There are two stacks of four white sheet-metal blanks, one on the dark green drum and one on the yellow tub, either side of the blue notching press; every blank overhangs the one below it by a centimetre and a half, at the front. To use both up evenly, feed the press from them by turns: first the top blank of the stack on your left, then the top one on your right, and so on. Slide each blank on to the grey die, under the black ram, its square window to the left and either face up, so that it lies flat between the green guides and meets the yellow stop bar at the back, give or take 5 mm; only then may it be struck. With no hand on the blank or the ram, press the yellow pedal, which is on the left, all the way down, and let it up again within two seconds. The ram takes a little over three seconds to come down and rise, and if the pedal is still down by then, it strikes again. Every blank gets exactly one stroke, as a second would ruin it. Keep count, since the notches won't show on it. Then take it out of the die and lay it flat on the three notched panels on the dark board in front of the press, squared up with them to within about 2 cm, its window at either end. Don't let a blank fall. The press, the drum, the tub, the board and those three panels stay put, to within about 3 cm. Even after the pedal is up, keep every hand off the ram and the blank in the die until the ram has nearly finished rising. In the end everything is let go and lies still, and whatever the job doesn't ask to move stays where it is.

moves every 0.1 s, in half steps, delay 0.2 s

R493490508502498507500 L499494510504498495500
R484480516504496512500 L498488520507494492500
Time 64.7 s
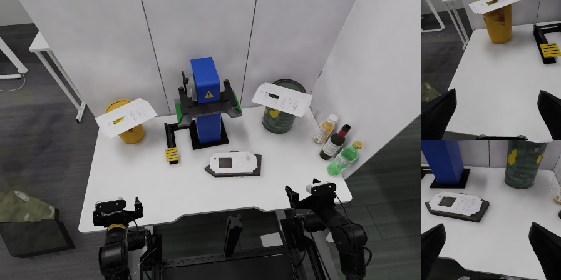C556 R574690330476547585597504525099 L418692317471553580596518522099

R466450539507494530500 L496474549518488478500
R451426560511492544500 L495462574525484468500
R438402579514494561494 L495454597534480454492
R435386590514498574494 L495450610539478445492
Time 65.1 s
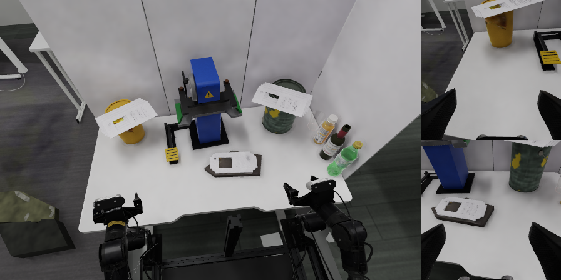C556 R571687334470544585595512527099 L418690321472551581596511527099

R441384596512502580493 L495454616541478440492
R450388601507506582500 L497458619543480438500
R463402606503512581494 L498466615542482436495
R473414609500518582500 L497470613543484432500
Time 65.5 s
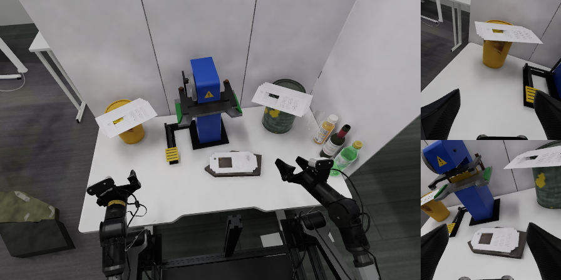C556 R561672348455525586584546530091 L417683338474542587590477537089

R487434611497524579495 L496478608542484430494
R494450614494530576500 L495482604543486428495
R506470611493536571495 L493488597541488427494
R513486609492540569500 L493494592540488425500
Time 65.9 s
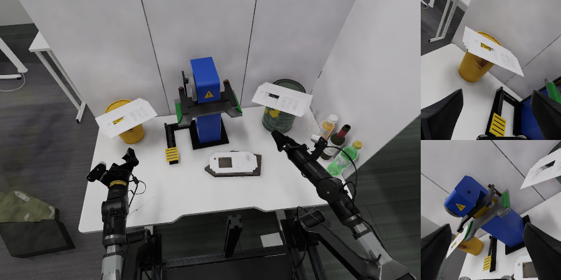C556 R555661366456507590558579522085 L416679356479530593571439535082

R521506602492544563495 L495500587540492423494
R527520597491548558500 L498504582540496425500
R532536582494552551494 L498508569537498432495
R535548573496556545500 L496510558533500439500
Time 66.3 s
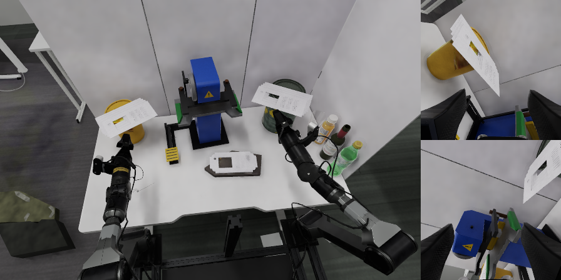C556 R556661383475501597528596506079 L414679371482518597534409523074

R538552552500554534495 L495508540523500455500
R536548537502552526500 L498504527517500468500
R529532520503540516500 L501502515509502484500
R522520511505528510500 L501500509506502494500
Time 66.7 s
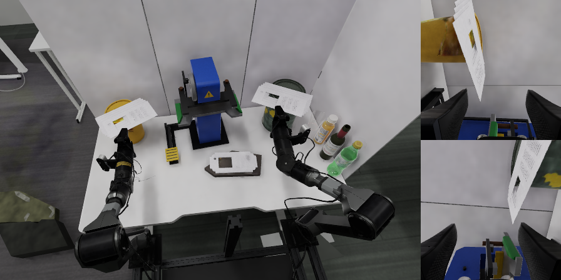C556 R561671395505504600506600496072 L413683380485509598503400509070

R513506506505516504500 L501500504
R505500504504508501500
R501496503
R499496504 L501504503
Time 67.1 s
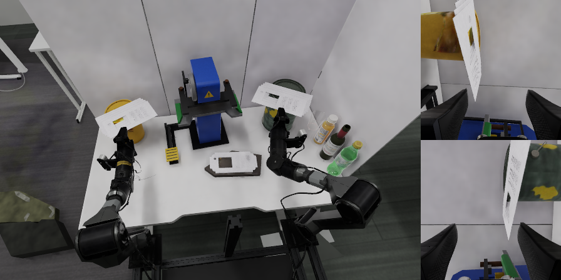C556 R564675397519503598500600497072 L413682381485506599498400506070

R499496504
R499496504
hold
hold
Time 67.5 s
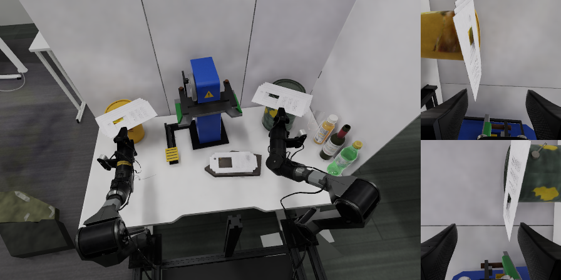C556 R564675397520503598499600497072 L413683381486506599498400506070

hold
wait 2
L503510509500500500493
L504520520500500500493
L503544543500500500480
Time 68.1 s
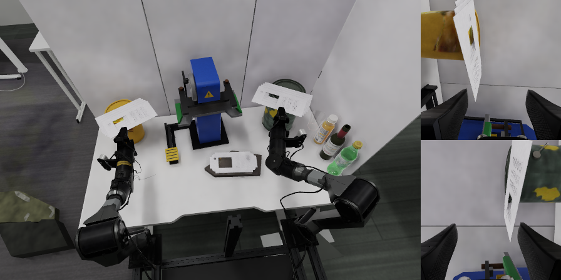C556 R564675397521502598500600498072 L413683382486506599498400506069

L502562564502500501483
L501554568504500501479
L498536563508498502487
L497514554508498502491
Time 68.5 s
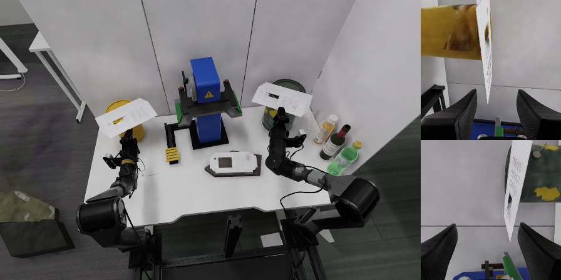C556 R564675397521502598500600498072 L414693389487509599497400508044

L495504549508498502500
L495496547508498502500
L495494547508498502500
L494492542508498502495
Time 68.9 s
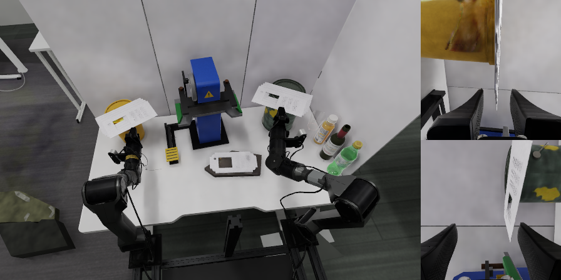C556 R564675397521502598500600498072 L413698397487507599497400506032

L495490540506498502495
L498490527
L498490514
L500492506
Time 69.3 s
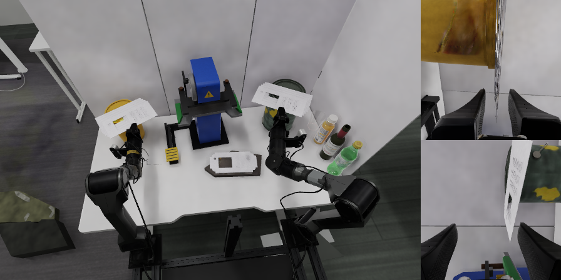C556 R564675397521502598500600498072 L412699404487504599497400504028

L499492504
L499492504
L499494504
L501494504
L501496503
hold
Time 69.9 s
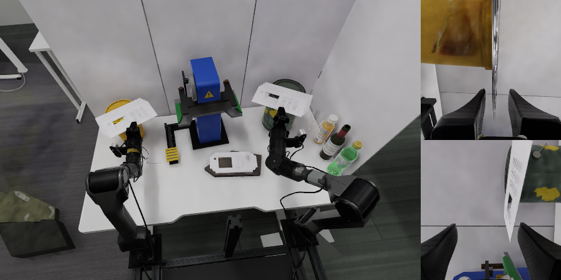C556 R564675397521502598500600498072 L412698405486503599498400503028

hold
hold
hold
hold
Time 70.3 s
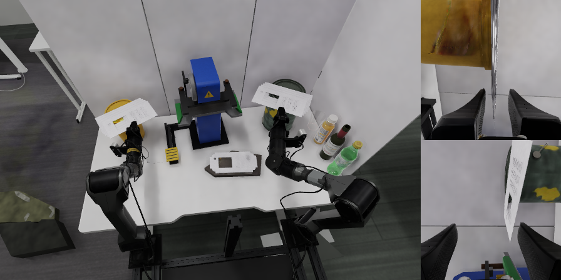C556 R564675397521502598500600498072 L412698405486503599498400503028

L500498500500500500472
L500498500502500501472
L500498500502500501487
hold
hold
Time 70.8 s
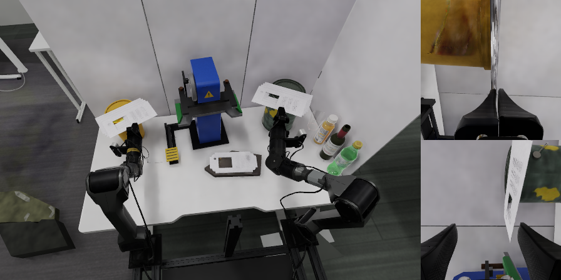C556 R564675397521502598500600498072 L412698405486503599498400503002

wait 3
L500498500
hold
L501480496
L502464494
L514454471500504500498
L523446449500506500498
L541450406500510500498
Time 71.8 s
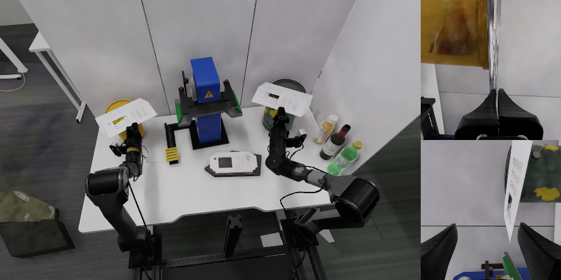C556 R564675397521502598500600498072 L412696404486504599498400504002

L557458378500514500498
L567466360501518498498
L568468356501518498498
L563470365499518497498
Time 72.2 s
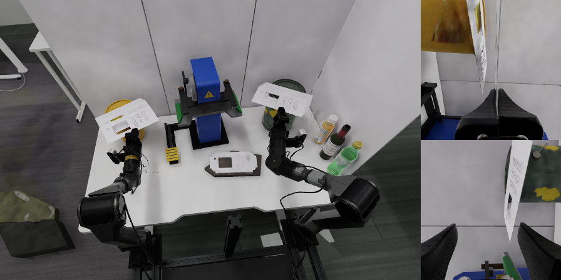C556 R564675397521502598500600498071 L419689388490505599498400505002

L558472376499516497498
L546480406499512497498
L534486427498508499498
L523490449498504499498
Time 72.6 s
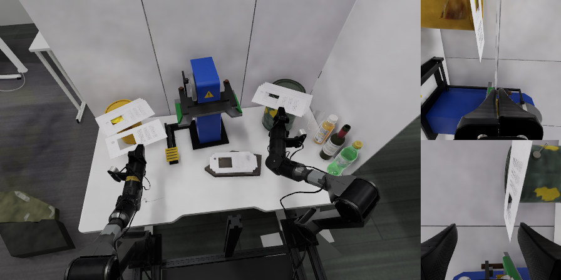C556 R564675397521502598500600498071 L429684366500505600498400505002

L519492462498504499498
L520494471
L525494476500504500498
L525494481
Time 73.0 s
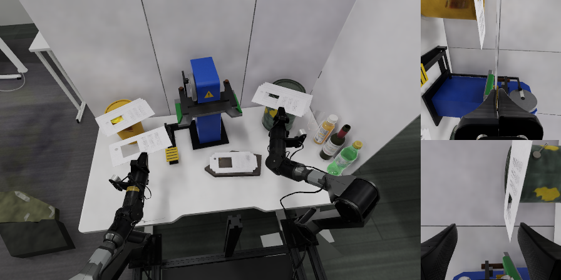C556 R564675397521502598500600498071 L435683358505507600497400507002

L522492484501498498498
L536490493502498501498
L552492502503500499498
L590490521504506499498
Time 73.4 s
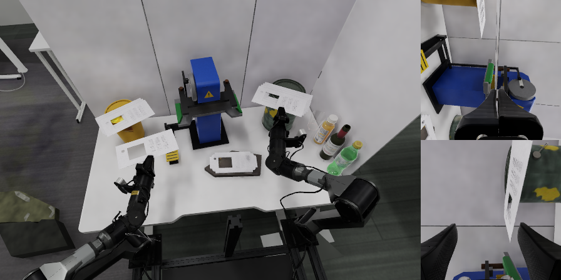C556 R564675397521502598500600498071 L441682354509507599496400507002

L619488535505508497498
L647488546506512494498
L665484550510516495498
L672484552510518495498
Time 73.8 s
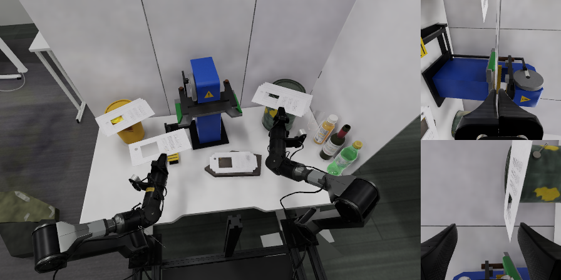C556 R564675397521502598500600498071 L455683358510509599498400509002

L676486554509518497498
L663484549510516495498
L651486545509514497498
L611486532508512496498
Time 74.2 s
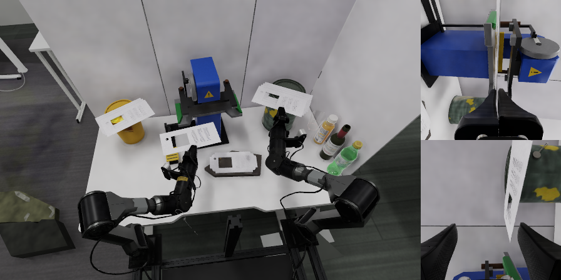C556 R564675397521502598500600498071 L483684367518507598500400508002

L579486522506510496498
L545488511505508497498
L526490504503506499498
L516490501503506499498
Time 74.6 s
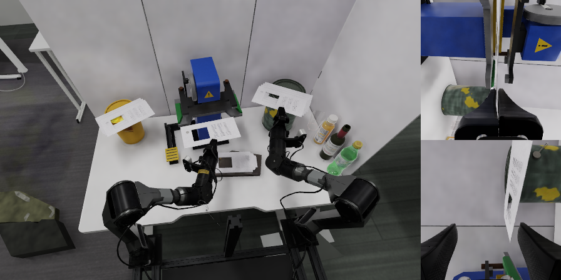C556 R564675397521502598500600498071 L500684373522505597499400505002

L513488500
L513488500
L511488499
L508490501
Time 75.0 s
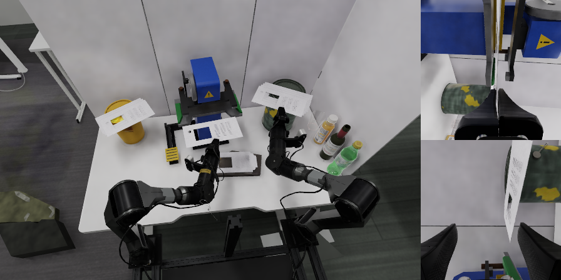C556 R564675397521502598500600498071 L501684373523505597499400506002

L506494500
L502496501
hold
hold
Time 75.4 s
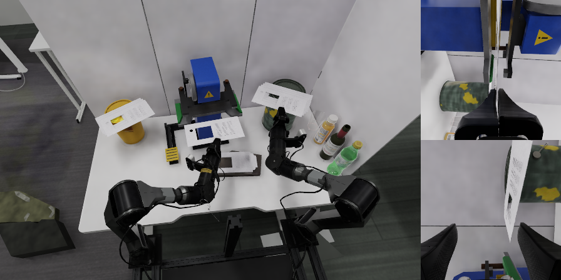C556 R564675397521502598500600498071 L502683373525504597499400504002

hold
L494502517
L491506533502498501498
L488516563506498502498
L486524586508500502498
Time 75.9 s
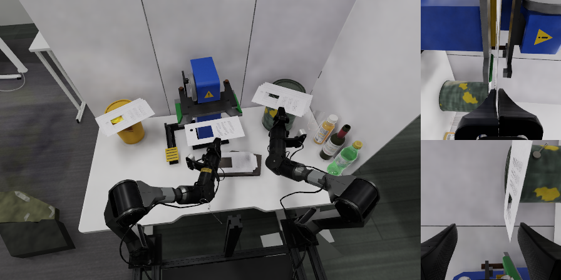C556 R564675397521502598500600498071 L502683375525504597499400504002

L483526602506502502498
L482520608
L485514596
L486508582
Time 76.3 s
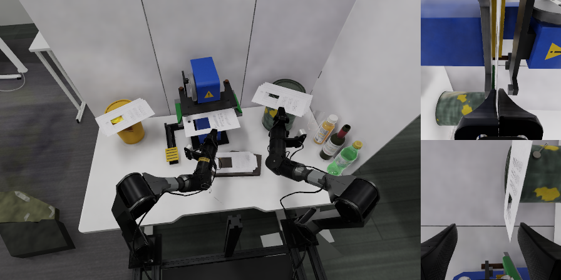C556 R564675397521502598500600498071 L499687389524501597500400501002

L488506561
L490506549
L491506539
L491506535
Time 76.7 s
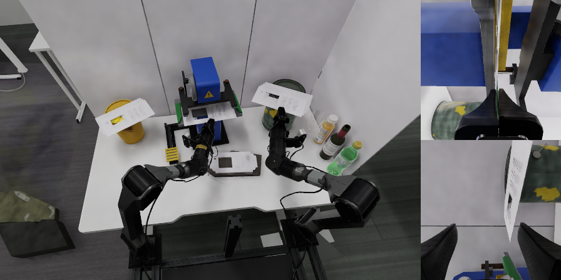C556 R564675397521502598500600498071 L497688403525501597501400501002

L493504523
L494504513
L492506510500498500522
L492506510500496500522
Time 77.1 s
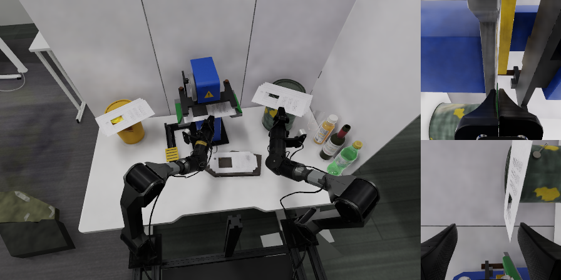C556 R564675397521502598500600498071 L497689406527501596500400501002

L489506488500494500514
L491510463
L490510446497494501500
L486504439498494499500
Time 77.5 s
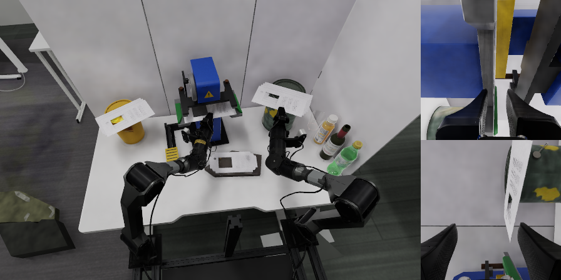C556 R564675397521502598500600498071 L495689407525500597500400500023

L487498456500494500500
L491498476
L494498487
L495500490
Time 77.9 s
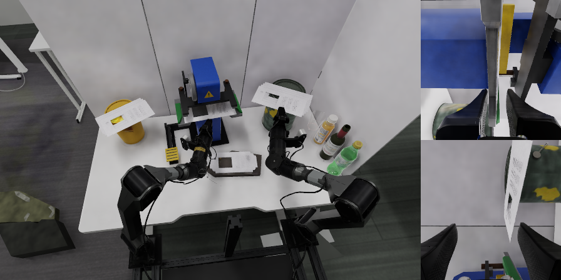C556 R564675397521502598500600498071 L494689400523500597500400500023

L497500491
L497500491
L498500493
L497500495
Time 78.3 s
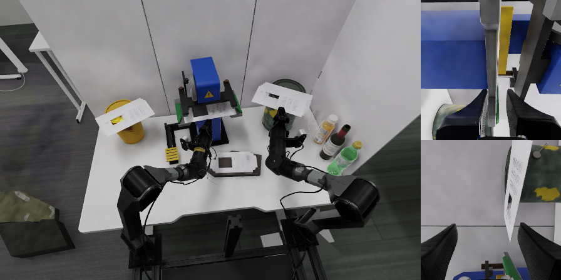C556 R564675397521502598500600498071 L494689400522500597500400500023

hold
hold
hold
hold
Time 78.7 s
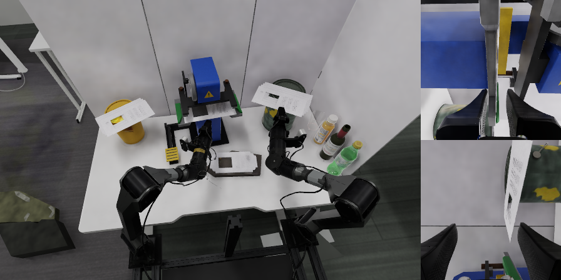C556 R564675397521502598500600498071 L494689399522500598500400500023

L496504488496498499500
L489506475494494500500
L462524456485488501500
L437540441478484503500
L402568447467484506500
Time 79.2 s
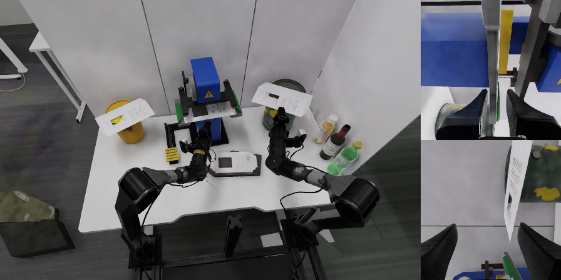C556 R564675397521502598500600498071 L492690396520503598500400503023

L380588456458486507500
L371604464449490507500
L369610470448490506500
L384610487446498505500
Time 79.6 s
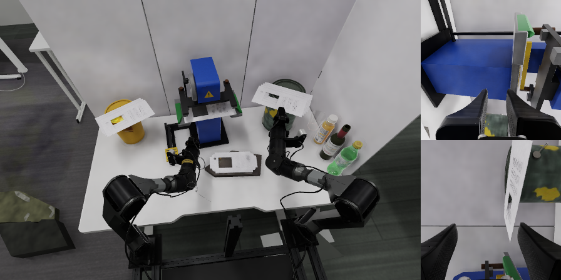C556 R564675397521502598500600498071 L476699387511520597503402520023

L401606506446506505500
L431590524450514505500
L451578532456518505500
L470570532465516503500
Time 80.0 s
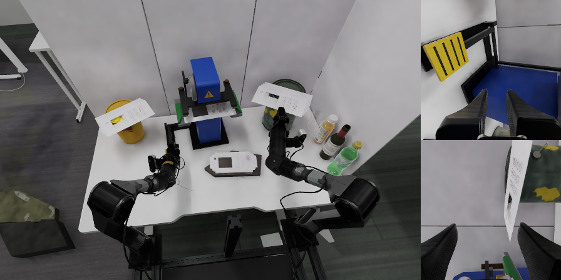C556 R564675397521502598500600498071 L455716385506548587505412548023

L478574529470514503500
L486584517478508503500
L491592510485504501500
L495594503487502502500
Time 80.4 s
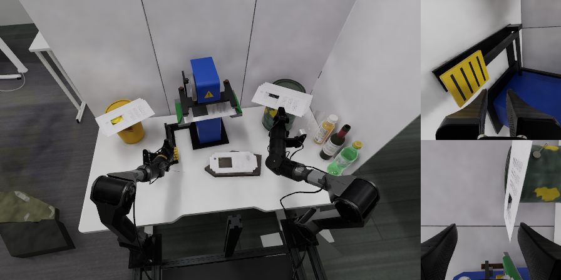C556 R564675397521502598500600498071 L449726390512563577511422562023

L499590497487500500500
L501586490483502501500
L500602475472502503500
L499606464465500505500
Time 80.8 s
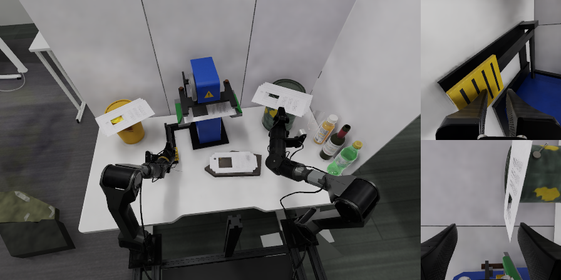C556 R564675397521502598500600498071 L450735393514563577512422562023

L495606456463500505500
L494602454463500505500
L495598452463500505500
L488556458474498502500
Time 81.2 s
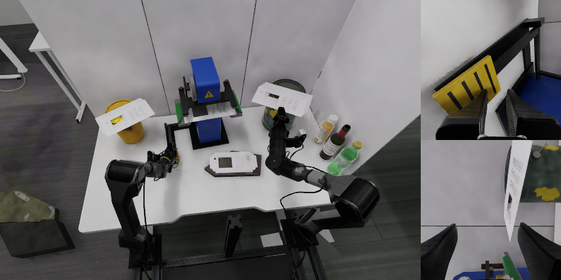C556 R564675397521502598500600498071 L450739395514563576514423562023

L485516463485496499500
L484484465487496500500
L485458468490496499500
L487468468485498501500
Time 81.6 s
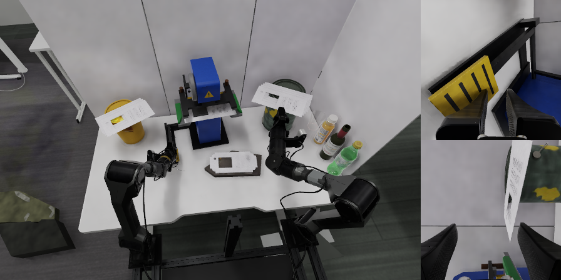C556 R564675397521502598500600498071 L451736396514561578513421560022

L490466480489498501500
L492476493494498500500
L494490500
L495498503
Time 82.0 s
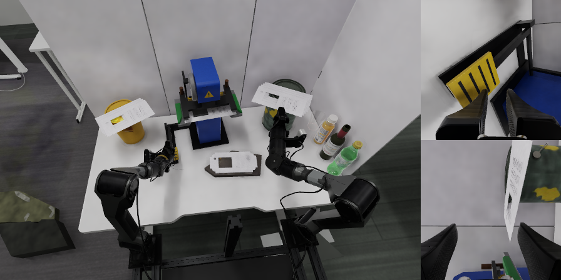C556 R564675397521502598500600498071 L450730391514566574513425565023

L495500503
L495500503
L495500503
L495500503
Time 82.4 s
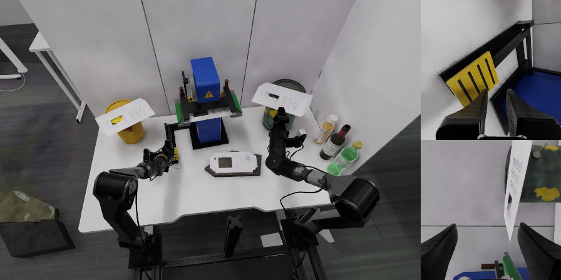C556 R564675397521502598500600498071 L449729391514567573513426565023

hold
hold
hold
hold
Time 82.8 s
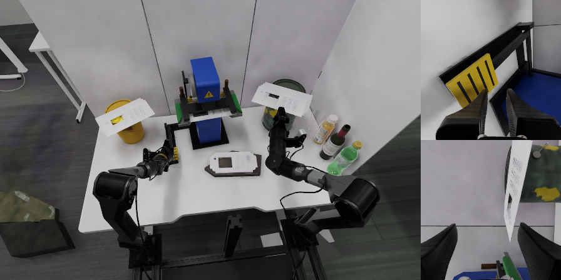C556 R564675397521502598500600498071 L449729391513567573513426566023

hold
hold
hold
hold
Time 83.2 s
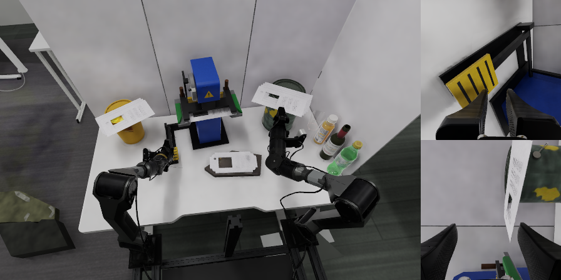C556 R564675397521502598500600498071 L449729391513567573513426566023

L509490492506498500500
L515480486511496499500
L525462475521492499500
L530450466528490497500
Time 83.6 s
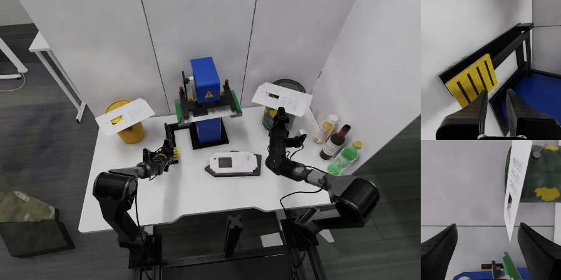C556 R564675397521502598500600498071 L449728391513566574511425565023

L545430464537488495500
L557416466544488495500
L582402483550492495500
L598394496554494497500
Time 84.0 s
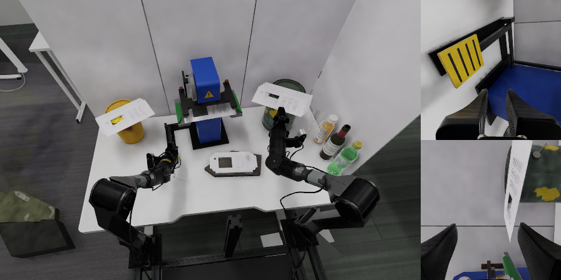C556 R564675397521502598500600498071 L457719386511553584506415553023

L613392514554500497500
L620396527551502498500
L613412533547506499500
L604424536542508499500
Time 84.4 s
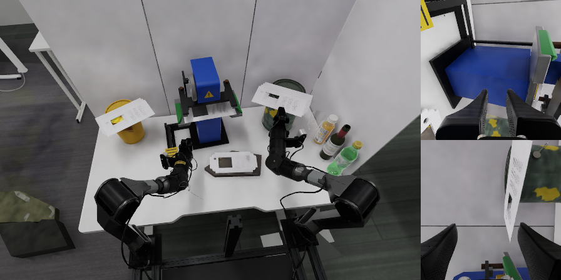C556 R564675397521502598500600498071 L475702386512525596500403525023

L577448546531512502500
L560468553522514503500
L539486553513510504500
L526498550507506504500
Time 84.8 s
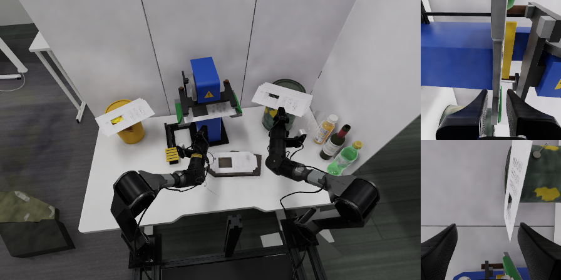C556 R564675397521502598500600498071 L491690394517504598498400504023

L520506549
L518510548
L517510544
L515510537
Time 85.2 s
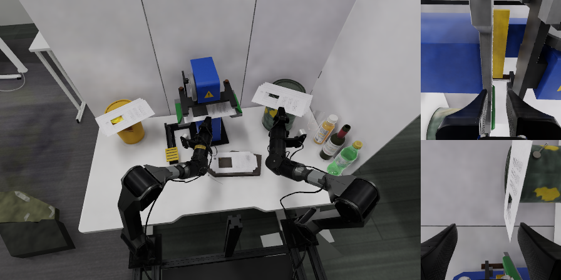C556 R564675397521502598500600498071 L494687403520499598498400500023

R501510509500500500492 L511510523499502504477
R504520520500500500492 L510512509499502504477
R504546546502498501478 L508512502501502504491
R506566565504496501481 L506506502
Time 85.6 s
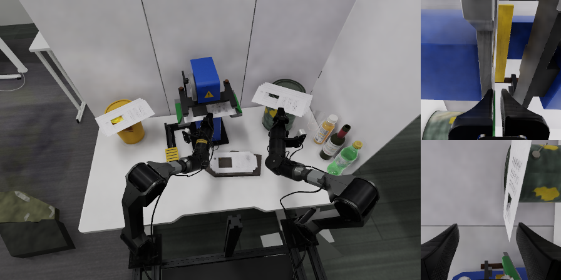C556 R564676398521502598500600498066 L495688408520500598498400501005

R505566567506494502477 L511496487
R506552559506494502485 L514488471
R507530549506496502491 L523488423499504502498
R508514545 L529488379497504501498
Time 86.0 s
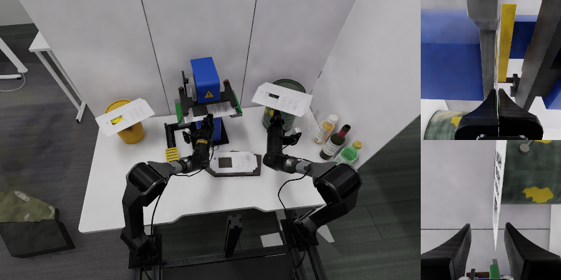C556 R565687407519502598500600498036 L495688408520501598499400501002

R508500545 L534486351498504499498
R510496545 L533486340497502501498
R510496541502500501494 L525486373
R506500538500500500494 L513486409
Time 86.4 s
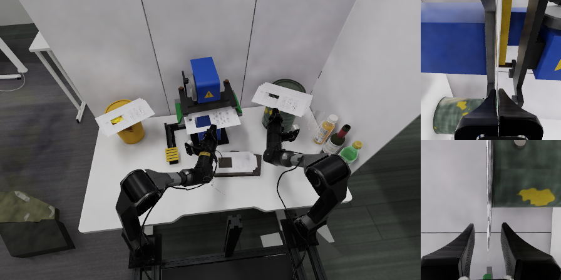C556 R566690415518501598499600500030 L500688390521503598499400504002

R505502525 L495488456
R503502511 L489488482
R503502505 L490488492
L491488495
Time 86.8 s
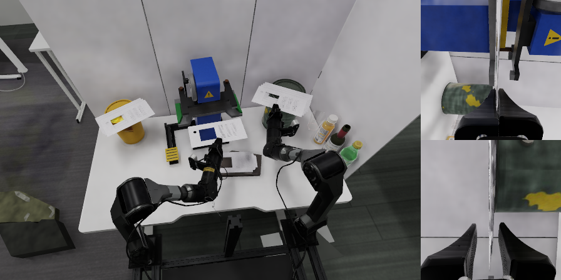C556 R567690420519500598499600500025 L504687376523505597499400505002

L491488495
L491488495
L495490496
L496494499
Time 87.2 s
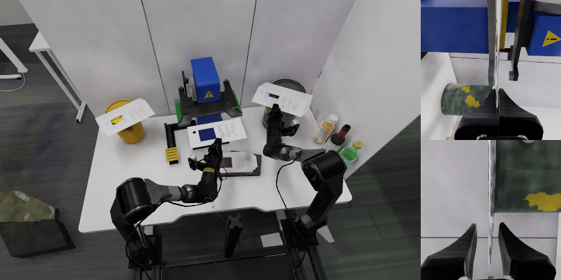C556 R567690421519500598499600500025 L503687376522504597499400505002

hold
hold
hold
hold
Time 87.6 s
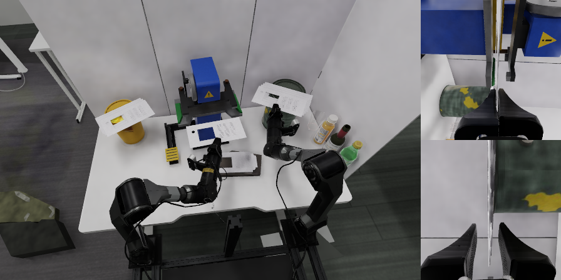C556 R567690421518500598499600500025 L503686375522503598500400503002

L507514498496502499498
L513528498492504498498
L533566496482510496498
L550604495473514498498
L570644493463520496498
L580660493460524495498
L578650492462524494498
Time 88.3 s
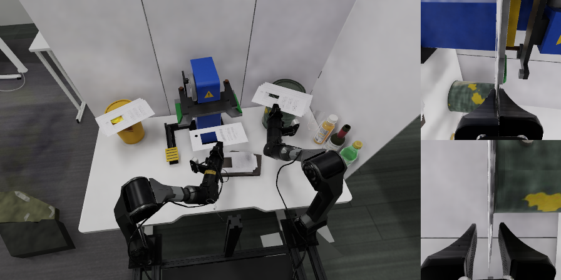C556 R567690421518500598499600500025 L506695375525511596498401512002

L571634494466520495498
L553604498474514496498
L538580500482510496498
L523568501489506496498
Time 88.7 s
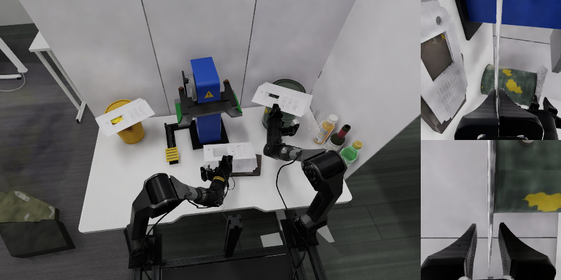C556 R567690421518500598499600500025 L517719373535529589500405531002

L516564503493504496498
L511558504495502496498
L506548506
L504528508
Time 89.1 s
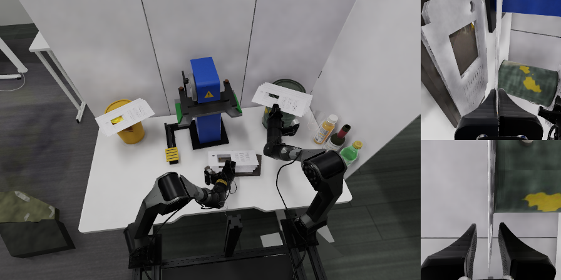C556 R567690421518500598499600500025 L520730372539535585501407538002

L504512508
L503510505499500497522
L501512504498500499522
R500500500500500500476 L501514503490498499514
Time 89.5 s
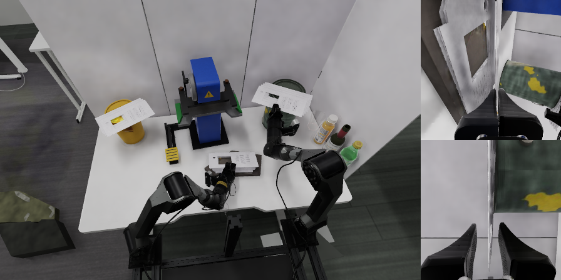C556 R567690421518500598499600500025 L521734373539534585500407537005

R500500500500500500476 L500518500483498501500
R500500500500500500490 L501522496472498501500
L499522496466498500500
R497482495 L498520493466498500500
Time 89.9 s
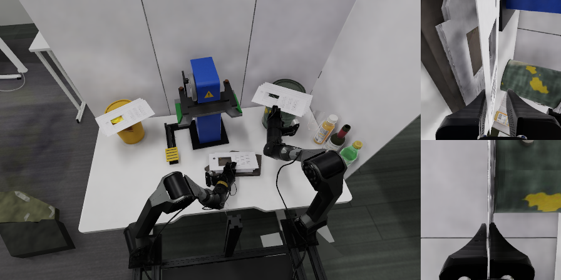C556 R567690421518500598499600500002 L521735372540538584500409541023

R496466492 L499522489471498499500
R498458468502494501499 L501518477477500499500
R504452444502490501499 L504514468484500499500
R512464399504482499499 L491504463489498503500
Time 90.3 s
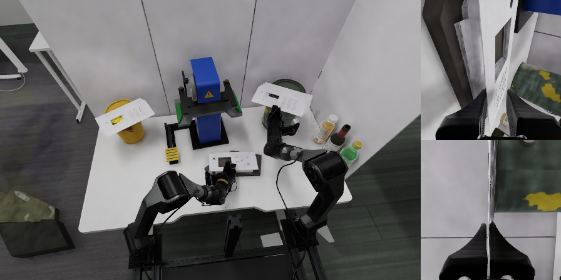C556 R567689420518502598499600498002 L521737371539550578499416554023

R516480366503474497499 L475500462492498506500
R518488348505468497499 L432490478494492513500
R518490342504466499499 L399482492494486517500
R499490356504468499499 L365470502497482522500
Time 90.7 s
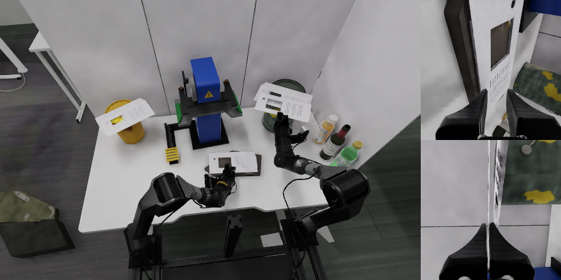C556 R569685404507503600499600497002 L519735366538552576500418557023

R479492373504468499499 L343464505498478525500
R448494414504474499499 L331466514498478527500
R423494445503478497499 L328472524496480526500
R396494470503482497499 L338488544491488520500
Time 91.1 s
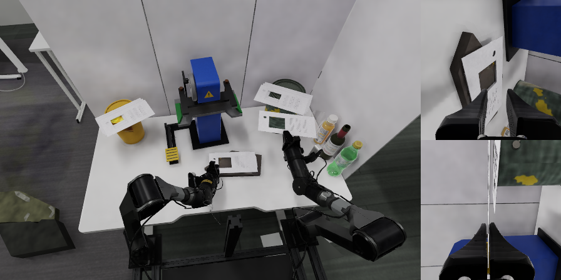C556 R568685381488502599498600498002 L498727366524555580503417556023

R385490485506488500499 L351506556486494517500
R363484495508488502499 L381522560484502511500
R348484496508486502499 L407530558485508508500
R340484494508484502499 L429532550486510504500
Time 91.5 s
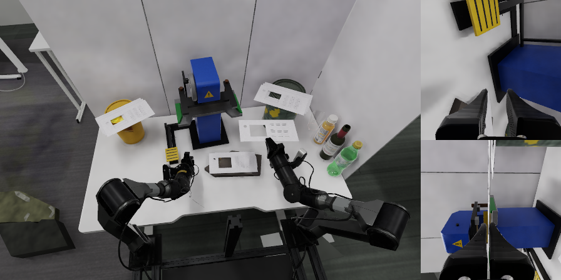C556 R549685375474503596499600497002 L470722375510558581506419558023

R336484493506482502499 L440530548485508499500
R348484494505484504499 L447532546485506499500
R359486494505486504499 L448534542485506499500
R398488496505490504499 L456532532485504499500
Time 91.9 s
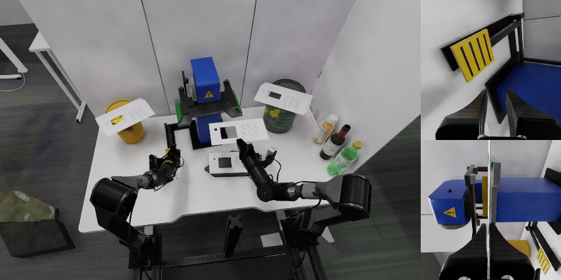C556 R520686374462503593501600497002 L456724385511561578510421561023

R432488497505494504499 L465530524485502499500
R469488498 L477528511487502500500
R488488498 L489526503490500499500
R497488497 L495524496490498499500
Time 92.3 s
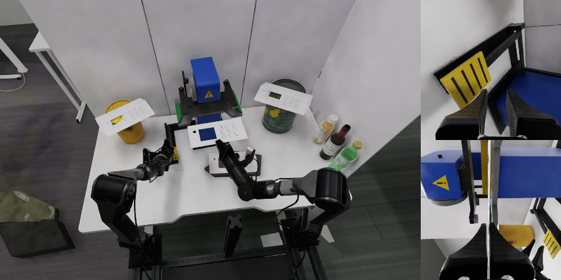C556 R503686374456502590500600497002 L449726391512564576512423563023

R499488497 L497522497490498499500
R499488497 L495520496492498499500
R503488499 L495520496492498499500
R502492501 L497516497492498499500
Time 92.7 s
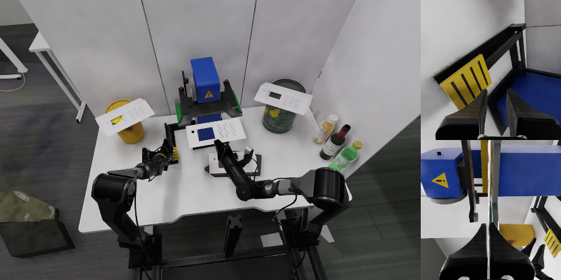C556 R502686374456502590499600498002 L449727391513564575513424563023

R502494501 L499510497
R502496501 L498504499
hold
hold
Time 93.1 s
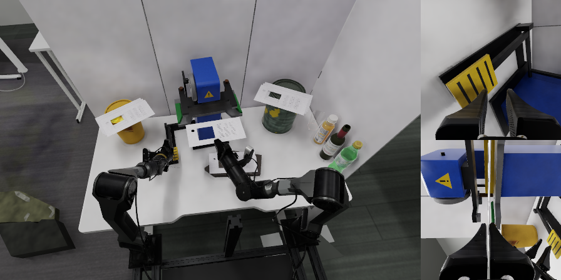C556 R502685374456500590499600499002 L449729391513567573513426566023

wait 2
R497502516
R494504532
R483512564
R475520589
R470524604497496497499
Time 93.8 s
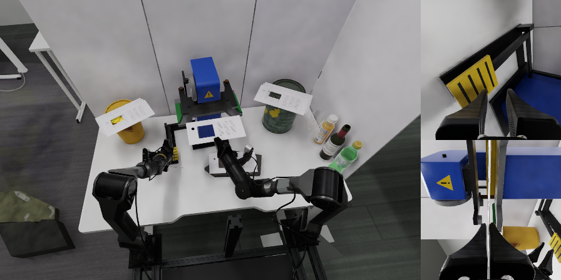C556 R502684377457499590498600500002 L448729391513567573512426566023

R470522610497496497499
R474518599
R478514587
R483512566
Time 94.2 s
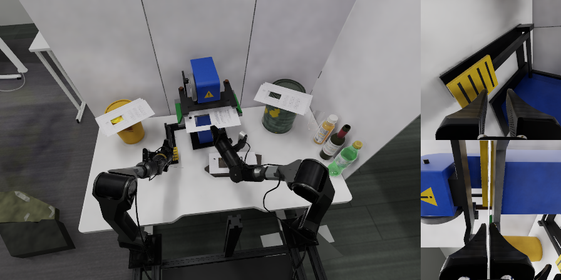C556 R498687394458500591499600500002 L448729391513567573512426566023

R488508551
R489508541
R493508535
R494506523
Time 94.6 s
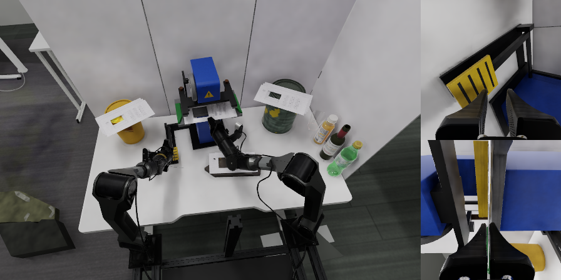C556 R495688405457500590499600500002 L448729391513567573512426566023

R498506512
R503506511498500499523
R503508511498500499523
R509510490498498499514
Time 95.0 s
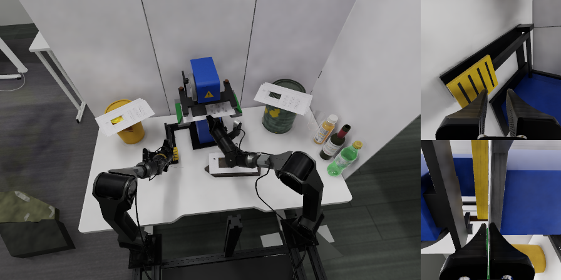C556 R494689407456500590500600500006 L448729391513567573512426566023

R516514470
R524516453
R526510445
R519508462
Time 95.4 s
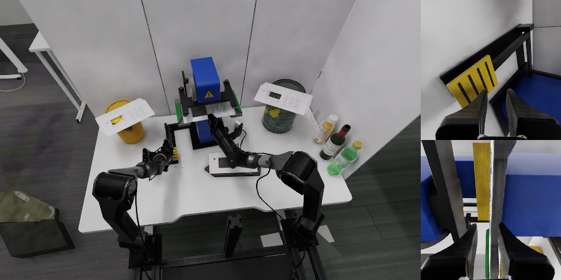C556 R496689406456500590500600501024 L448729391513567573512426566023

R513508481495500503500
R508510494493502502500
R508510496493502502500
R506510496494502500500
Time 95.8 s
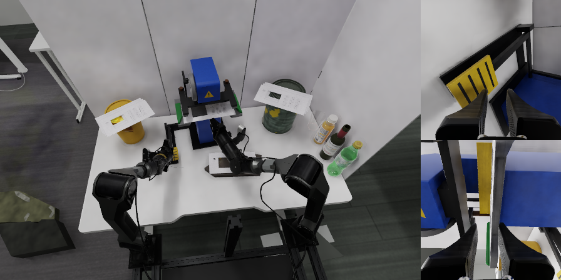C556 R498688401455499590500600502024 L448729391513567573512426566023

R506510496
R503510497
R503510499
R501508498
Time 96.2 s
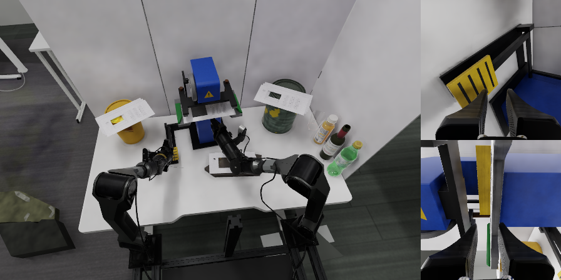C556 R498689400457499590499600500024 L448729391513567573512426566023

R498506499
hold
hold
hold
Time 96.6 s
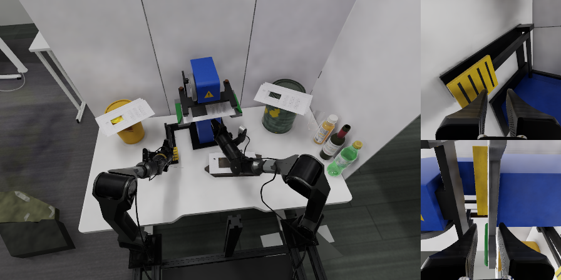C556 R499689400457501590500600499024 L448729391513567573512426566023

hold
L500516500
L500532500
L500540500
L501542498
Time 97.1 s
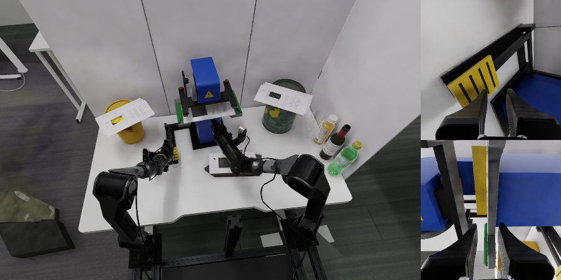C556 R499690400457501590500600499024 L448730391513568572512426567023

L502554494497500501500
L503568490493502502500
L503586478482502505500
L503602465471502505500
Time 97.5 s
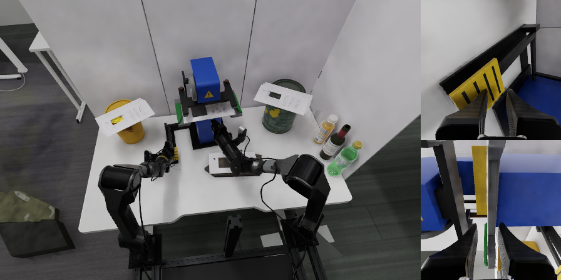C556 R499690400457501590500600499024 L448734393513565575511424564023

L502600456467504506500
L502600450465504505500
L502594450467502506500
L501594446465502505500
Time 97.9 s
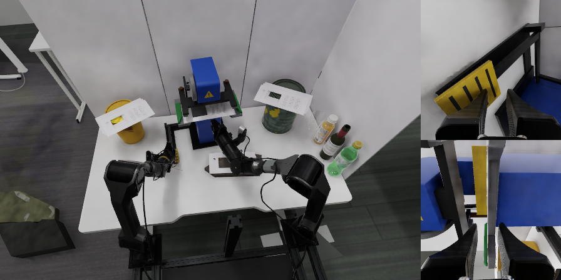C556 R499690400457501590500600499024 L449739396513564576512423563023

L496550454478500503500
L492508461489500501500
L490482459489500501500
L490450465492498499500
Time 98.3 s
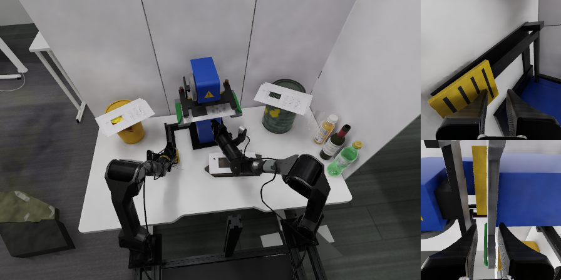C556 R499690400457501590500600499024 L449738397513563576512423562022

L493460464487500502500
L495464471489500501500
L496470488
L497480495
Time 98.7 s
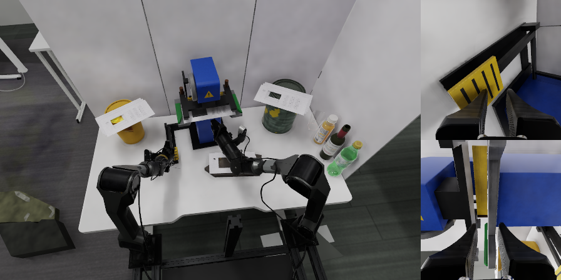C556 R498690400457501590500600499024 L449732392513567573512426566023

L498488499
L500488500
L500488500
L499488502
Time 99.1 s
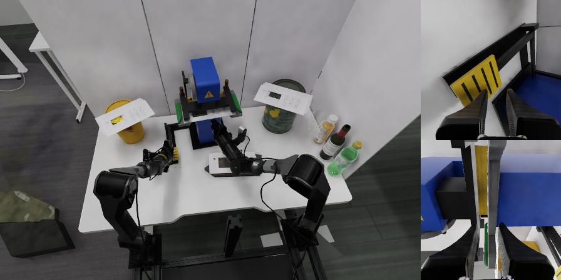C556 R498690400457501590500600499024 L448731391513569572512427567023

L499492502
L500496500
hold
hold
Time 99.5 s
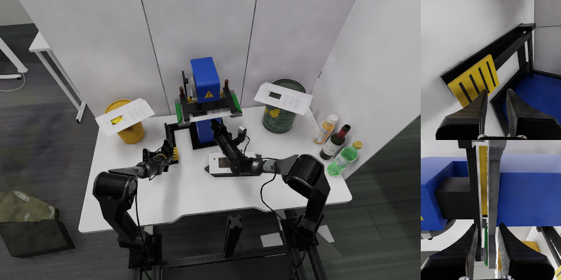C556 R498690400457501590500600499024 L448730391513568572512426567023

hold
hold
L499490489506496502500
L501480479510494501500
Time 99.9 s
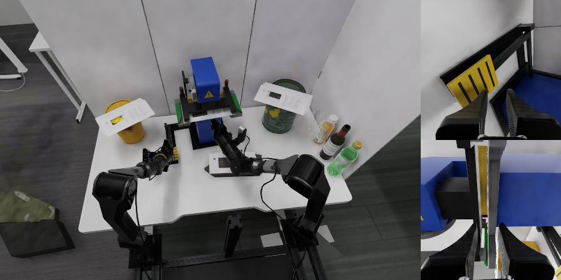C556 R498690400457501590500600499024 L448729391513568573512426566023

L497466463516488501500
L494456454521482501500
L491446444525478500500
L486442441527476501500
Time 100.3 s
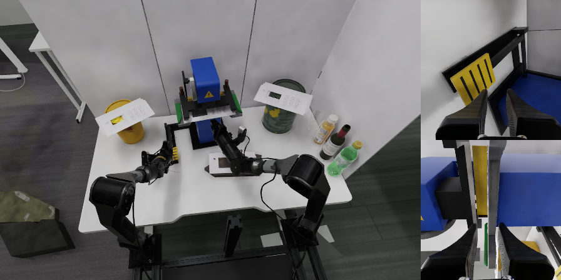C556 R498690400457501590500600499024 L448725387510563577509422563023

L483436436531474502500
L480434432531472502500
L460418436537468502500
L442406441542468501500
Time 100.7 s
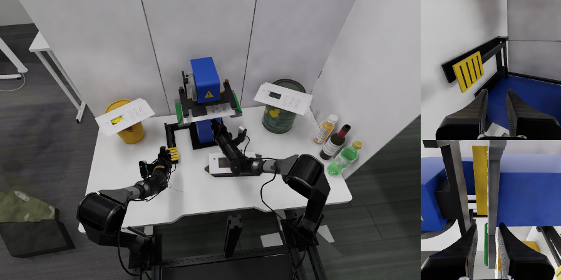C556 R498690400457501590500600499024 L448714377500550587501413550023

L419408471541474503517
L407416501536482506517
L417438521527492507515
L436452527521502507507
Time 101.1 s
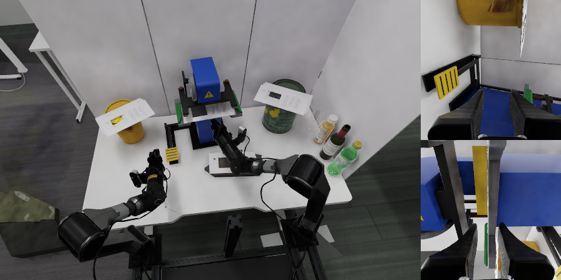C556 R498690400457501590500600499024 L438699370485529594494404528035

L455468529513508506509
L461476529511510506507
L462474532511510504509
L462472534512508502507
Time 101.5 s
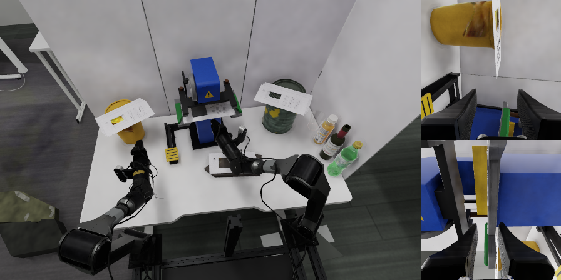C556 R498690400457501590500600499024 L425691374481517597496401517050

L458474539510508503511
L455476542510508503508
L460480537508508502508
L469482532508508502505
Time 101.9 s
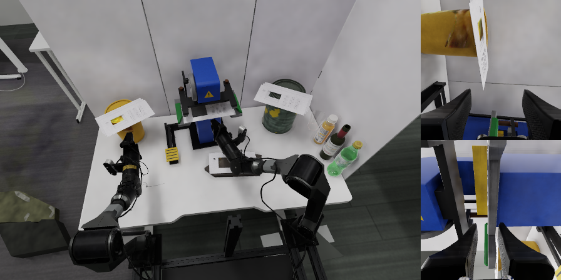C556 R498690400457501590500600499024 L416686379482509598499400509063

L485490520506508500500
L496496513503506499500
L504502508
L504502508
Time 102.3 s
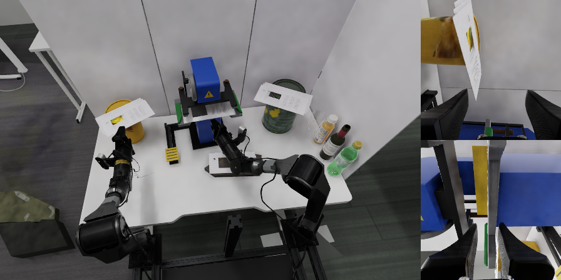C556 R498690400457501590500600499024 L410683383485506599500400506069

L503504505
L503504505
L503506505
L503502503
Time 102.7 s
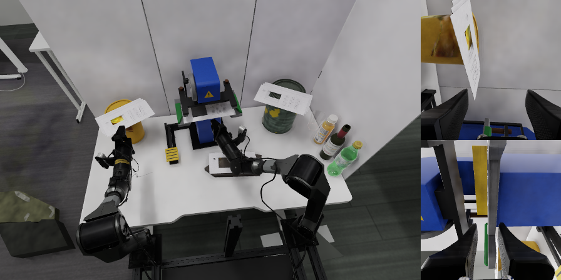C556 R498690400457501590500600499024 L411682383485505599500400505069

L501500503
hold
hold
hold
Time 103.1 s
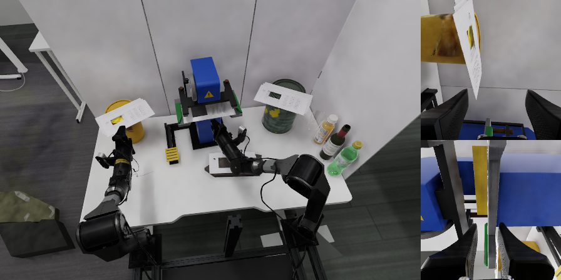C556 R498690400457501590500600499024 L411683384486506599499400506069

hold
R496498511
R493498523
R485500533
R484500543
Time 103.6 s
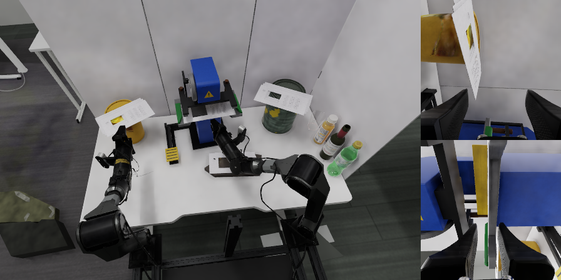C556 R498689401456501590500600499024 L411683384486506599499400506069

R482500541
R484498537
R491498522501500498477 L501510509500500500494
R496500511501500498477 L502520520500500500494
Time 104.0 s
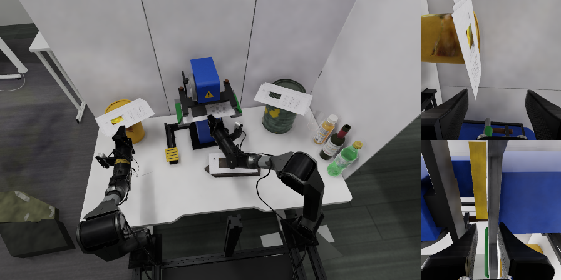C556 R495690407457501590499600498024 L411683384486506599499400506069

R500498506501500498491 L500546544500500500480
R503502505 L498566563500500500483
R504494489 L496560564503500499480
R504484474500498500500 L496546558503498499487
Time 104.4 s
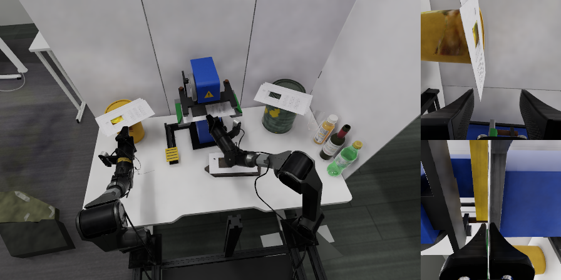C556 R494689408457501590500600499002 L411689389487507599499400507052

R515486427 L495526549504498501491
R527488385 L494516542
R533488355 L493508540504498501500
R537488348 L493504542
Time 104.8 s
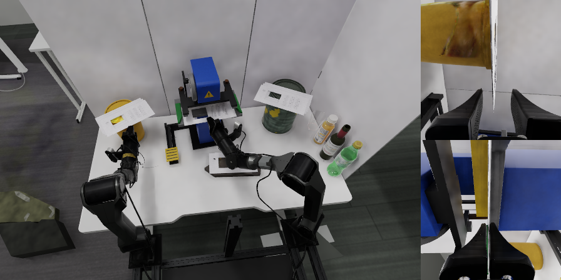C556 R495689402456502590501600498002 L410697398487507599498400506033

R531486380 L494502538504498501495
R526486416 L495500534504498501495
R522484459 L498500520
R518480485505504504499 L497498510
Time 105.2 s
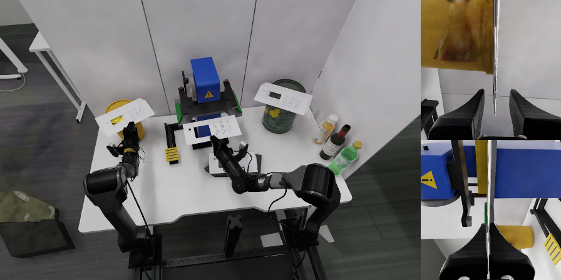C556 R498689379454503589501600497002 L409698405487505599498400505029

R514478496505502504499
R513478498505502504499
R511480497505502504499
R511482499506502502499
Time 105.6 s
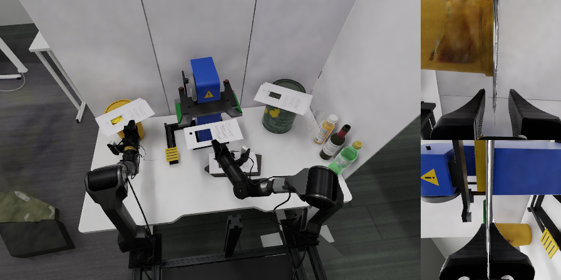C556 R499689376455504589501600496002 L409698407487504599498400504028

R509486499506502502499
R506490500
R503494499
hold
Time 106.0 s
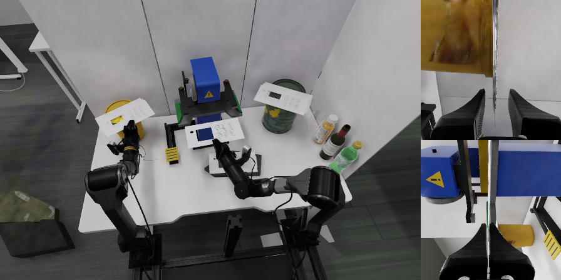C556 R500687376456502590500600498002 L409698407487504599498400504028

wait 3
R506514500496502499499
R513528500492502499499
R530564497482508498499
R546596496473512499499
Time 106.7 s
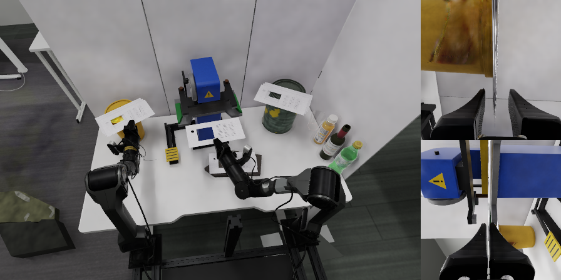C556 R501688376456502590500600498002 L409698407487504599498400504028

R563630495463516498499
R571654494457520496499
R568650493457520496499 L500500500500500500471
R563640493460518495499 L500500500500500500471
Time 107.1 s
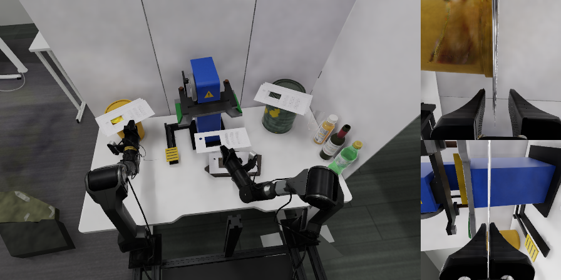C556 R509702375462515591501599485002 L409698407487504599498400504028

R548612495467514498499 L502500501500500500487
R535592497475510498499
R522580497484506499499 L501500498
R513574498490504499499 L501498498
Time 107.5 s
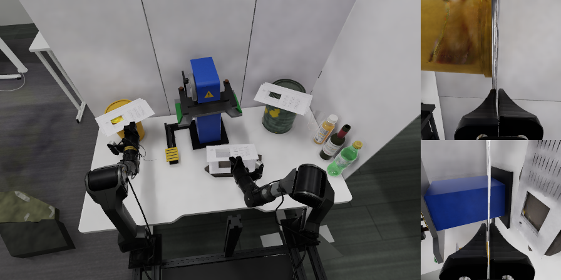C556 R519721373470532590501594467002 L409698407486504599498400503002

R508564501494502498499 L503482497
R506554502 L504466495
R506536502 L515454473500502500498
R506522502 L525446456502504501498
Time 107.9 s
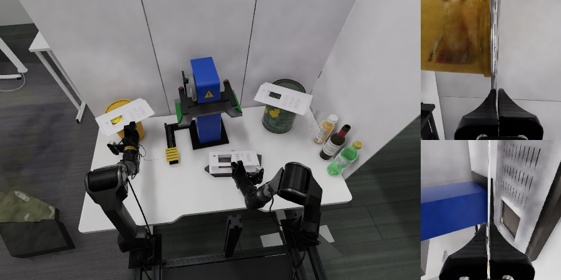C556 R520731373472537589501592462002 L409697407486504599498400504002

R506514500498502499523 L544448418502510501498
R508512501498502499523 L560456389503512499498
R509516499490502499514 L571464366501516498498
R508522496480502498500 L580464358501518498498
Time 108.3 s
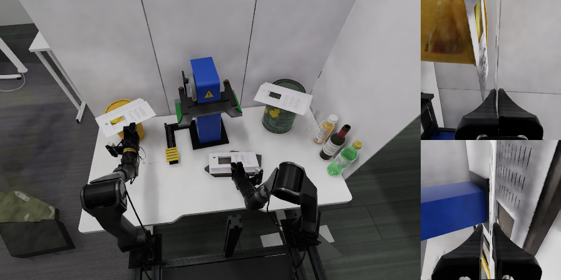C556 R520733373472536589500593462016 L414691398489506599498400506002

R506526494472502497500 L576464365501516498498
R503524490465500497500 L571468374501516498498
R502522488467500498500 L554474400501512498498
R502520488471500499500 L539482420501508498498
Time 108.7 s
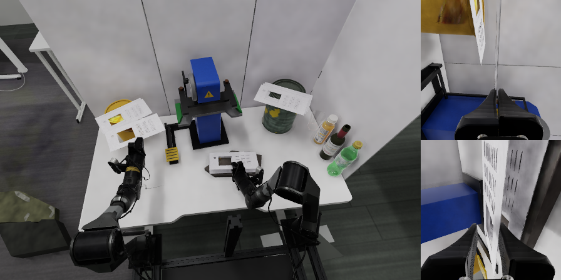C556 R521735373472544586501589455024 L427685375499507600498400507002

R501518477477502499500 L529486444
R498512468483502501500 L522490459
R504498468492500499500 L518492470502500501498
R513486468498496499500 L516492476500500500498
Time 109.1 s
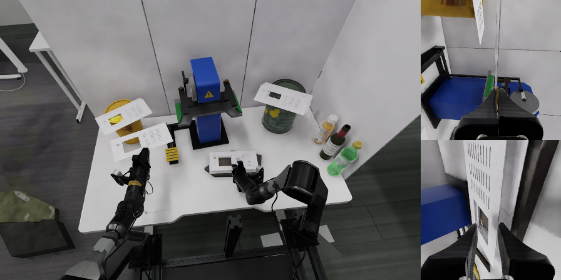C556 R522737370473555579502583444024 L435682362505507600498400507002

R541460490509490497500 L521488480502500501498
R561438512518486495500 L525486483504500501498
R577410534529482495500 L537486489504500499498
R583394542536480493500 L552486496504500499498
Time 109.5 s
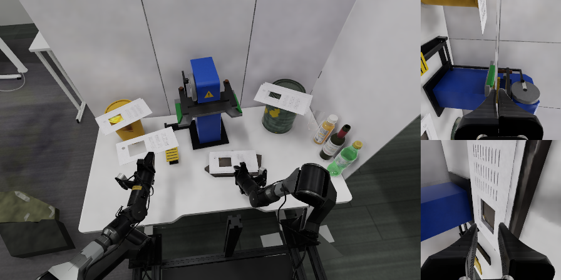C556 R525732367470553580503584446024 L441683358509509599497400509002

R587384548539488492500 L584486515506502500498
R589386550537498489500 L614492531506506500498
R586390558532518492519 L641492540507510498498
R584394563527534494519 L658490545509512497498
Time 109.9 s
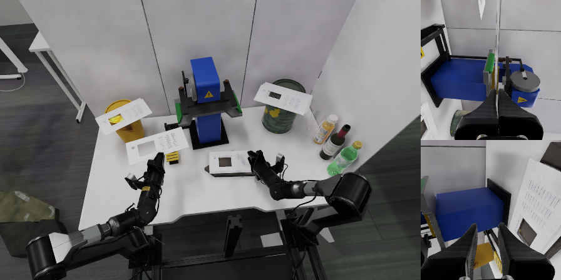C556 R539712376466534588507594466024 L452682358511508599498400508002

R581386573528550499523 L666488546511514497498
R588384577527560502515 L668492547509514497498
R587390575526560504517 L653486542509514497498
R583400569523558506511 L641488538509514497498
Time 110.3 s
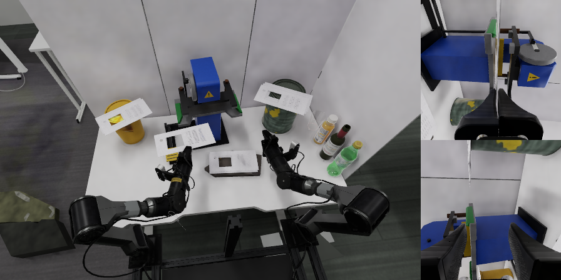C556 R553692388484516597505599484052 L478684366518508598500400508002

R559434551516542503509 L604488528509510499498
R541458536510530503505 L575490521507508498498
R520486521502516501500 L541492509504506499498
R506500513497506501500 L522492505504504499498
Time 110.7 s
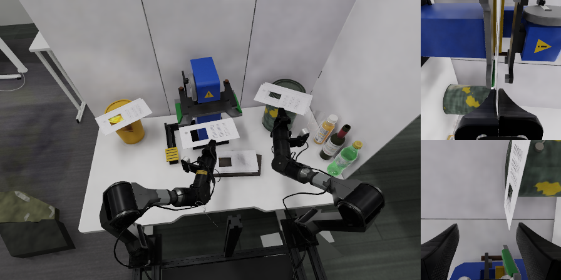C556 R565675398513501599500600499069 L499684372523506597499400506002

R499508508 L512490502
R498510508 L508490501
R498510508 L509490499
R498510508 L509490499
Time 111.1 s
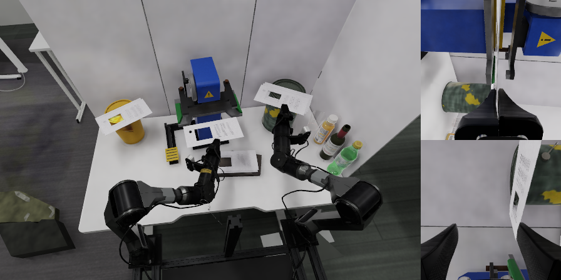C556 R567673399518499598500600501070 L502684373524506597499400506002

R496510505 L506490500
R494508504 L504492499
R495506503 L502496501
hold
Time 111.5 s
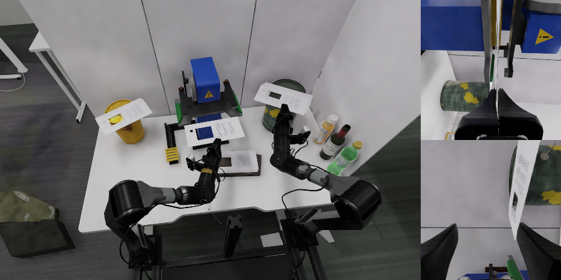C556 R567674400518500598499600500070 L503684373525504597500400505002

hold
hold
hold
L494502517
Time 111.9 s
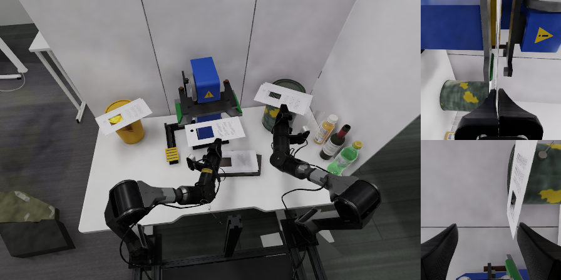C556 R567674400518501598499600499070 L503683373526504597500400504002

L489506532502500501498
L485516565504500501498
L481526589506502502498
L481526603
L482524608
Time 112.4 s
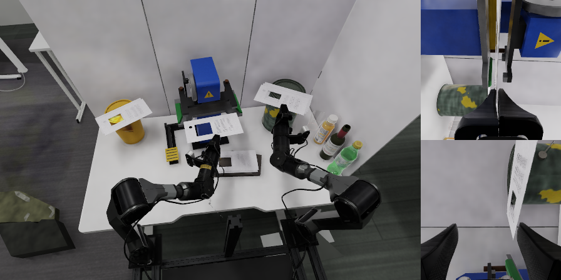C556 R567674400518501598499600499070 L501684380525501597500400502002

L483516597
L485510584
L488508563500500500498
L489506551
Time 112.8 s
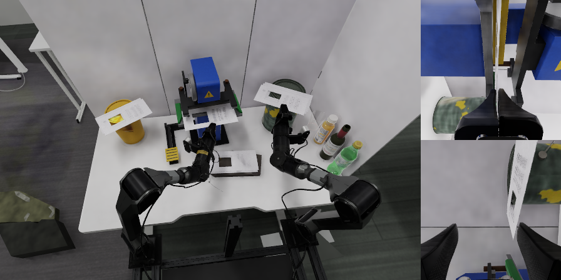C556 R567674400518501598499600499070 L498688397525500597500400500002

L491506541
L490504537
L493506523
L494506513
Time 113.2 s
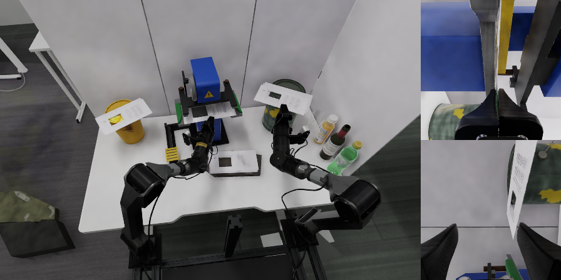C556 R567674400518501598499600499070 L497689406525499597500400499002

L491506510496500501522
L491508510496500501522
L489510490496496501514
L488512467494494500500
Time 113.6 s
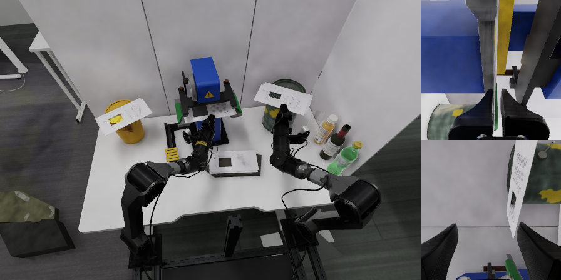C556 R567674400518501598499600499070 L497688407526498596500400498015

L485512449494494500500
L479506443496492501500
L481502462497492501500
L486500479497494501500
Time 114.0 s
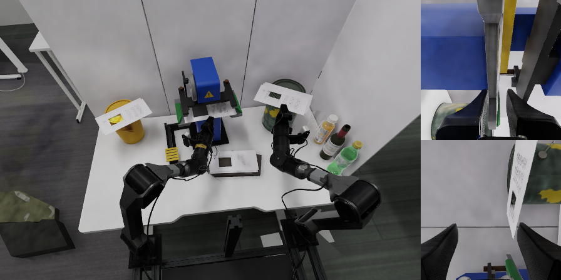C556 R567674400518501598499600499070 L496689402525500597500400500023

L488502492
L489502494
L489504494
L489504494
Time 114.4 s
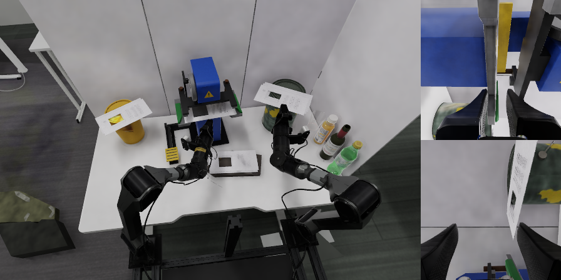C556 R567674400518501598499600499070 L495689399523500597500400500023

L493504496
L497502497
hold
hold
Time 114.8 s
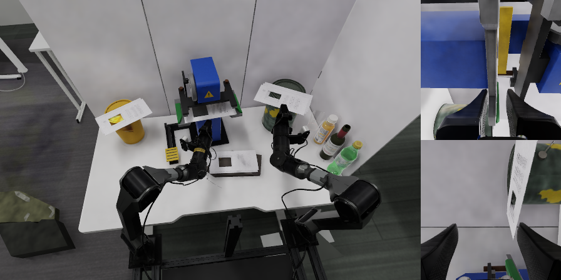C556 R567674400518501598499600499070 L494689399522501598501400501023

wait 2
L494504487498498499500
L487508477496494501500
L458524455487488502500
L433538440478484503500
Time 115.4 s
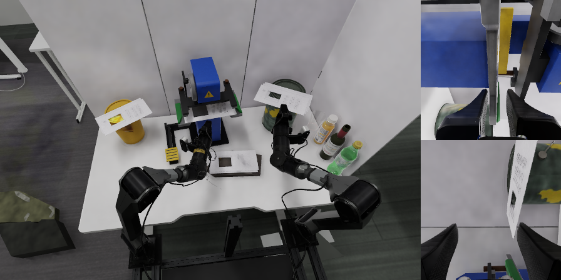C556 R567674400518501598499600499070 L493690398522502598501400502023

L400564446467484504500
L379584458458484505500
L370600466452488505500
L367606469448490506500
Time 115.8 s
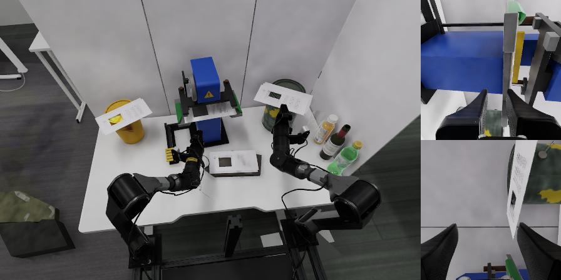C556 R567674400518501598499600499070 L482696388514515598502401515023

L382606487448498506500
L401604506446506505500
L429590523452512505500
L449576534456516505500
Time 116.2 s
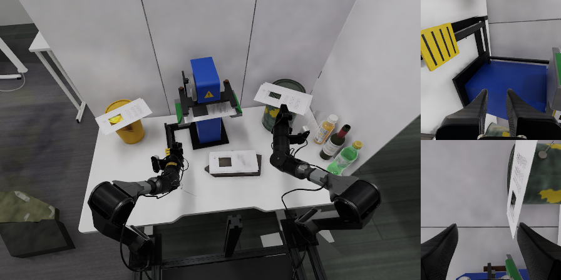C556 R567674400518501598499600499070 L459712384506543590504410542023

L470570534465516505500
L477570530472512503500
L486582518480508502500
L490590511487504500500
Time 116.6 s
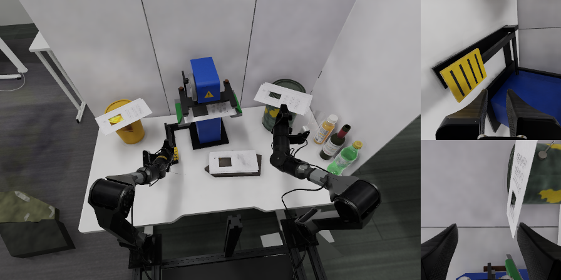C556 R567674400518501598499600499070 L450724389511562578510421561023

L496590505489502501500
L500586500489500501500
L499586489483500501500
L500602475472502503500
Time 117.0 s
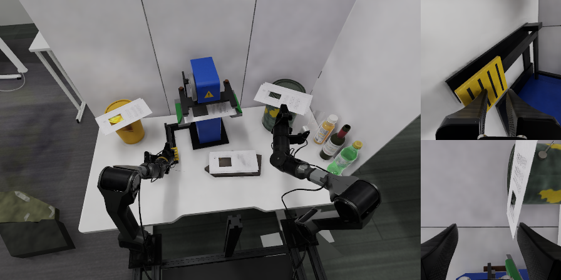C556 R567674400518501598499600499070 L449735392513565575512424564023

L499604464465502503500
L497604457463500505500
L496600454463500505500
L497596453465500505500
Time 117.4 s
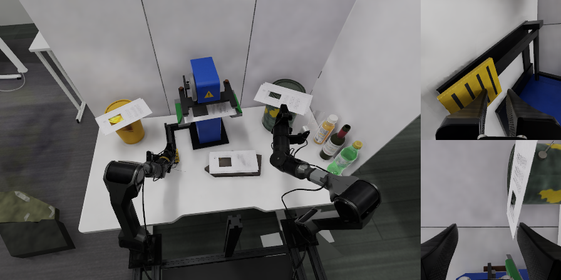C556 R567674400518501598499600499070 L449739395513564576514423563023

L493556458476498503500
L488514465487498500500
L486484466490496499500
L487456470490496499500
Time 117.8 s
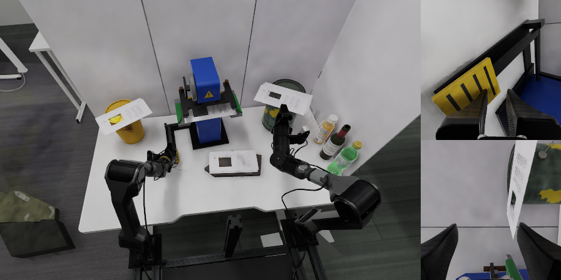C556 R567674400518501598499600499070 L450738396514563576514423562022

L489466469485496499500
L490468478487498500500
L493474496
L494488500
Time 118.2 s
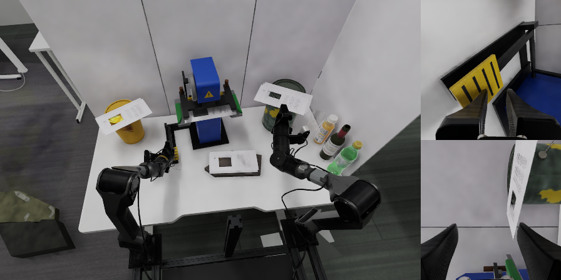C556 R567674400518501598499600499070 L449732391513566574513425565023

L495496503
L496498505
L496498505
L496498505
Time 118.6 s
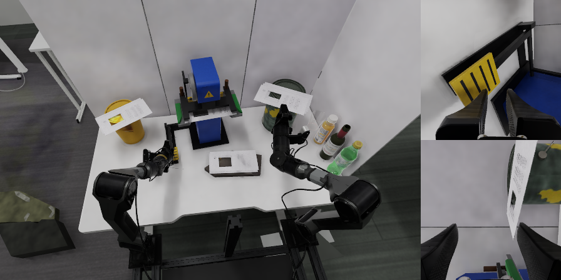C556 R567674400518501598499600499070 L449730390513567573513426566023

L496498505
hold
hold
hold
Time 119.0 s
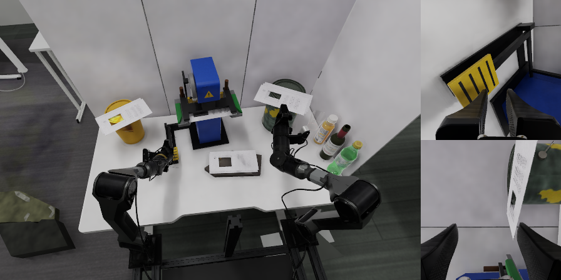C556 R567674400518501598499600499070 L449729391513567573513426566023

hold
hold
hold
L507492492504498499500
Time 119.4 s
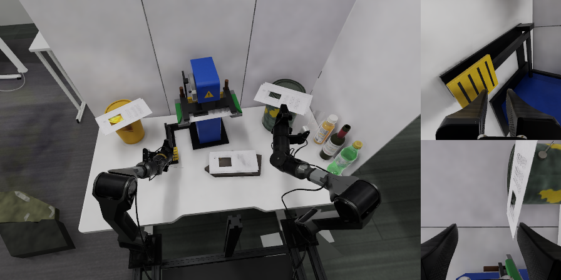C556 R567674400518501598499600499070 L448729391513567573512426566023

L515482486511496499500
L525462475520492498500
L532446466528490497500
L547428465537488495500
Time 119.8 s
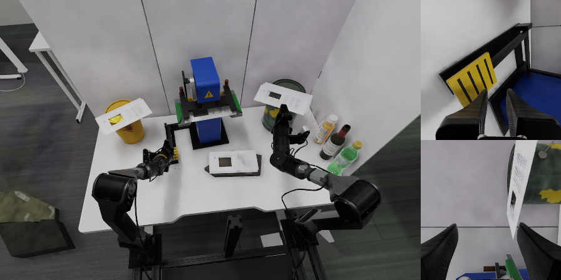C556 R567674400518501598499600499070 L450727390512565575511424564023

L560414465544486493500
L584400481551490493500
L598392496555494493500
L611388515554500495500
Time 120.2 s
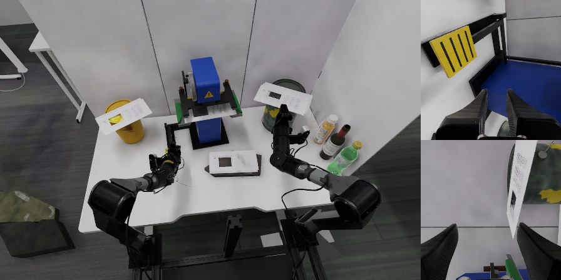C556 R567674400518501598499600499070 L460716385511548587505412548023

L621392529554504497500
L613408535547506497500
L603422534540510499500
L576448544532512500500
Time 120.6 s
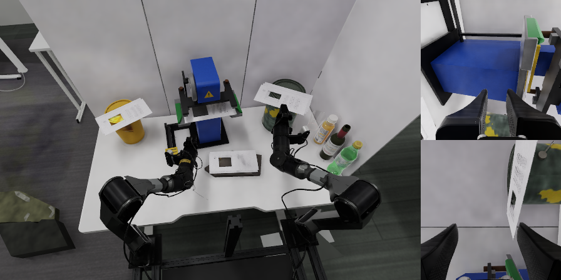C556 R567674400518501598499600499070 L480698388514519597501402519023

L558468553525516502500
L539486555515514501500
L523494552508508501500
L520500549
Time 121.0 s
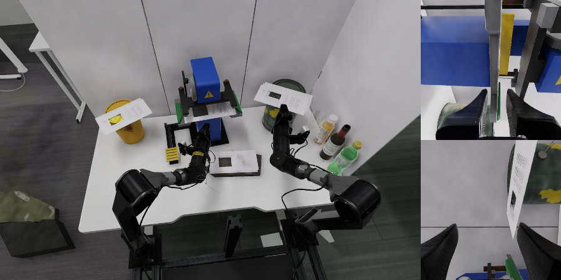C556 R567674400518501598499600499070 L492689396520503598500400503023

L518504548
L518508542
L515508537
R501510509500500500494 L511508523499502504477
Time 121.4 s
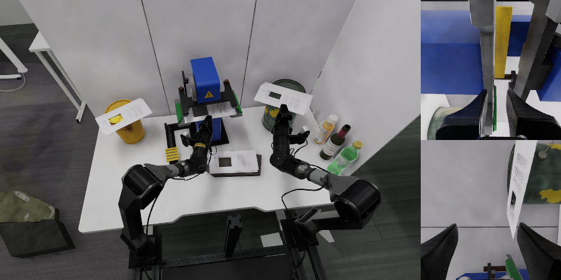C556 R567674400518501598499600499070 L494688405522500598499400500023

R502522520500500500494 L507508511499502504477
R505550544500500500478 L506508502501502504491
R507570561502500501481 L506506502
R509566564504500501477 L509498486
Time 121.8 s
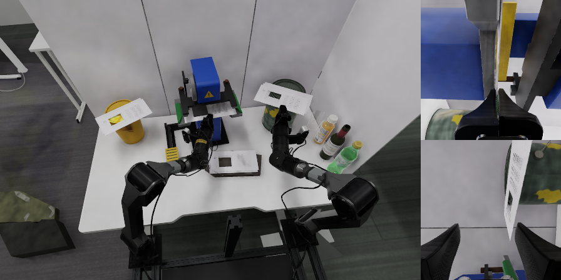C556 R567677402518502598499600498060 L495688408522501598499400501002

R508550558506500502485 L514488471
R507524549506500500490 L523488423499502502498
R508510545506500500500 L530488377497502501498
R508500545506500500500 L535486349497502501498
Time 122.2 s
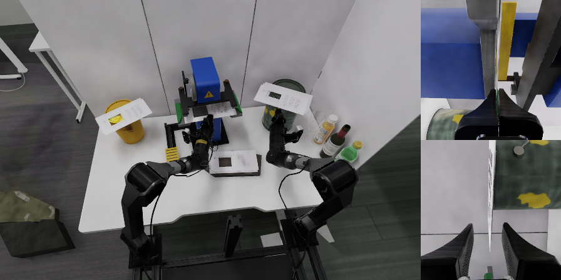C556 R568690412518504598499600496032 L496688407522501598500400502002

R510496545 L533486342497500501498
R510494541504500501495 L524486375
R509494537502498501495 L513486409500498500498
R505498523 L496486454
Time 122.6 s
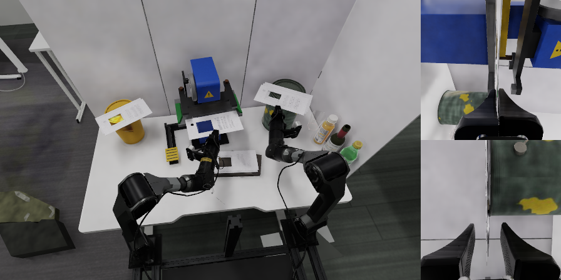C556 R569691420519502598499600498028 L502687384523505597500400505002

R501500511 L487486481504496499498
R499500504 L488486492504496499498
L491486495
L493484496
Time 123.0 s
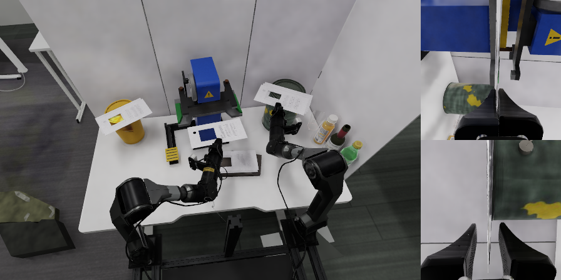C556 R570691423519502598499600498025 L504687376523506597500400506002

L493484496506498500498
L493488496
L494492498
L499496497
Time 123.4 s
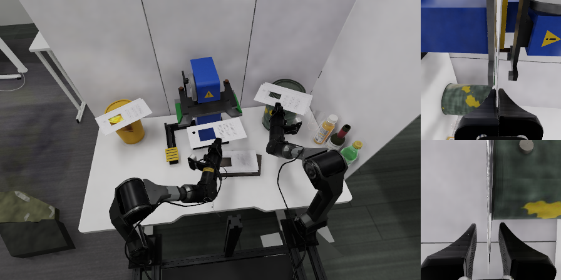C556 R570691423518502598499600499025 L503686376522505597499400505002

hold
hold
hold
hold
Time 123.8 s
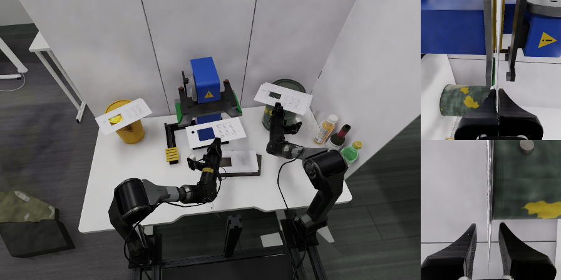C556 R570691423518502598499600499025 L502686375522504597499400504002

L508514501496502501498
L515526501494504500498
L532564498484510499498
L550602495474516496498
L570640493464522494498
L576660493460524495498
L573652495461524496498
L566634497464520494498
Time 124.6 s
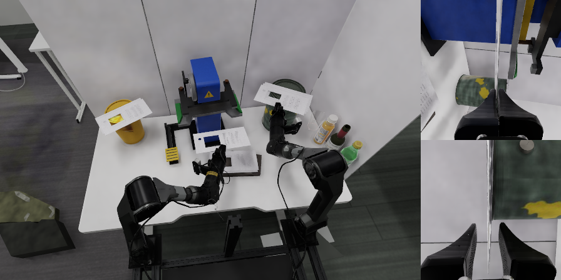C556 R570691423518502598499600499025 L509701374529516594499401517002

L549602497473514493498
L534580499481510494498
L520568502489504496498
L511564504490502497498
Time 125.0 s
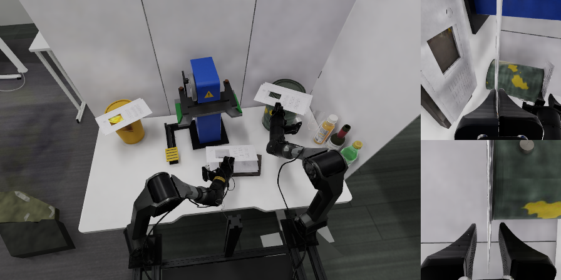C556 R570691423518502598499600499025 L519721373540531586501406534002

L506556506495500496498
L502548507
L501528509
L501514509
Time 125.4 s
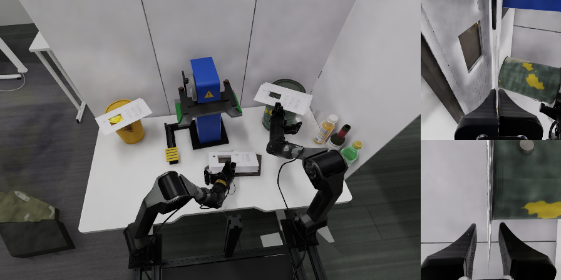C556 R570691423518502598499600499025 L521731372542535584502408538002

L498512506496498499522
L498514506496498499522
R500500500500500500475 L497516503489496501514
R500500500500500500475 L497518501481494500500
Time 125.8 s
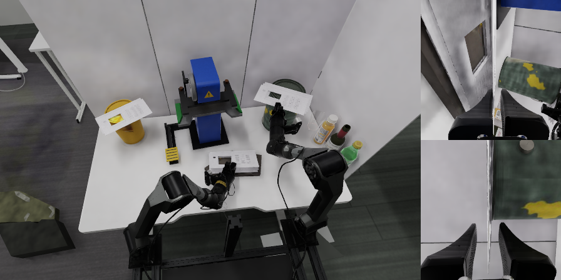C556 R570691423518502598499600499025 L521733373542534584500407537015

R500500500500500500490 L497522497472494501500
L497520495466492501500
R499484497 L496520492468494502500
R496468494 L496522492470494501500
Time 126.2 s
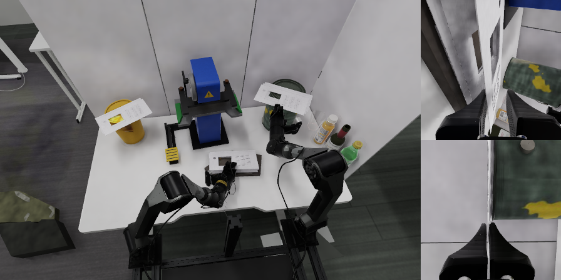C556 R570691423518501598499600499002 L521734372541541581501410544023

R497460470502494501499 L498520480477496501500
R500454443503492499499 L499516470479498499500
R506462397504482499499 L488506465485496499500
R507474363505474497499 L476500463491496503500
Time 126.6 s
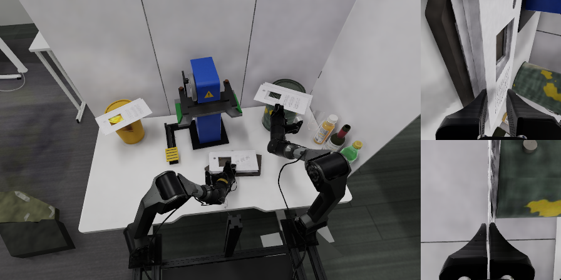C556 R570688421517503599498600497002 L521736370539551577501417555023

R506484342505468497499 L434490476494490511500
R506486336505468497499 L399482492497484516500
R490486350504468499499 L362472503497480522500
R473488365504468499499 L339466508498476525500
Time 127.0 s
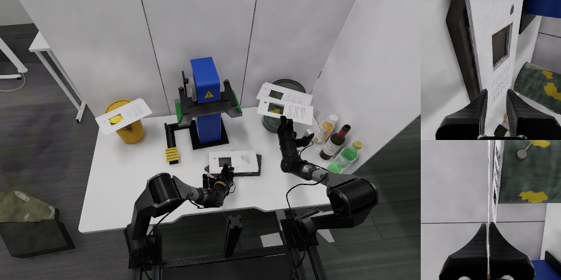C556 R571686399502504600499600496002 L516733365537554576502418557023

R444490408504472499499 L326468517496476526500
R421492440505476497499 L324474524496478526500
R396492470504482499499 L334492542491486520500
R382490482506486502499 L347510555487492515500
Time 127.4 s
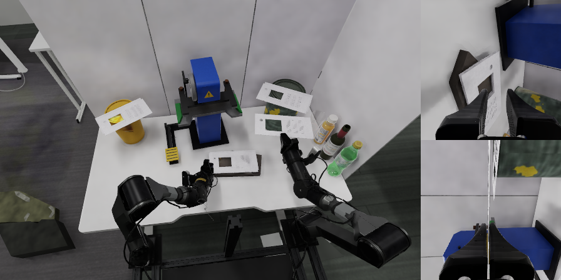C556 R564685379483503598500600496002 L491724367520555581506417556023

R361486492508488502499 L379526559484500510500
R348486496508486502499 L407530558484506505500
R339484496508484502499 L429532550484508503500
R334484494505482504499 L438530549484506499500
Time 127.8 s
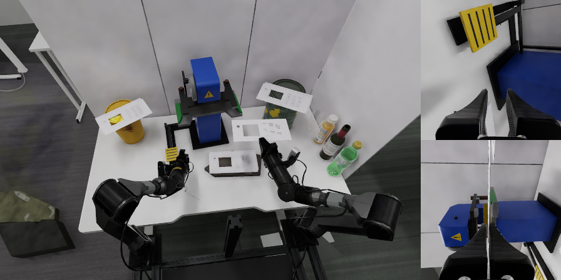C556 R542686375471504595500600496002 L465723378510559580509419558023

R344484493505484504499 L445532545484504499500
R357486493505486504499 L446534541484502499500
R398488496505490504499 L456534532485502499500
R431486498506494502499 L462532525486500498500
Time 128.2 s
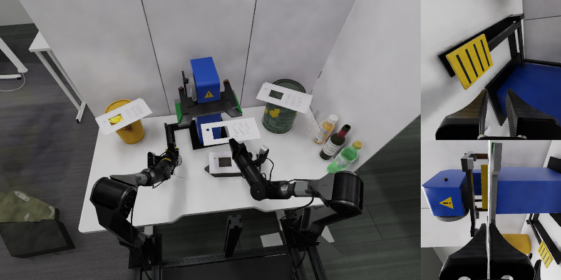C556 R513686375459504591501600496002 L454725387512563577512422561023

R467486498506498502499 L477528511488500498500
R486488498 L487524502488498498500
R497490497 L492522498490496499500
R499488497 L495522496490496497500
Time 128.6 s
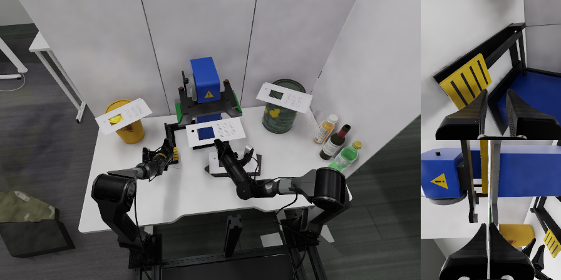C556 R502686374456503590500600497002 L449726391513564575514424563023

R499486497 L495520496490496497500
R501486498 L493520496490494497500
R500488500 L495516496492496498500
R502490501 L496510499
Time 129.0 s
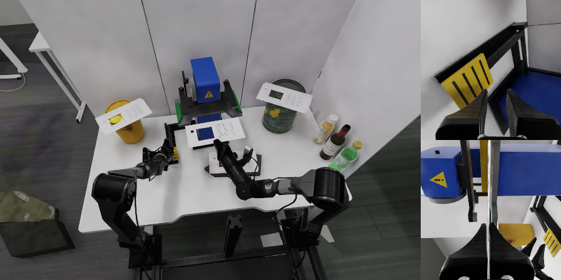C556 R501686374455503589500600497002 L449727391513566574514425564023

R502494501 L498504499
hold
hold
hold
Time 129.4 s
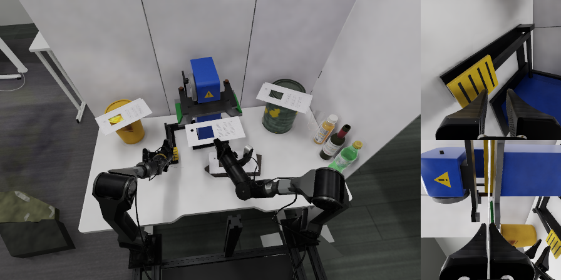C556 R501685374456501590500600499002 L448729391513567573512426566023

hold
R497502516
R496504532
R488512563
R480520588
R475522603
R473522609
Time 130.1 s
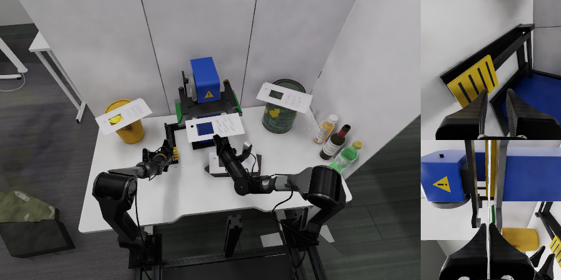C556 R501685381457500590499600500002 L448729391513568573512426566023

R476516598
R481512584
R486508563
R488508551
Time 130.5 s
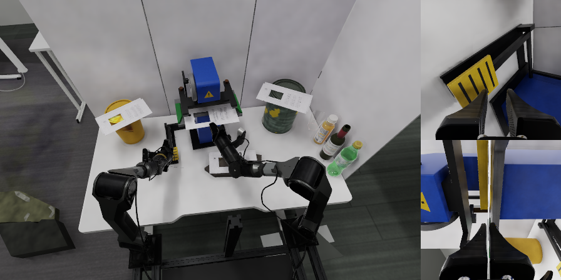C556 R497688398457500590499600499002 L448729391513568573512426566023

R491506539
R493506535
R496504524
R498504514
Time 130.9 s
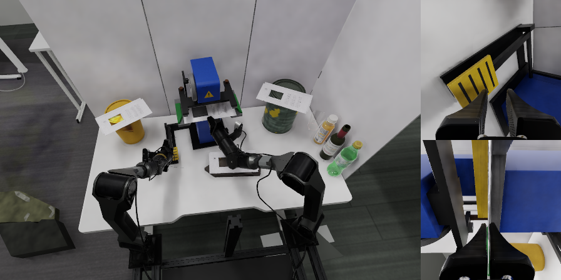C556 R495689406456501590500600499002 L448729391513568573512426566023

R503506511498500499523
R503506511498500499523
R509508492498500499514
R516514470
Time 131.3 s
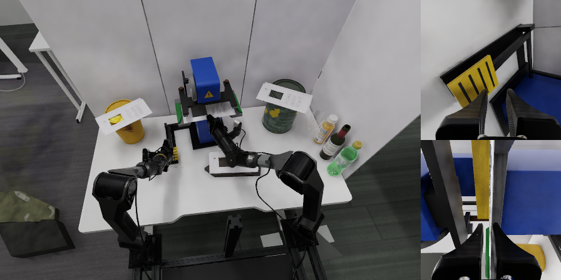C556 R494688408456500590500600500016 L448729391513568573512426566023

R525514456
R528508448
R521506467
R514508483495502503500
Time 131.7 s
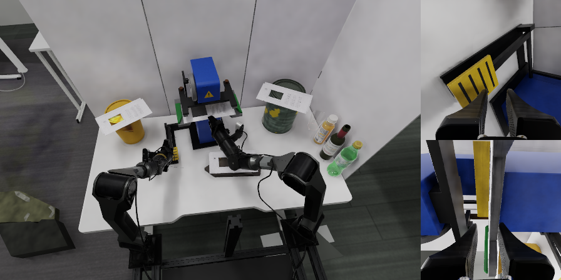C556 R496689403455500589501600501024 L448729391513568573512426566023

R510508495493502502500
R508508496493502502500
R508510496494502500500
R506512496494500500500
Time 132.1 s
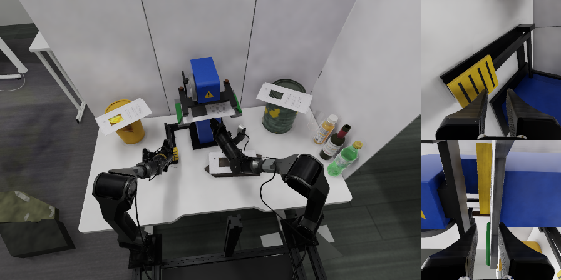C556 R498688401456499590500600501024 L448729391513568573512426566023

R505510497
R503508499
R500506500
R500504500
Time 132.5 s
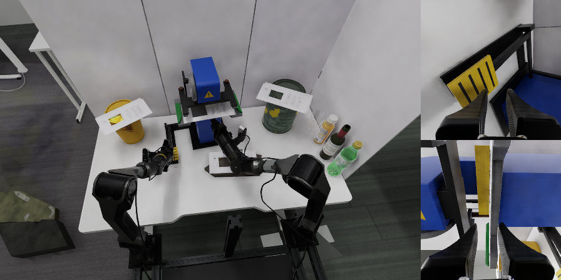C556 R498689400456500590500600500024 L448729391513568573512426566023

hold
hold
hold
hold
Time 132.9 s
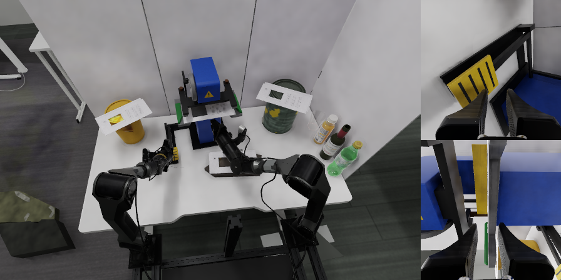C556 R498689400456501590500600498024 L448729391513568573512426566023

L500516500
L500532500
L500542500
L501544498
L502556494497502501500
L502568492493502502500
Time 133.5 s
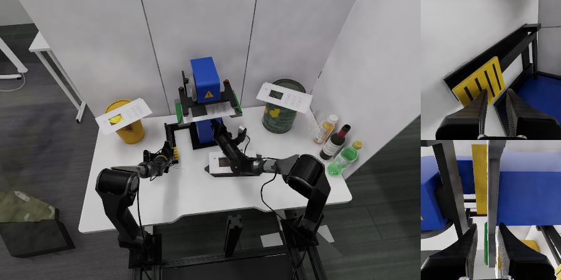C556 R498690400456501590500600498024 L448734391513568572512426567023

L502588480482502505500
L503602465471502505500
L501602458467502506500
L501600452465502505500
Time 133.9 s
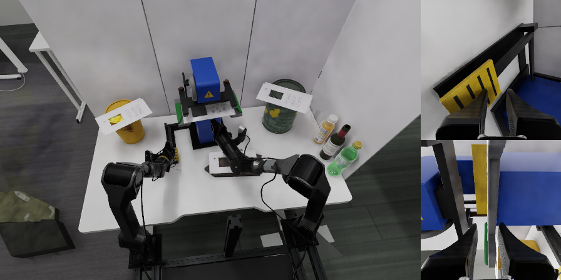C556 R498690400456501590500600498024 L449736395513563577512422562023

L502594450467504506500
L501596446465504505500
L496552454478500503500
L491506463489500501500
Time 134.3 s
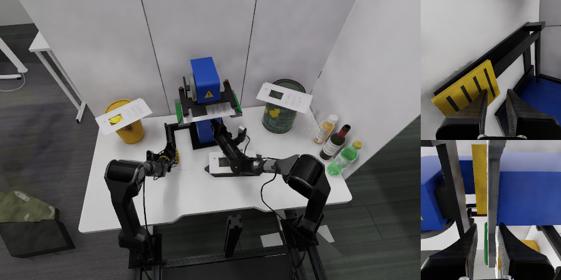C556 R498690400456501590500600498024 L449739396513564576512423563022

L490484461489498501500
L490452467492498499500
L492462466487500502500
L494464473489500501500
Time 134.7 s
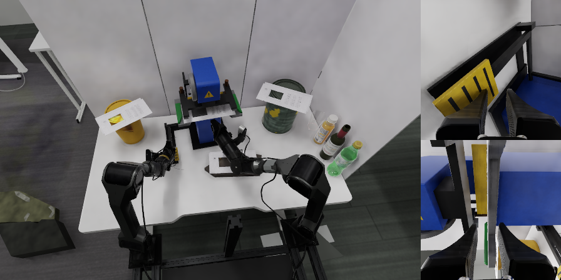C556 R498690400456501590500600498024 L449734395514563577512422562022

L497470489
L497480497
L497488501
L499490502
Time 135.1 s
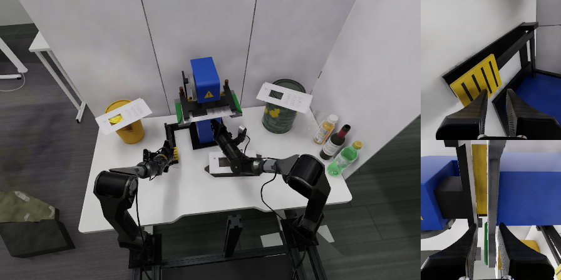C556 R498690400456501590500600498024 L449731391513568572512427567022

L499490502
L499490502
L499492502
L499494502
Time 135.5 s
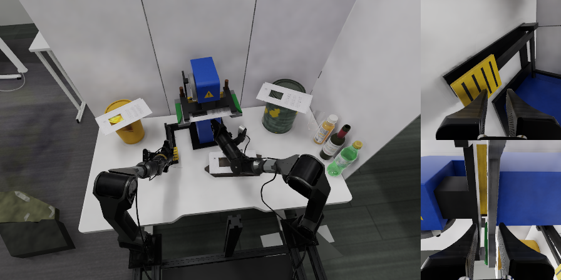C556 R498689400456501590500600498024 L448730390513568572512427567022

hold
hold
hold
hold
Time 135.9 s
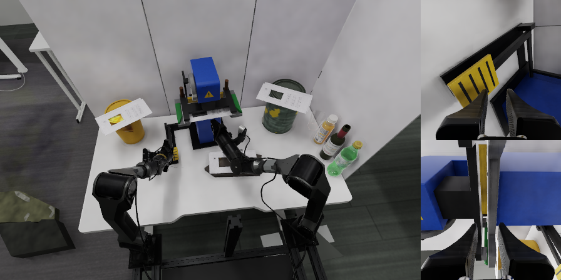C556 R498689400456501590500600498024 L448729391513568572512426567022

hold
hold
L499490489506496502500
L501480479510492501500
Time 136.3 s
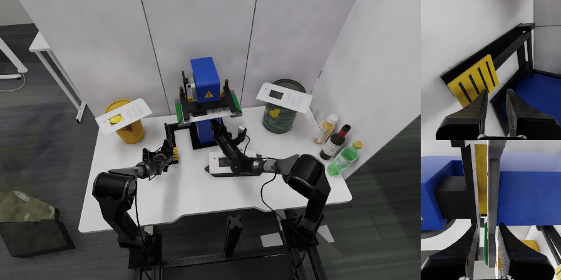C556 R498689400456501590500600498024 L448729391513568572513426567022

L496466461516486501500
L495456450521482499500
L490444440527478501500
L487438437529474501500
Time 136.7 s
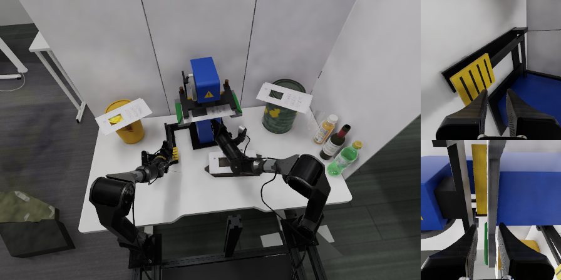C556 R498689400456501590500600498024 L448725387509563577509422563022

L481432431533472502500
L476428427534468500500
L451416438539468502506
L428404449543468504506
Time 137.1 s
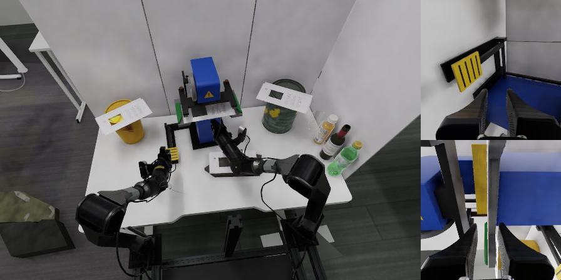C556 R498689400456501590500600498024 L448713376499548587500413548022

L411412481538478506514
L407426507532486506512
L420450524523496507512
L442466529517504506507
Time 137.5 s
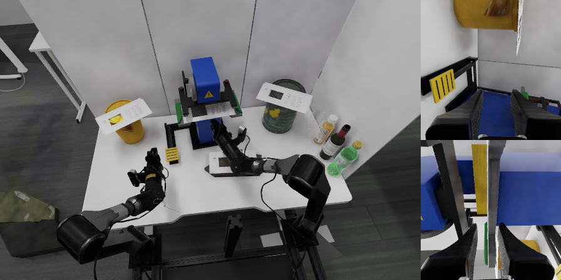C556 R498689400456501590500600498024 L436698370484527595494404527036

L456476532511508506509
L460480531509510505506
L459478535509510505509
L458480539508510502507
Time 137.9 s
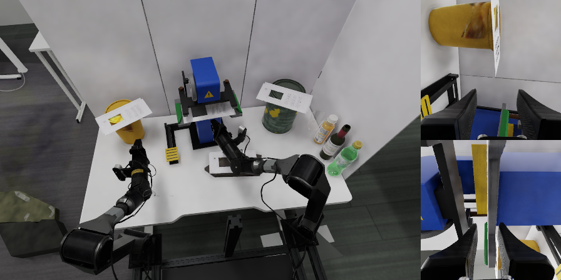C556 R498689400456501590500600498024 L423691375481516597496401516050

L452480543508510502511
L445478547510510503508
L453480541510508501508
L465482535510508501505
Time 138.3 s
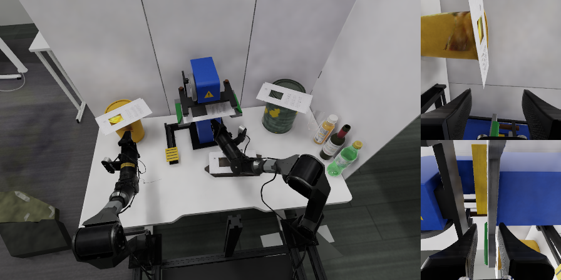C556 R498689400456501590500600498024 L414686381483510598499401510063

L484490522506506500500
L498498512503506499500
L504504508
L504506506
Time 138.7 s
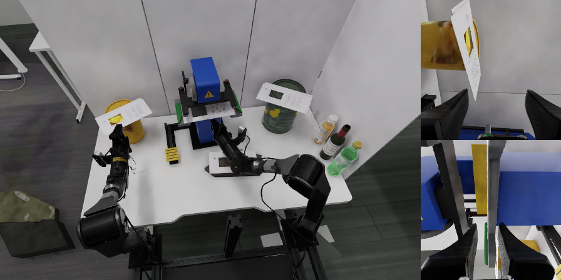C556 R498689400456501590500600498024 L407683385484506599500400506069

L504506506
L504506506
L505504504
hold
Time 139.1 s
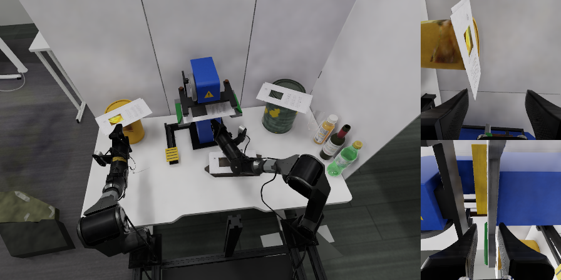C556 R498689400456501590500600498024 L407683386485506599500400506069

hold
hold
R496500511
R493500523
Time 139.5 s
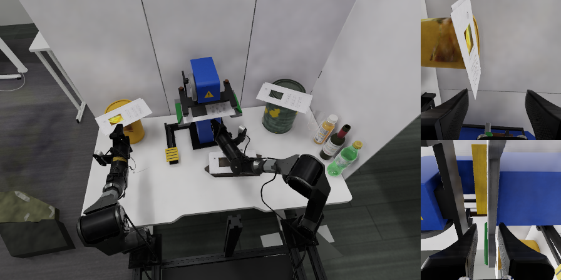C556 R498689400456501590500600498024 L408683386486506599499400506069

R486498537
R479502546501502498500
R477506545
R478508541
R487508527499500497477 L501510511500500500494
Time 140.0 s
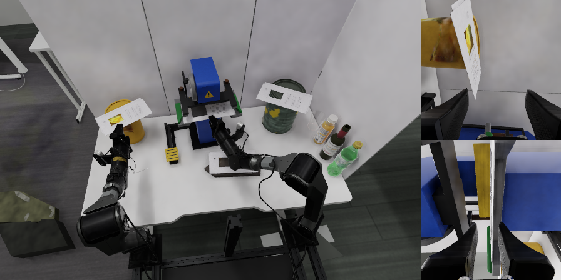C556 R496688405456501590499600499024 L408683386486506599499400506069

R494508517499500497477 L502522520500500500494
R497508510501500496491 L500546544500500500480
R497506510 L496564562501500498483
R498496493 L493558565503498499480
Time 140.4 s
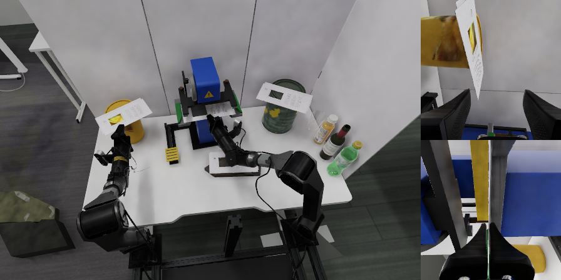C556 R494689408456501590499600498002 L408686388487507599499400507059

R501488477 L494546557502498501487
R510490430 L495526549504498501492
R522490389 L494516544
R528490362501500503499 L494506542
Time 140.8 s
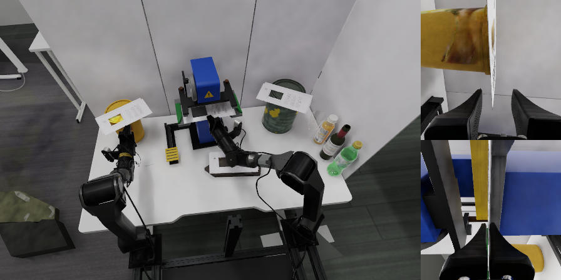C556 R495689406456502590501600498002 L407697399488508599497400507035

R531488354 L493502542506498502500
R527488387 L493498540505498504494
R522488421 L494498536503498503494
R518486464506504502499 L497496522
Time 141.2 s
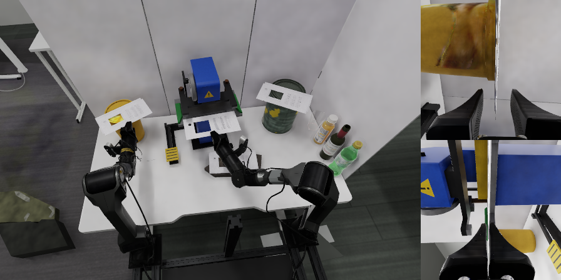C556 R498688383454504589501600496002 L406699406488506599497400505032

R512484489506504502499 L497498510
R508484501506504502499
R506486502506504502499
R506486502506504502499
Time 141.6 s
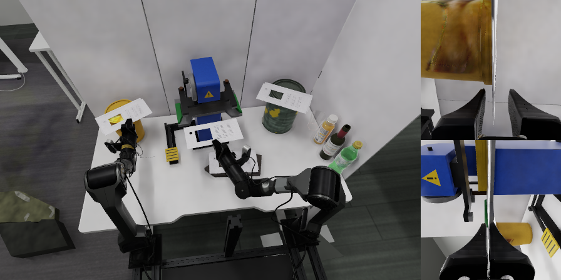C556 R500688376454504589501600496002 L406698410488504599498400503028

R505486504506504502499
R505488504
R502492501
R500494500
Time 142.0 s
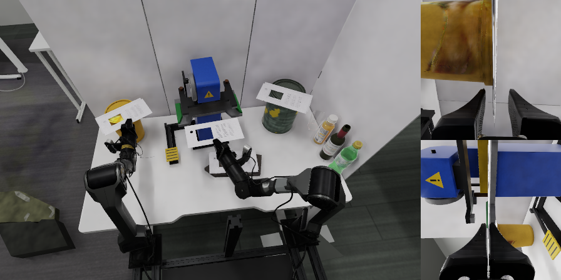C556 R501688376455502589500600498002 L406699410487504599498400504028

R500496500
hold
hold
R504512499496502499499
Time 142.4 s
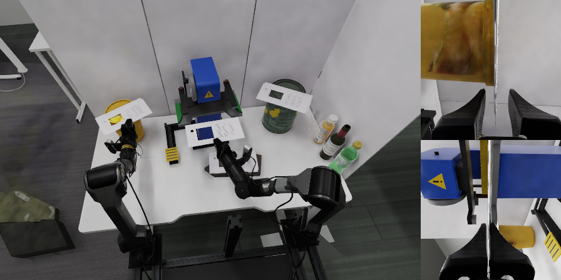C556 R501687376456501590500600498002 L406699410487505599499400504028

R511524497492502499499
R531562495482508498499
R549596493474510496499
R566632492463516496499
R576654491456518494499
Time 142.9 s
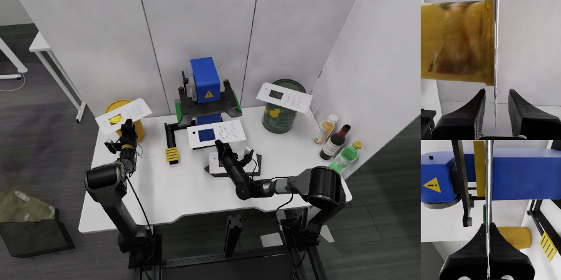C556 R504691376458506591500600494002 L406699410487505599499400504028

R575650491458518494499 L502500501500500500472
R569640489460516495499 L500500500500500500472
R551614493468512496499 L500500500500500500487
R539594496476510496499
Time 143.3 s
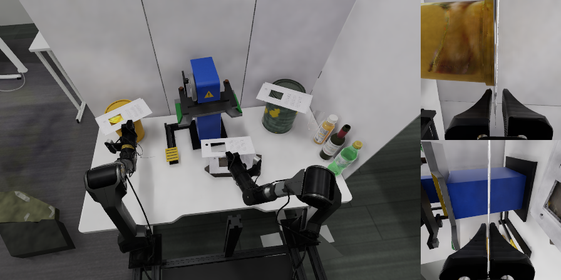C556 R515711374467525591501597474002 L406699410487504599499400504007

R525582495484506497499 L501502498
R516578495489504496499 L501498498
R511566497493502496499 L501482496
R509556499 L504466493500500500498
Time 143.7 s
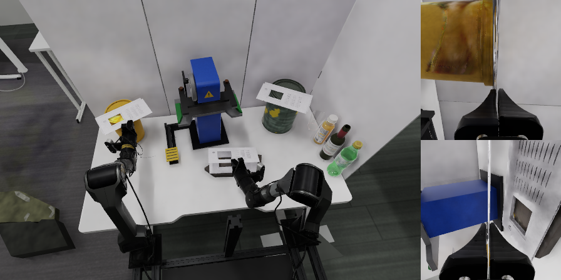C556 R520725373472536589499593463002 L406698410487504599499400504002

R509538499 L516454471501502498498
R509526499 L528448452503504499498
R509518499499500497523 L551448414505510497498
R511518499497500497523 L569452386505514497498
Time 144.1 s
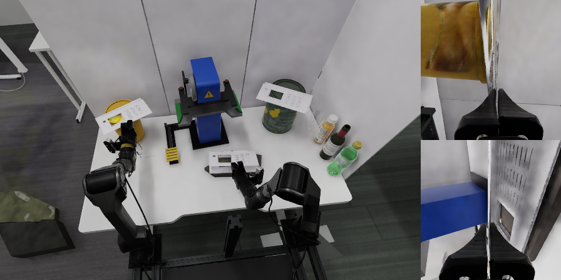C556 R521731373472537589499592462002 L407696407487507599499400507002

R511522497489500496515 L582454365505516497498
R512526496480500496500 L589456357504518499498
R511530493470500494500 L585456362504518499498
R507528492466500495500 L579460368503516499498
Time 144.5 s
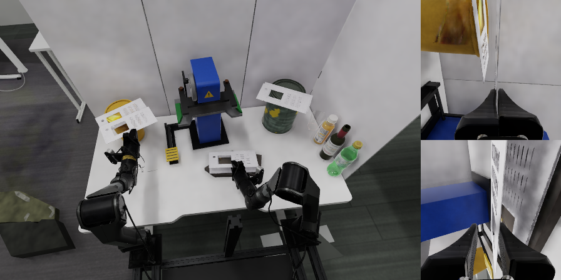C556 R521732373472537589499592461024 L417689388493508599498400507002

R504526489468500496500 L565468393503512499498
R502524486472500497500 L548474413503508499498
R502518475477500499500 L532480441
R500514466481500500500 L524484458503502499498
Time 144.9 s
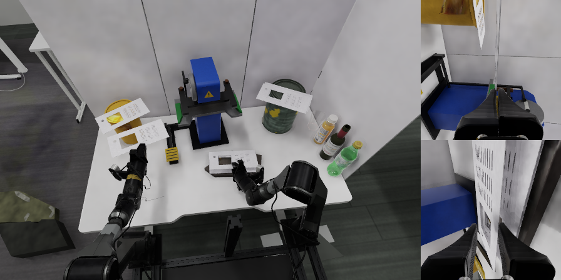C556 R522735372473551582502585448024 L431684367502507600499400508002

R509500467490498499500 L521486469
R517490468497496497500 L519486475503500499498
R545462490510490495500 L520488479504500501498
R565438513521484494500 L519486481506498502498
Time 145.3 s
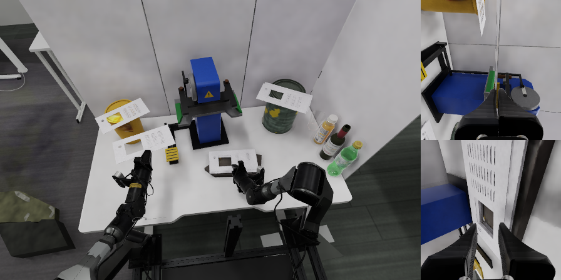C556 R522734369472555579501582443024 L438683360507509599497400509002

R582414533532482494500 L532484487506500500498
R584402540537480491500 L542486493
R589392548537490491500 L575486510506500500498
R592390553535498490500 L607488527506504500498
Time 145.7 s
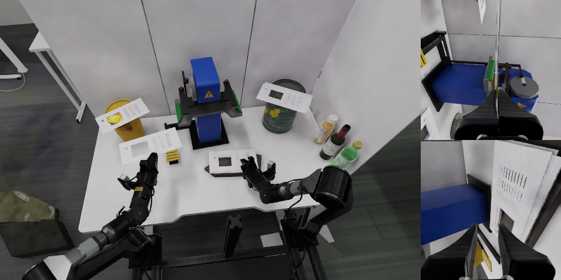C556 R532722372467544583505589455024 L444682357511508599496400508002

R591394562530518491519 L636488540509508499498
R591396570528536492519 L656488545509510497498
R591392581528550497523 L665486548511512497498
R598390585527560502515 L670486547511514497498
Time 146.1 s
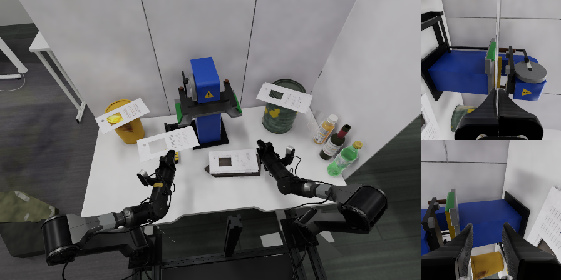C556 R548701382471525593507597476038 L463683361514509599499400509002

R594396579526560504517 L656484545512514496498
R587408575522556503511 L646484542511514497498
R564440555514542502509 L608486529511510497498
R544464540508528501500 L576486519509508499498
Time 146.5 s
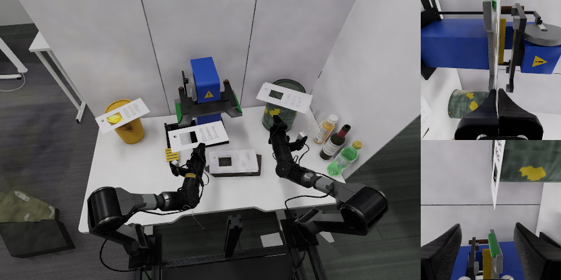C556 R562681396502506600500600494064 L490685370521508597500400508002

R522490522502514501500 L541488509507504498498
R510506514498506499500 L520486504507502498498
R504512508 L510486501506502500498
R500512506 L506486500506502500498
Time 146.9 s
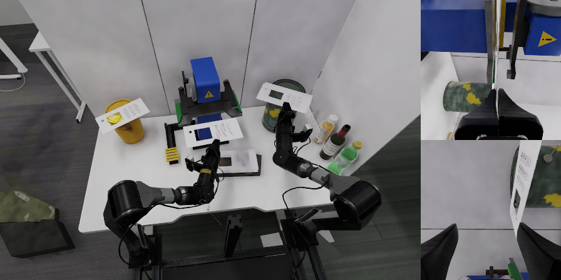C556 R569673402517499599499600501070 L502685373525506597500400507002

R500512506 L506484502507502498498
R500512506 L506484500506502500498
R498510506 L504486501
R497506503 L502490501
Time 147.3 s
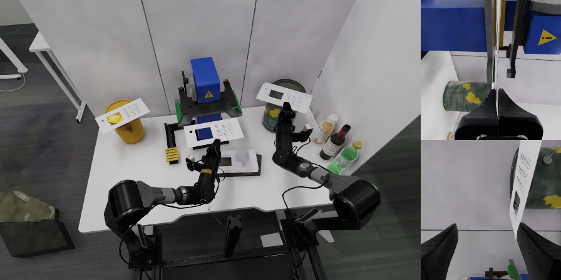C556 R570673402518499598500600501070 L502685373525506597500400506002

R497504501 L500494500
R497504501 L497496501
R497504501
hold
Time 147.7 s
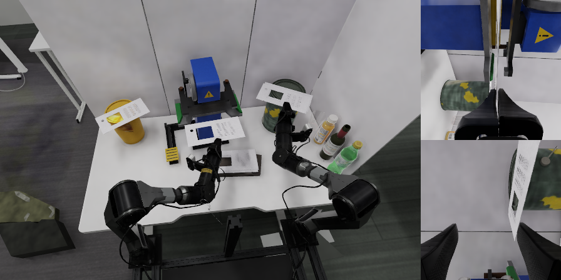C556 R570674403518500598499600500070 L503683373526504597500400505002

hold
hold
hold
L497504516
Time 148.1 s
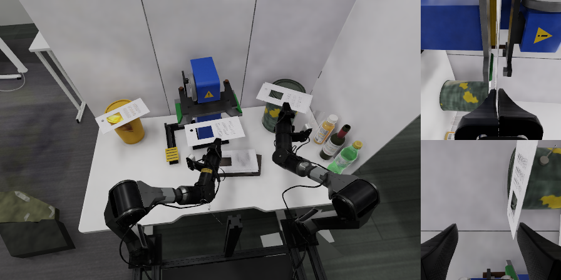C556 R569674403518501598499600499070 L503683373526504597500400504002

L491506533502498501498
L487516565504500499498
L484526587
L485528603503504499498
L484524606
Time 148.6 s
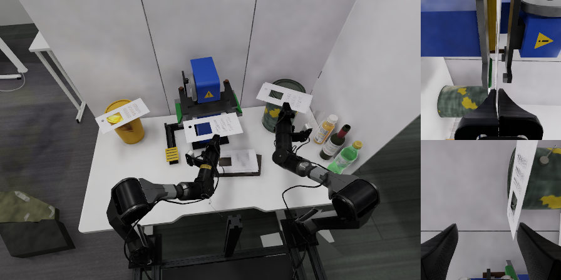C556 R569674403518501598499600499070 L501684380524501597501400501002

L485516596
L488510582
L492508563
L492508550
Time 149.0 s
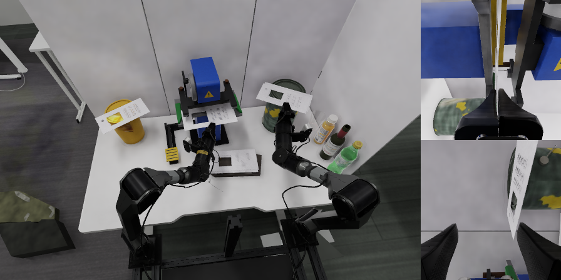C556 R569674403518501598499600499070 L497688397525500597502400499002

L493508540
L493508535
L495508522
L496506511
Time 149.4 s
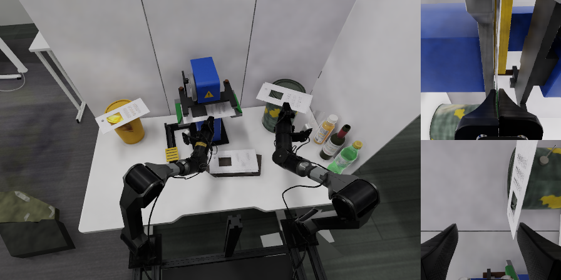C556 R569674403518501598499600499070 L496688406526500597501400499002

L494508511496498499522
L492510510496498499522
L489510488496496499514
L488514465494496498500
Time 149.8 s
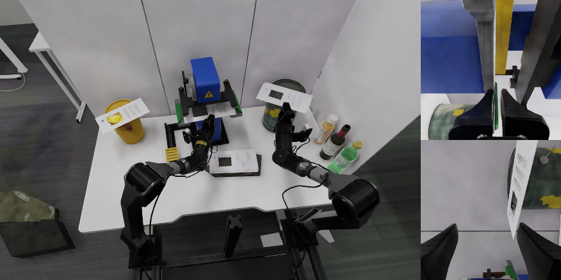C556 R569674403518501598499600499070 L497688407526499596501400499015

L485514449494494500500
L480508445494492498500
L483504463494492498500
L485504480496494499500
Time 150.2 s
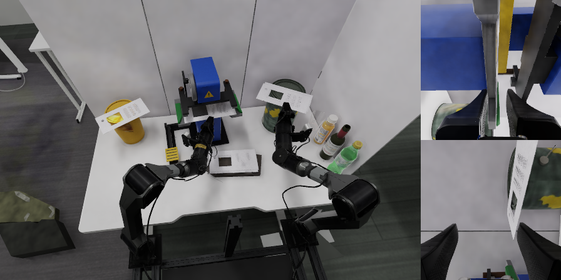C556 R569674403518501598499600499070 L496689402525500597502400499023

L488506492496496499500
L489508494
L491508495494498498500
L493508496494498498500
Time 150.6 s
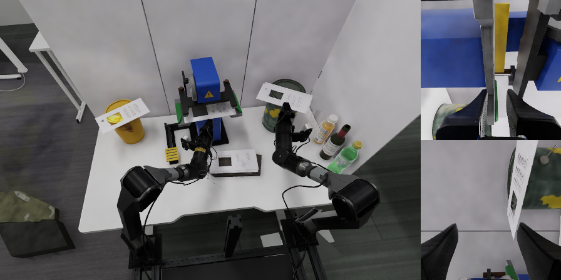C556 R569674403518501598499600499070 L495688399523499597502400499023

L495508496
L497508497
L501506498
hold
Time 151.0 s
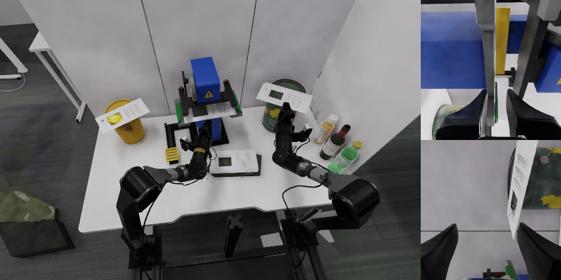C556 R569674403518501598499600499070 L494689399522500598501400500023

hold
hold
hold
hold
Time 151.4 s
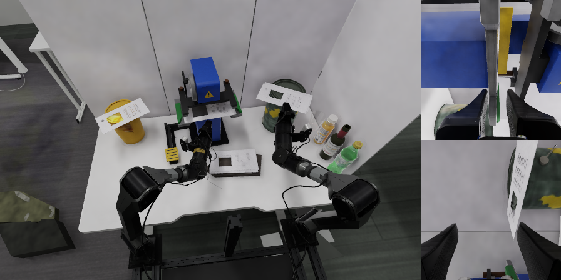C556 R569674403518501598499600499070 L494689399522501598501400501023

L493502489498498499500
L485506476496494501500
L458524455487488502500
L433538440478484503500
L398562445467482506500
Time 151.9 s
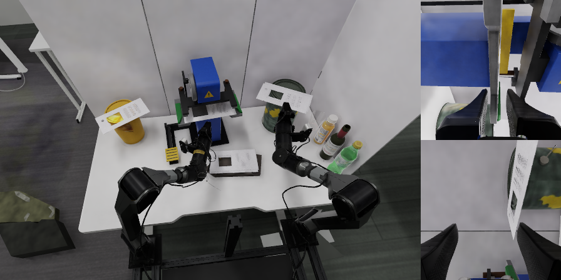C556 R569674403518501598499600499070 L493690396521504598501400503023

L375582457460484508500
L368600465453488508500
L365606468451490507500
L380604488449496507500
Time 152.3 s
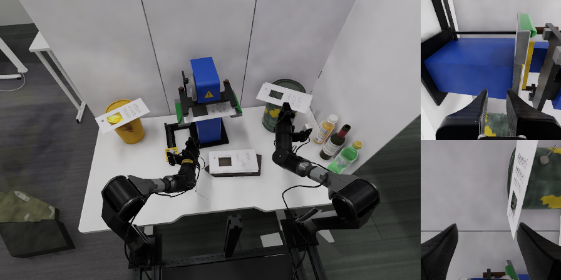C556 R569674403518501598499600499070 L476700386512522597503403522023

L397600506448504506500
L427586524452512505500
L447574533458516507500
L467566536467516506500
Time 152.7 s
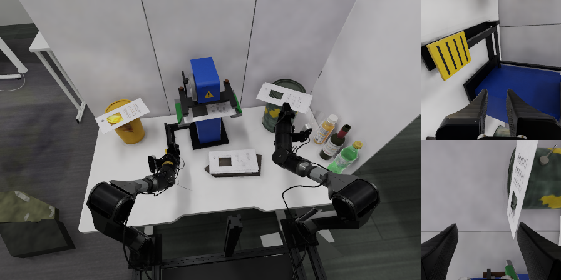C556 R569674403518501598499600499070 L455716385507550586505413550023

L475568530473514506500
L483578520482508503500
L490588511489504501500
L496590505491502501500
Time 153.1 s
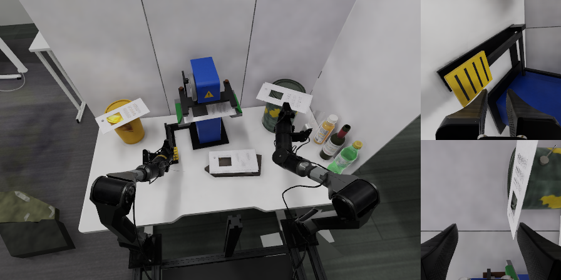C556 R569674403518501598499600499070 L449727389512565575512424564023

L498584499491500501500
L499584491485500501500
L500600475473502504500
L499602466467502504500
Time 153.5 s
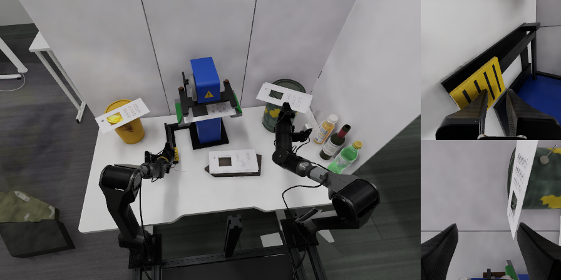C556 R569674403518501598499600499070 L449735393513564576512423563023

L497602459465500505500
L498596455465500503500
L497594453465500503500
L492556460477500501500
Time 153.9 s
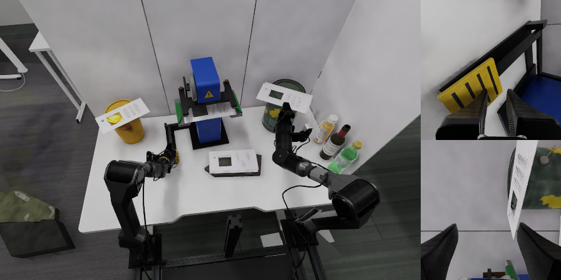C556 R569674403518501598499600499070 L450739395513565575514424563023

L487512468490498499500
L487482468492498499500
L486452472494496500500
L488464471487498500500
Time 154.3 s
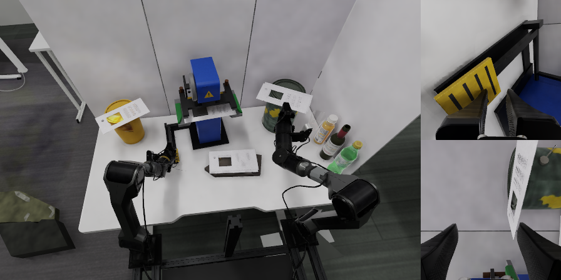C556 R569674403518501598499600499070 L450736395514563576513422562023

L490468478487498502500
L494474494
L496486501
L494494504
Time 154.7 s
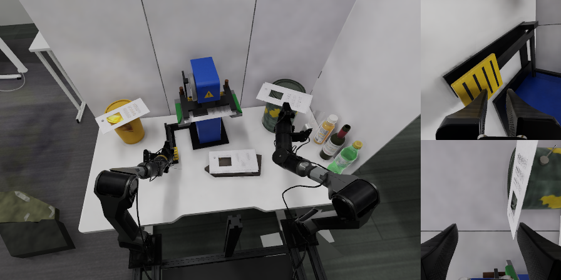C556 R569674403518501598499600499070 L449731390513568572513427567023

L496496507
L496496507
L496494507
L498496506
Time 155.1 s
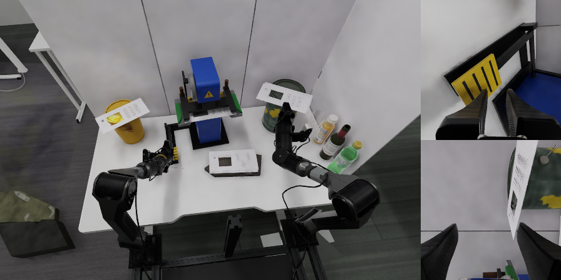C556 R569674403518501598499600499070 L448730390513569572513427567023

hold
hold
hold
hold
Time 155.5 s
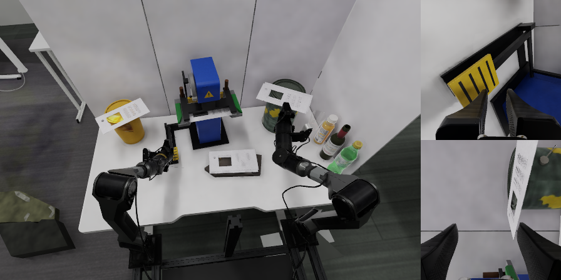C556 R569674403518501598499600499070 L449729391513568572513427567023

hold
hold
hold
L507490492507498498500
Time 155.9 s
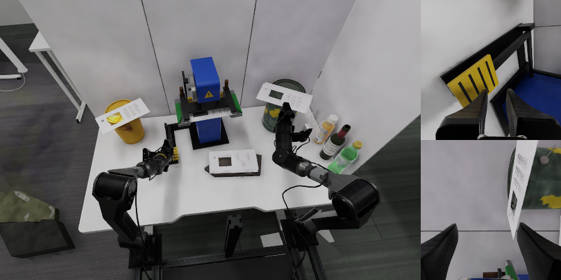C556 R569674403518501598499600499070 L448729391513568572513427567023

L515480486511496497500
L525462475520492496500
L534448467528490497500
L547430465537488495500
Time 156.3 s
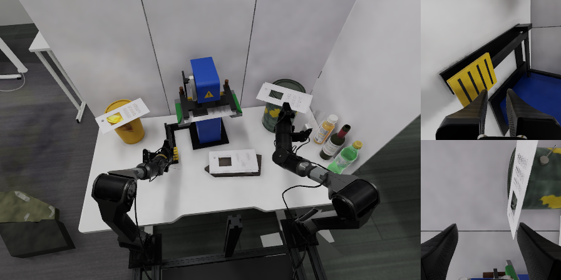C556 R569674403518501598499600499070 L450727390512565575511424564023

L559416467544488495500
L583400483551492493500
L600392497555494493500
L613390514555500493500
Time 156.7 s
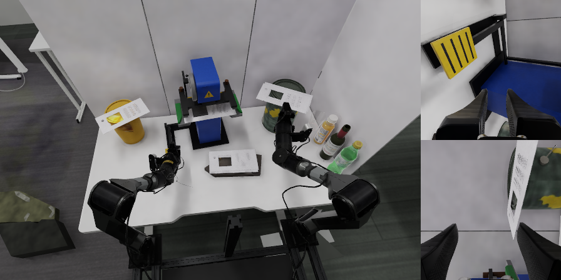C556 R569674403518501598499600499070 L460716385511548587505412548023

L622392527552504494500
L613408533547508497500
L605422534542510499500
L577448546532512500500
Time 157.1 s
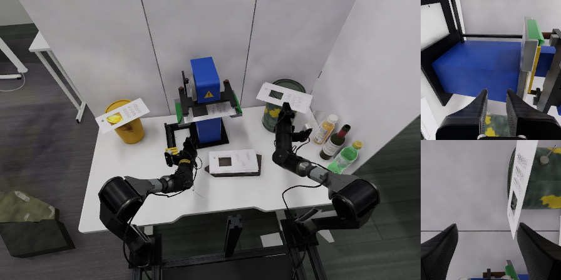C556 R569674403518501598499600499070 L479698388513520597501402520023

L562466556525516500500
L541484555515512501500
L527494553508508501500
L522502549504506501500
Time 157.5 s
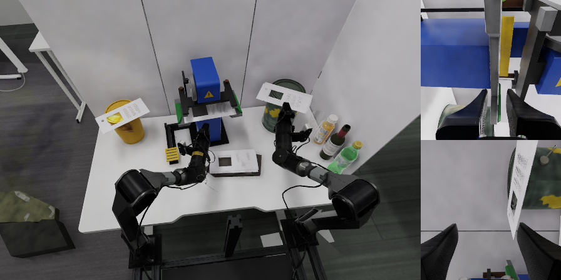C556 R569674403518501598499600499070 L492689396519503598500400503023

L520506547
L520506542
L518506535
R501512509500500500494 L514508521499502502477
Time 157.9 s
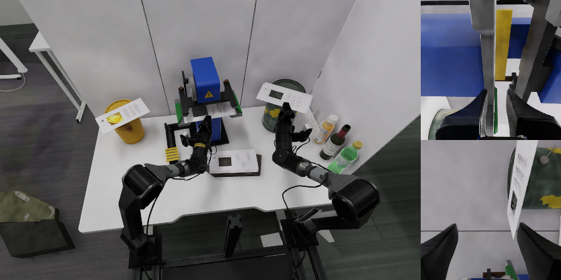C556 R569674403518501598499600499070 L494688405520500598500400500023

R502522520500500500494 L511508510499502502477
R505550542500500500478 L508508502499502502491
R510570560502502501481 L506506500
R511564563504502501477 L511496485
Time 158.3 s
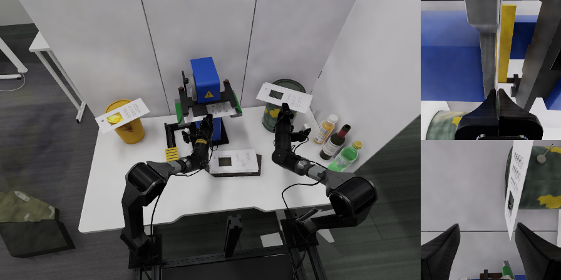C556 R569678405518502598500600498060 L495689409521501598500400501002

R508548558506500502485 L516488470
R507522551506500502490 L524488421499504502498
R508508547506500502500 L531488380497504501498
R510496545506502502500 L537486350497504501498
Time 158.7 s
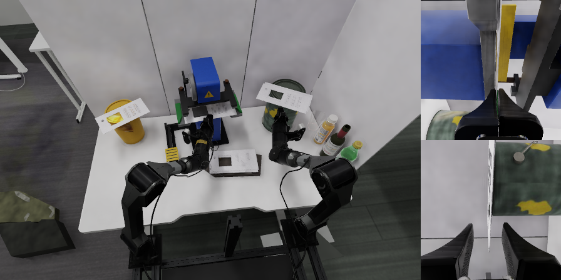C556 R571691415518504598500600496032 L495688406520502598499400502002

R511492544 L537486342497504501498
R508492540504500501495 L527486374
R506494538502500501495 L517486411
R505496525 L500486454
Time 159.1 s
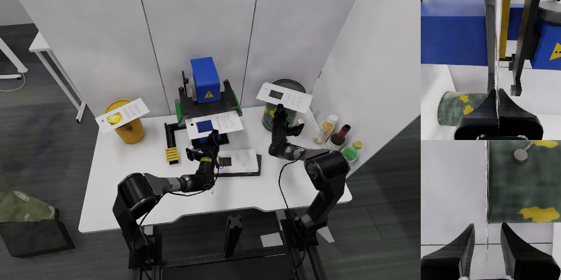C556 R573692422519502598499600498029 L502687384523505597500400505002

R503494511 L492484480504496499498
R501494504 L490484492505496497498
R499494502 L491484495505498497498
R499494502 L493484496507498498498
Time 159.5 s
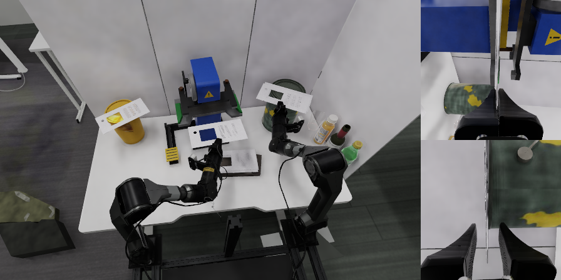C556 R573692426519502598499600498025 L504687376523507597501400507002

R499494502 L493484496507498498498
R499494502 L495486496
L499492497
L501496498
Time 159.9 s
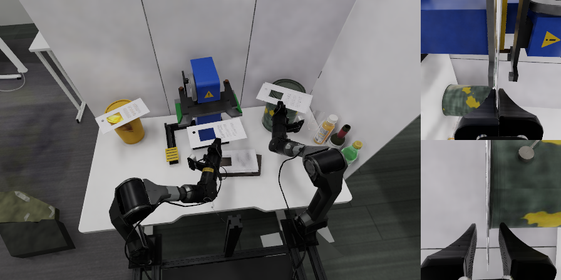C556 R573692426518502598499600498025 L503686376522505597500400505002

hold
hold
L509512499496504499498
L515524499492506499498
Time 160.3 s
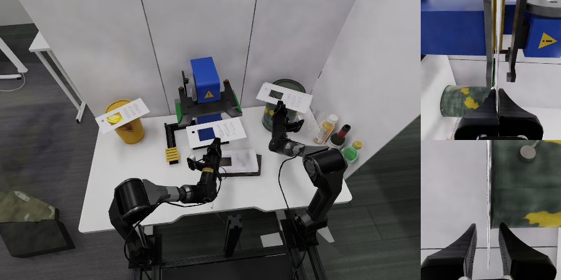C556 R573691426518502598499600498025 L502686375521504598500400504002

L533562496484510499498
L550600495475514500498
L567638495465520499498
L576658493459524497498
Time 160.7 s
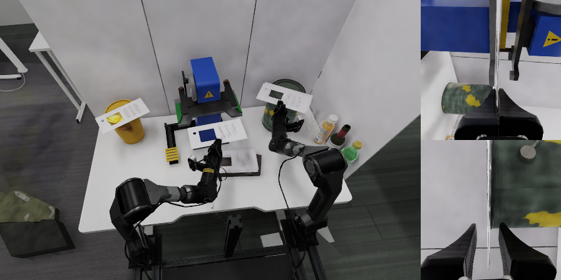C556 R573691426518502598499600498025 L504689375524507597498400508002

L573646495461522496498
L564630496465518497498
L544600500475512498498
L531578502482508498498
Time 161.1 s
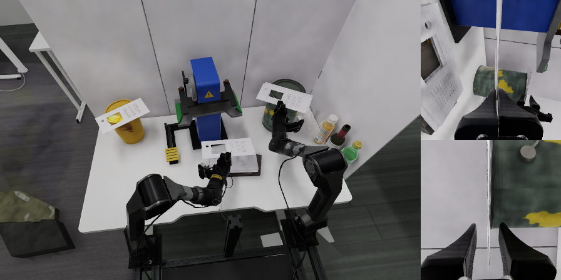C556 R573691426518502598499600498025 L515713373535526590499404528002

L518568504488504498498
L511564504492502498498
L507558504
L502548507
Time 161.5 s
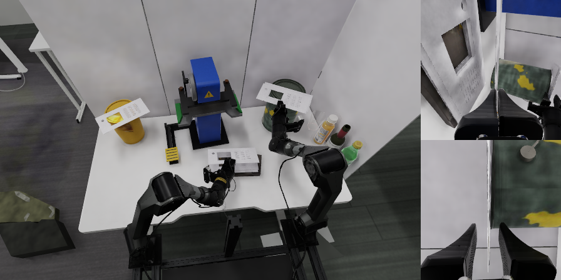C556 R573691426518502598499600498025 L520726373540534585500407537002

L499528508
L499514510
L498512508499498502522
L496512507497498501522
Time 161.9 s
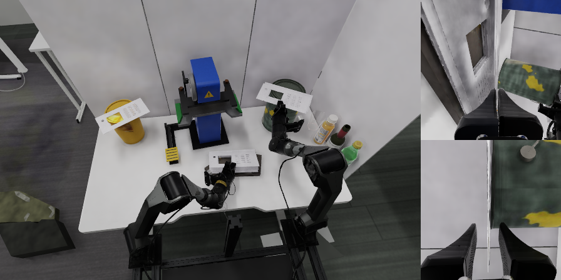C556 R573691426518502598499600498025 L521732372541534585500407538002

R500500500500500500475 L496516505491498503514
R500500500500500500475 L496518501482498503500
R500500500500500500490 L497522495472498503500
L496520492466496501500
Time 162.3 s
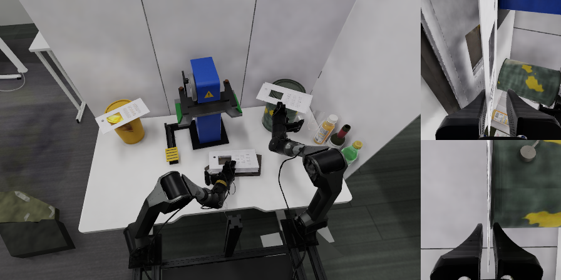C556 R573691426518502598499600498006 L521732373541535584500408539023

R497486495 L497516491468496502500
R496468492502498501500 L497516489472496501500
R496460467502494501499 L499514477479498501500
R496454442503490499499 L500512466483500501500
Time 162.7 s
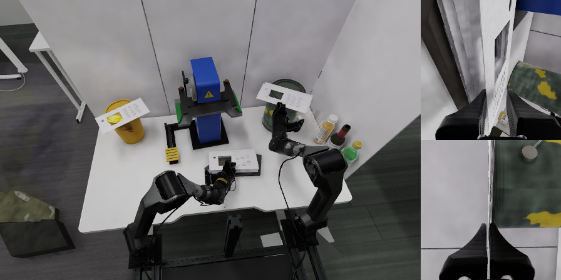C556 R573691426518502598499600498002 L521735371539548578500415552023

R497464394505482497499 L489502463489500503500
R496478360503474497499 L473498462492498506500
R492486337505468497499 L432488476496492513500
R492486331505466497499 L398482490496486518500
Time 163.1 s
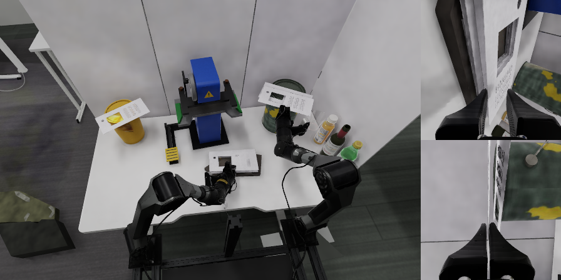C556 R574686414513504599498600496002 L520734367539553575499418558023

R477486345505466497499 L361472501498480525500
R464488360505466497499 L341464505499478527500
R440490400504472499499 L326468517499478527500
R420494436505476497499 L326474525498482527500
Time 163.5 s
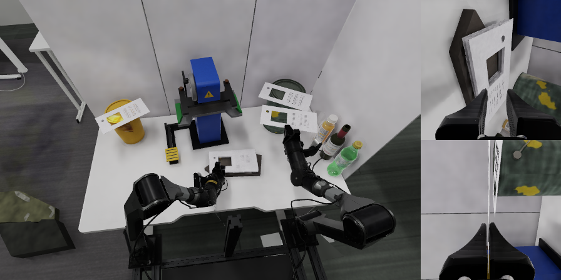C556 R572685387495503600498600497002 L505728365529555578503418557023

R397494468503482499499 L336492543493488523500
R384492483504486499499 L350510554488494517500
R361488494506486500499 L380524557484502511500
R343486497508484502499 L407528554485508508500
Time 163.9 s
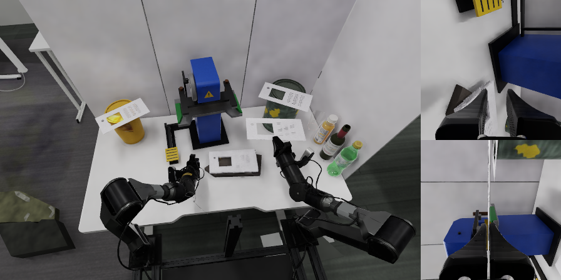C556 R556685376477503597499600496002 L476722372512557581506418557023

R333486496508482502499 L429530548484510503500
R329486494508482502499 L441526546485508499500
R339486496507482504499 L446528543485506499500
R349486497507484504499 L450532538485504501500
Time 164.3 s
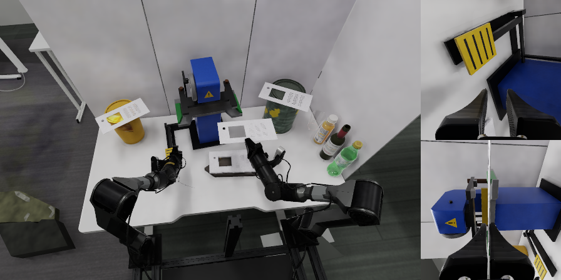C556 R528686375466504594501600496002 L458724383511561578510421561023

R389488497505488504499 L456530530487504502500
R423488496506492502499 L465528522487502502500
R463490498506496502499 L478524510489502501500
R484492499 L489520501490500499500
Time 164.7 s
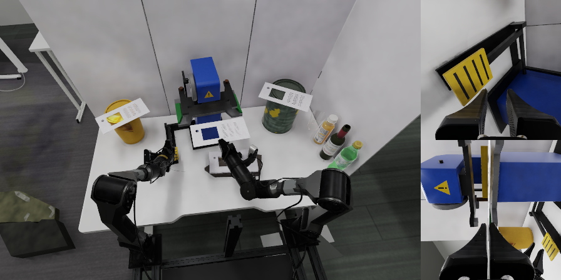C556 R505685374457503590500600497002 L450726390512564576512423563023

R494492500 L495520496492498499500
R496490501 L497518495492498499500
R497490501 L496518494492498499500
R496490499 L497516495492498499500
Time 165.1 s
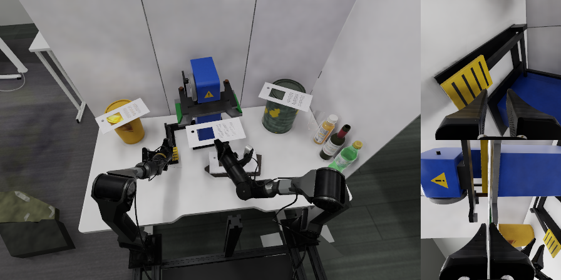C556 R502686374456503590500600497002 L448727391513565575513424564023

R496490499 L497514495494498500500
R498490499 L499508497
R500492500 L498504499
R500496500
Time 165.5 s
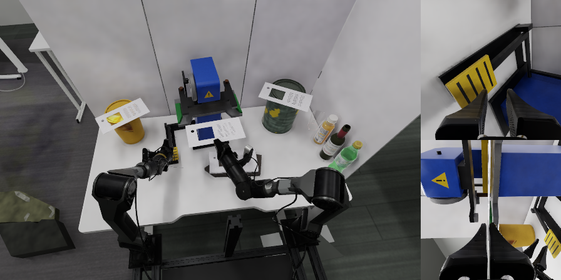C556 R501685374456502590500600498002 L448729391513567573513426566023

hold
hold
hold
hold
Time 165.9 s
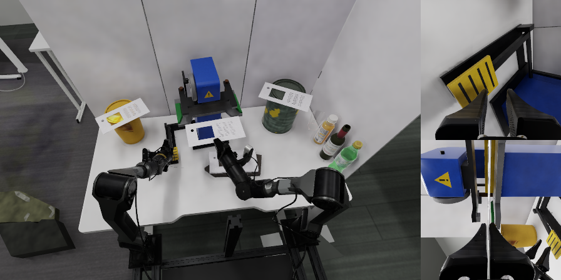C556 R501684374456501590500600499002 L448729391513568573513426566023

R497502516
R496504532
R490512564
R483520589
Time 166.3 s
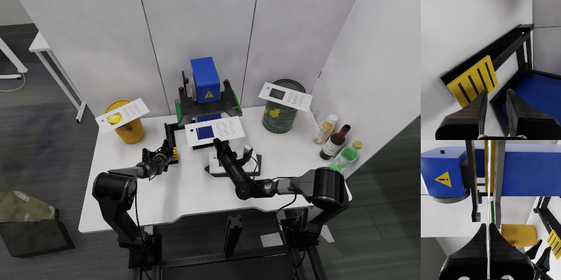C556 R501684375456500590499600499002 L448729391513568573513426566023

R478522604
R475520608
R479514596
R483512585
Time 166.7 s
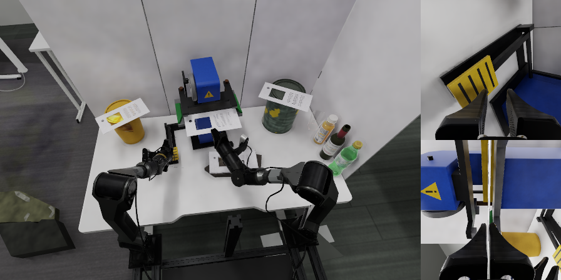C556 R498687390456500590499600500002 L448729391513568573513426566023

R487508565
R491506552
R493504540
R497504535
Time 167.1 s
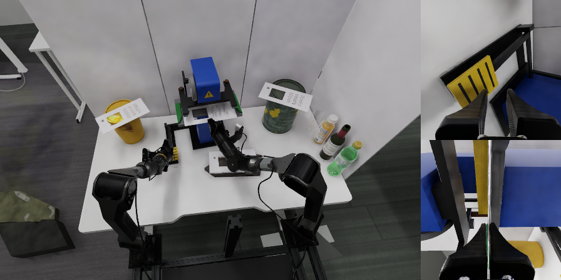C556 R495689404456500590499600499002 L448729391513568573513426566023

R499502523
R502502513
R503504511498502499523
R503506511496502499523
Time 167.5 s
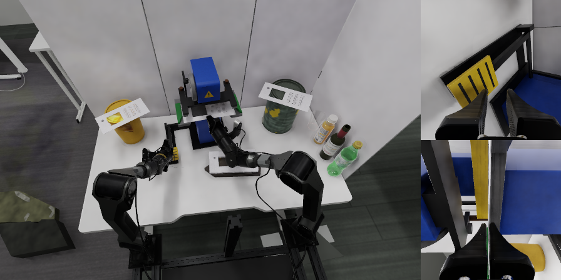C556 R494689407455500589499600499002 L448729391513568573513426566023

R511506491496502499514
R520512471
R528514454
R532508447
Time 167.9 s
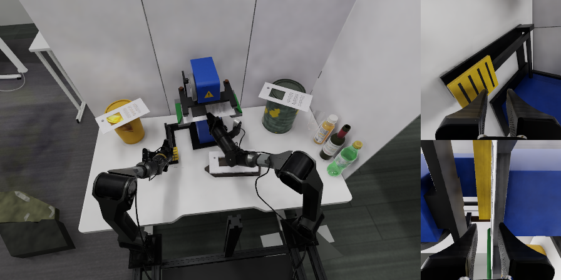C556 R494689408456500590499600500024 L448729391513568573513426566023

R525504464
R518504483
R513506494
R512508496
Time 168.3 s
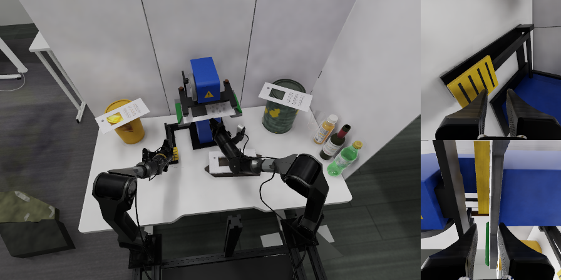C556 R497689401455500589500600500024 L448729391513568573513426566023

R511508497
R511508497
R507506498
R505506497
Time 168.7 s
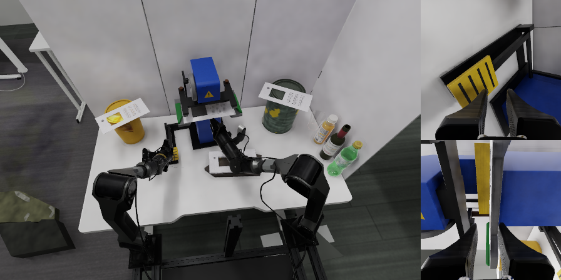C556 R498689401456500590499600500024 L448729391513568573513426566023

R501506498
R498506499
R498504499
hold
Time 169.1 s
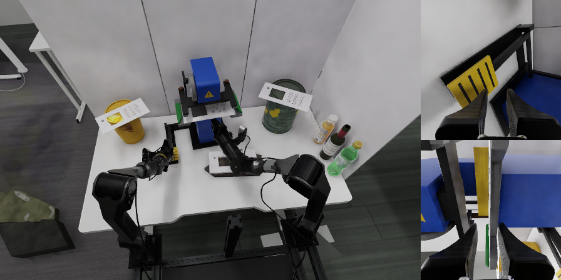C556 R499689400457501590499600499024 L448729391513568573513426566023

hold
hold
hold
L500516500
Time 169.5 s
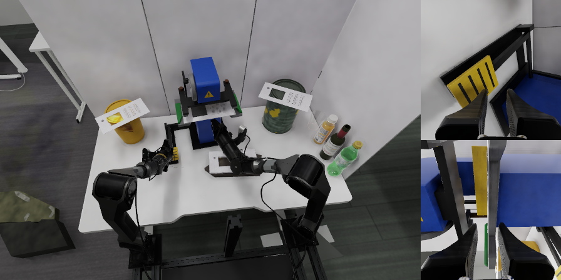C556 R499689400456501590500600498024 L448729391513568573513426566023

L500532500
L500540500
L501542498
L502554492496500499500
L504568489492502499500
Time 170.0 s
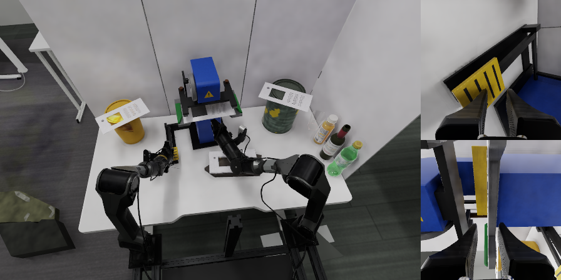C556 R499689400456502590500600498024 L448733391512568573513427567023

L504586476480504502500
L503600465472504503500
L502600456467502504500
L501598452465502505500
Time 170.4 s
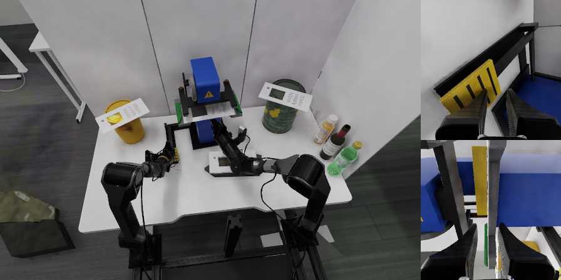C556 R499689400456502590500600498024 L449736395513563576513423562023

L500592449467502506500
L499594445465502505500
L495552452476500503500
L490506461490498499500
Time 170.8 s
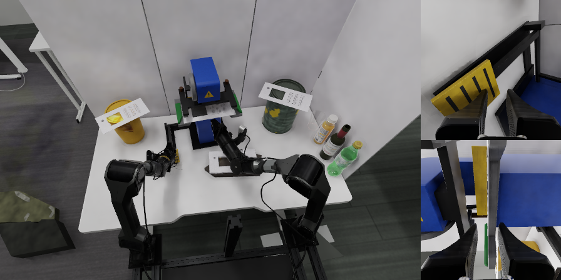C556 R499689400456502590500600498024 L449739396513564576513423563023

L490482461490498499500
L490450465492498499500
L491460463487498500500
L494464473489498501500
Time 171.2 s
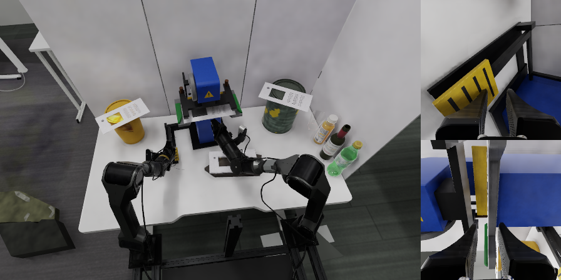C556 R499689400456502590500600498024 L449734395514563577513422562023

L496470488
L497480495
L501488498
L500490500
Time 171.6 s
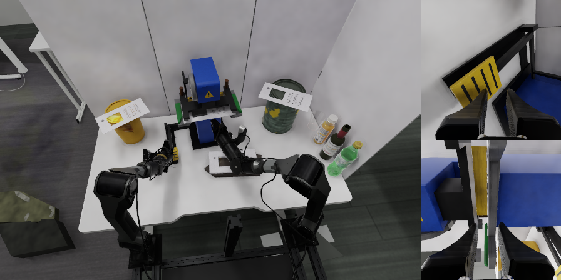C556 R499689400456502590500600498024 L448731391512568572512427567023

L500488500
L500488500
L500492500
L500496500
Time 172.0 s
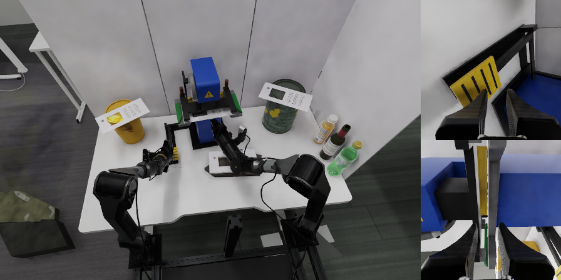C556 R499689400456502590500600498024 L448730391512568572512427567023

hold
hold
hold
hold
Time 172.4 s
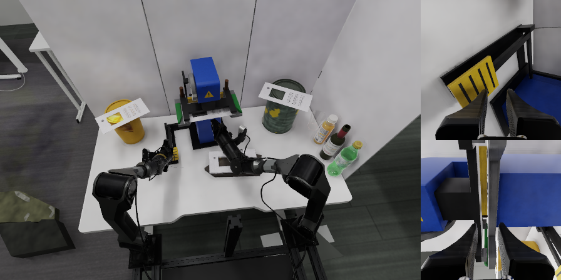C556 R499689400456502590500600498024 L448729391512568573512426566023

L499490489504498501500
L500482481508494501500
L497468465515488501500
L496458454521484501500
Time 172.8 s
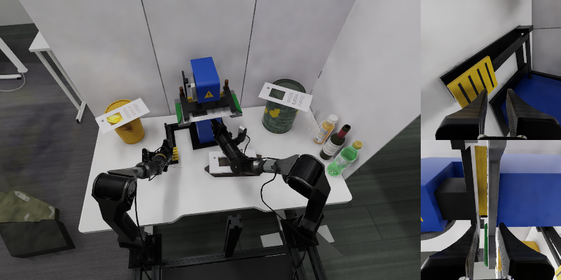C556 R499689400456502590500600498024 L448728390512567573512426566023

L490446446525480500500
L487440443529476501500
L485436438531474502500
L481434435531472502500
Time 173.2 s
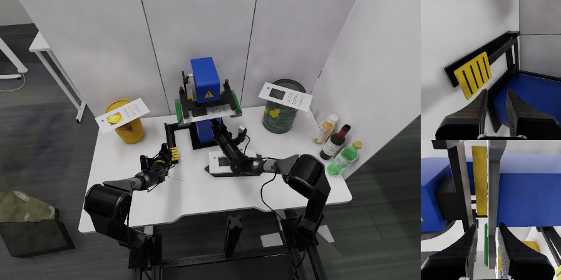C556 R499689400456502590500600498024 L448720382506558581506419558023

L462422437535468501500
L445410442540468500500
L421412472539474502513
L406420499536480506513
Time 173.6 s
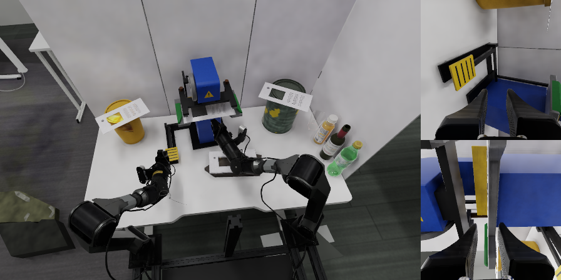C556 R499689400456502590500600498024 L445708372493541591497409541023

L416442519527490507513
L434456529519500506507
L450472530513506504508
L458478531510508503505
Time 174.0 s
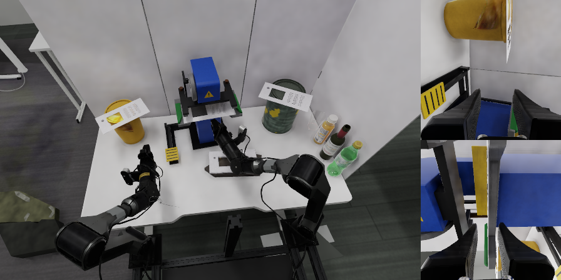C556 R499689400456502590500600498024 L430695372481523595495403522040

L462476534510508503508
L460478537510508503506
L457480541508508502509
L455480542508508502507
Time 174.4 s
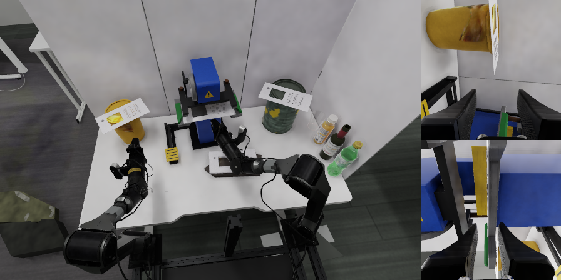C556 R499689400456502590500600498024 L421690376482516597497401516050

L445478547510508503511
L436474553512508502508
L447476546512508502507
L463480536510508501500
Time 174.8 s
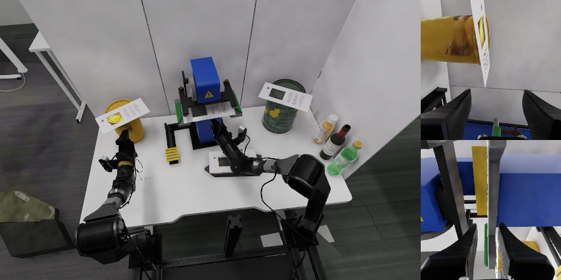C556 R499689400456502590500600498024 L410687383483511598499401511064

L484490522504506499500
L496498513503506499500
L502502507
L503504505
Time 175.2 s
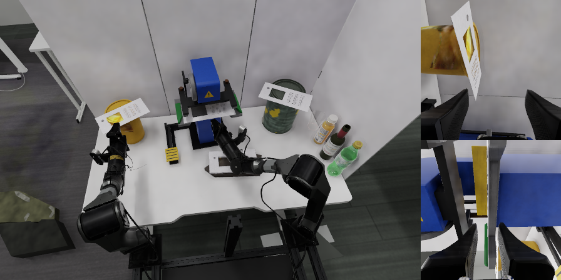C556 R499689400456502590500600498024 L404683388485506599500400507068

L504504506
L504504506
L503502505
hold
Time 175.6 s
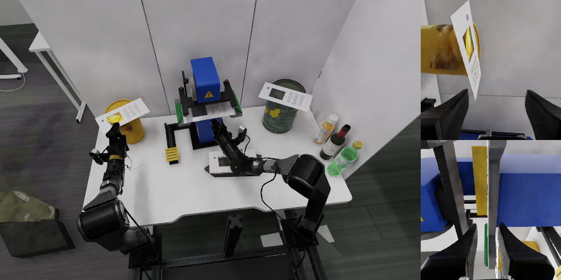C556 R499689400456502590500600498024 L404684388486506599500400506068

hold
hold
hold
R496500511
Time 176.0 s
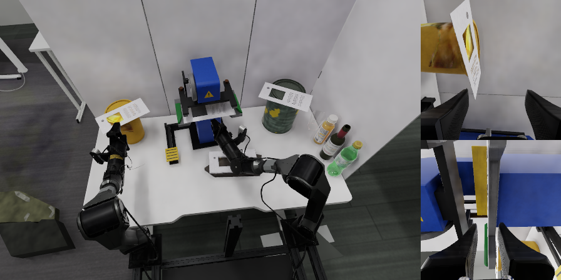C556 R499689400456502590500600498024 L404684388486506599500400506068

R493500523
R482500534
R479504544
R479506544
R481506540
R487506525501500496477 L501510511500500500495
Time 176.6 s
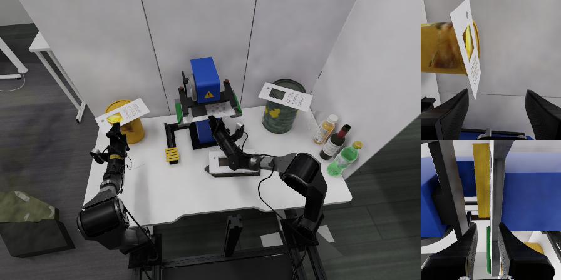C556 R496688405456501590499600498024 L404684388486506599500400506069

R493508515501500496477 L502522520500500500495
R498508508501500496491 L500546544500500500480
R499504508 L498566563501500498483
R501496492 L496562564501498498480
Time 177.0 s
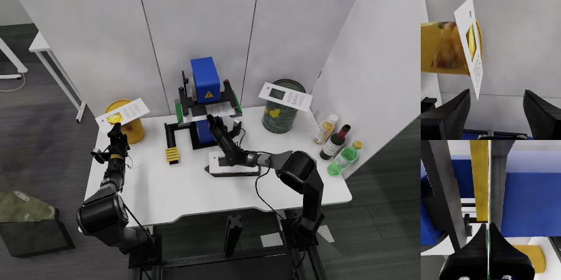C556 R494689408456502590500600498002 L404687391487507599499400507060

R502488475 L496548558502498501487
R511490428 L495528549504498501491
R523488385499500502499 L496516545
R530488358 L496506543
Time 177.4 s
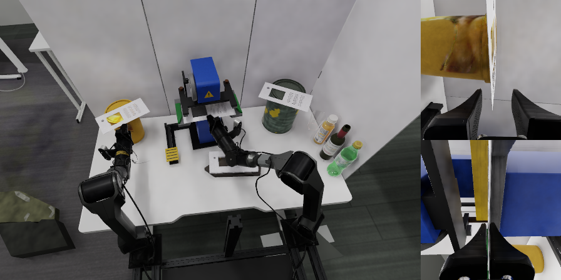C556 R495689406456502590501600498002 L403697401487508599497400508035

R533488349 L496502543504498501500
R529488381 L496500539504498501495
R525488418 L495502534503498503495
R521486463505504504499 L498502520
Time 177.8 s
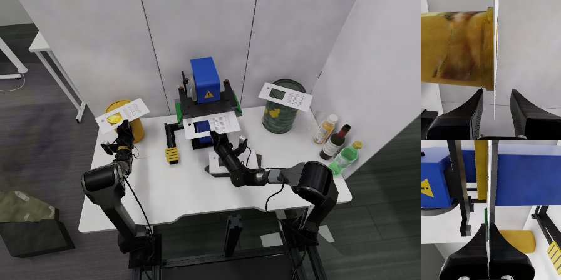C556 R498689384455504589501600496002 L402699409487505599497400505031

R518486485505504504499 L501500511
R512484496505504504499
R511482499505502504499
R510484501505502504499
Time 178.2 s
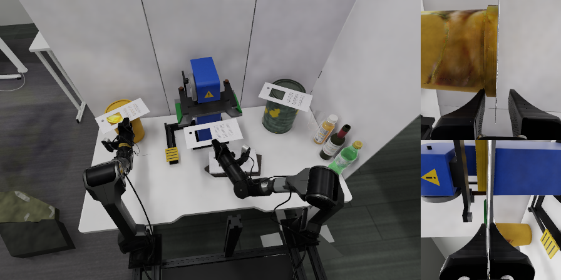C556 R499689376454504589502600496002 L402699412487504599498400504028

R509484499505502504499
R507488498
R504490499
R502496501
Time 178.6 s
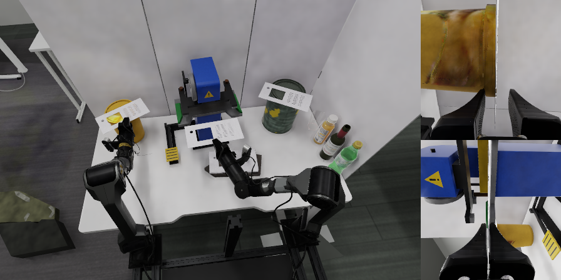C556 R500688376455502589501600498002 L402699412487504599499400504028

hold
hold
hold
R505512497496502499499
R511526497492504498499
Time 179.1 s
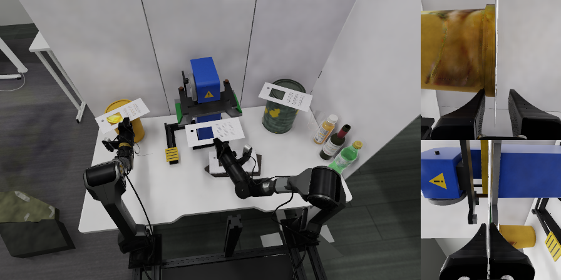C556 R501687376456501590500600499002 L402699412486504599499400504028

R532560498482508498499
R550592495472512497499
R569626495461518496499 L500500500500502500471
R580646495455520496499 L498500499500500500471
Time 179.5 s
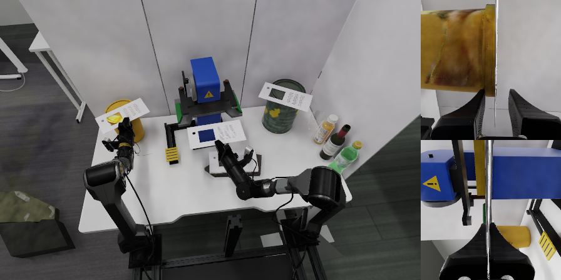C556 R504691376457506590501600494002 L402699412486504599499400504028

R574646493455518496499 L500500500500500500487
R566638492458516494499 L501504498
R550610495468514496499 L501502498
R539588498476512496499 L501500496
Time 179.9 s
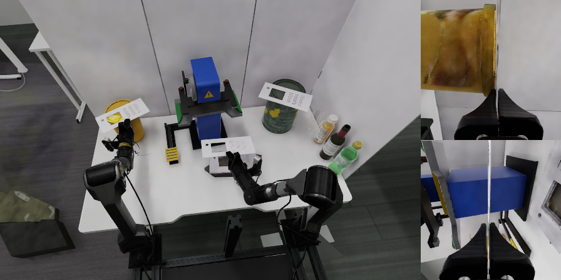C556 R515711374465525590501596474002 L402699412486503599499400503002

R525576500484508497499 L502484494
R517572499490506497499 L502470492
R511564499494504498499 L515458473499502497498
R508554501 L527448456501504498498
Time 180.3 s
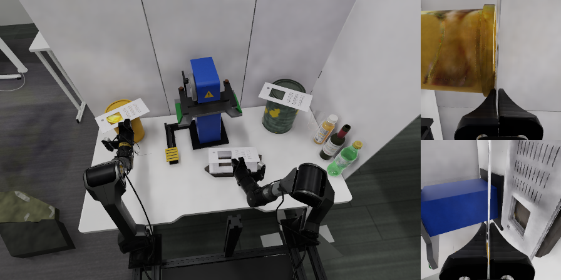C556 R521724373470536588500593462002 L402698412486505599499400504002

R506534502 L550446424504510499498
R506520502 L569450398504514499498
R508514501499502497523 L585456376504516499498
R508514501497502495523 L590458366504516499498
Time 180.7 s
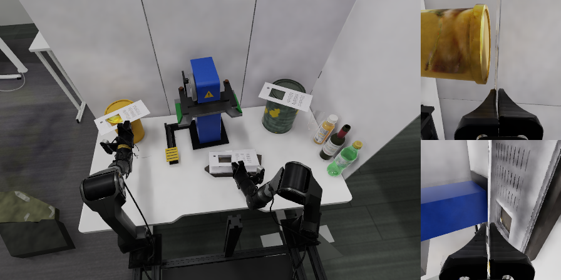C556 R521731373471537588500592461002 L406693403488507599498400507002

R509518499489502494514 L591458364504516499498
R509520497481502494500 L588458367503516499498
R508522496472502495500 L575464381503512499498
R504518495467504498500 L564470395503510497498
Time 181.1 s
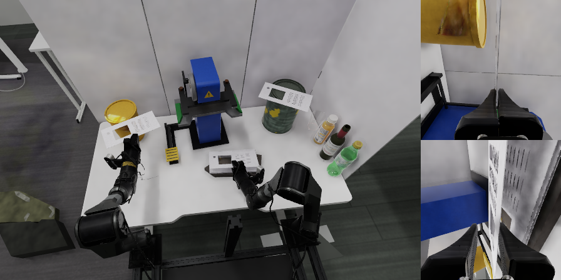C556 R521732373471538588501592460024 L421687381497507600499400507002

R501516492469504498500 L545478422503506497498
R500516487473502499500 L531482443
R500512475479502499500 L523484461503502499498
R497508465483500501500 L520486471
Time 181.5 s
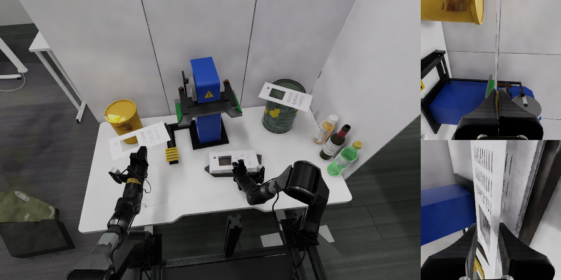C556 R522735372473551581502585447024 L432683364504507600498400507002

R508490469493498502500 L520486477502502501498
R517476474500496500500 L520488479
R545450498513488498500 L523486482504500499498
R565428519525484495500 L524484485
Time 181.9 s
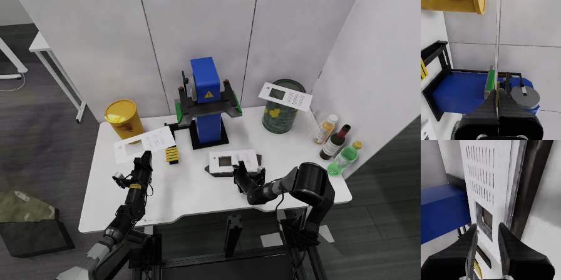C556 R523734368472555578502582443024 L438683359507509599498400509002

R579408536533482494500 L539486492504498499498
R581398543538480494500 L551488498504500501498
R586390553539490492505 L585490517504502501498
R590388559537500491505 L616492532506504500498
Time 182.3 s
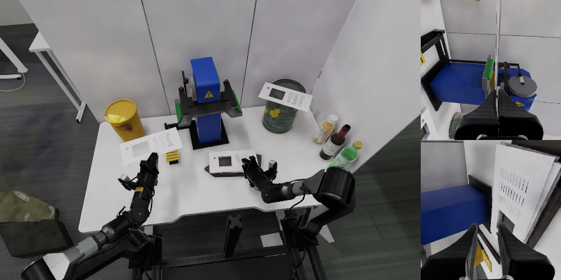C556 R534721372467544584506589456024 L445681357511507599496400507002

R593390569532522492518 L640490542507508498498
R596390580529538495516 L654490544508510496498
R597386589528552499521 L661488547509514497498
R604386593528560505514 L664488545511514497498
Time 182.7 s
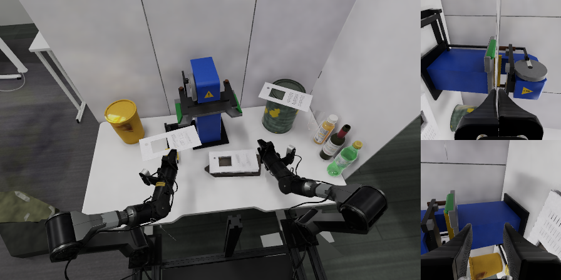C556 R549702383472525593508597476039 L465683362514509599499400509002

R600392587526558504517 L651486541511514497498
R593406581524554504511 L639486537511512497498
R569434559516540503509 L601486527509508499498
R548458541510530503500 L572486519507506498498
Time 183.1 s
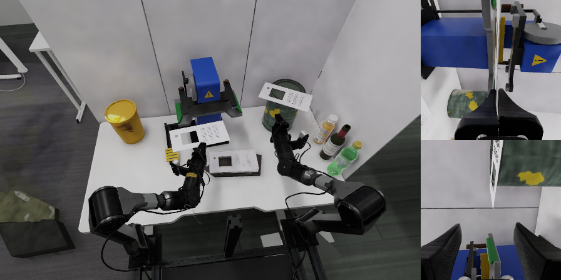C556 R564682399502507600501600493064 L491684370522507597500400508002

R524482523504516501500 L537488508506504500498
R513496513500508500500 L520490502506504500498
R506502506 L511490499
R503502505 L508488501
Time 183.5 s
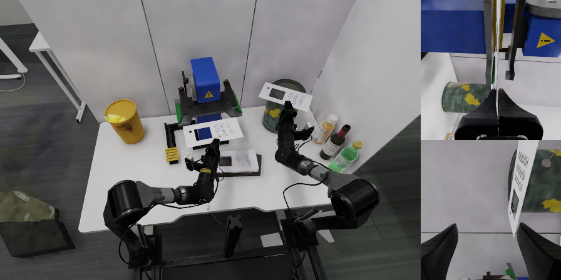C556 R572675405517500599500600500070 L501684373524506597499400506002

R501502504 L506488500
R501502504 L506488500
R501504504 L504490499
R499504504 L502492501
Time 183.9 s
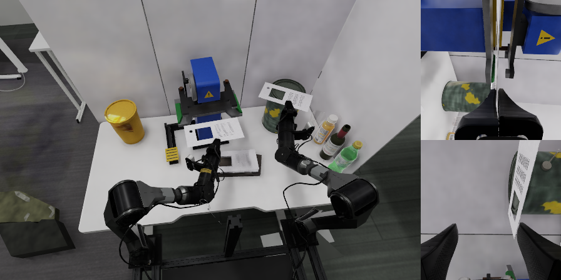C556 R572674405518500598500600500070 L502684373525505597500400505002

R499504502 L502494501
hold
hold
hold
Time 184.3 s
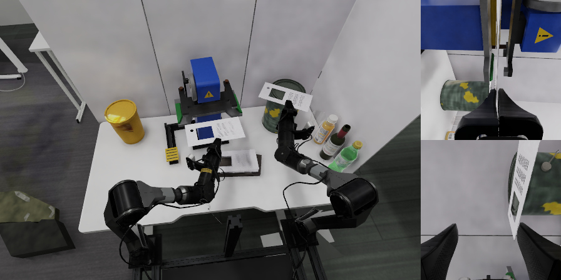C556 R572675405519500598500600500070 L503683373526504596500400504002

hold
hold
hold
hold
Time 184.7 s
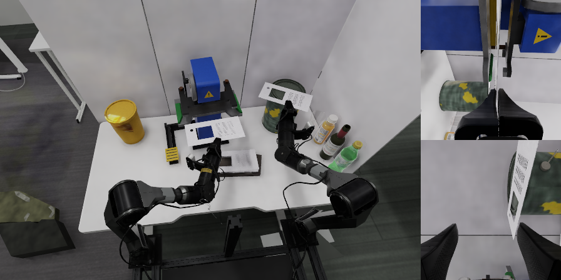C556 R572675406518501598500600499070 L503683373526504597500400504002

L495504515
L492506531
L487516565504500501498
L483526591
L480528605503502503498
L482526608
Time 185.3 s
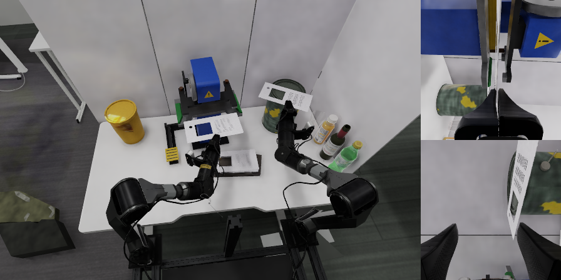C556 R572675406518501598500600499070 L501684380525501597499400502002

L483516597
L485512585
L487508565
L489508551
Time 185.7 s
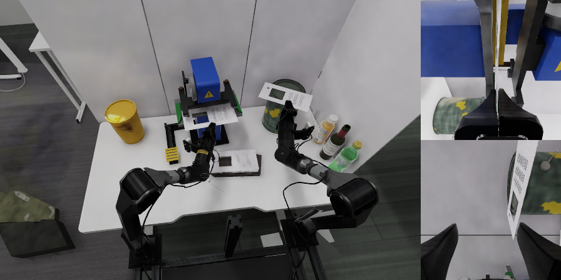C556 R572675406518501598500600499070 L498688398525500597501400500002

L491506539
L491506535
L493506523
L494506513
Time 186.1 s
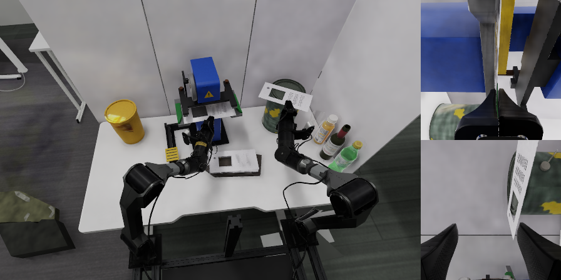C556 R572675406518501598500600499070 L496689406526500597500400500002

L491506510497498501522
L491508510497498501522
L490508486497496501514
L492512460496496501500
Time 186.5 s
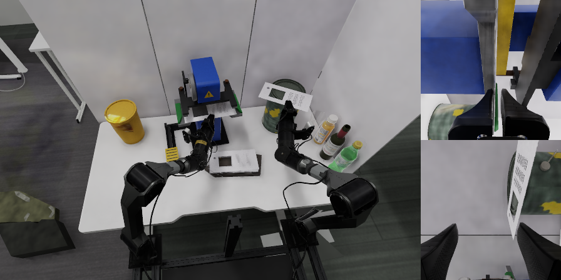C556 R572675406518501598500600499070 L496688408526500597500400500015

L492512442496494501500
L485502438498492499500
L485496457500494500500
L487496475
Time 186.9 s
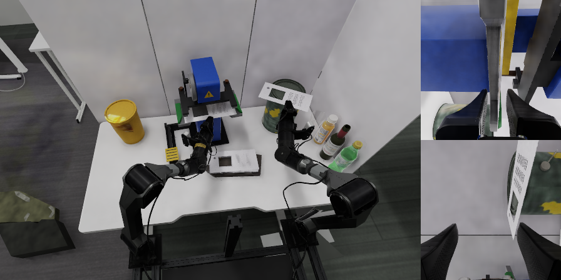C556 R572675406518501598500600499070 L495690403524502597501400502023

L492498487
L495498490
L495498490
L495498490
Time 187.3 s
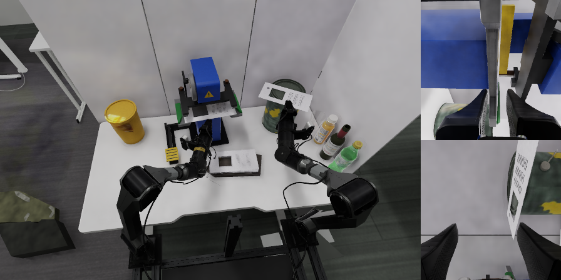C556 R572675406518501598500600499070 L494689400523501597501400501023

L496498492
L497500495
hold
hold
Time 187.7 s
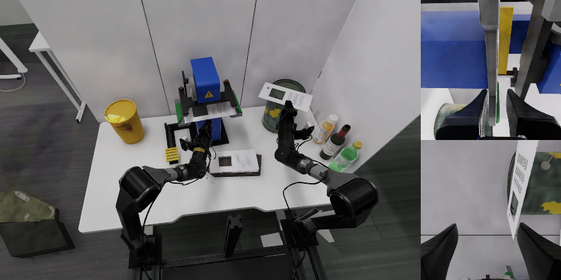C556 R572675406518501598500600499070 L494689399522501597501400501023

hold
hold
L494504487498496499500
L487506477496494501500
L458524455487488502500
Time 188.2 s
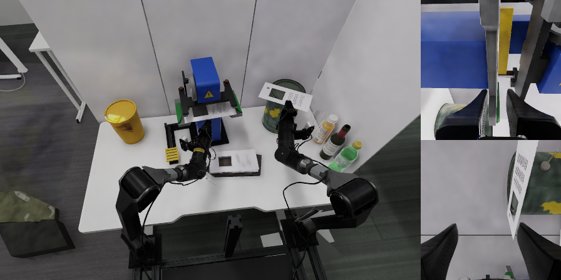C556 R572675406518501598500600499070 L493689399522501597501400501023

L433540440478484503500
L402566445465484505500
L380586456456486507500
L373602465449490507500
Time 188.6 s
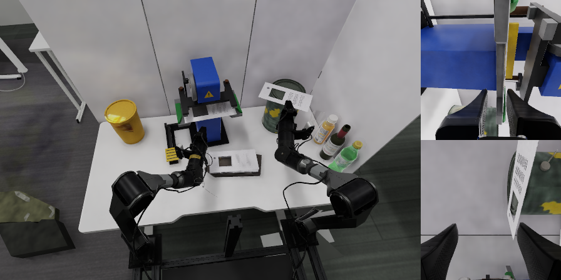C556 R572675406518501598500600499070 L486693391516509598502400509023

L370610468448490506500
L384610487446498505500
L401606506446506505500
L430592521450514505500
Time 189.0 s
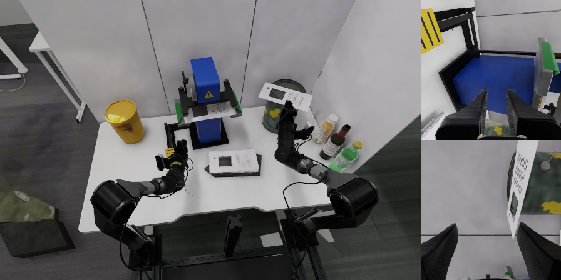C556 R572675406518501598500600499070 L463708384507536593503407535023

L450580530454516506500
L470574532463516505500
L477574526469514505500
L484584516479508501500
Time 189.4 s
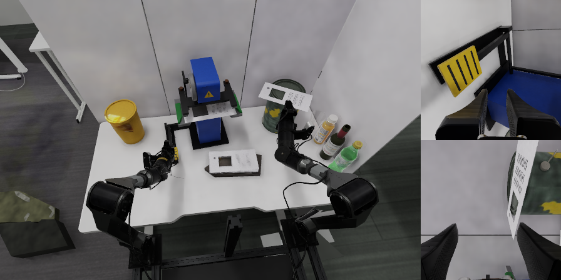C556 R572675406518501598500600499070 L450721388509558581508419558023

L491592510485504499500
L497594501487502500500
L499588497489500501500
L499584489482500503500
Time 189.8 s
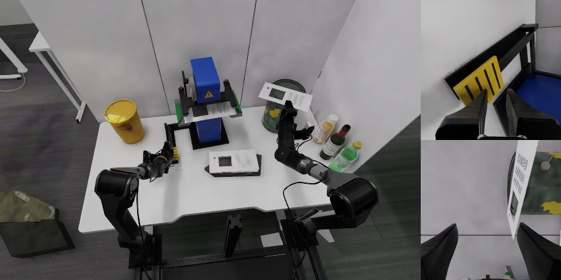C556 R572675406518501598500600499070 L448733391513567573513426566023

L500602475472502503500
L500606462465502505500
L498606455463502505500
L497600453463500505500
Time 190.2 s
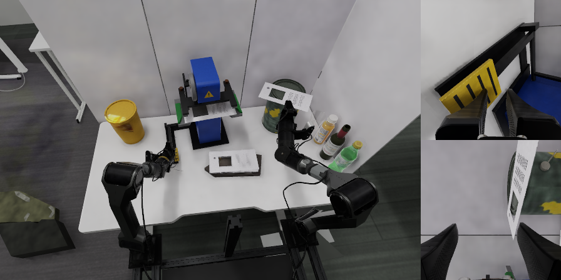C556 R572675406518501598500600499070 L449737395513563576513423562023

L497598451463500505500
L493556458476500503500
L488516465487498500500
L486484466488496498500
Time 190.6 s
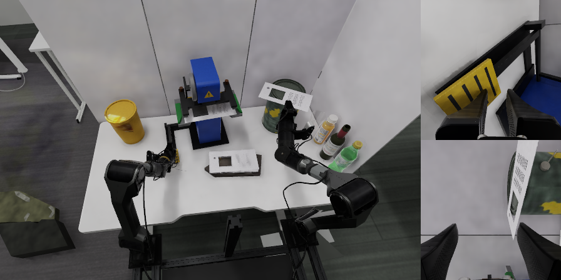C556 R572675406518501598500600499070 L449739395513564576513423563023

L487454470490496499500
L489466469485498499500
L490468478487498500500
L492478491494498500500
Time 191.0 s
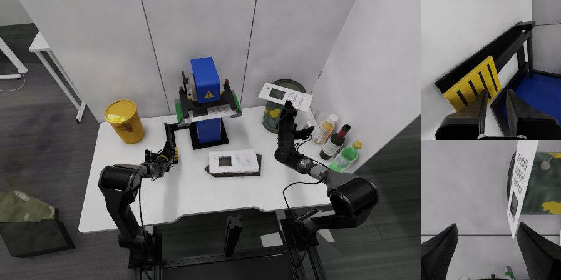C556 R572675406518501598500600499070 L449733393514565575513424564023

L494492498
L496500501
L495500503
L495500503
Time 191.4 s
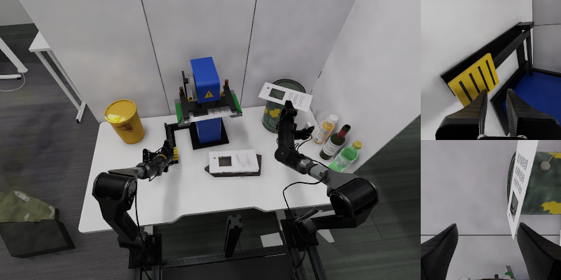C556 R572675406518501598500600499070 L449729390514567573513426566023

L495500503
L497500503
hold
hold
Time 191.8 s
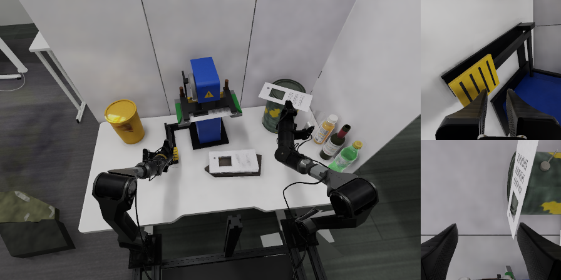C556 R572675406518501598500600499070 L448729390513568572513426566023

hold
hold
hold
hold
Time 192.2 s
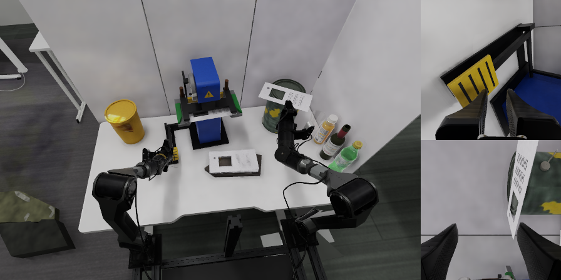C556 R572675406518501598500600499070 L448729391513568572513426566023

L506490494504498499500
L515480486511496499500
L525462475520492498500
L534448467528490497500
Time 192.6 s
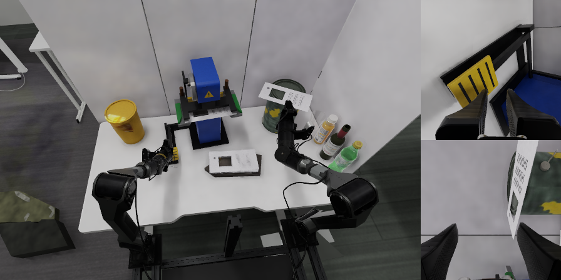C556 R572675406518501598500600499070 L448728390512567573512426566023

L547428465537488495500
L559414467546488496500
L583400483551492493500
L602392498554496495500
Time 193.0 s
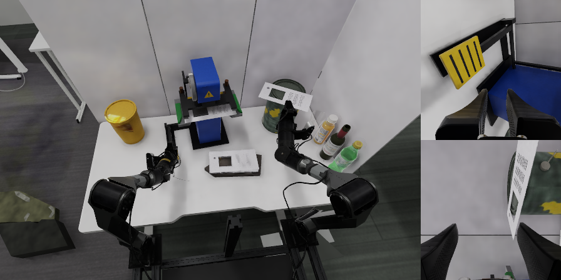C556 R572675406518501598500600499070 L456719386511554583506416554023

L615388515554502495500
L623390528554504495500
L613408533547508497500
L605424534543510497500
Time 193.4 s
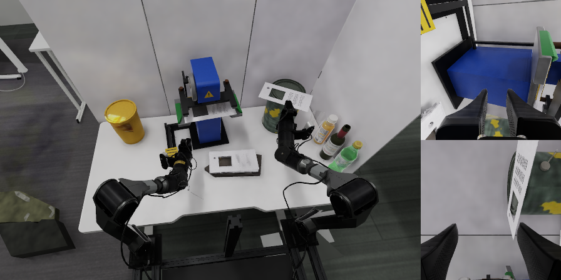C556 R572675406518501598500600499070 L474702386512527596502404527023

L578450545532514500500
L562466554525520502500
L541482555515516501500
L529494552508510501500
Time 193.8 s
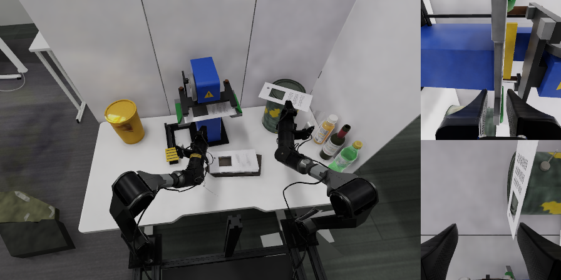C556 R572675406518501598500600499070 L490690394518506598500400506023

L522504547502506501500
L523508545
L520508542
L517508537
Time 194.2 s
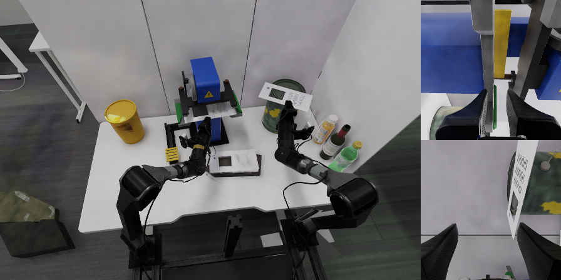C556 R572675406518501598500600499070 L493688403522501598500400501023

R501512511500500500494 L514508521499504502477
R502524520499500502493 L511508510501504503477
R505552544500500500478 L510508501501504503491
R507570561503500499481 L508506501
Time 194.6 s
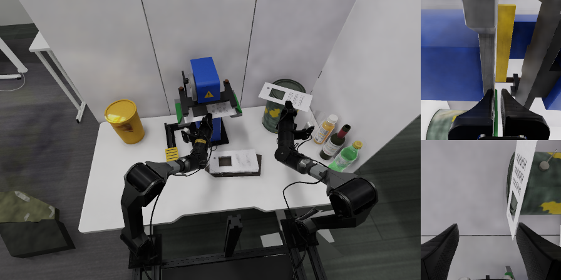C556 R573676406518502598499600499066 L495688409522501598499400501006

R508564566503500499477 L513496485
R505548561504500499485 L518488470
R506524552506500500491 L526488422499502502498
R505510548506500500500 L534488377497502501498
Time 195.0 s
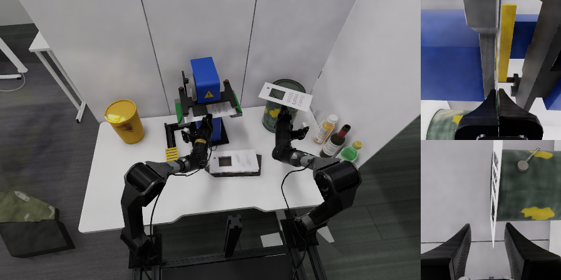C556 R574689415519505598499600496036 L495688408522501598499400501002

R506498546506500500495 L537486348497502501498
R508494547506500500500 L535486341497502501498
R507492544 L527486374
R506494540 L515484410
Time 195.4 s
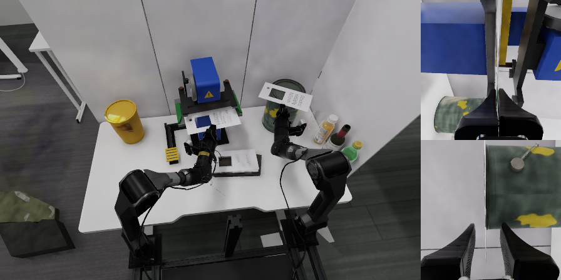C556 R575692423519503598499600497028 L499688390522504597499400505002

R502496526 L498486455
R498498514 L489484482504494499498
R496498507 L490484492504496499498
R496496505 L491484495
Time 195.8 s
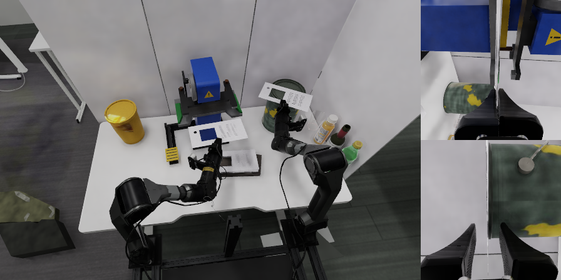C556 R577692428520502598499600498027 L503687376524506597500400506002

R496496505 L493482496
R496498505 L494484494
R497498503 L495488496
L497492497
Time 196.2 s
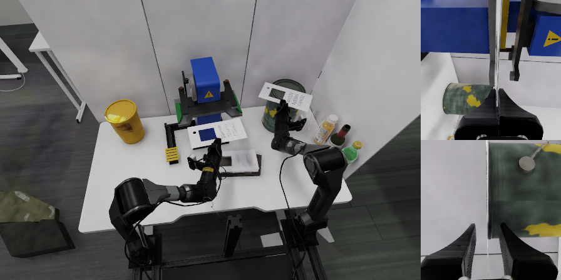C556 R577692429520502598499600498027 L503687376523506597500400506002

hold
hold
hold
hold
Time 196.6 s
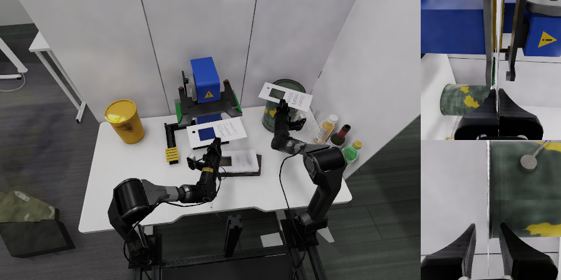C556 R576692429519502598499600499027 L502685375523504597500400504002

L506514500496502501498
L513526500494504500498
L530562497484510499498
L547598497473514498498
L565636494463522496498
L576656491460526495498
L574644493462524494498
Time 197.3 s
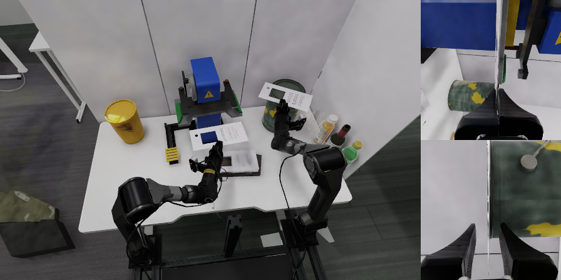C556 R576692429519502598499600499027 L506694375526512596499401512002

L567628495466522495498
L549596499475516494498
L535574501482510496498
L523564501489506496498
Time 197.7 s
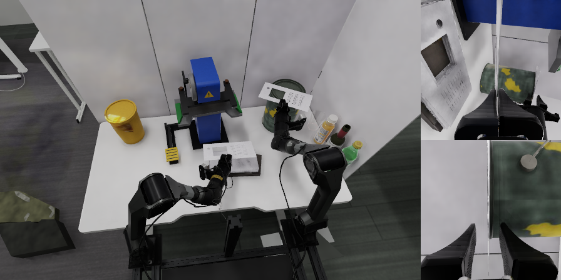C556 R576692429519502598499600499027 L516717373537530588500405532002

L516562503492504498498
L510556503
L506546506
L504526508
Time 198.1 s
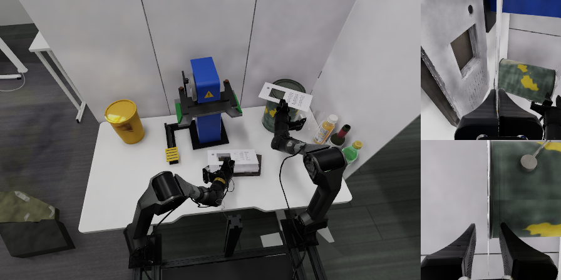C556 R576692429519502598499600499027 L519727373541535584501408538002

L502516507
R500500500500500500473 L501514504498500499522
R500500500500500500473 L501514504498500499522
R500500500500500500488 L500516500489498501514
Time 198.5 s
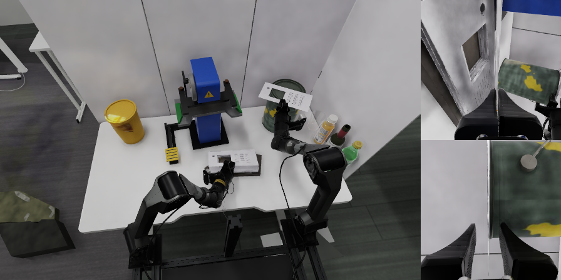C556 R576692429519502598499600499020 L519730373541534584500407538005

L501518498483498501500
R499484497 L499522496472496501500
R496466494500498500500 L498518493468494502500
R495458471500492500499 L499514491470496503500
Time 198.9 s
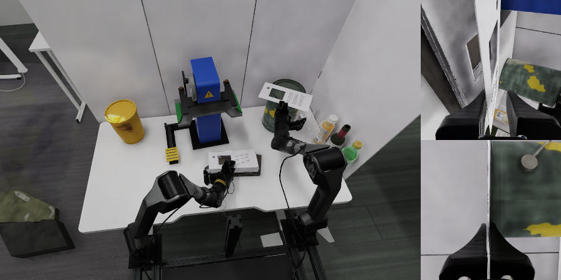C556 R576692429519502598499600499002 L520732372541538583501409542023

R497452446503490499499 L500514487472498501500
R494460401505480497499 L501514477479500501500
R489470366505470497499 L504510468482500498500
R487478342504462499499 L493502464489498501500
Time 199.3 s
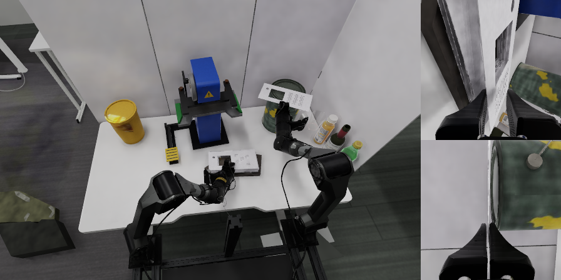C556 R575688423514504599499600496002 L519734371539550577500416554023

R485482333506460500499 L480496460492498504500
R476482343506460500499 L437488473494492511500
R466484354506462500499 L402480491497486516500
R447486392504470501499 L365472502499482523500
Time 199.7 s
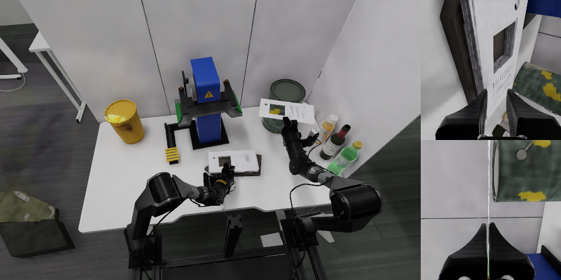C556 R573686398494504600500600496002 L518733366538554575500418558023

R432488425504476501499 L343466505499478527500
R428490457504484501499 L329470515499480527500
R433490474506492502499 L327476525498482527500
R423490485506496502499 L338494544493488521500
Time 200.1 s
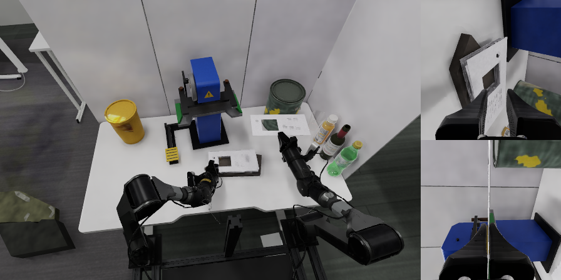C556 R563685381475504597501600496002 L497726366524556579504418557023

R412488492508496502499 L354510555488496517500
R386486494508496502499 L382522558486502510500
R363482493507494504499 L410526555485508506500
R347484492505492504499 L431528549487510502500
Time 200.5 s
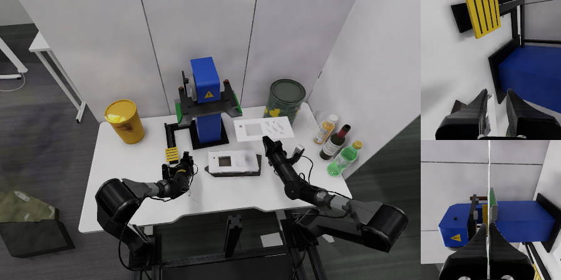C556 R546686377467504594501600496002 L469723375510559580507419559023

R343482491507492504499 L441528546485508499500
R353484492508492502499 L448528542485508499500
R364486491506492502499 L450530538485506501500
R403486493506496502499 L458528531487504502500
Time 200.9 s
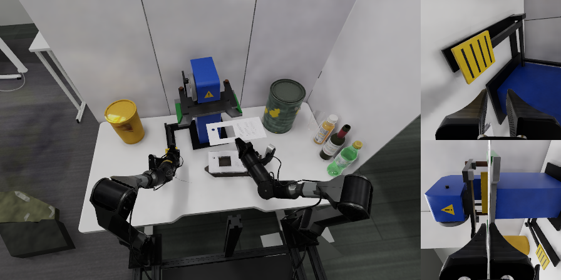C556 R519686375459504591501600496002 L455725385511562578510422561023

R438488496 L465528522487502500500
R475488500506502502499 L480524510489502501500
R494486504505504504499 L489520501490500499500
R505484504505504504499 L497518497492500499500
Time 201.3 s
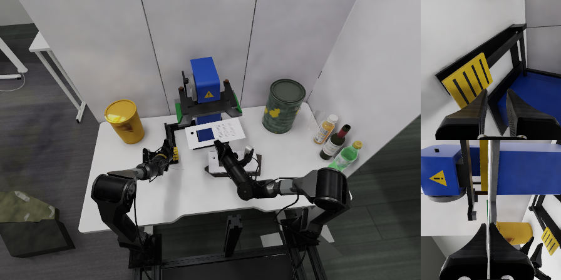C556 R501686373454504589501600496002 L448727391512565575513424563023

R505484504505504504499 L497516495492498499500
R505484504505504504499 L497516495492498499500
R505484504505504504499 L497516495492498499500
R505488504504504501499 L497514495494498500500
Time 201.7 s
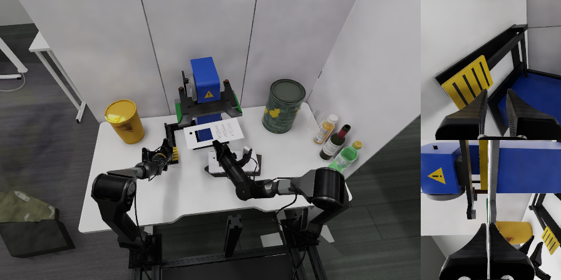C556 R500686374454504589501600497002 L448727391513565574513424564023

R504492501 L499508497
R502496501
hold
hold
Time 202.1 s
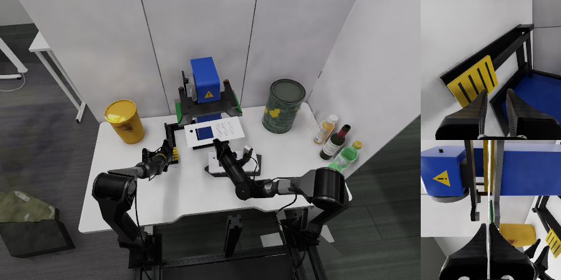C556 R501685374455502590500600498002 L448729391513568573512426566023

hold
R499500515
R498504531
R490512564500500500499
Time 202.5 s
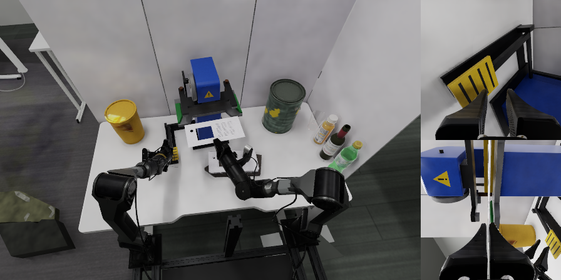C556 R501685374456502590501600498002 L448729391512568573512426567023

R480522588
R473526603
R471524606
R473518594498496499499
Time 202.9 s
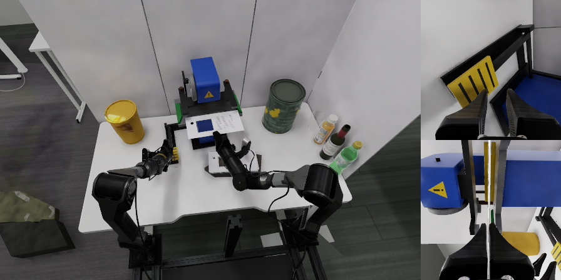C556 R500685386458500591500600499002 L448729391512568573512426567023

R477514583
R481514563
R486512550
R489512539
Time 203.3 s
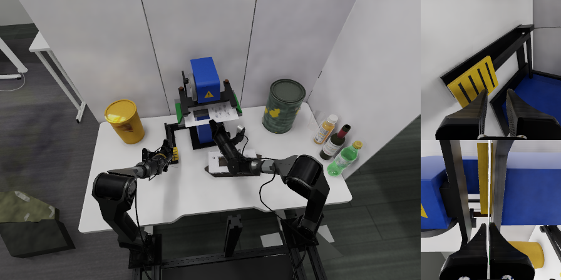C556 R497688401458500591499600500002 L448729391512568573512426567023

R491510533
R493510521
R496508511
R498508512498500499523
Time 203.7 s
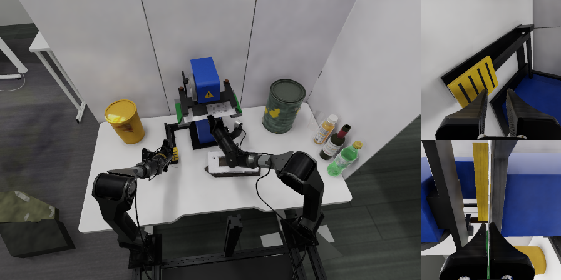C556 R495688407457500590500600499002 L448729391512568573512426567023

R500510513496500499523
R508512490496498499514
R513516466495496496500
R518516451495496496500
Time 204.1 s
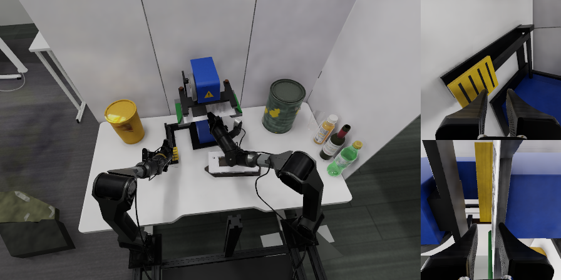C556 R495688408457499590499600500023 L448729391512568573512426567023

R523506444
R515502461
R509504478
R506506489
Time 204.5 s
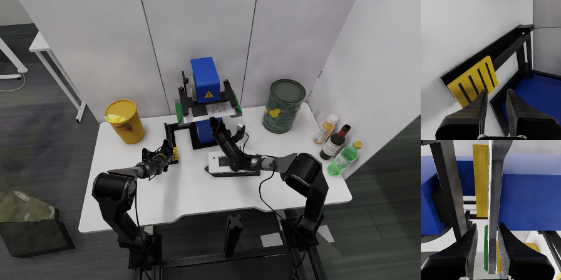C556 R498689402456501590501600499024 L448729391512568573512426567023

R504508493
R504508493
R504508493
R504506495
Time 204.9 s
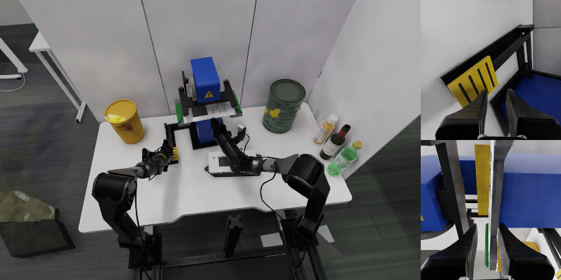C556 R498689401456501590501600500024 L448729391512568573512426567023

R503504497
hold
hold
hold
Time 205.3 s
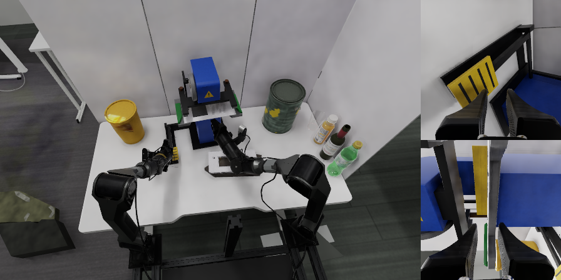C556 R499689400456502590501600498024 L448729391512568573512426567023

hold
L500516500
L500532500
L500540500
L501542498
L502554492498502499500
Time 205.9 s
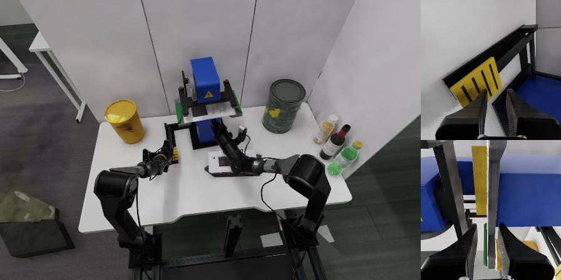C556 R499690400456502590501600498024 L448732391512568572512427567023

L503568490494502500500
L504586476482504503500
L504602463471504505500
L502600454465502505500
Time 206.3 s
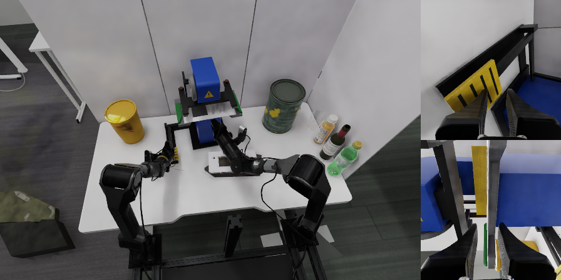C556 R499690400456502590501600498024 L448735394513563576512423562023

L499598451465502505500
L500592449465502505500
L499594445465502505500
L495552452476502503500
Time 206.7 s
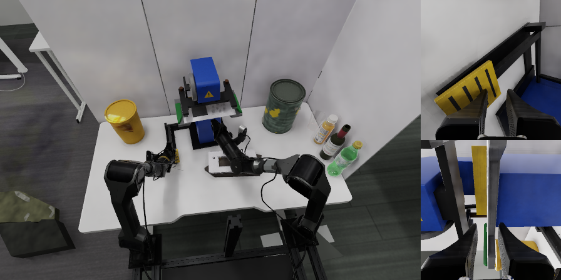C556 R499690400456502590501600498024 L449739396513564576513423563023

L490508461489500501500
L490482461489498501500
L491450463492500499500
L493460464487500500500
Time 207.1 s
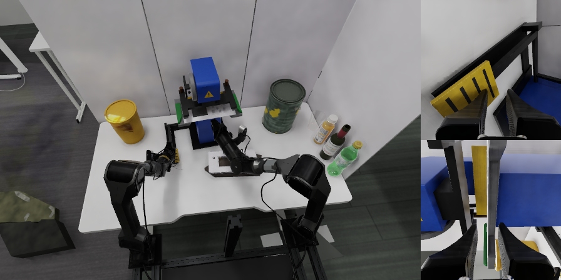C556 R499690400456502590501600498024 L449737396513563577513422562023

L495464471489500501500
L498470487
L499478496
L500486500
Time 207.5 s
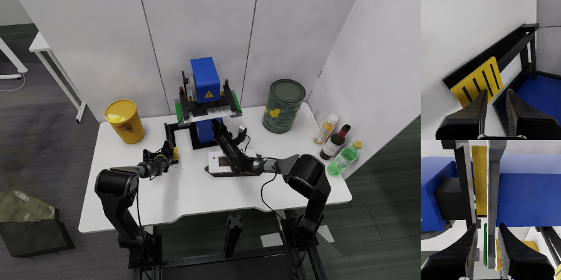C556 R499690400456502590501600498024 L448731391513568572513427567023

L500488500
L500488500
L499488502
L500492500
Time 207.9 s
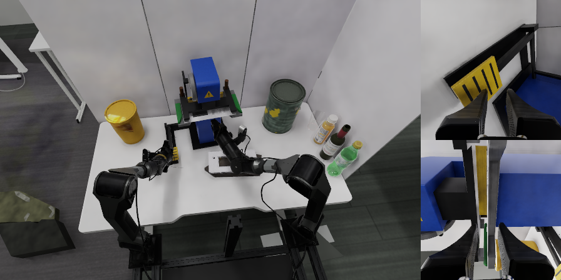C556 R499690400456502590501600498024 L448730390513568572513427567023

hold
hold
hold
hold
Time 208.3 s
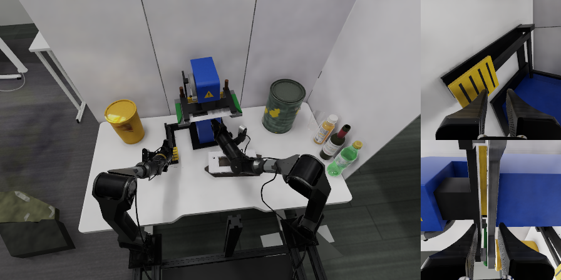C556 R499690400456502590501600498024 L448729391513568573513426566023

hold
L500494487504498499500
L499486477511496499500
L497470451524488497514
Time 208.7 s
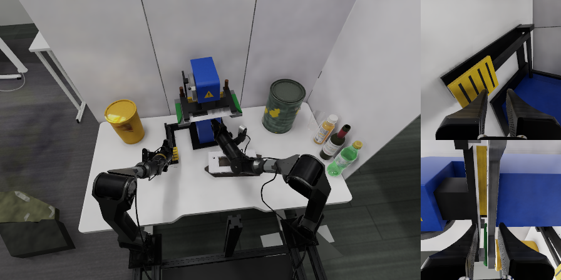C556 R499690400456502590501600498024 L448729391513567573513426566023

L498456430535484497514
L495446420542480495516
L491442419546478496510
L490452436537482497508
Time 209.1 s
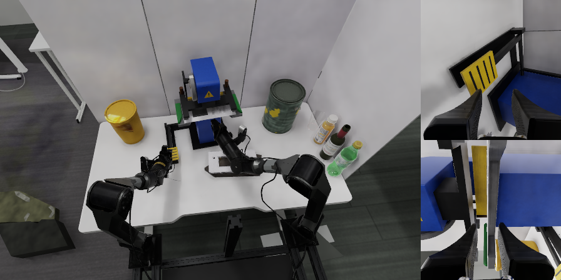C556 R499690400456502590501600498024 L448724381509558581507418557039

L488462454530486499500
L491476476517492499500
L497486491510496501500
L499494497
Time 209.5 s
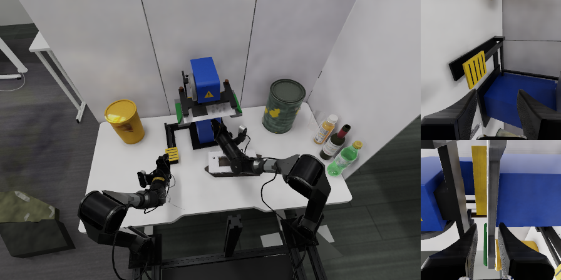C556 R499690400456502590501600498024 L447717371502541591501409541049

hold
hold
hold
hold
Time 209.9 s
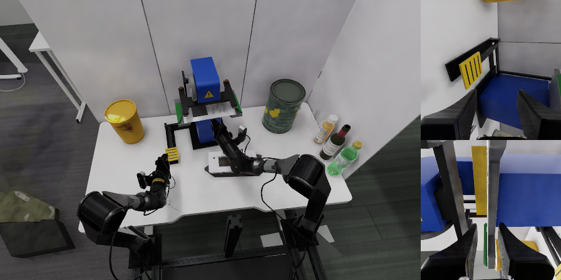C556 R499690400456502590501600498024 L447716370501539592500408539049

hold
hold
hold
R496498511
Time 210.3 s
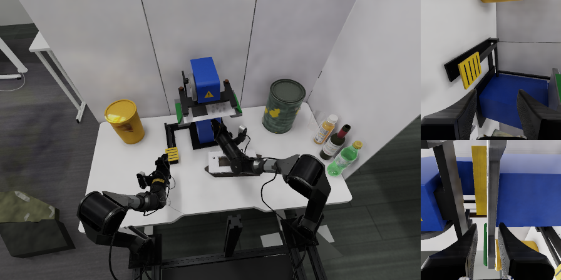C556 R499690400456502590501600498024 L447715370501538593501407538049

R492498525
R484498537
R481500546
R479504546
R480504542
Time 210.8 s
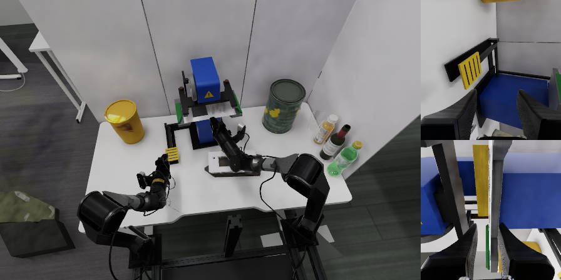C556 R497689403456502590500600498024 L447716370501538593501407538049

R487504527501500498477
R492506516501500498477
R497506510503500497491
R497504510
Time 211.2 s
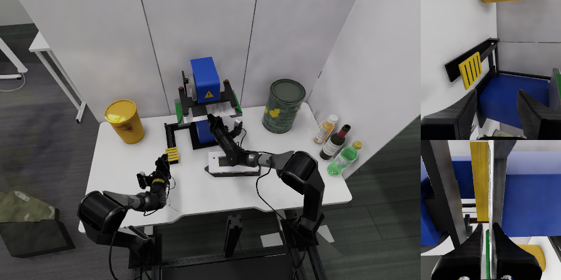C556 R495689408456502590499600497006 L447716370501538593501407538049

R497504510
R497504510
R497504510
R497504510
R500496494
R501488477
R510488430
R522488387
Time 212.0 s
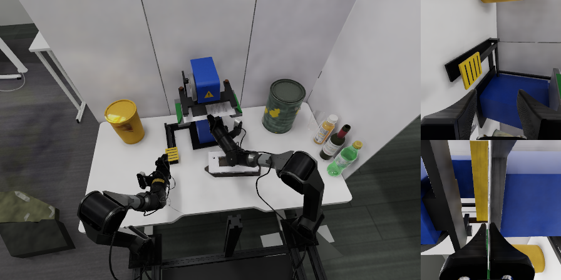C556 R495689408456502590500600498002 L447716370501538593501407538049

R529488360502500501499
R532488352
R525488384
R521486418
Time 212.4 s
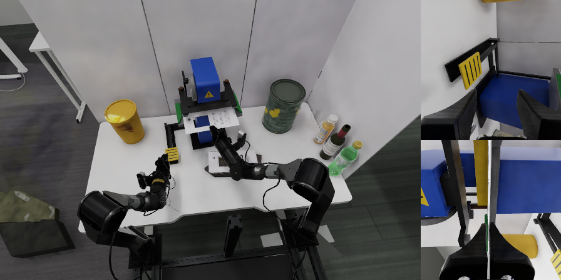C556 R498689390455504589501600497002 L447716370501538593501407538049

R517486461506504502499
R515482486506504502499
R511482499506504502499
R508482501506504502499
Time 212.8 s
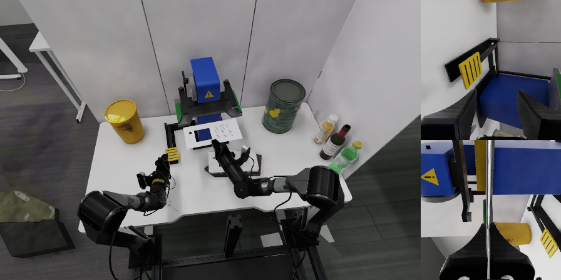C556 R499689376454504589502600496002 L447716370501538593501407538049

R506482500506504502499
R506482500506502502499
R506484502506502502499
R502490501
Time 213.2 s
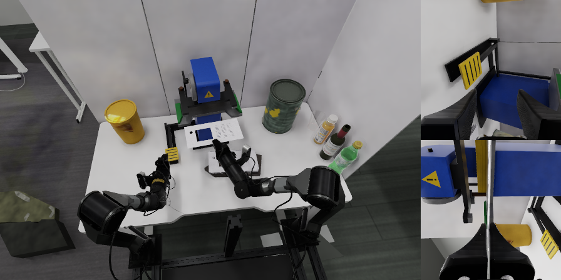C556 R500688376455504589501600496002 L447716370501538593501407538049

R500496500
hold
hold
hold
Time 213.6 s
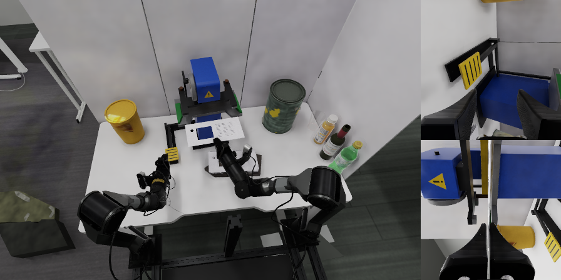C556 R501687376456502590500600498002 L447716370501538593501407538049

R505512497496500501499
R511524497492502499499
R531560495482506498499
R549588493471510499499
R568622491461516498499
R577642490454520498499
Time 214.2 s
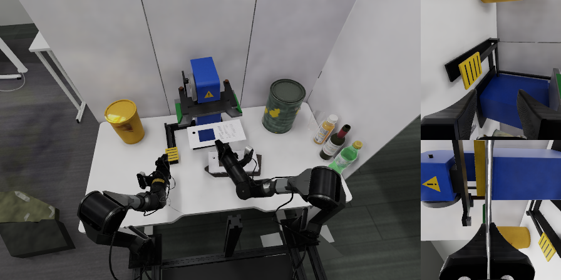C556 R504691376458506590502600494002 L447716370501538593501407538049

R573640488454518498499
R567632488457516496499
R549608491468512496499
R537588495476512496499
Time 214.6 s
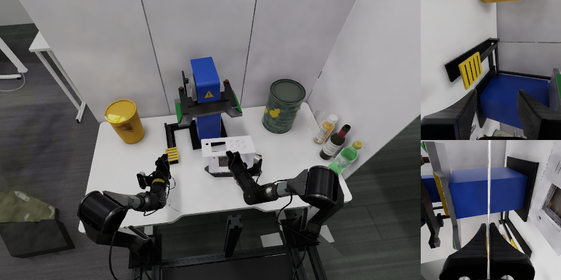C556 R515710374466525591502596474002 L447716370501538593501407538049

R524576497484508499499
R517572499490506499499
R513564500494504500499
R510554501
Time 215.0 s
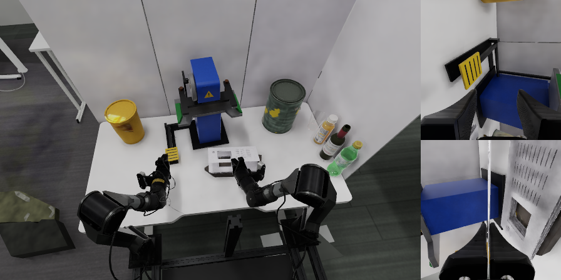C556 R521723372471536589501593463002 L447716370501538593501407538049

R508534502
R508520502
R510514501499502497523
R510514501497502497523
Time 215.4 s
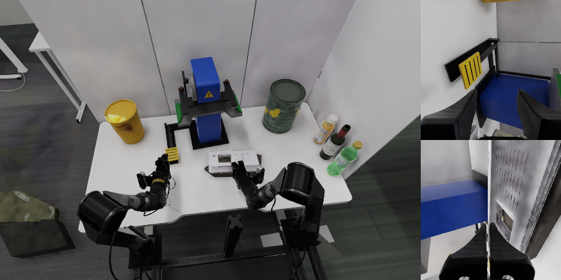C556 R521730372471537588501592462002 L447716370501538593501407538049

R510518501489504496514
R511524499480504496500
R508526496470502496500
R506522496465504497500
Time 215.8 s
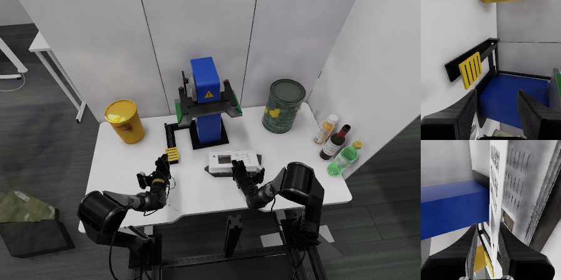C556 R521730373471538588501592461024 L447716370501538593501407538049

R502522492467504498500
R504522489471504499500
R502518473477502501500
R500510460483500501500
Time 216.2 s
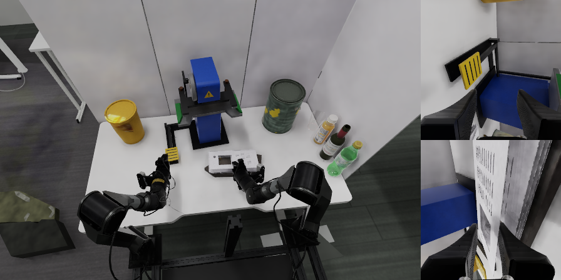C556 R522733372473551581503585447024 L447716370501538593501407538049

R506496464492492499506
R514486471497486495506
R523470489505472491513
R525458500509458486510
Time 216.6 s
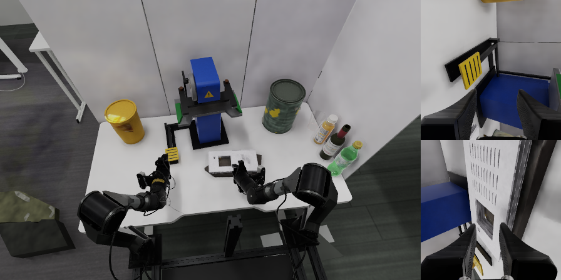C556 R522732368471555578503582443028 L447716370501538593501407538049

R524456504511454485512
R521462501509456484508
R518474497507464485508
R514484496504472489505
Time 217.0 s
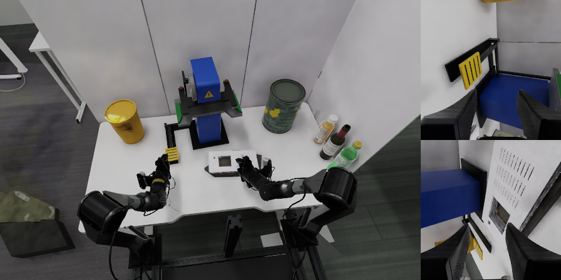C556 R526723369458551575517586452044 L447716370501538593501407538049

R511498493499482491500
R507506492496492494500
R505512491493498496500
R506514494492500498500
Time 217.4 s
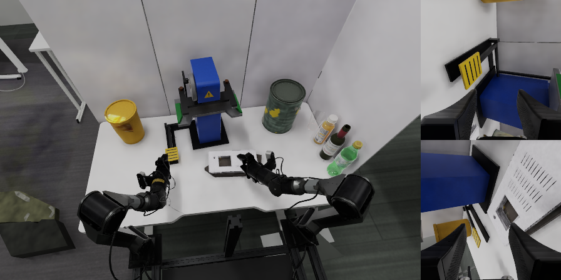C556 R527718370450549571528587460050 L447716370501538593501407538049

R506512494494500498500
R506512494494502498500
R504510495
R503508497
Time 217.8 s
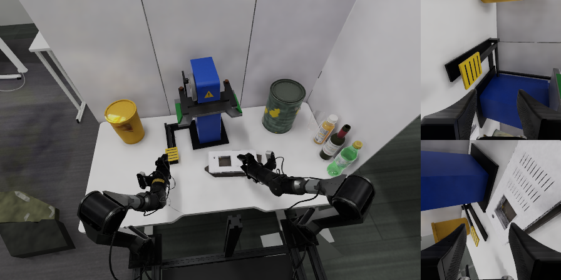C556 R528719370449550570529587460050 L447716370501538593501407538049

R503504499
hold
hold
hold
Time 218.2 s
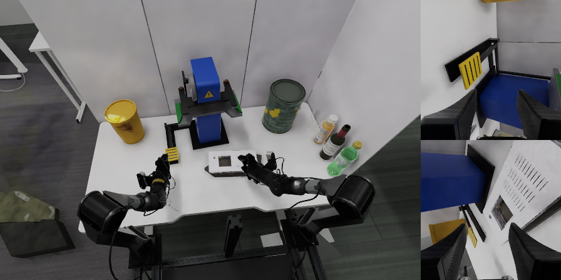C556 R528720369450551570530586458050 L447716370501538593501407538049

hold
hold
hold
hold
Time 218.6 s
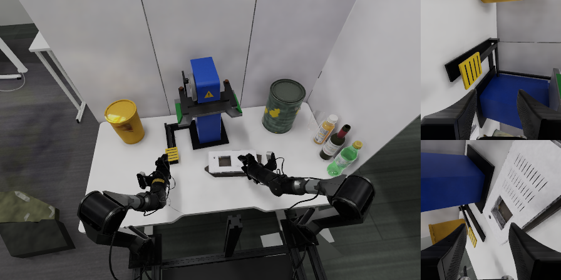C556 R528720369450552570530586458050 L447716370501538593501407538049

hold
hold
hold
hold
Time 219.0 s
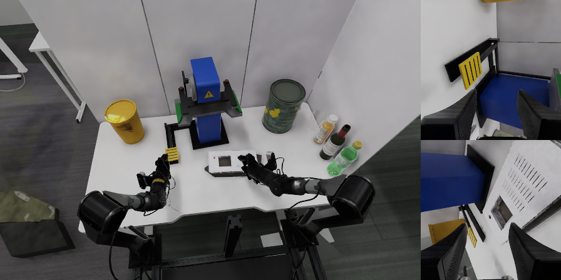C556 R528720369450552570530586458050 L447716370501538593501407538049

hold
hold
hold
hold
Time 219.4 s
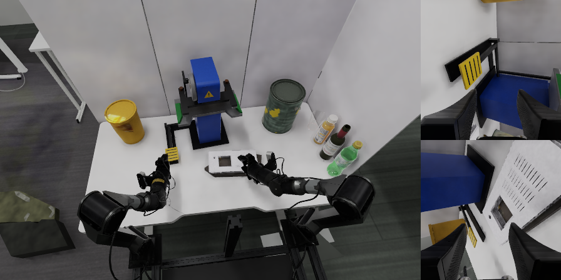C556 R528720369450552570530586458050 L447716370501538593501407538049

done
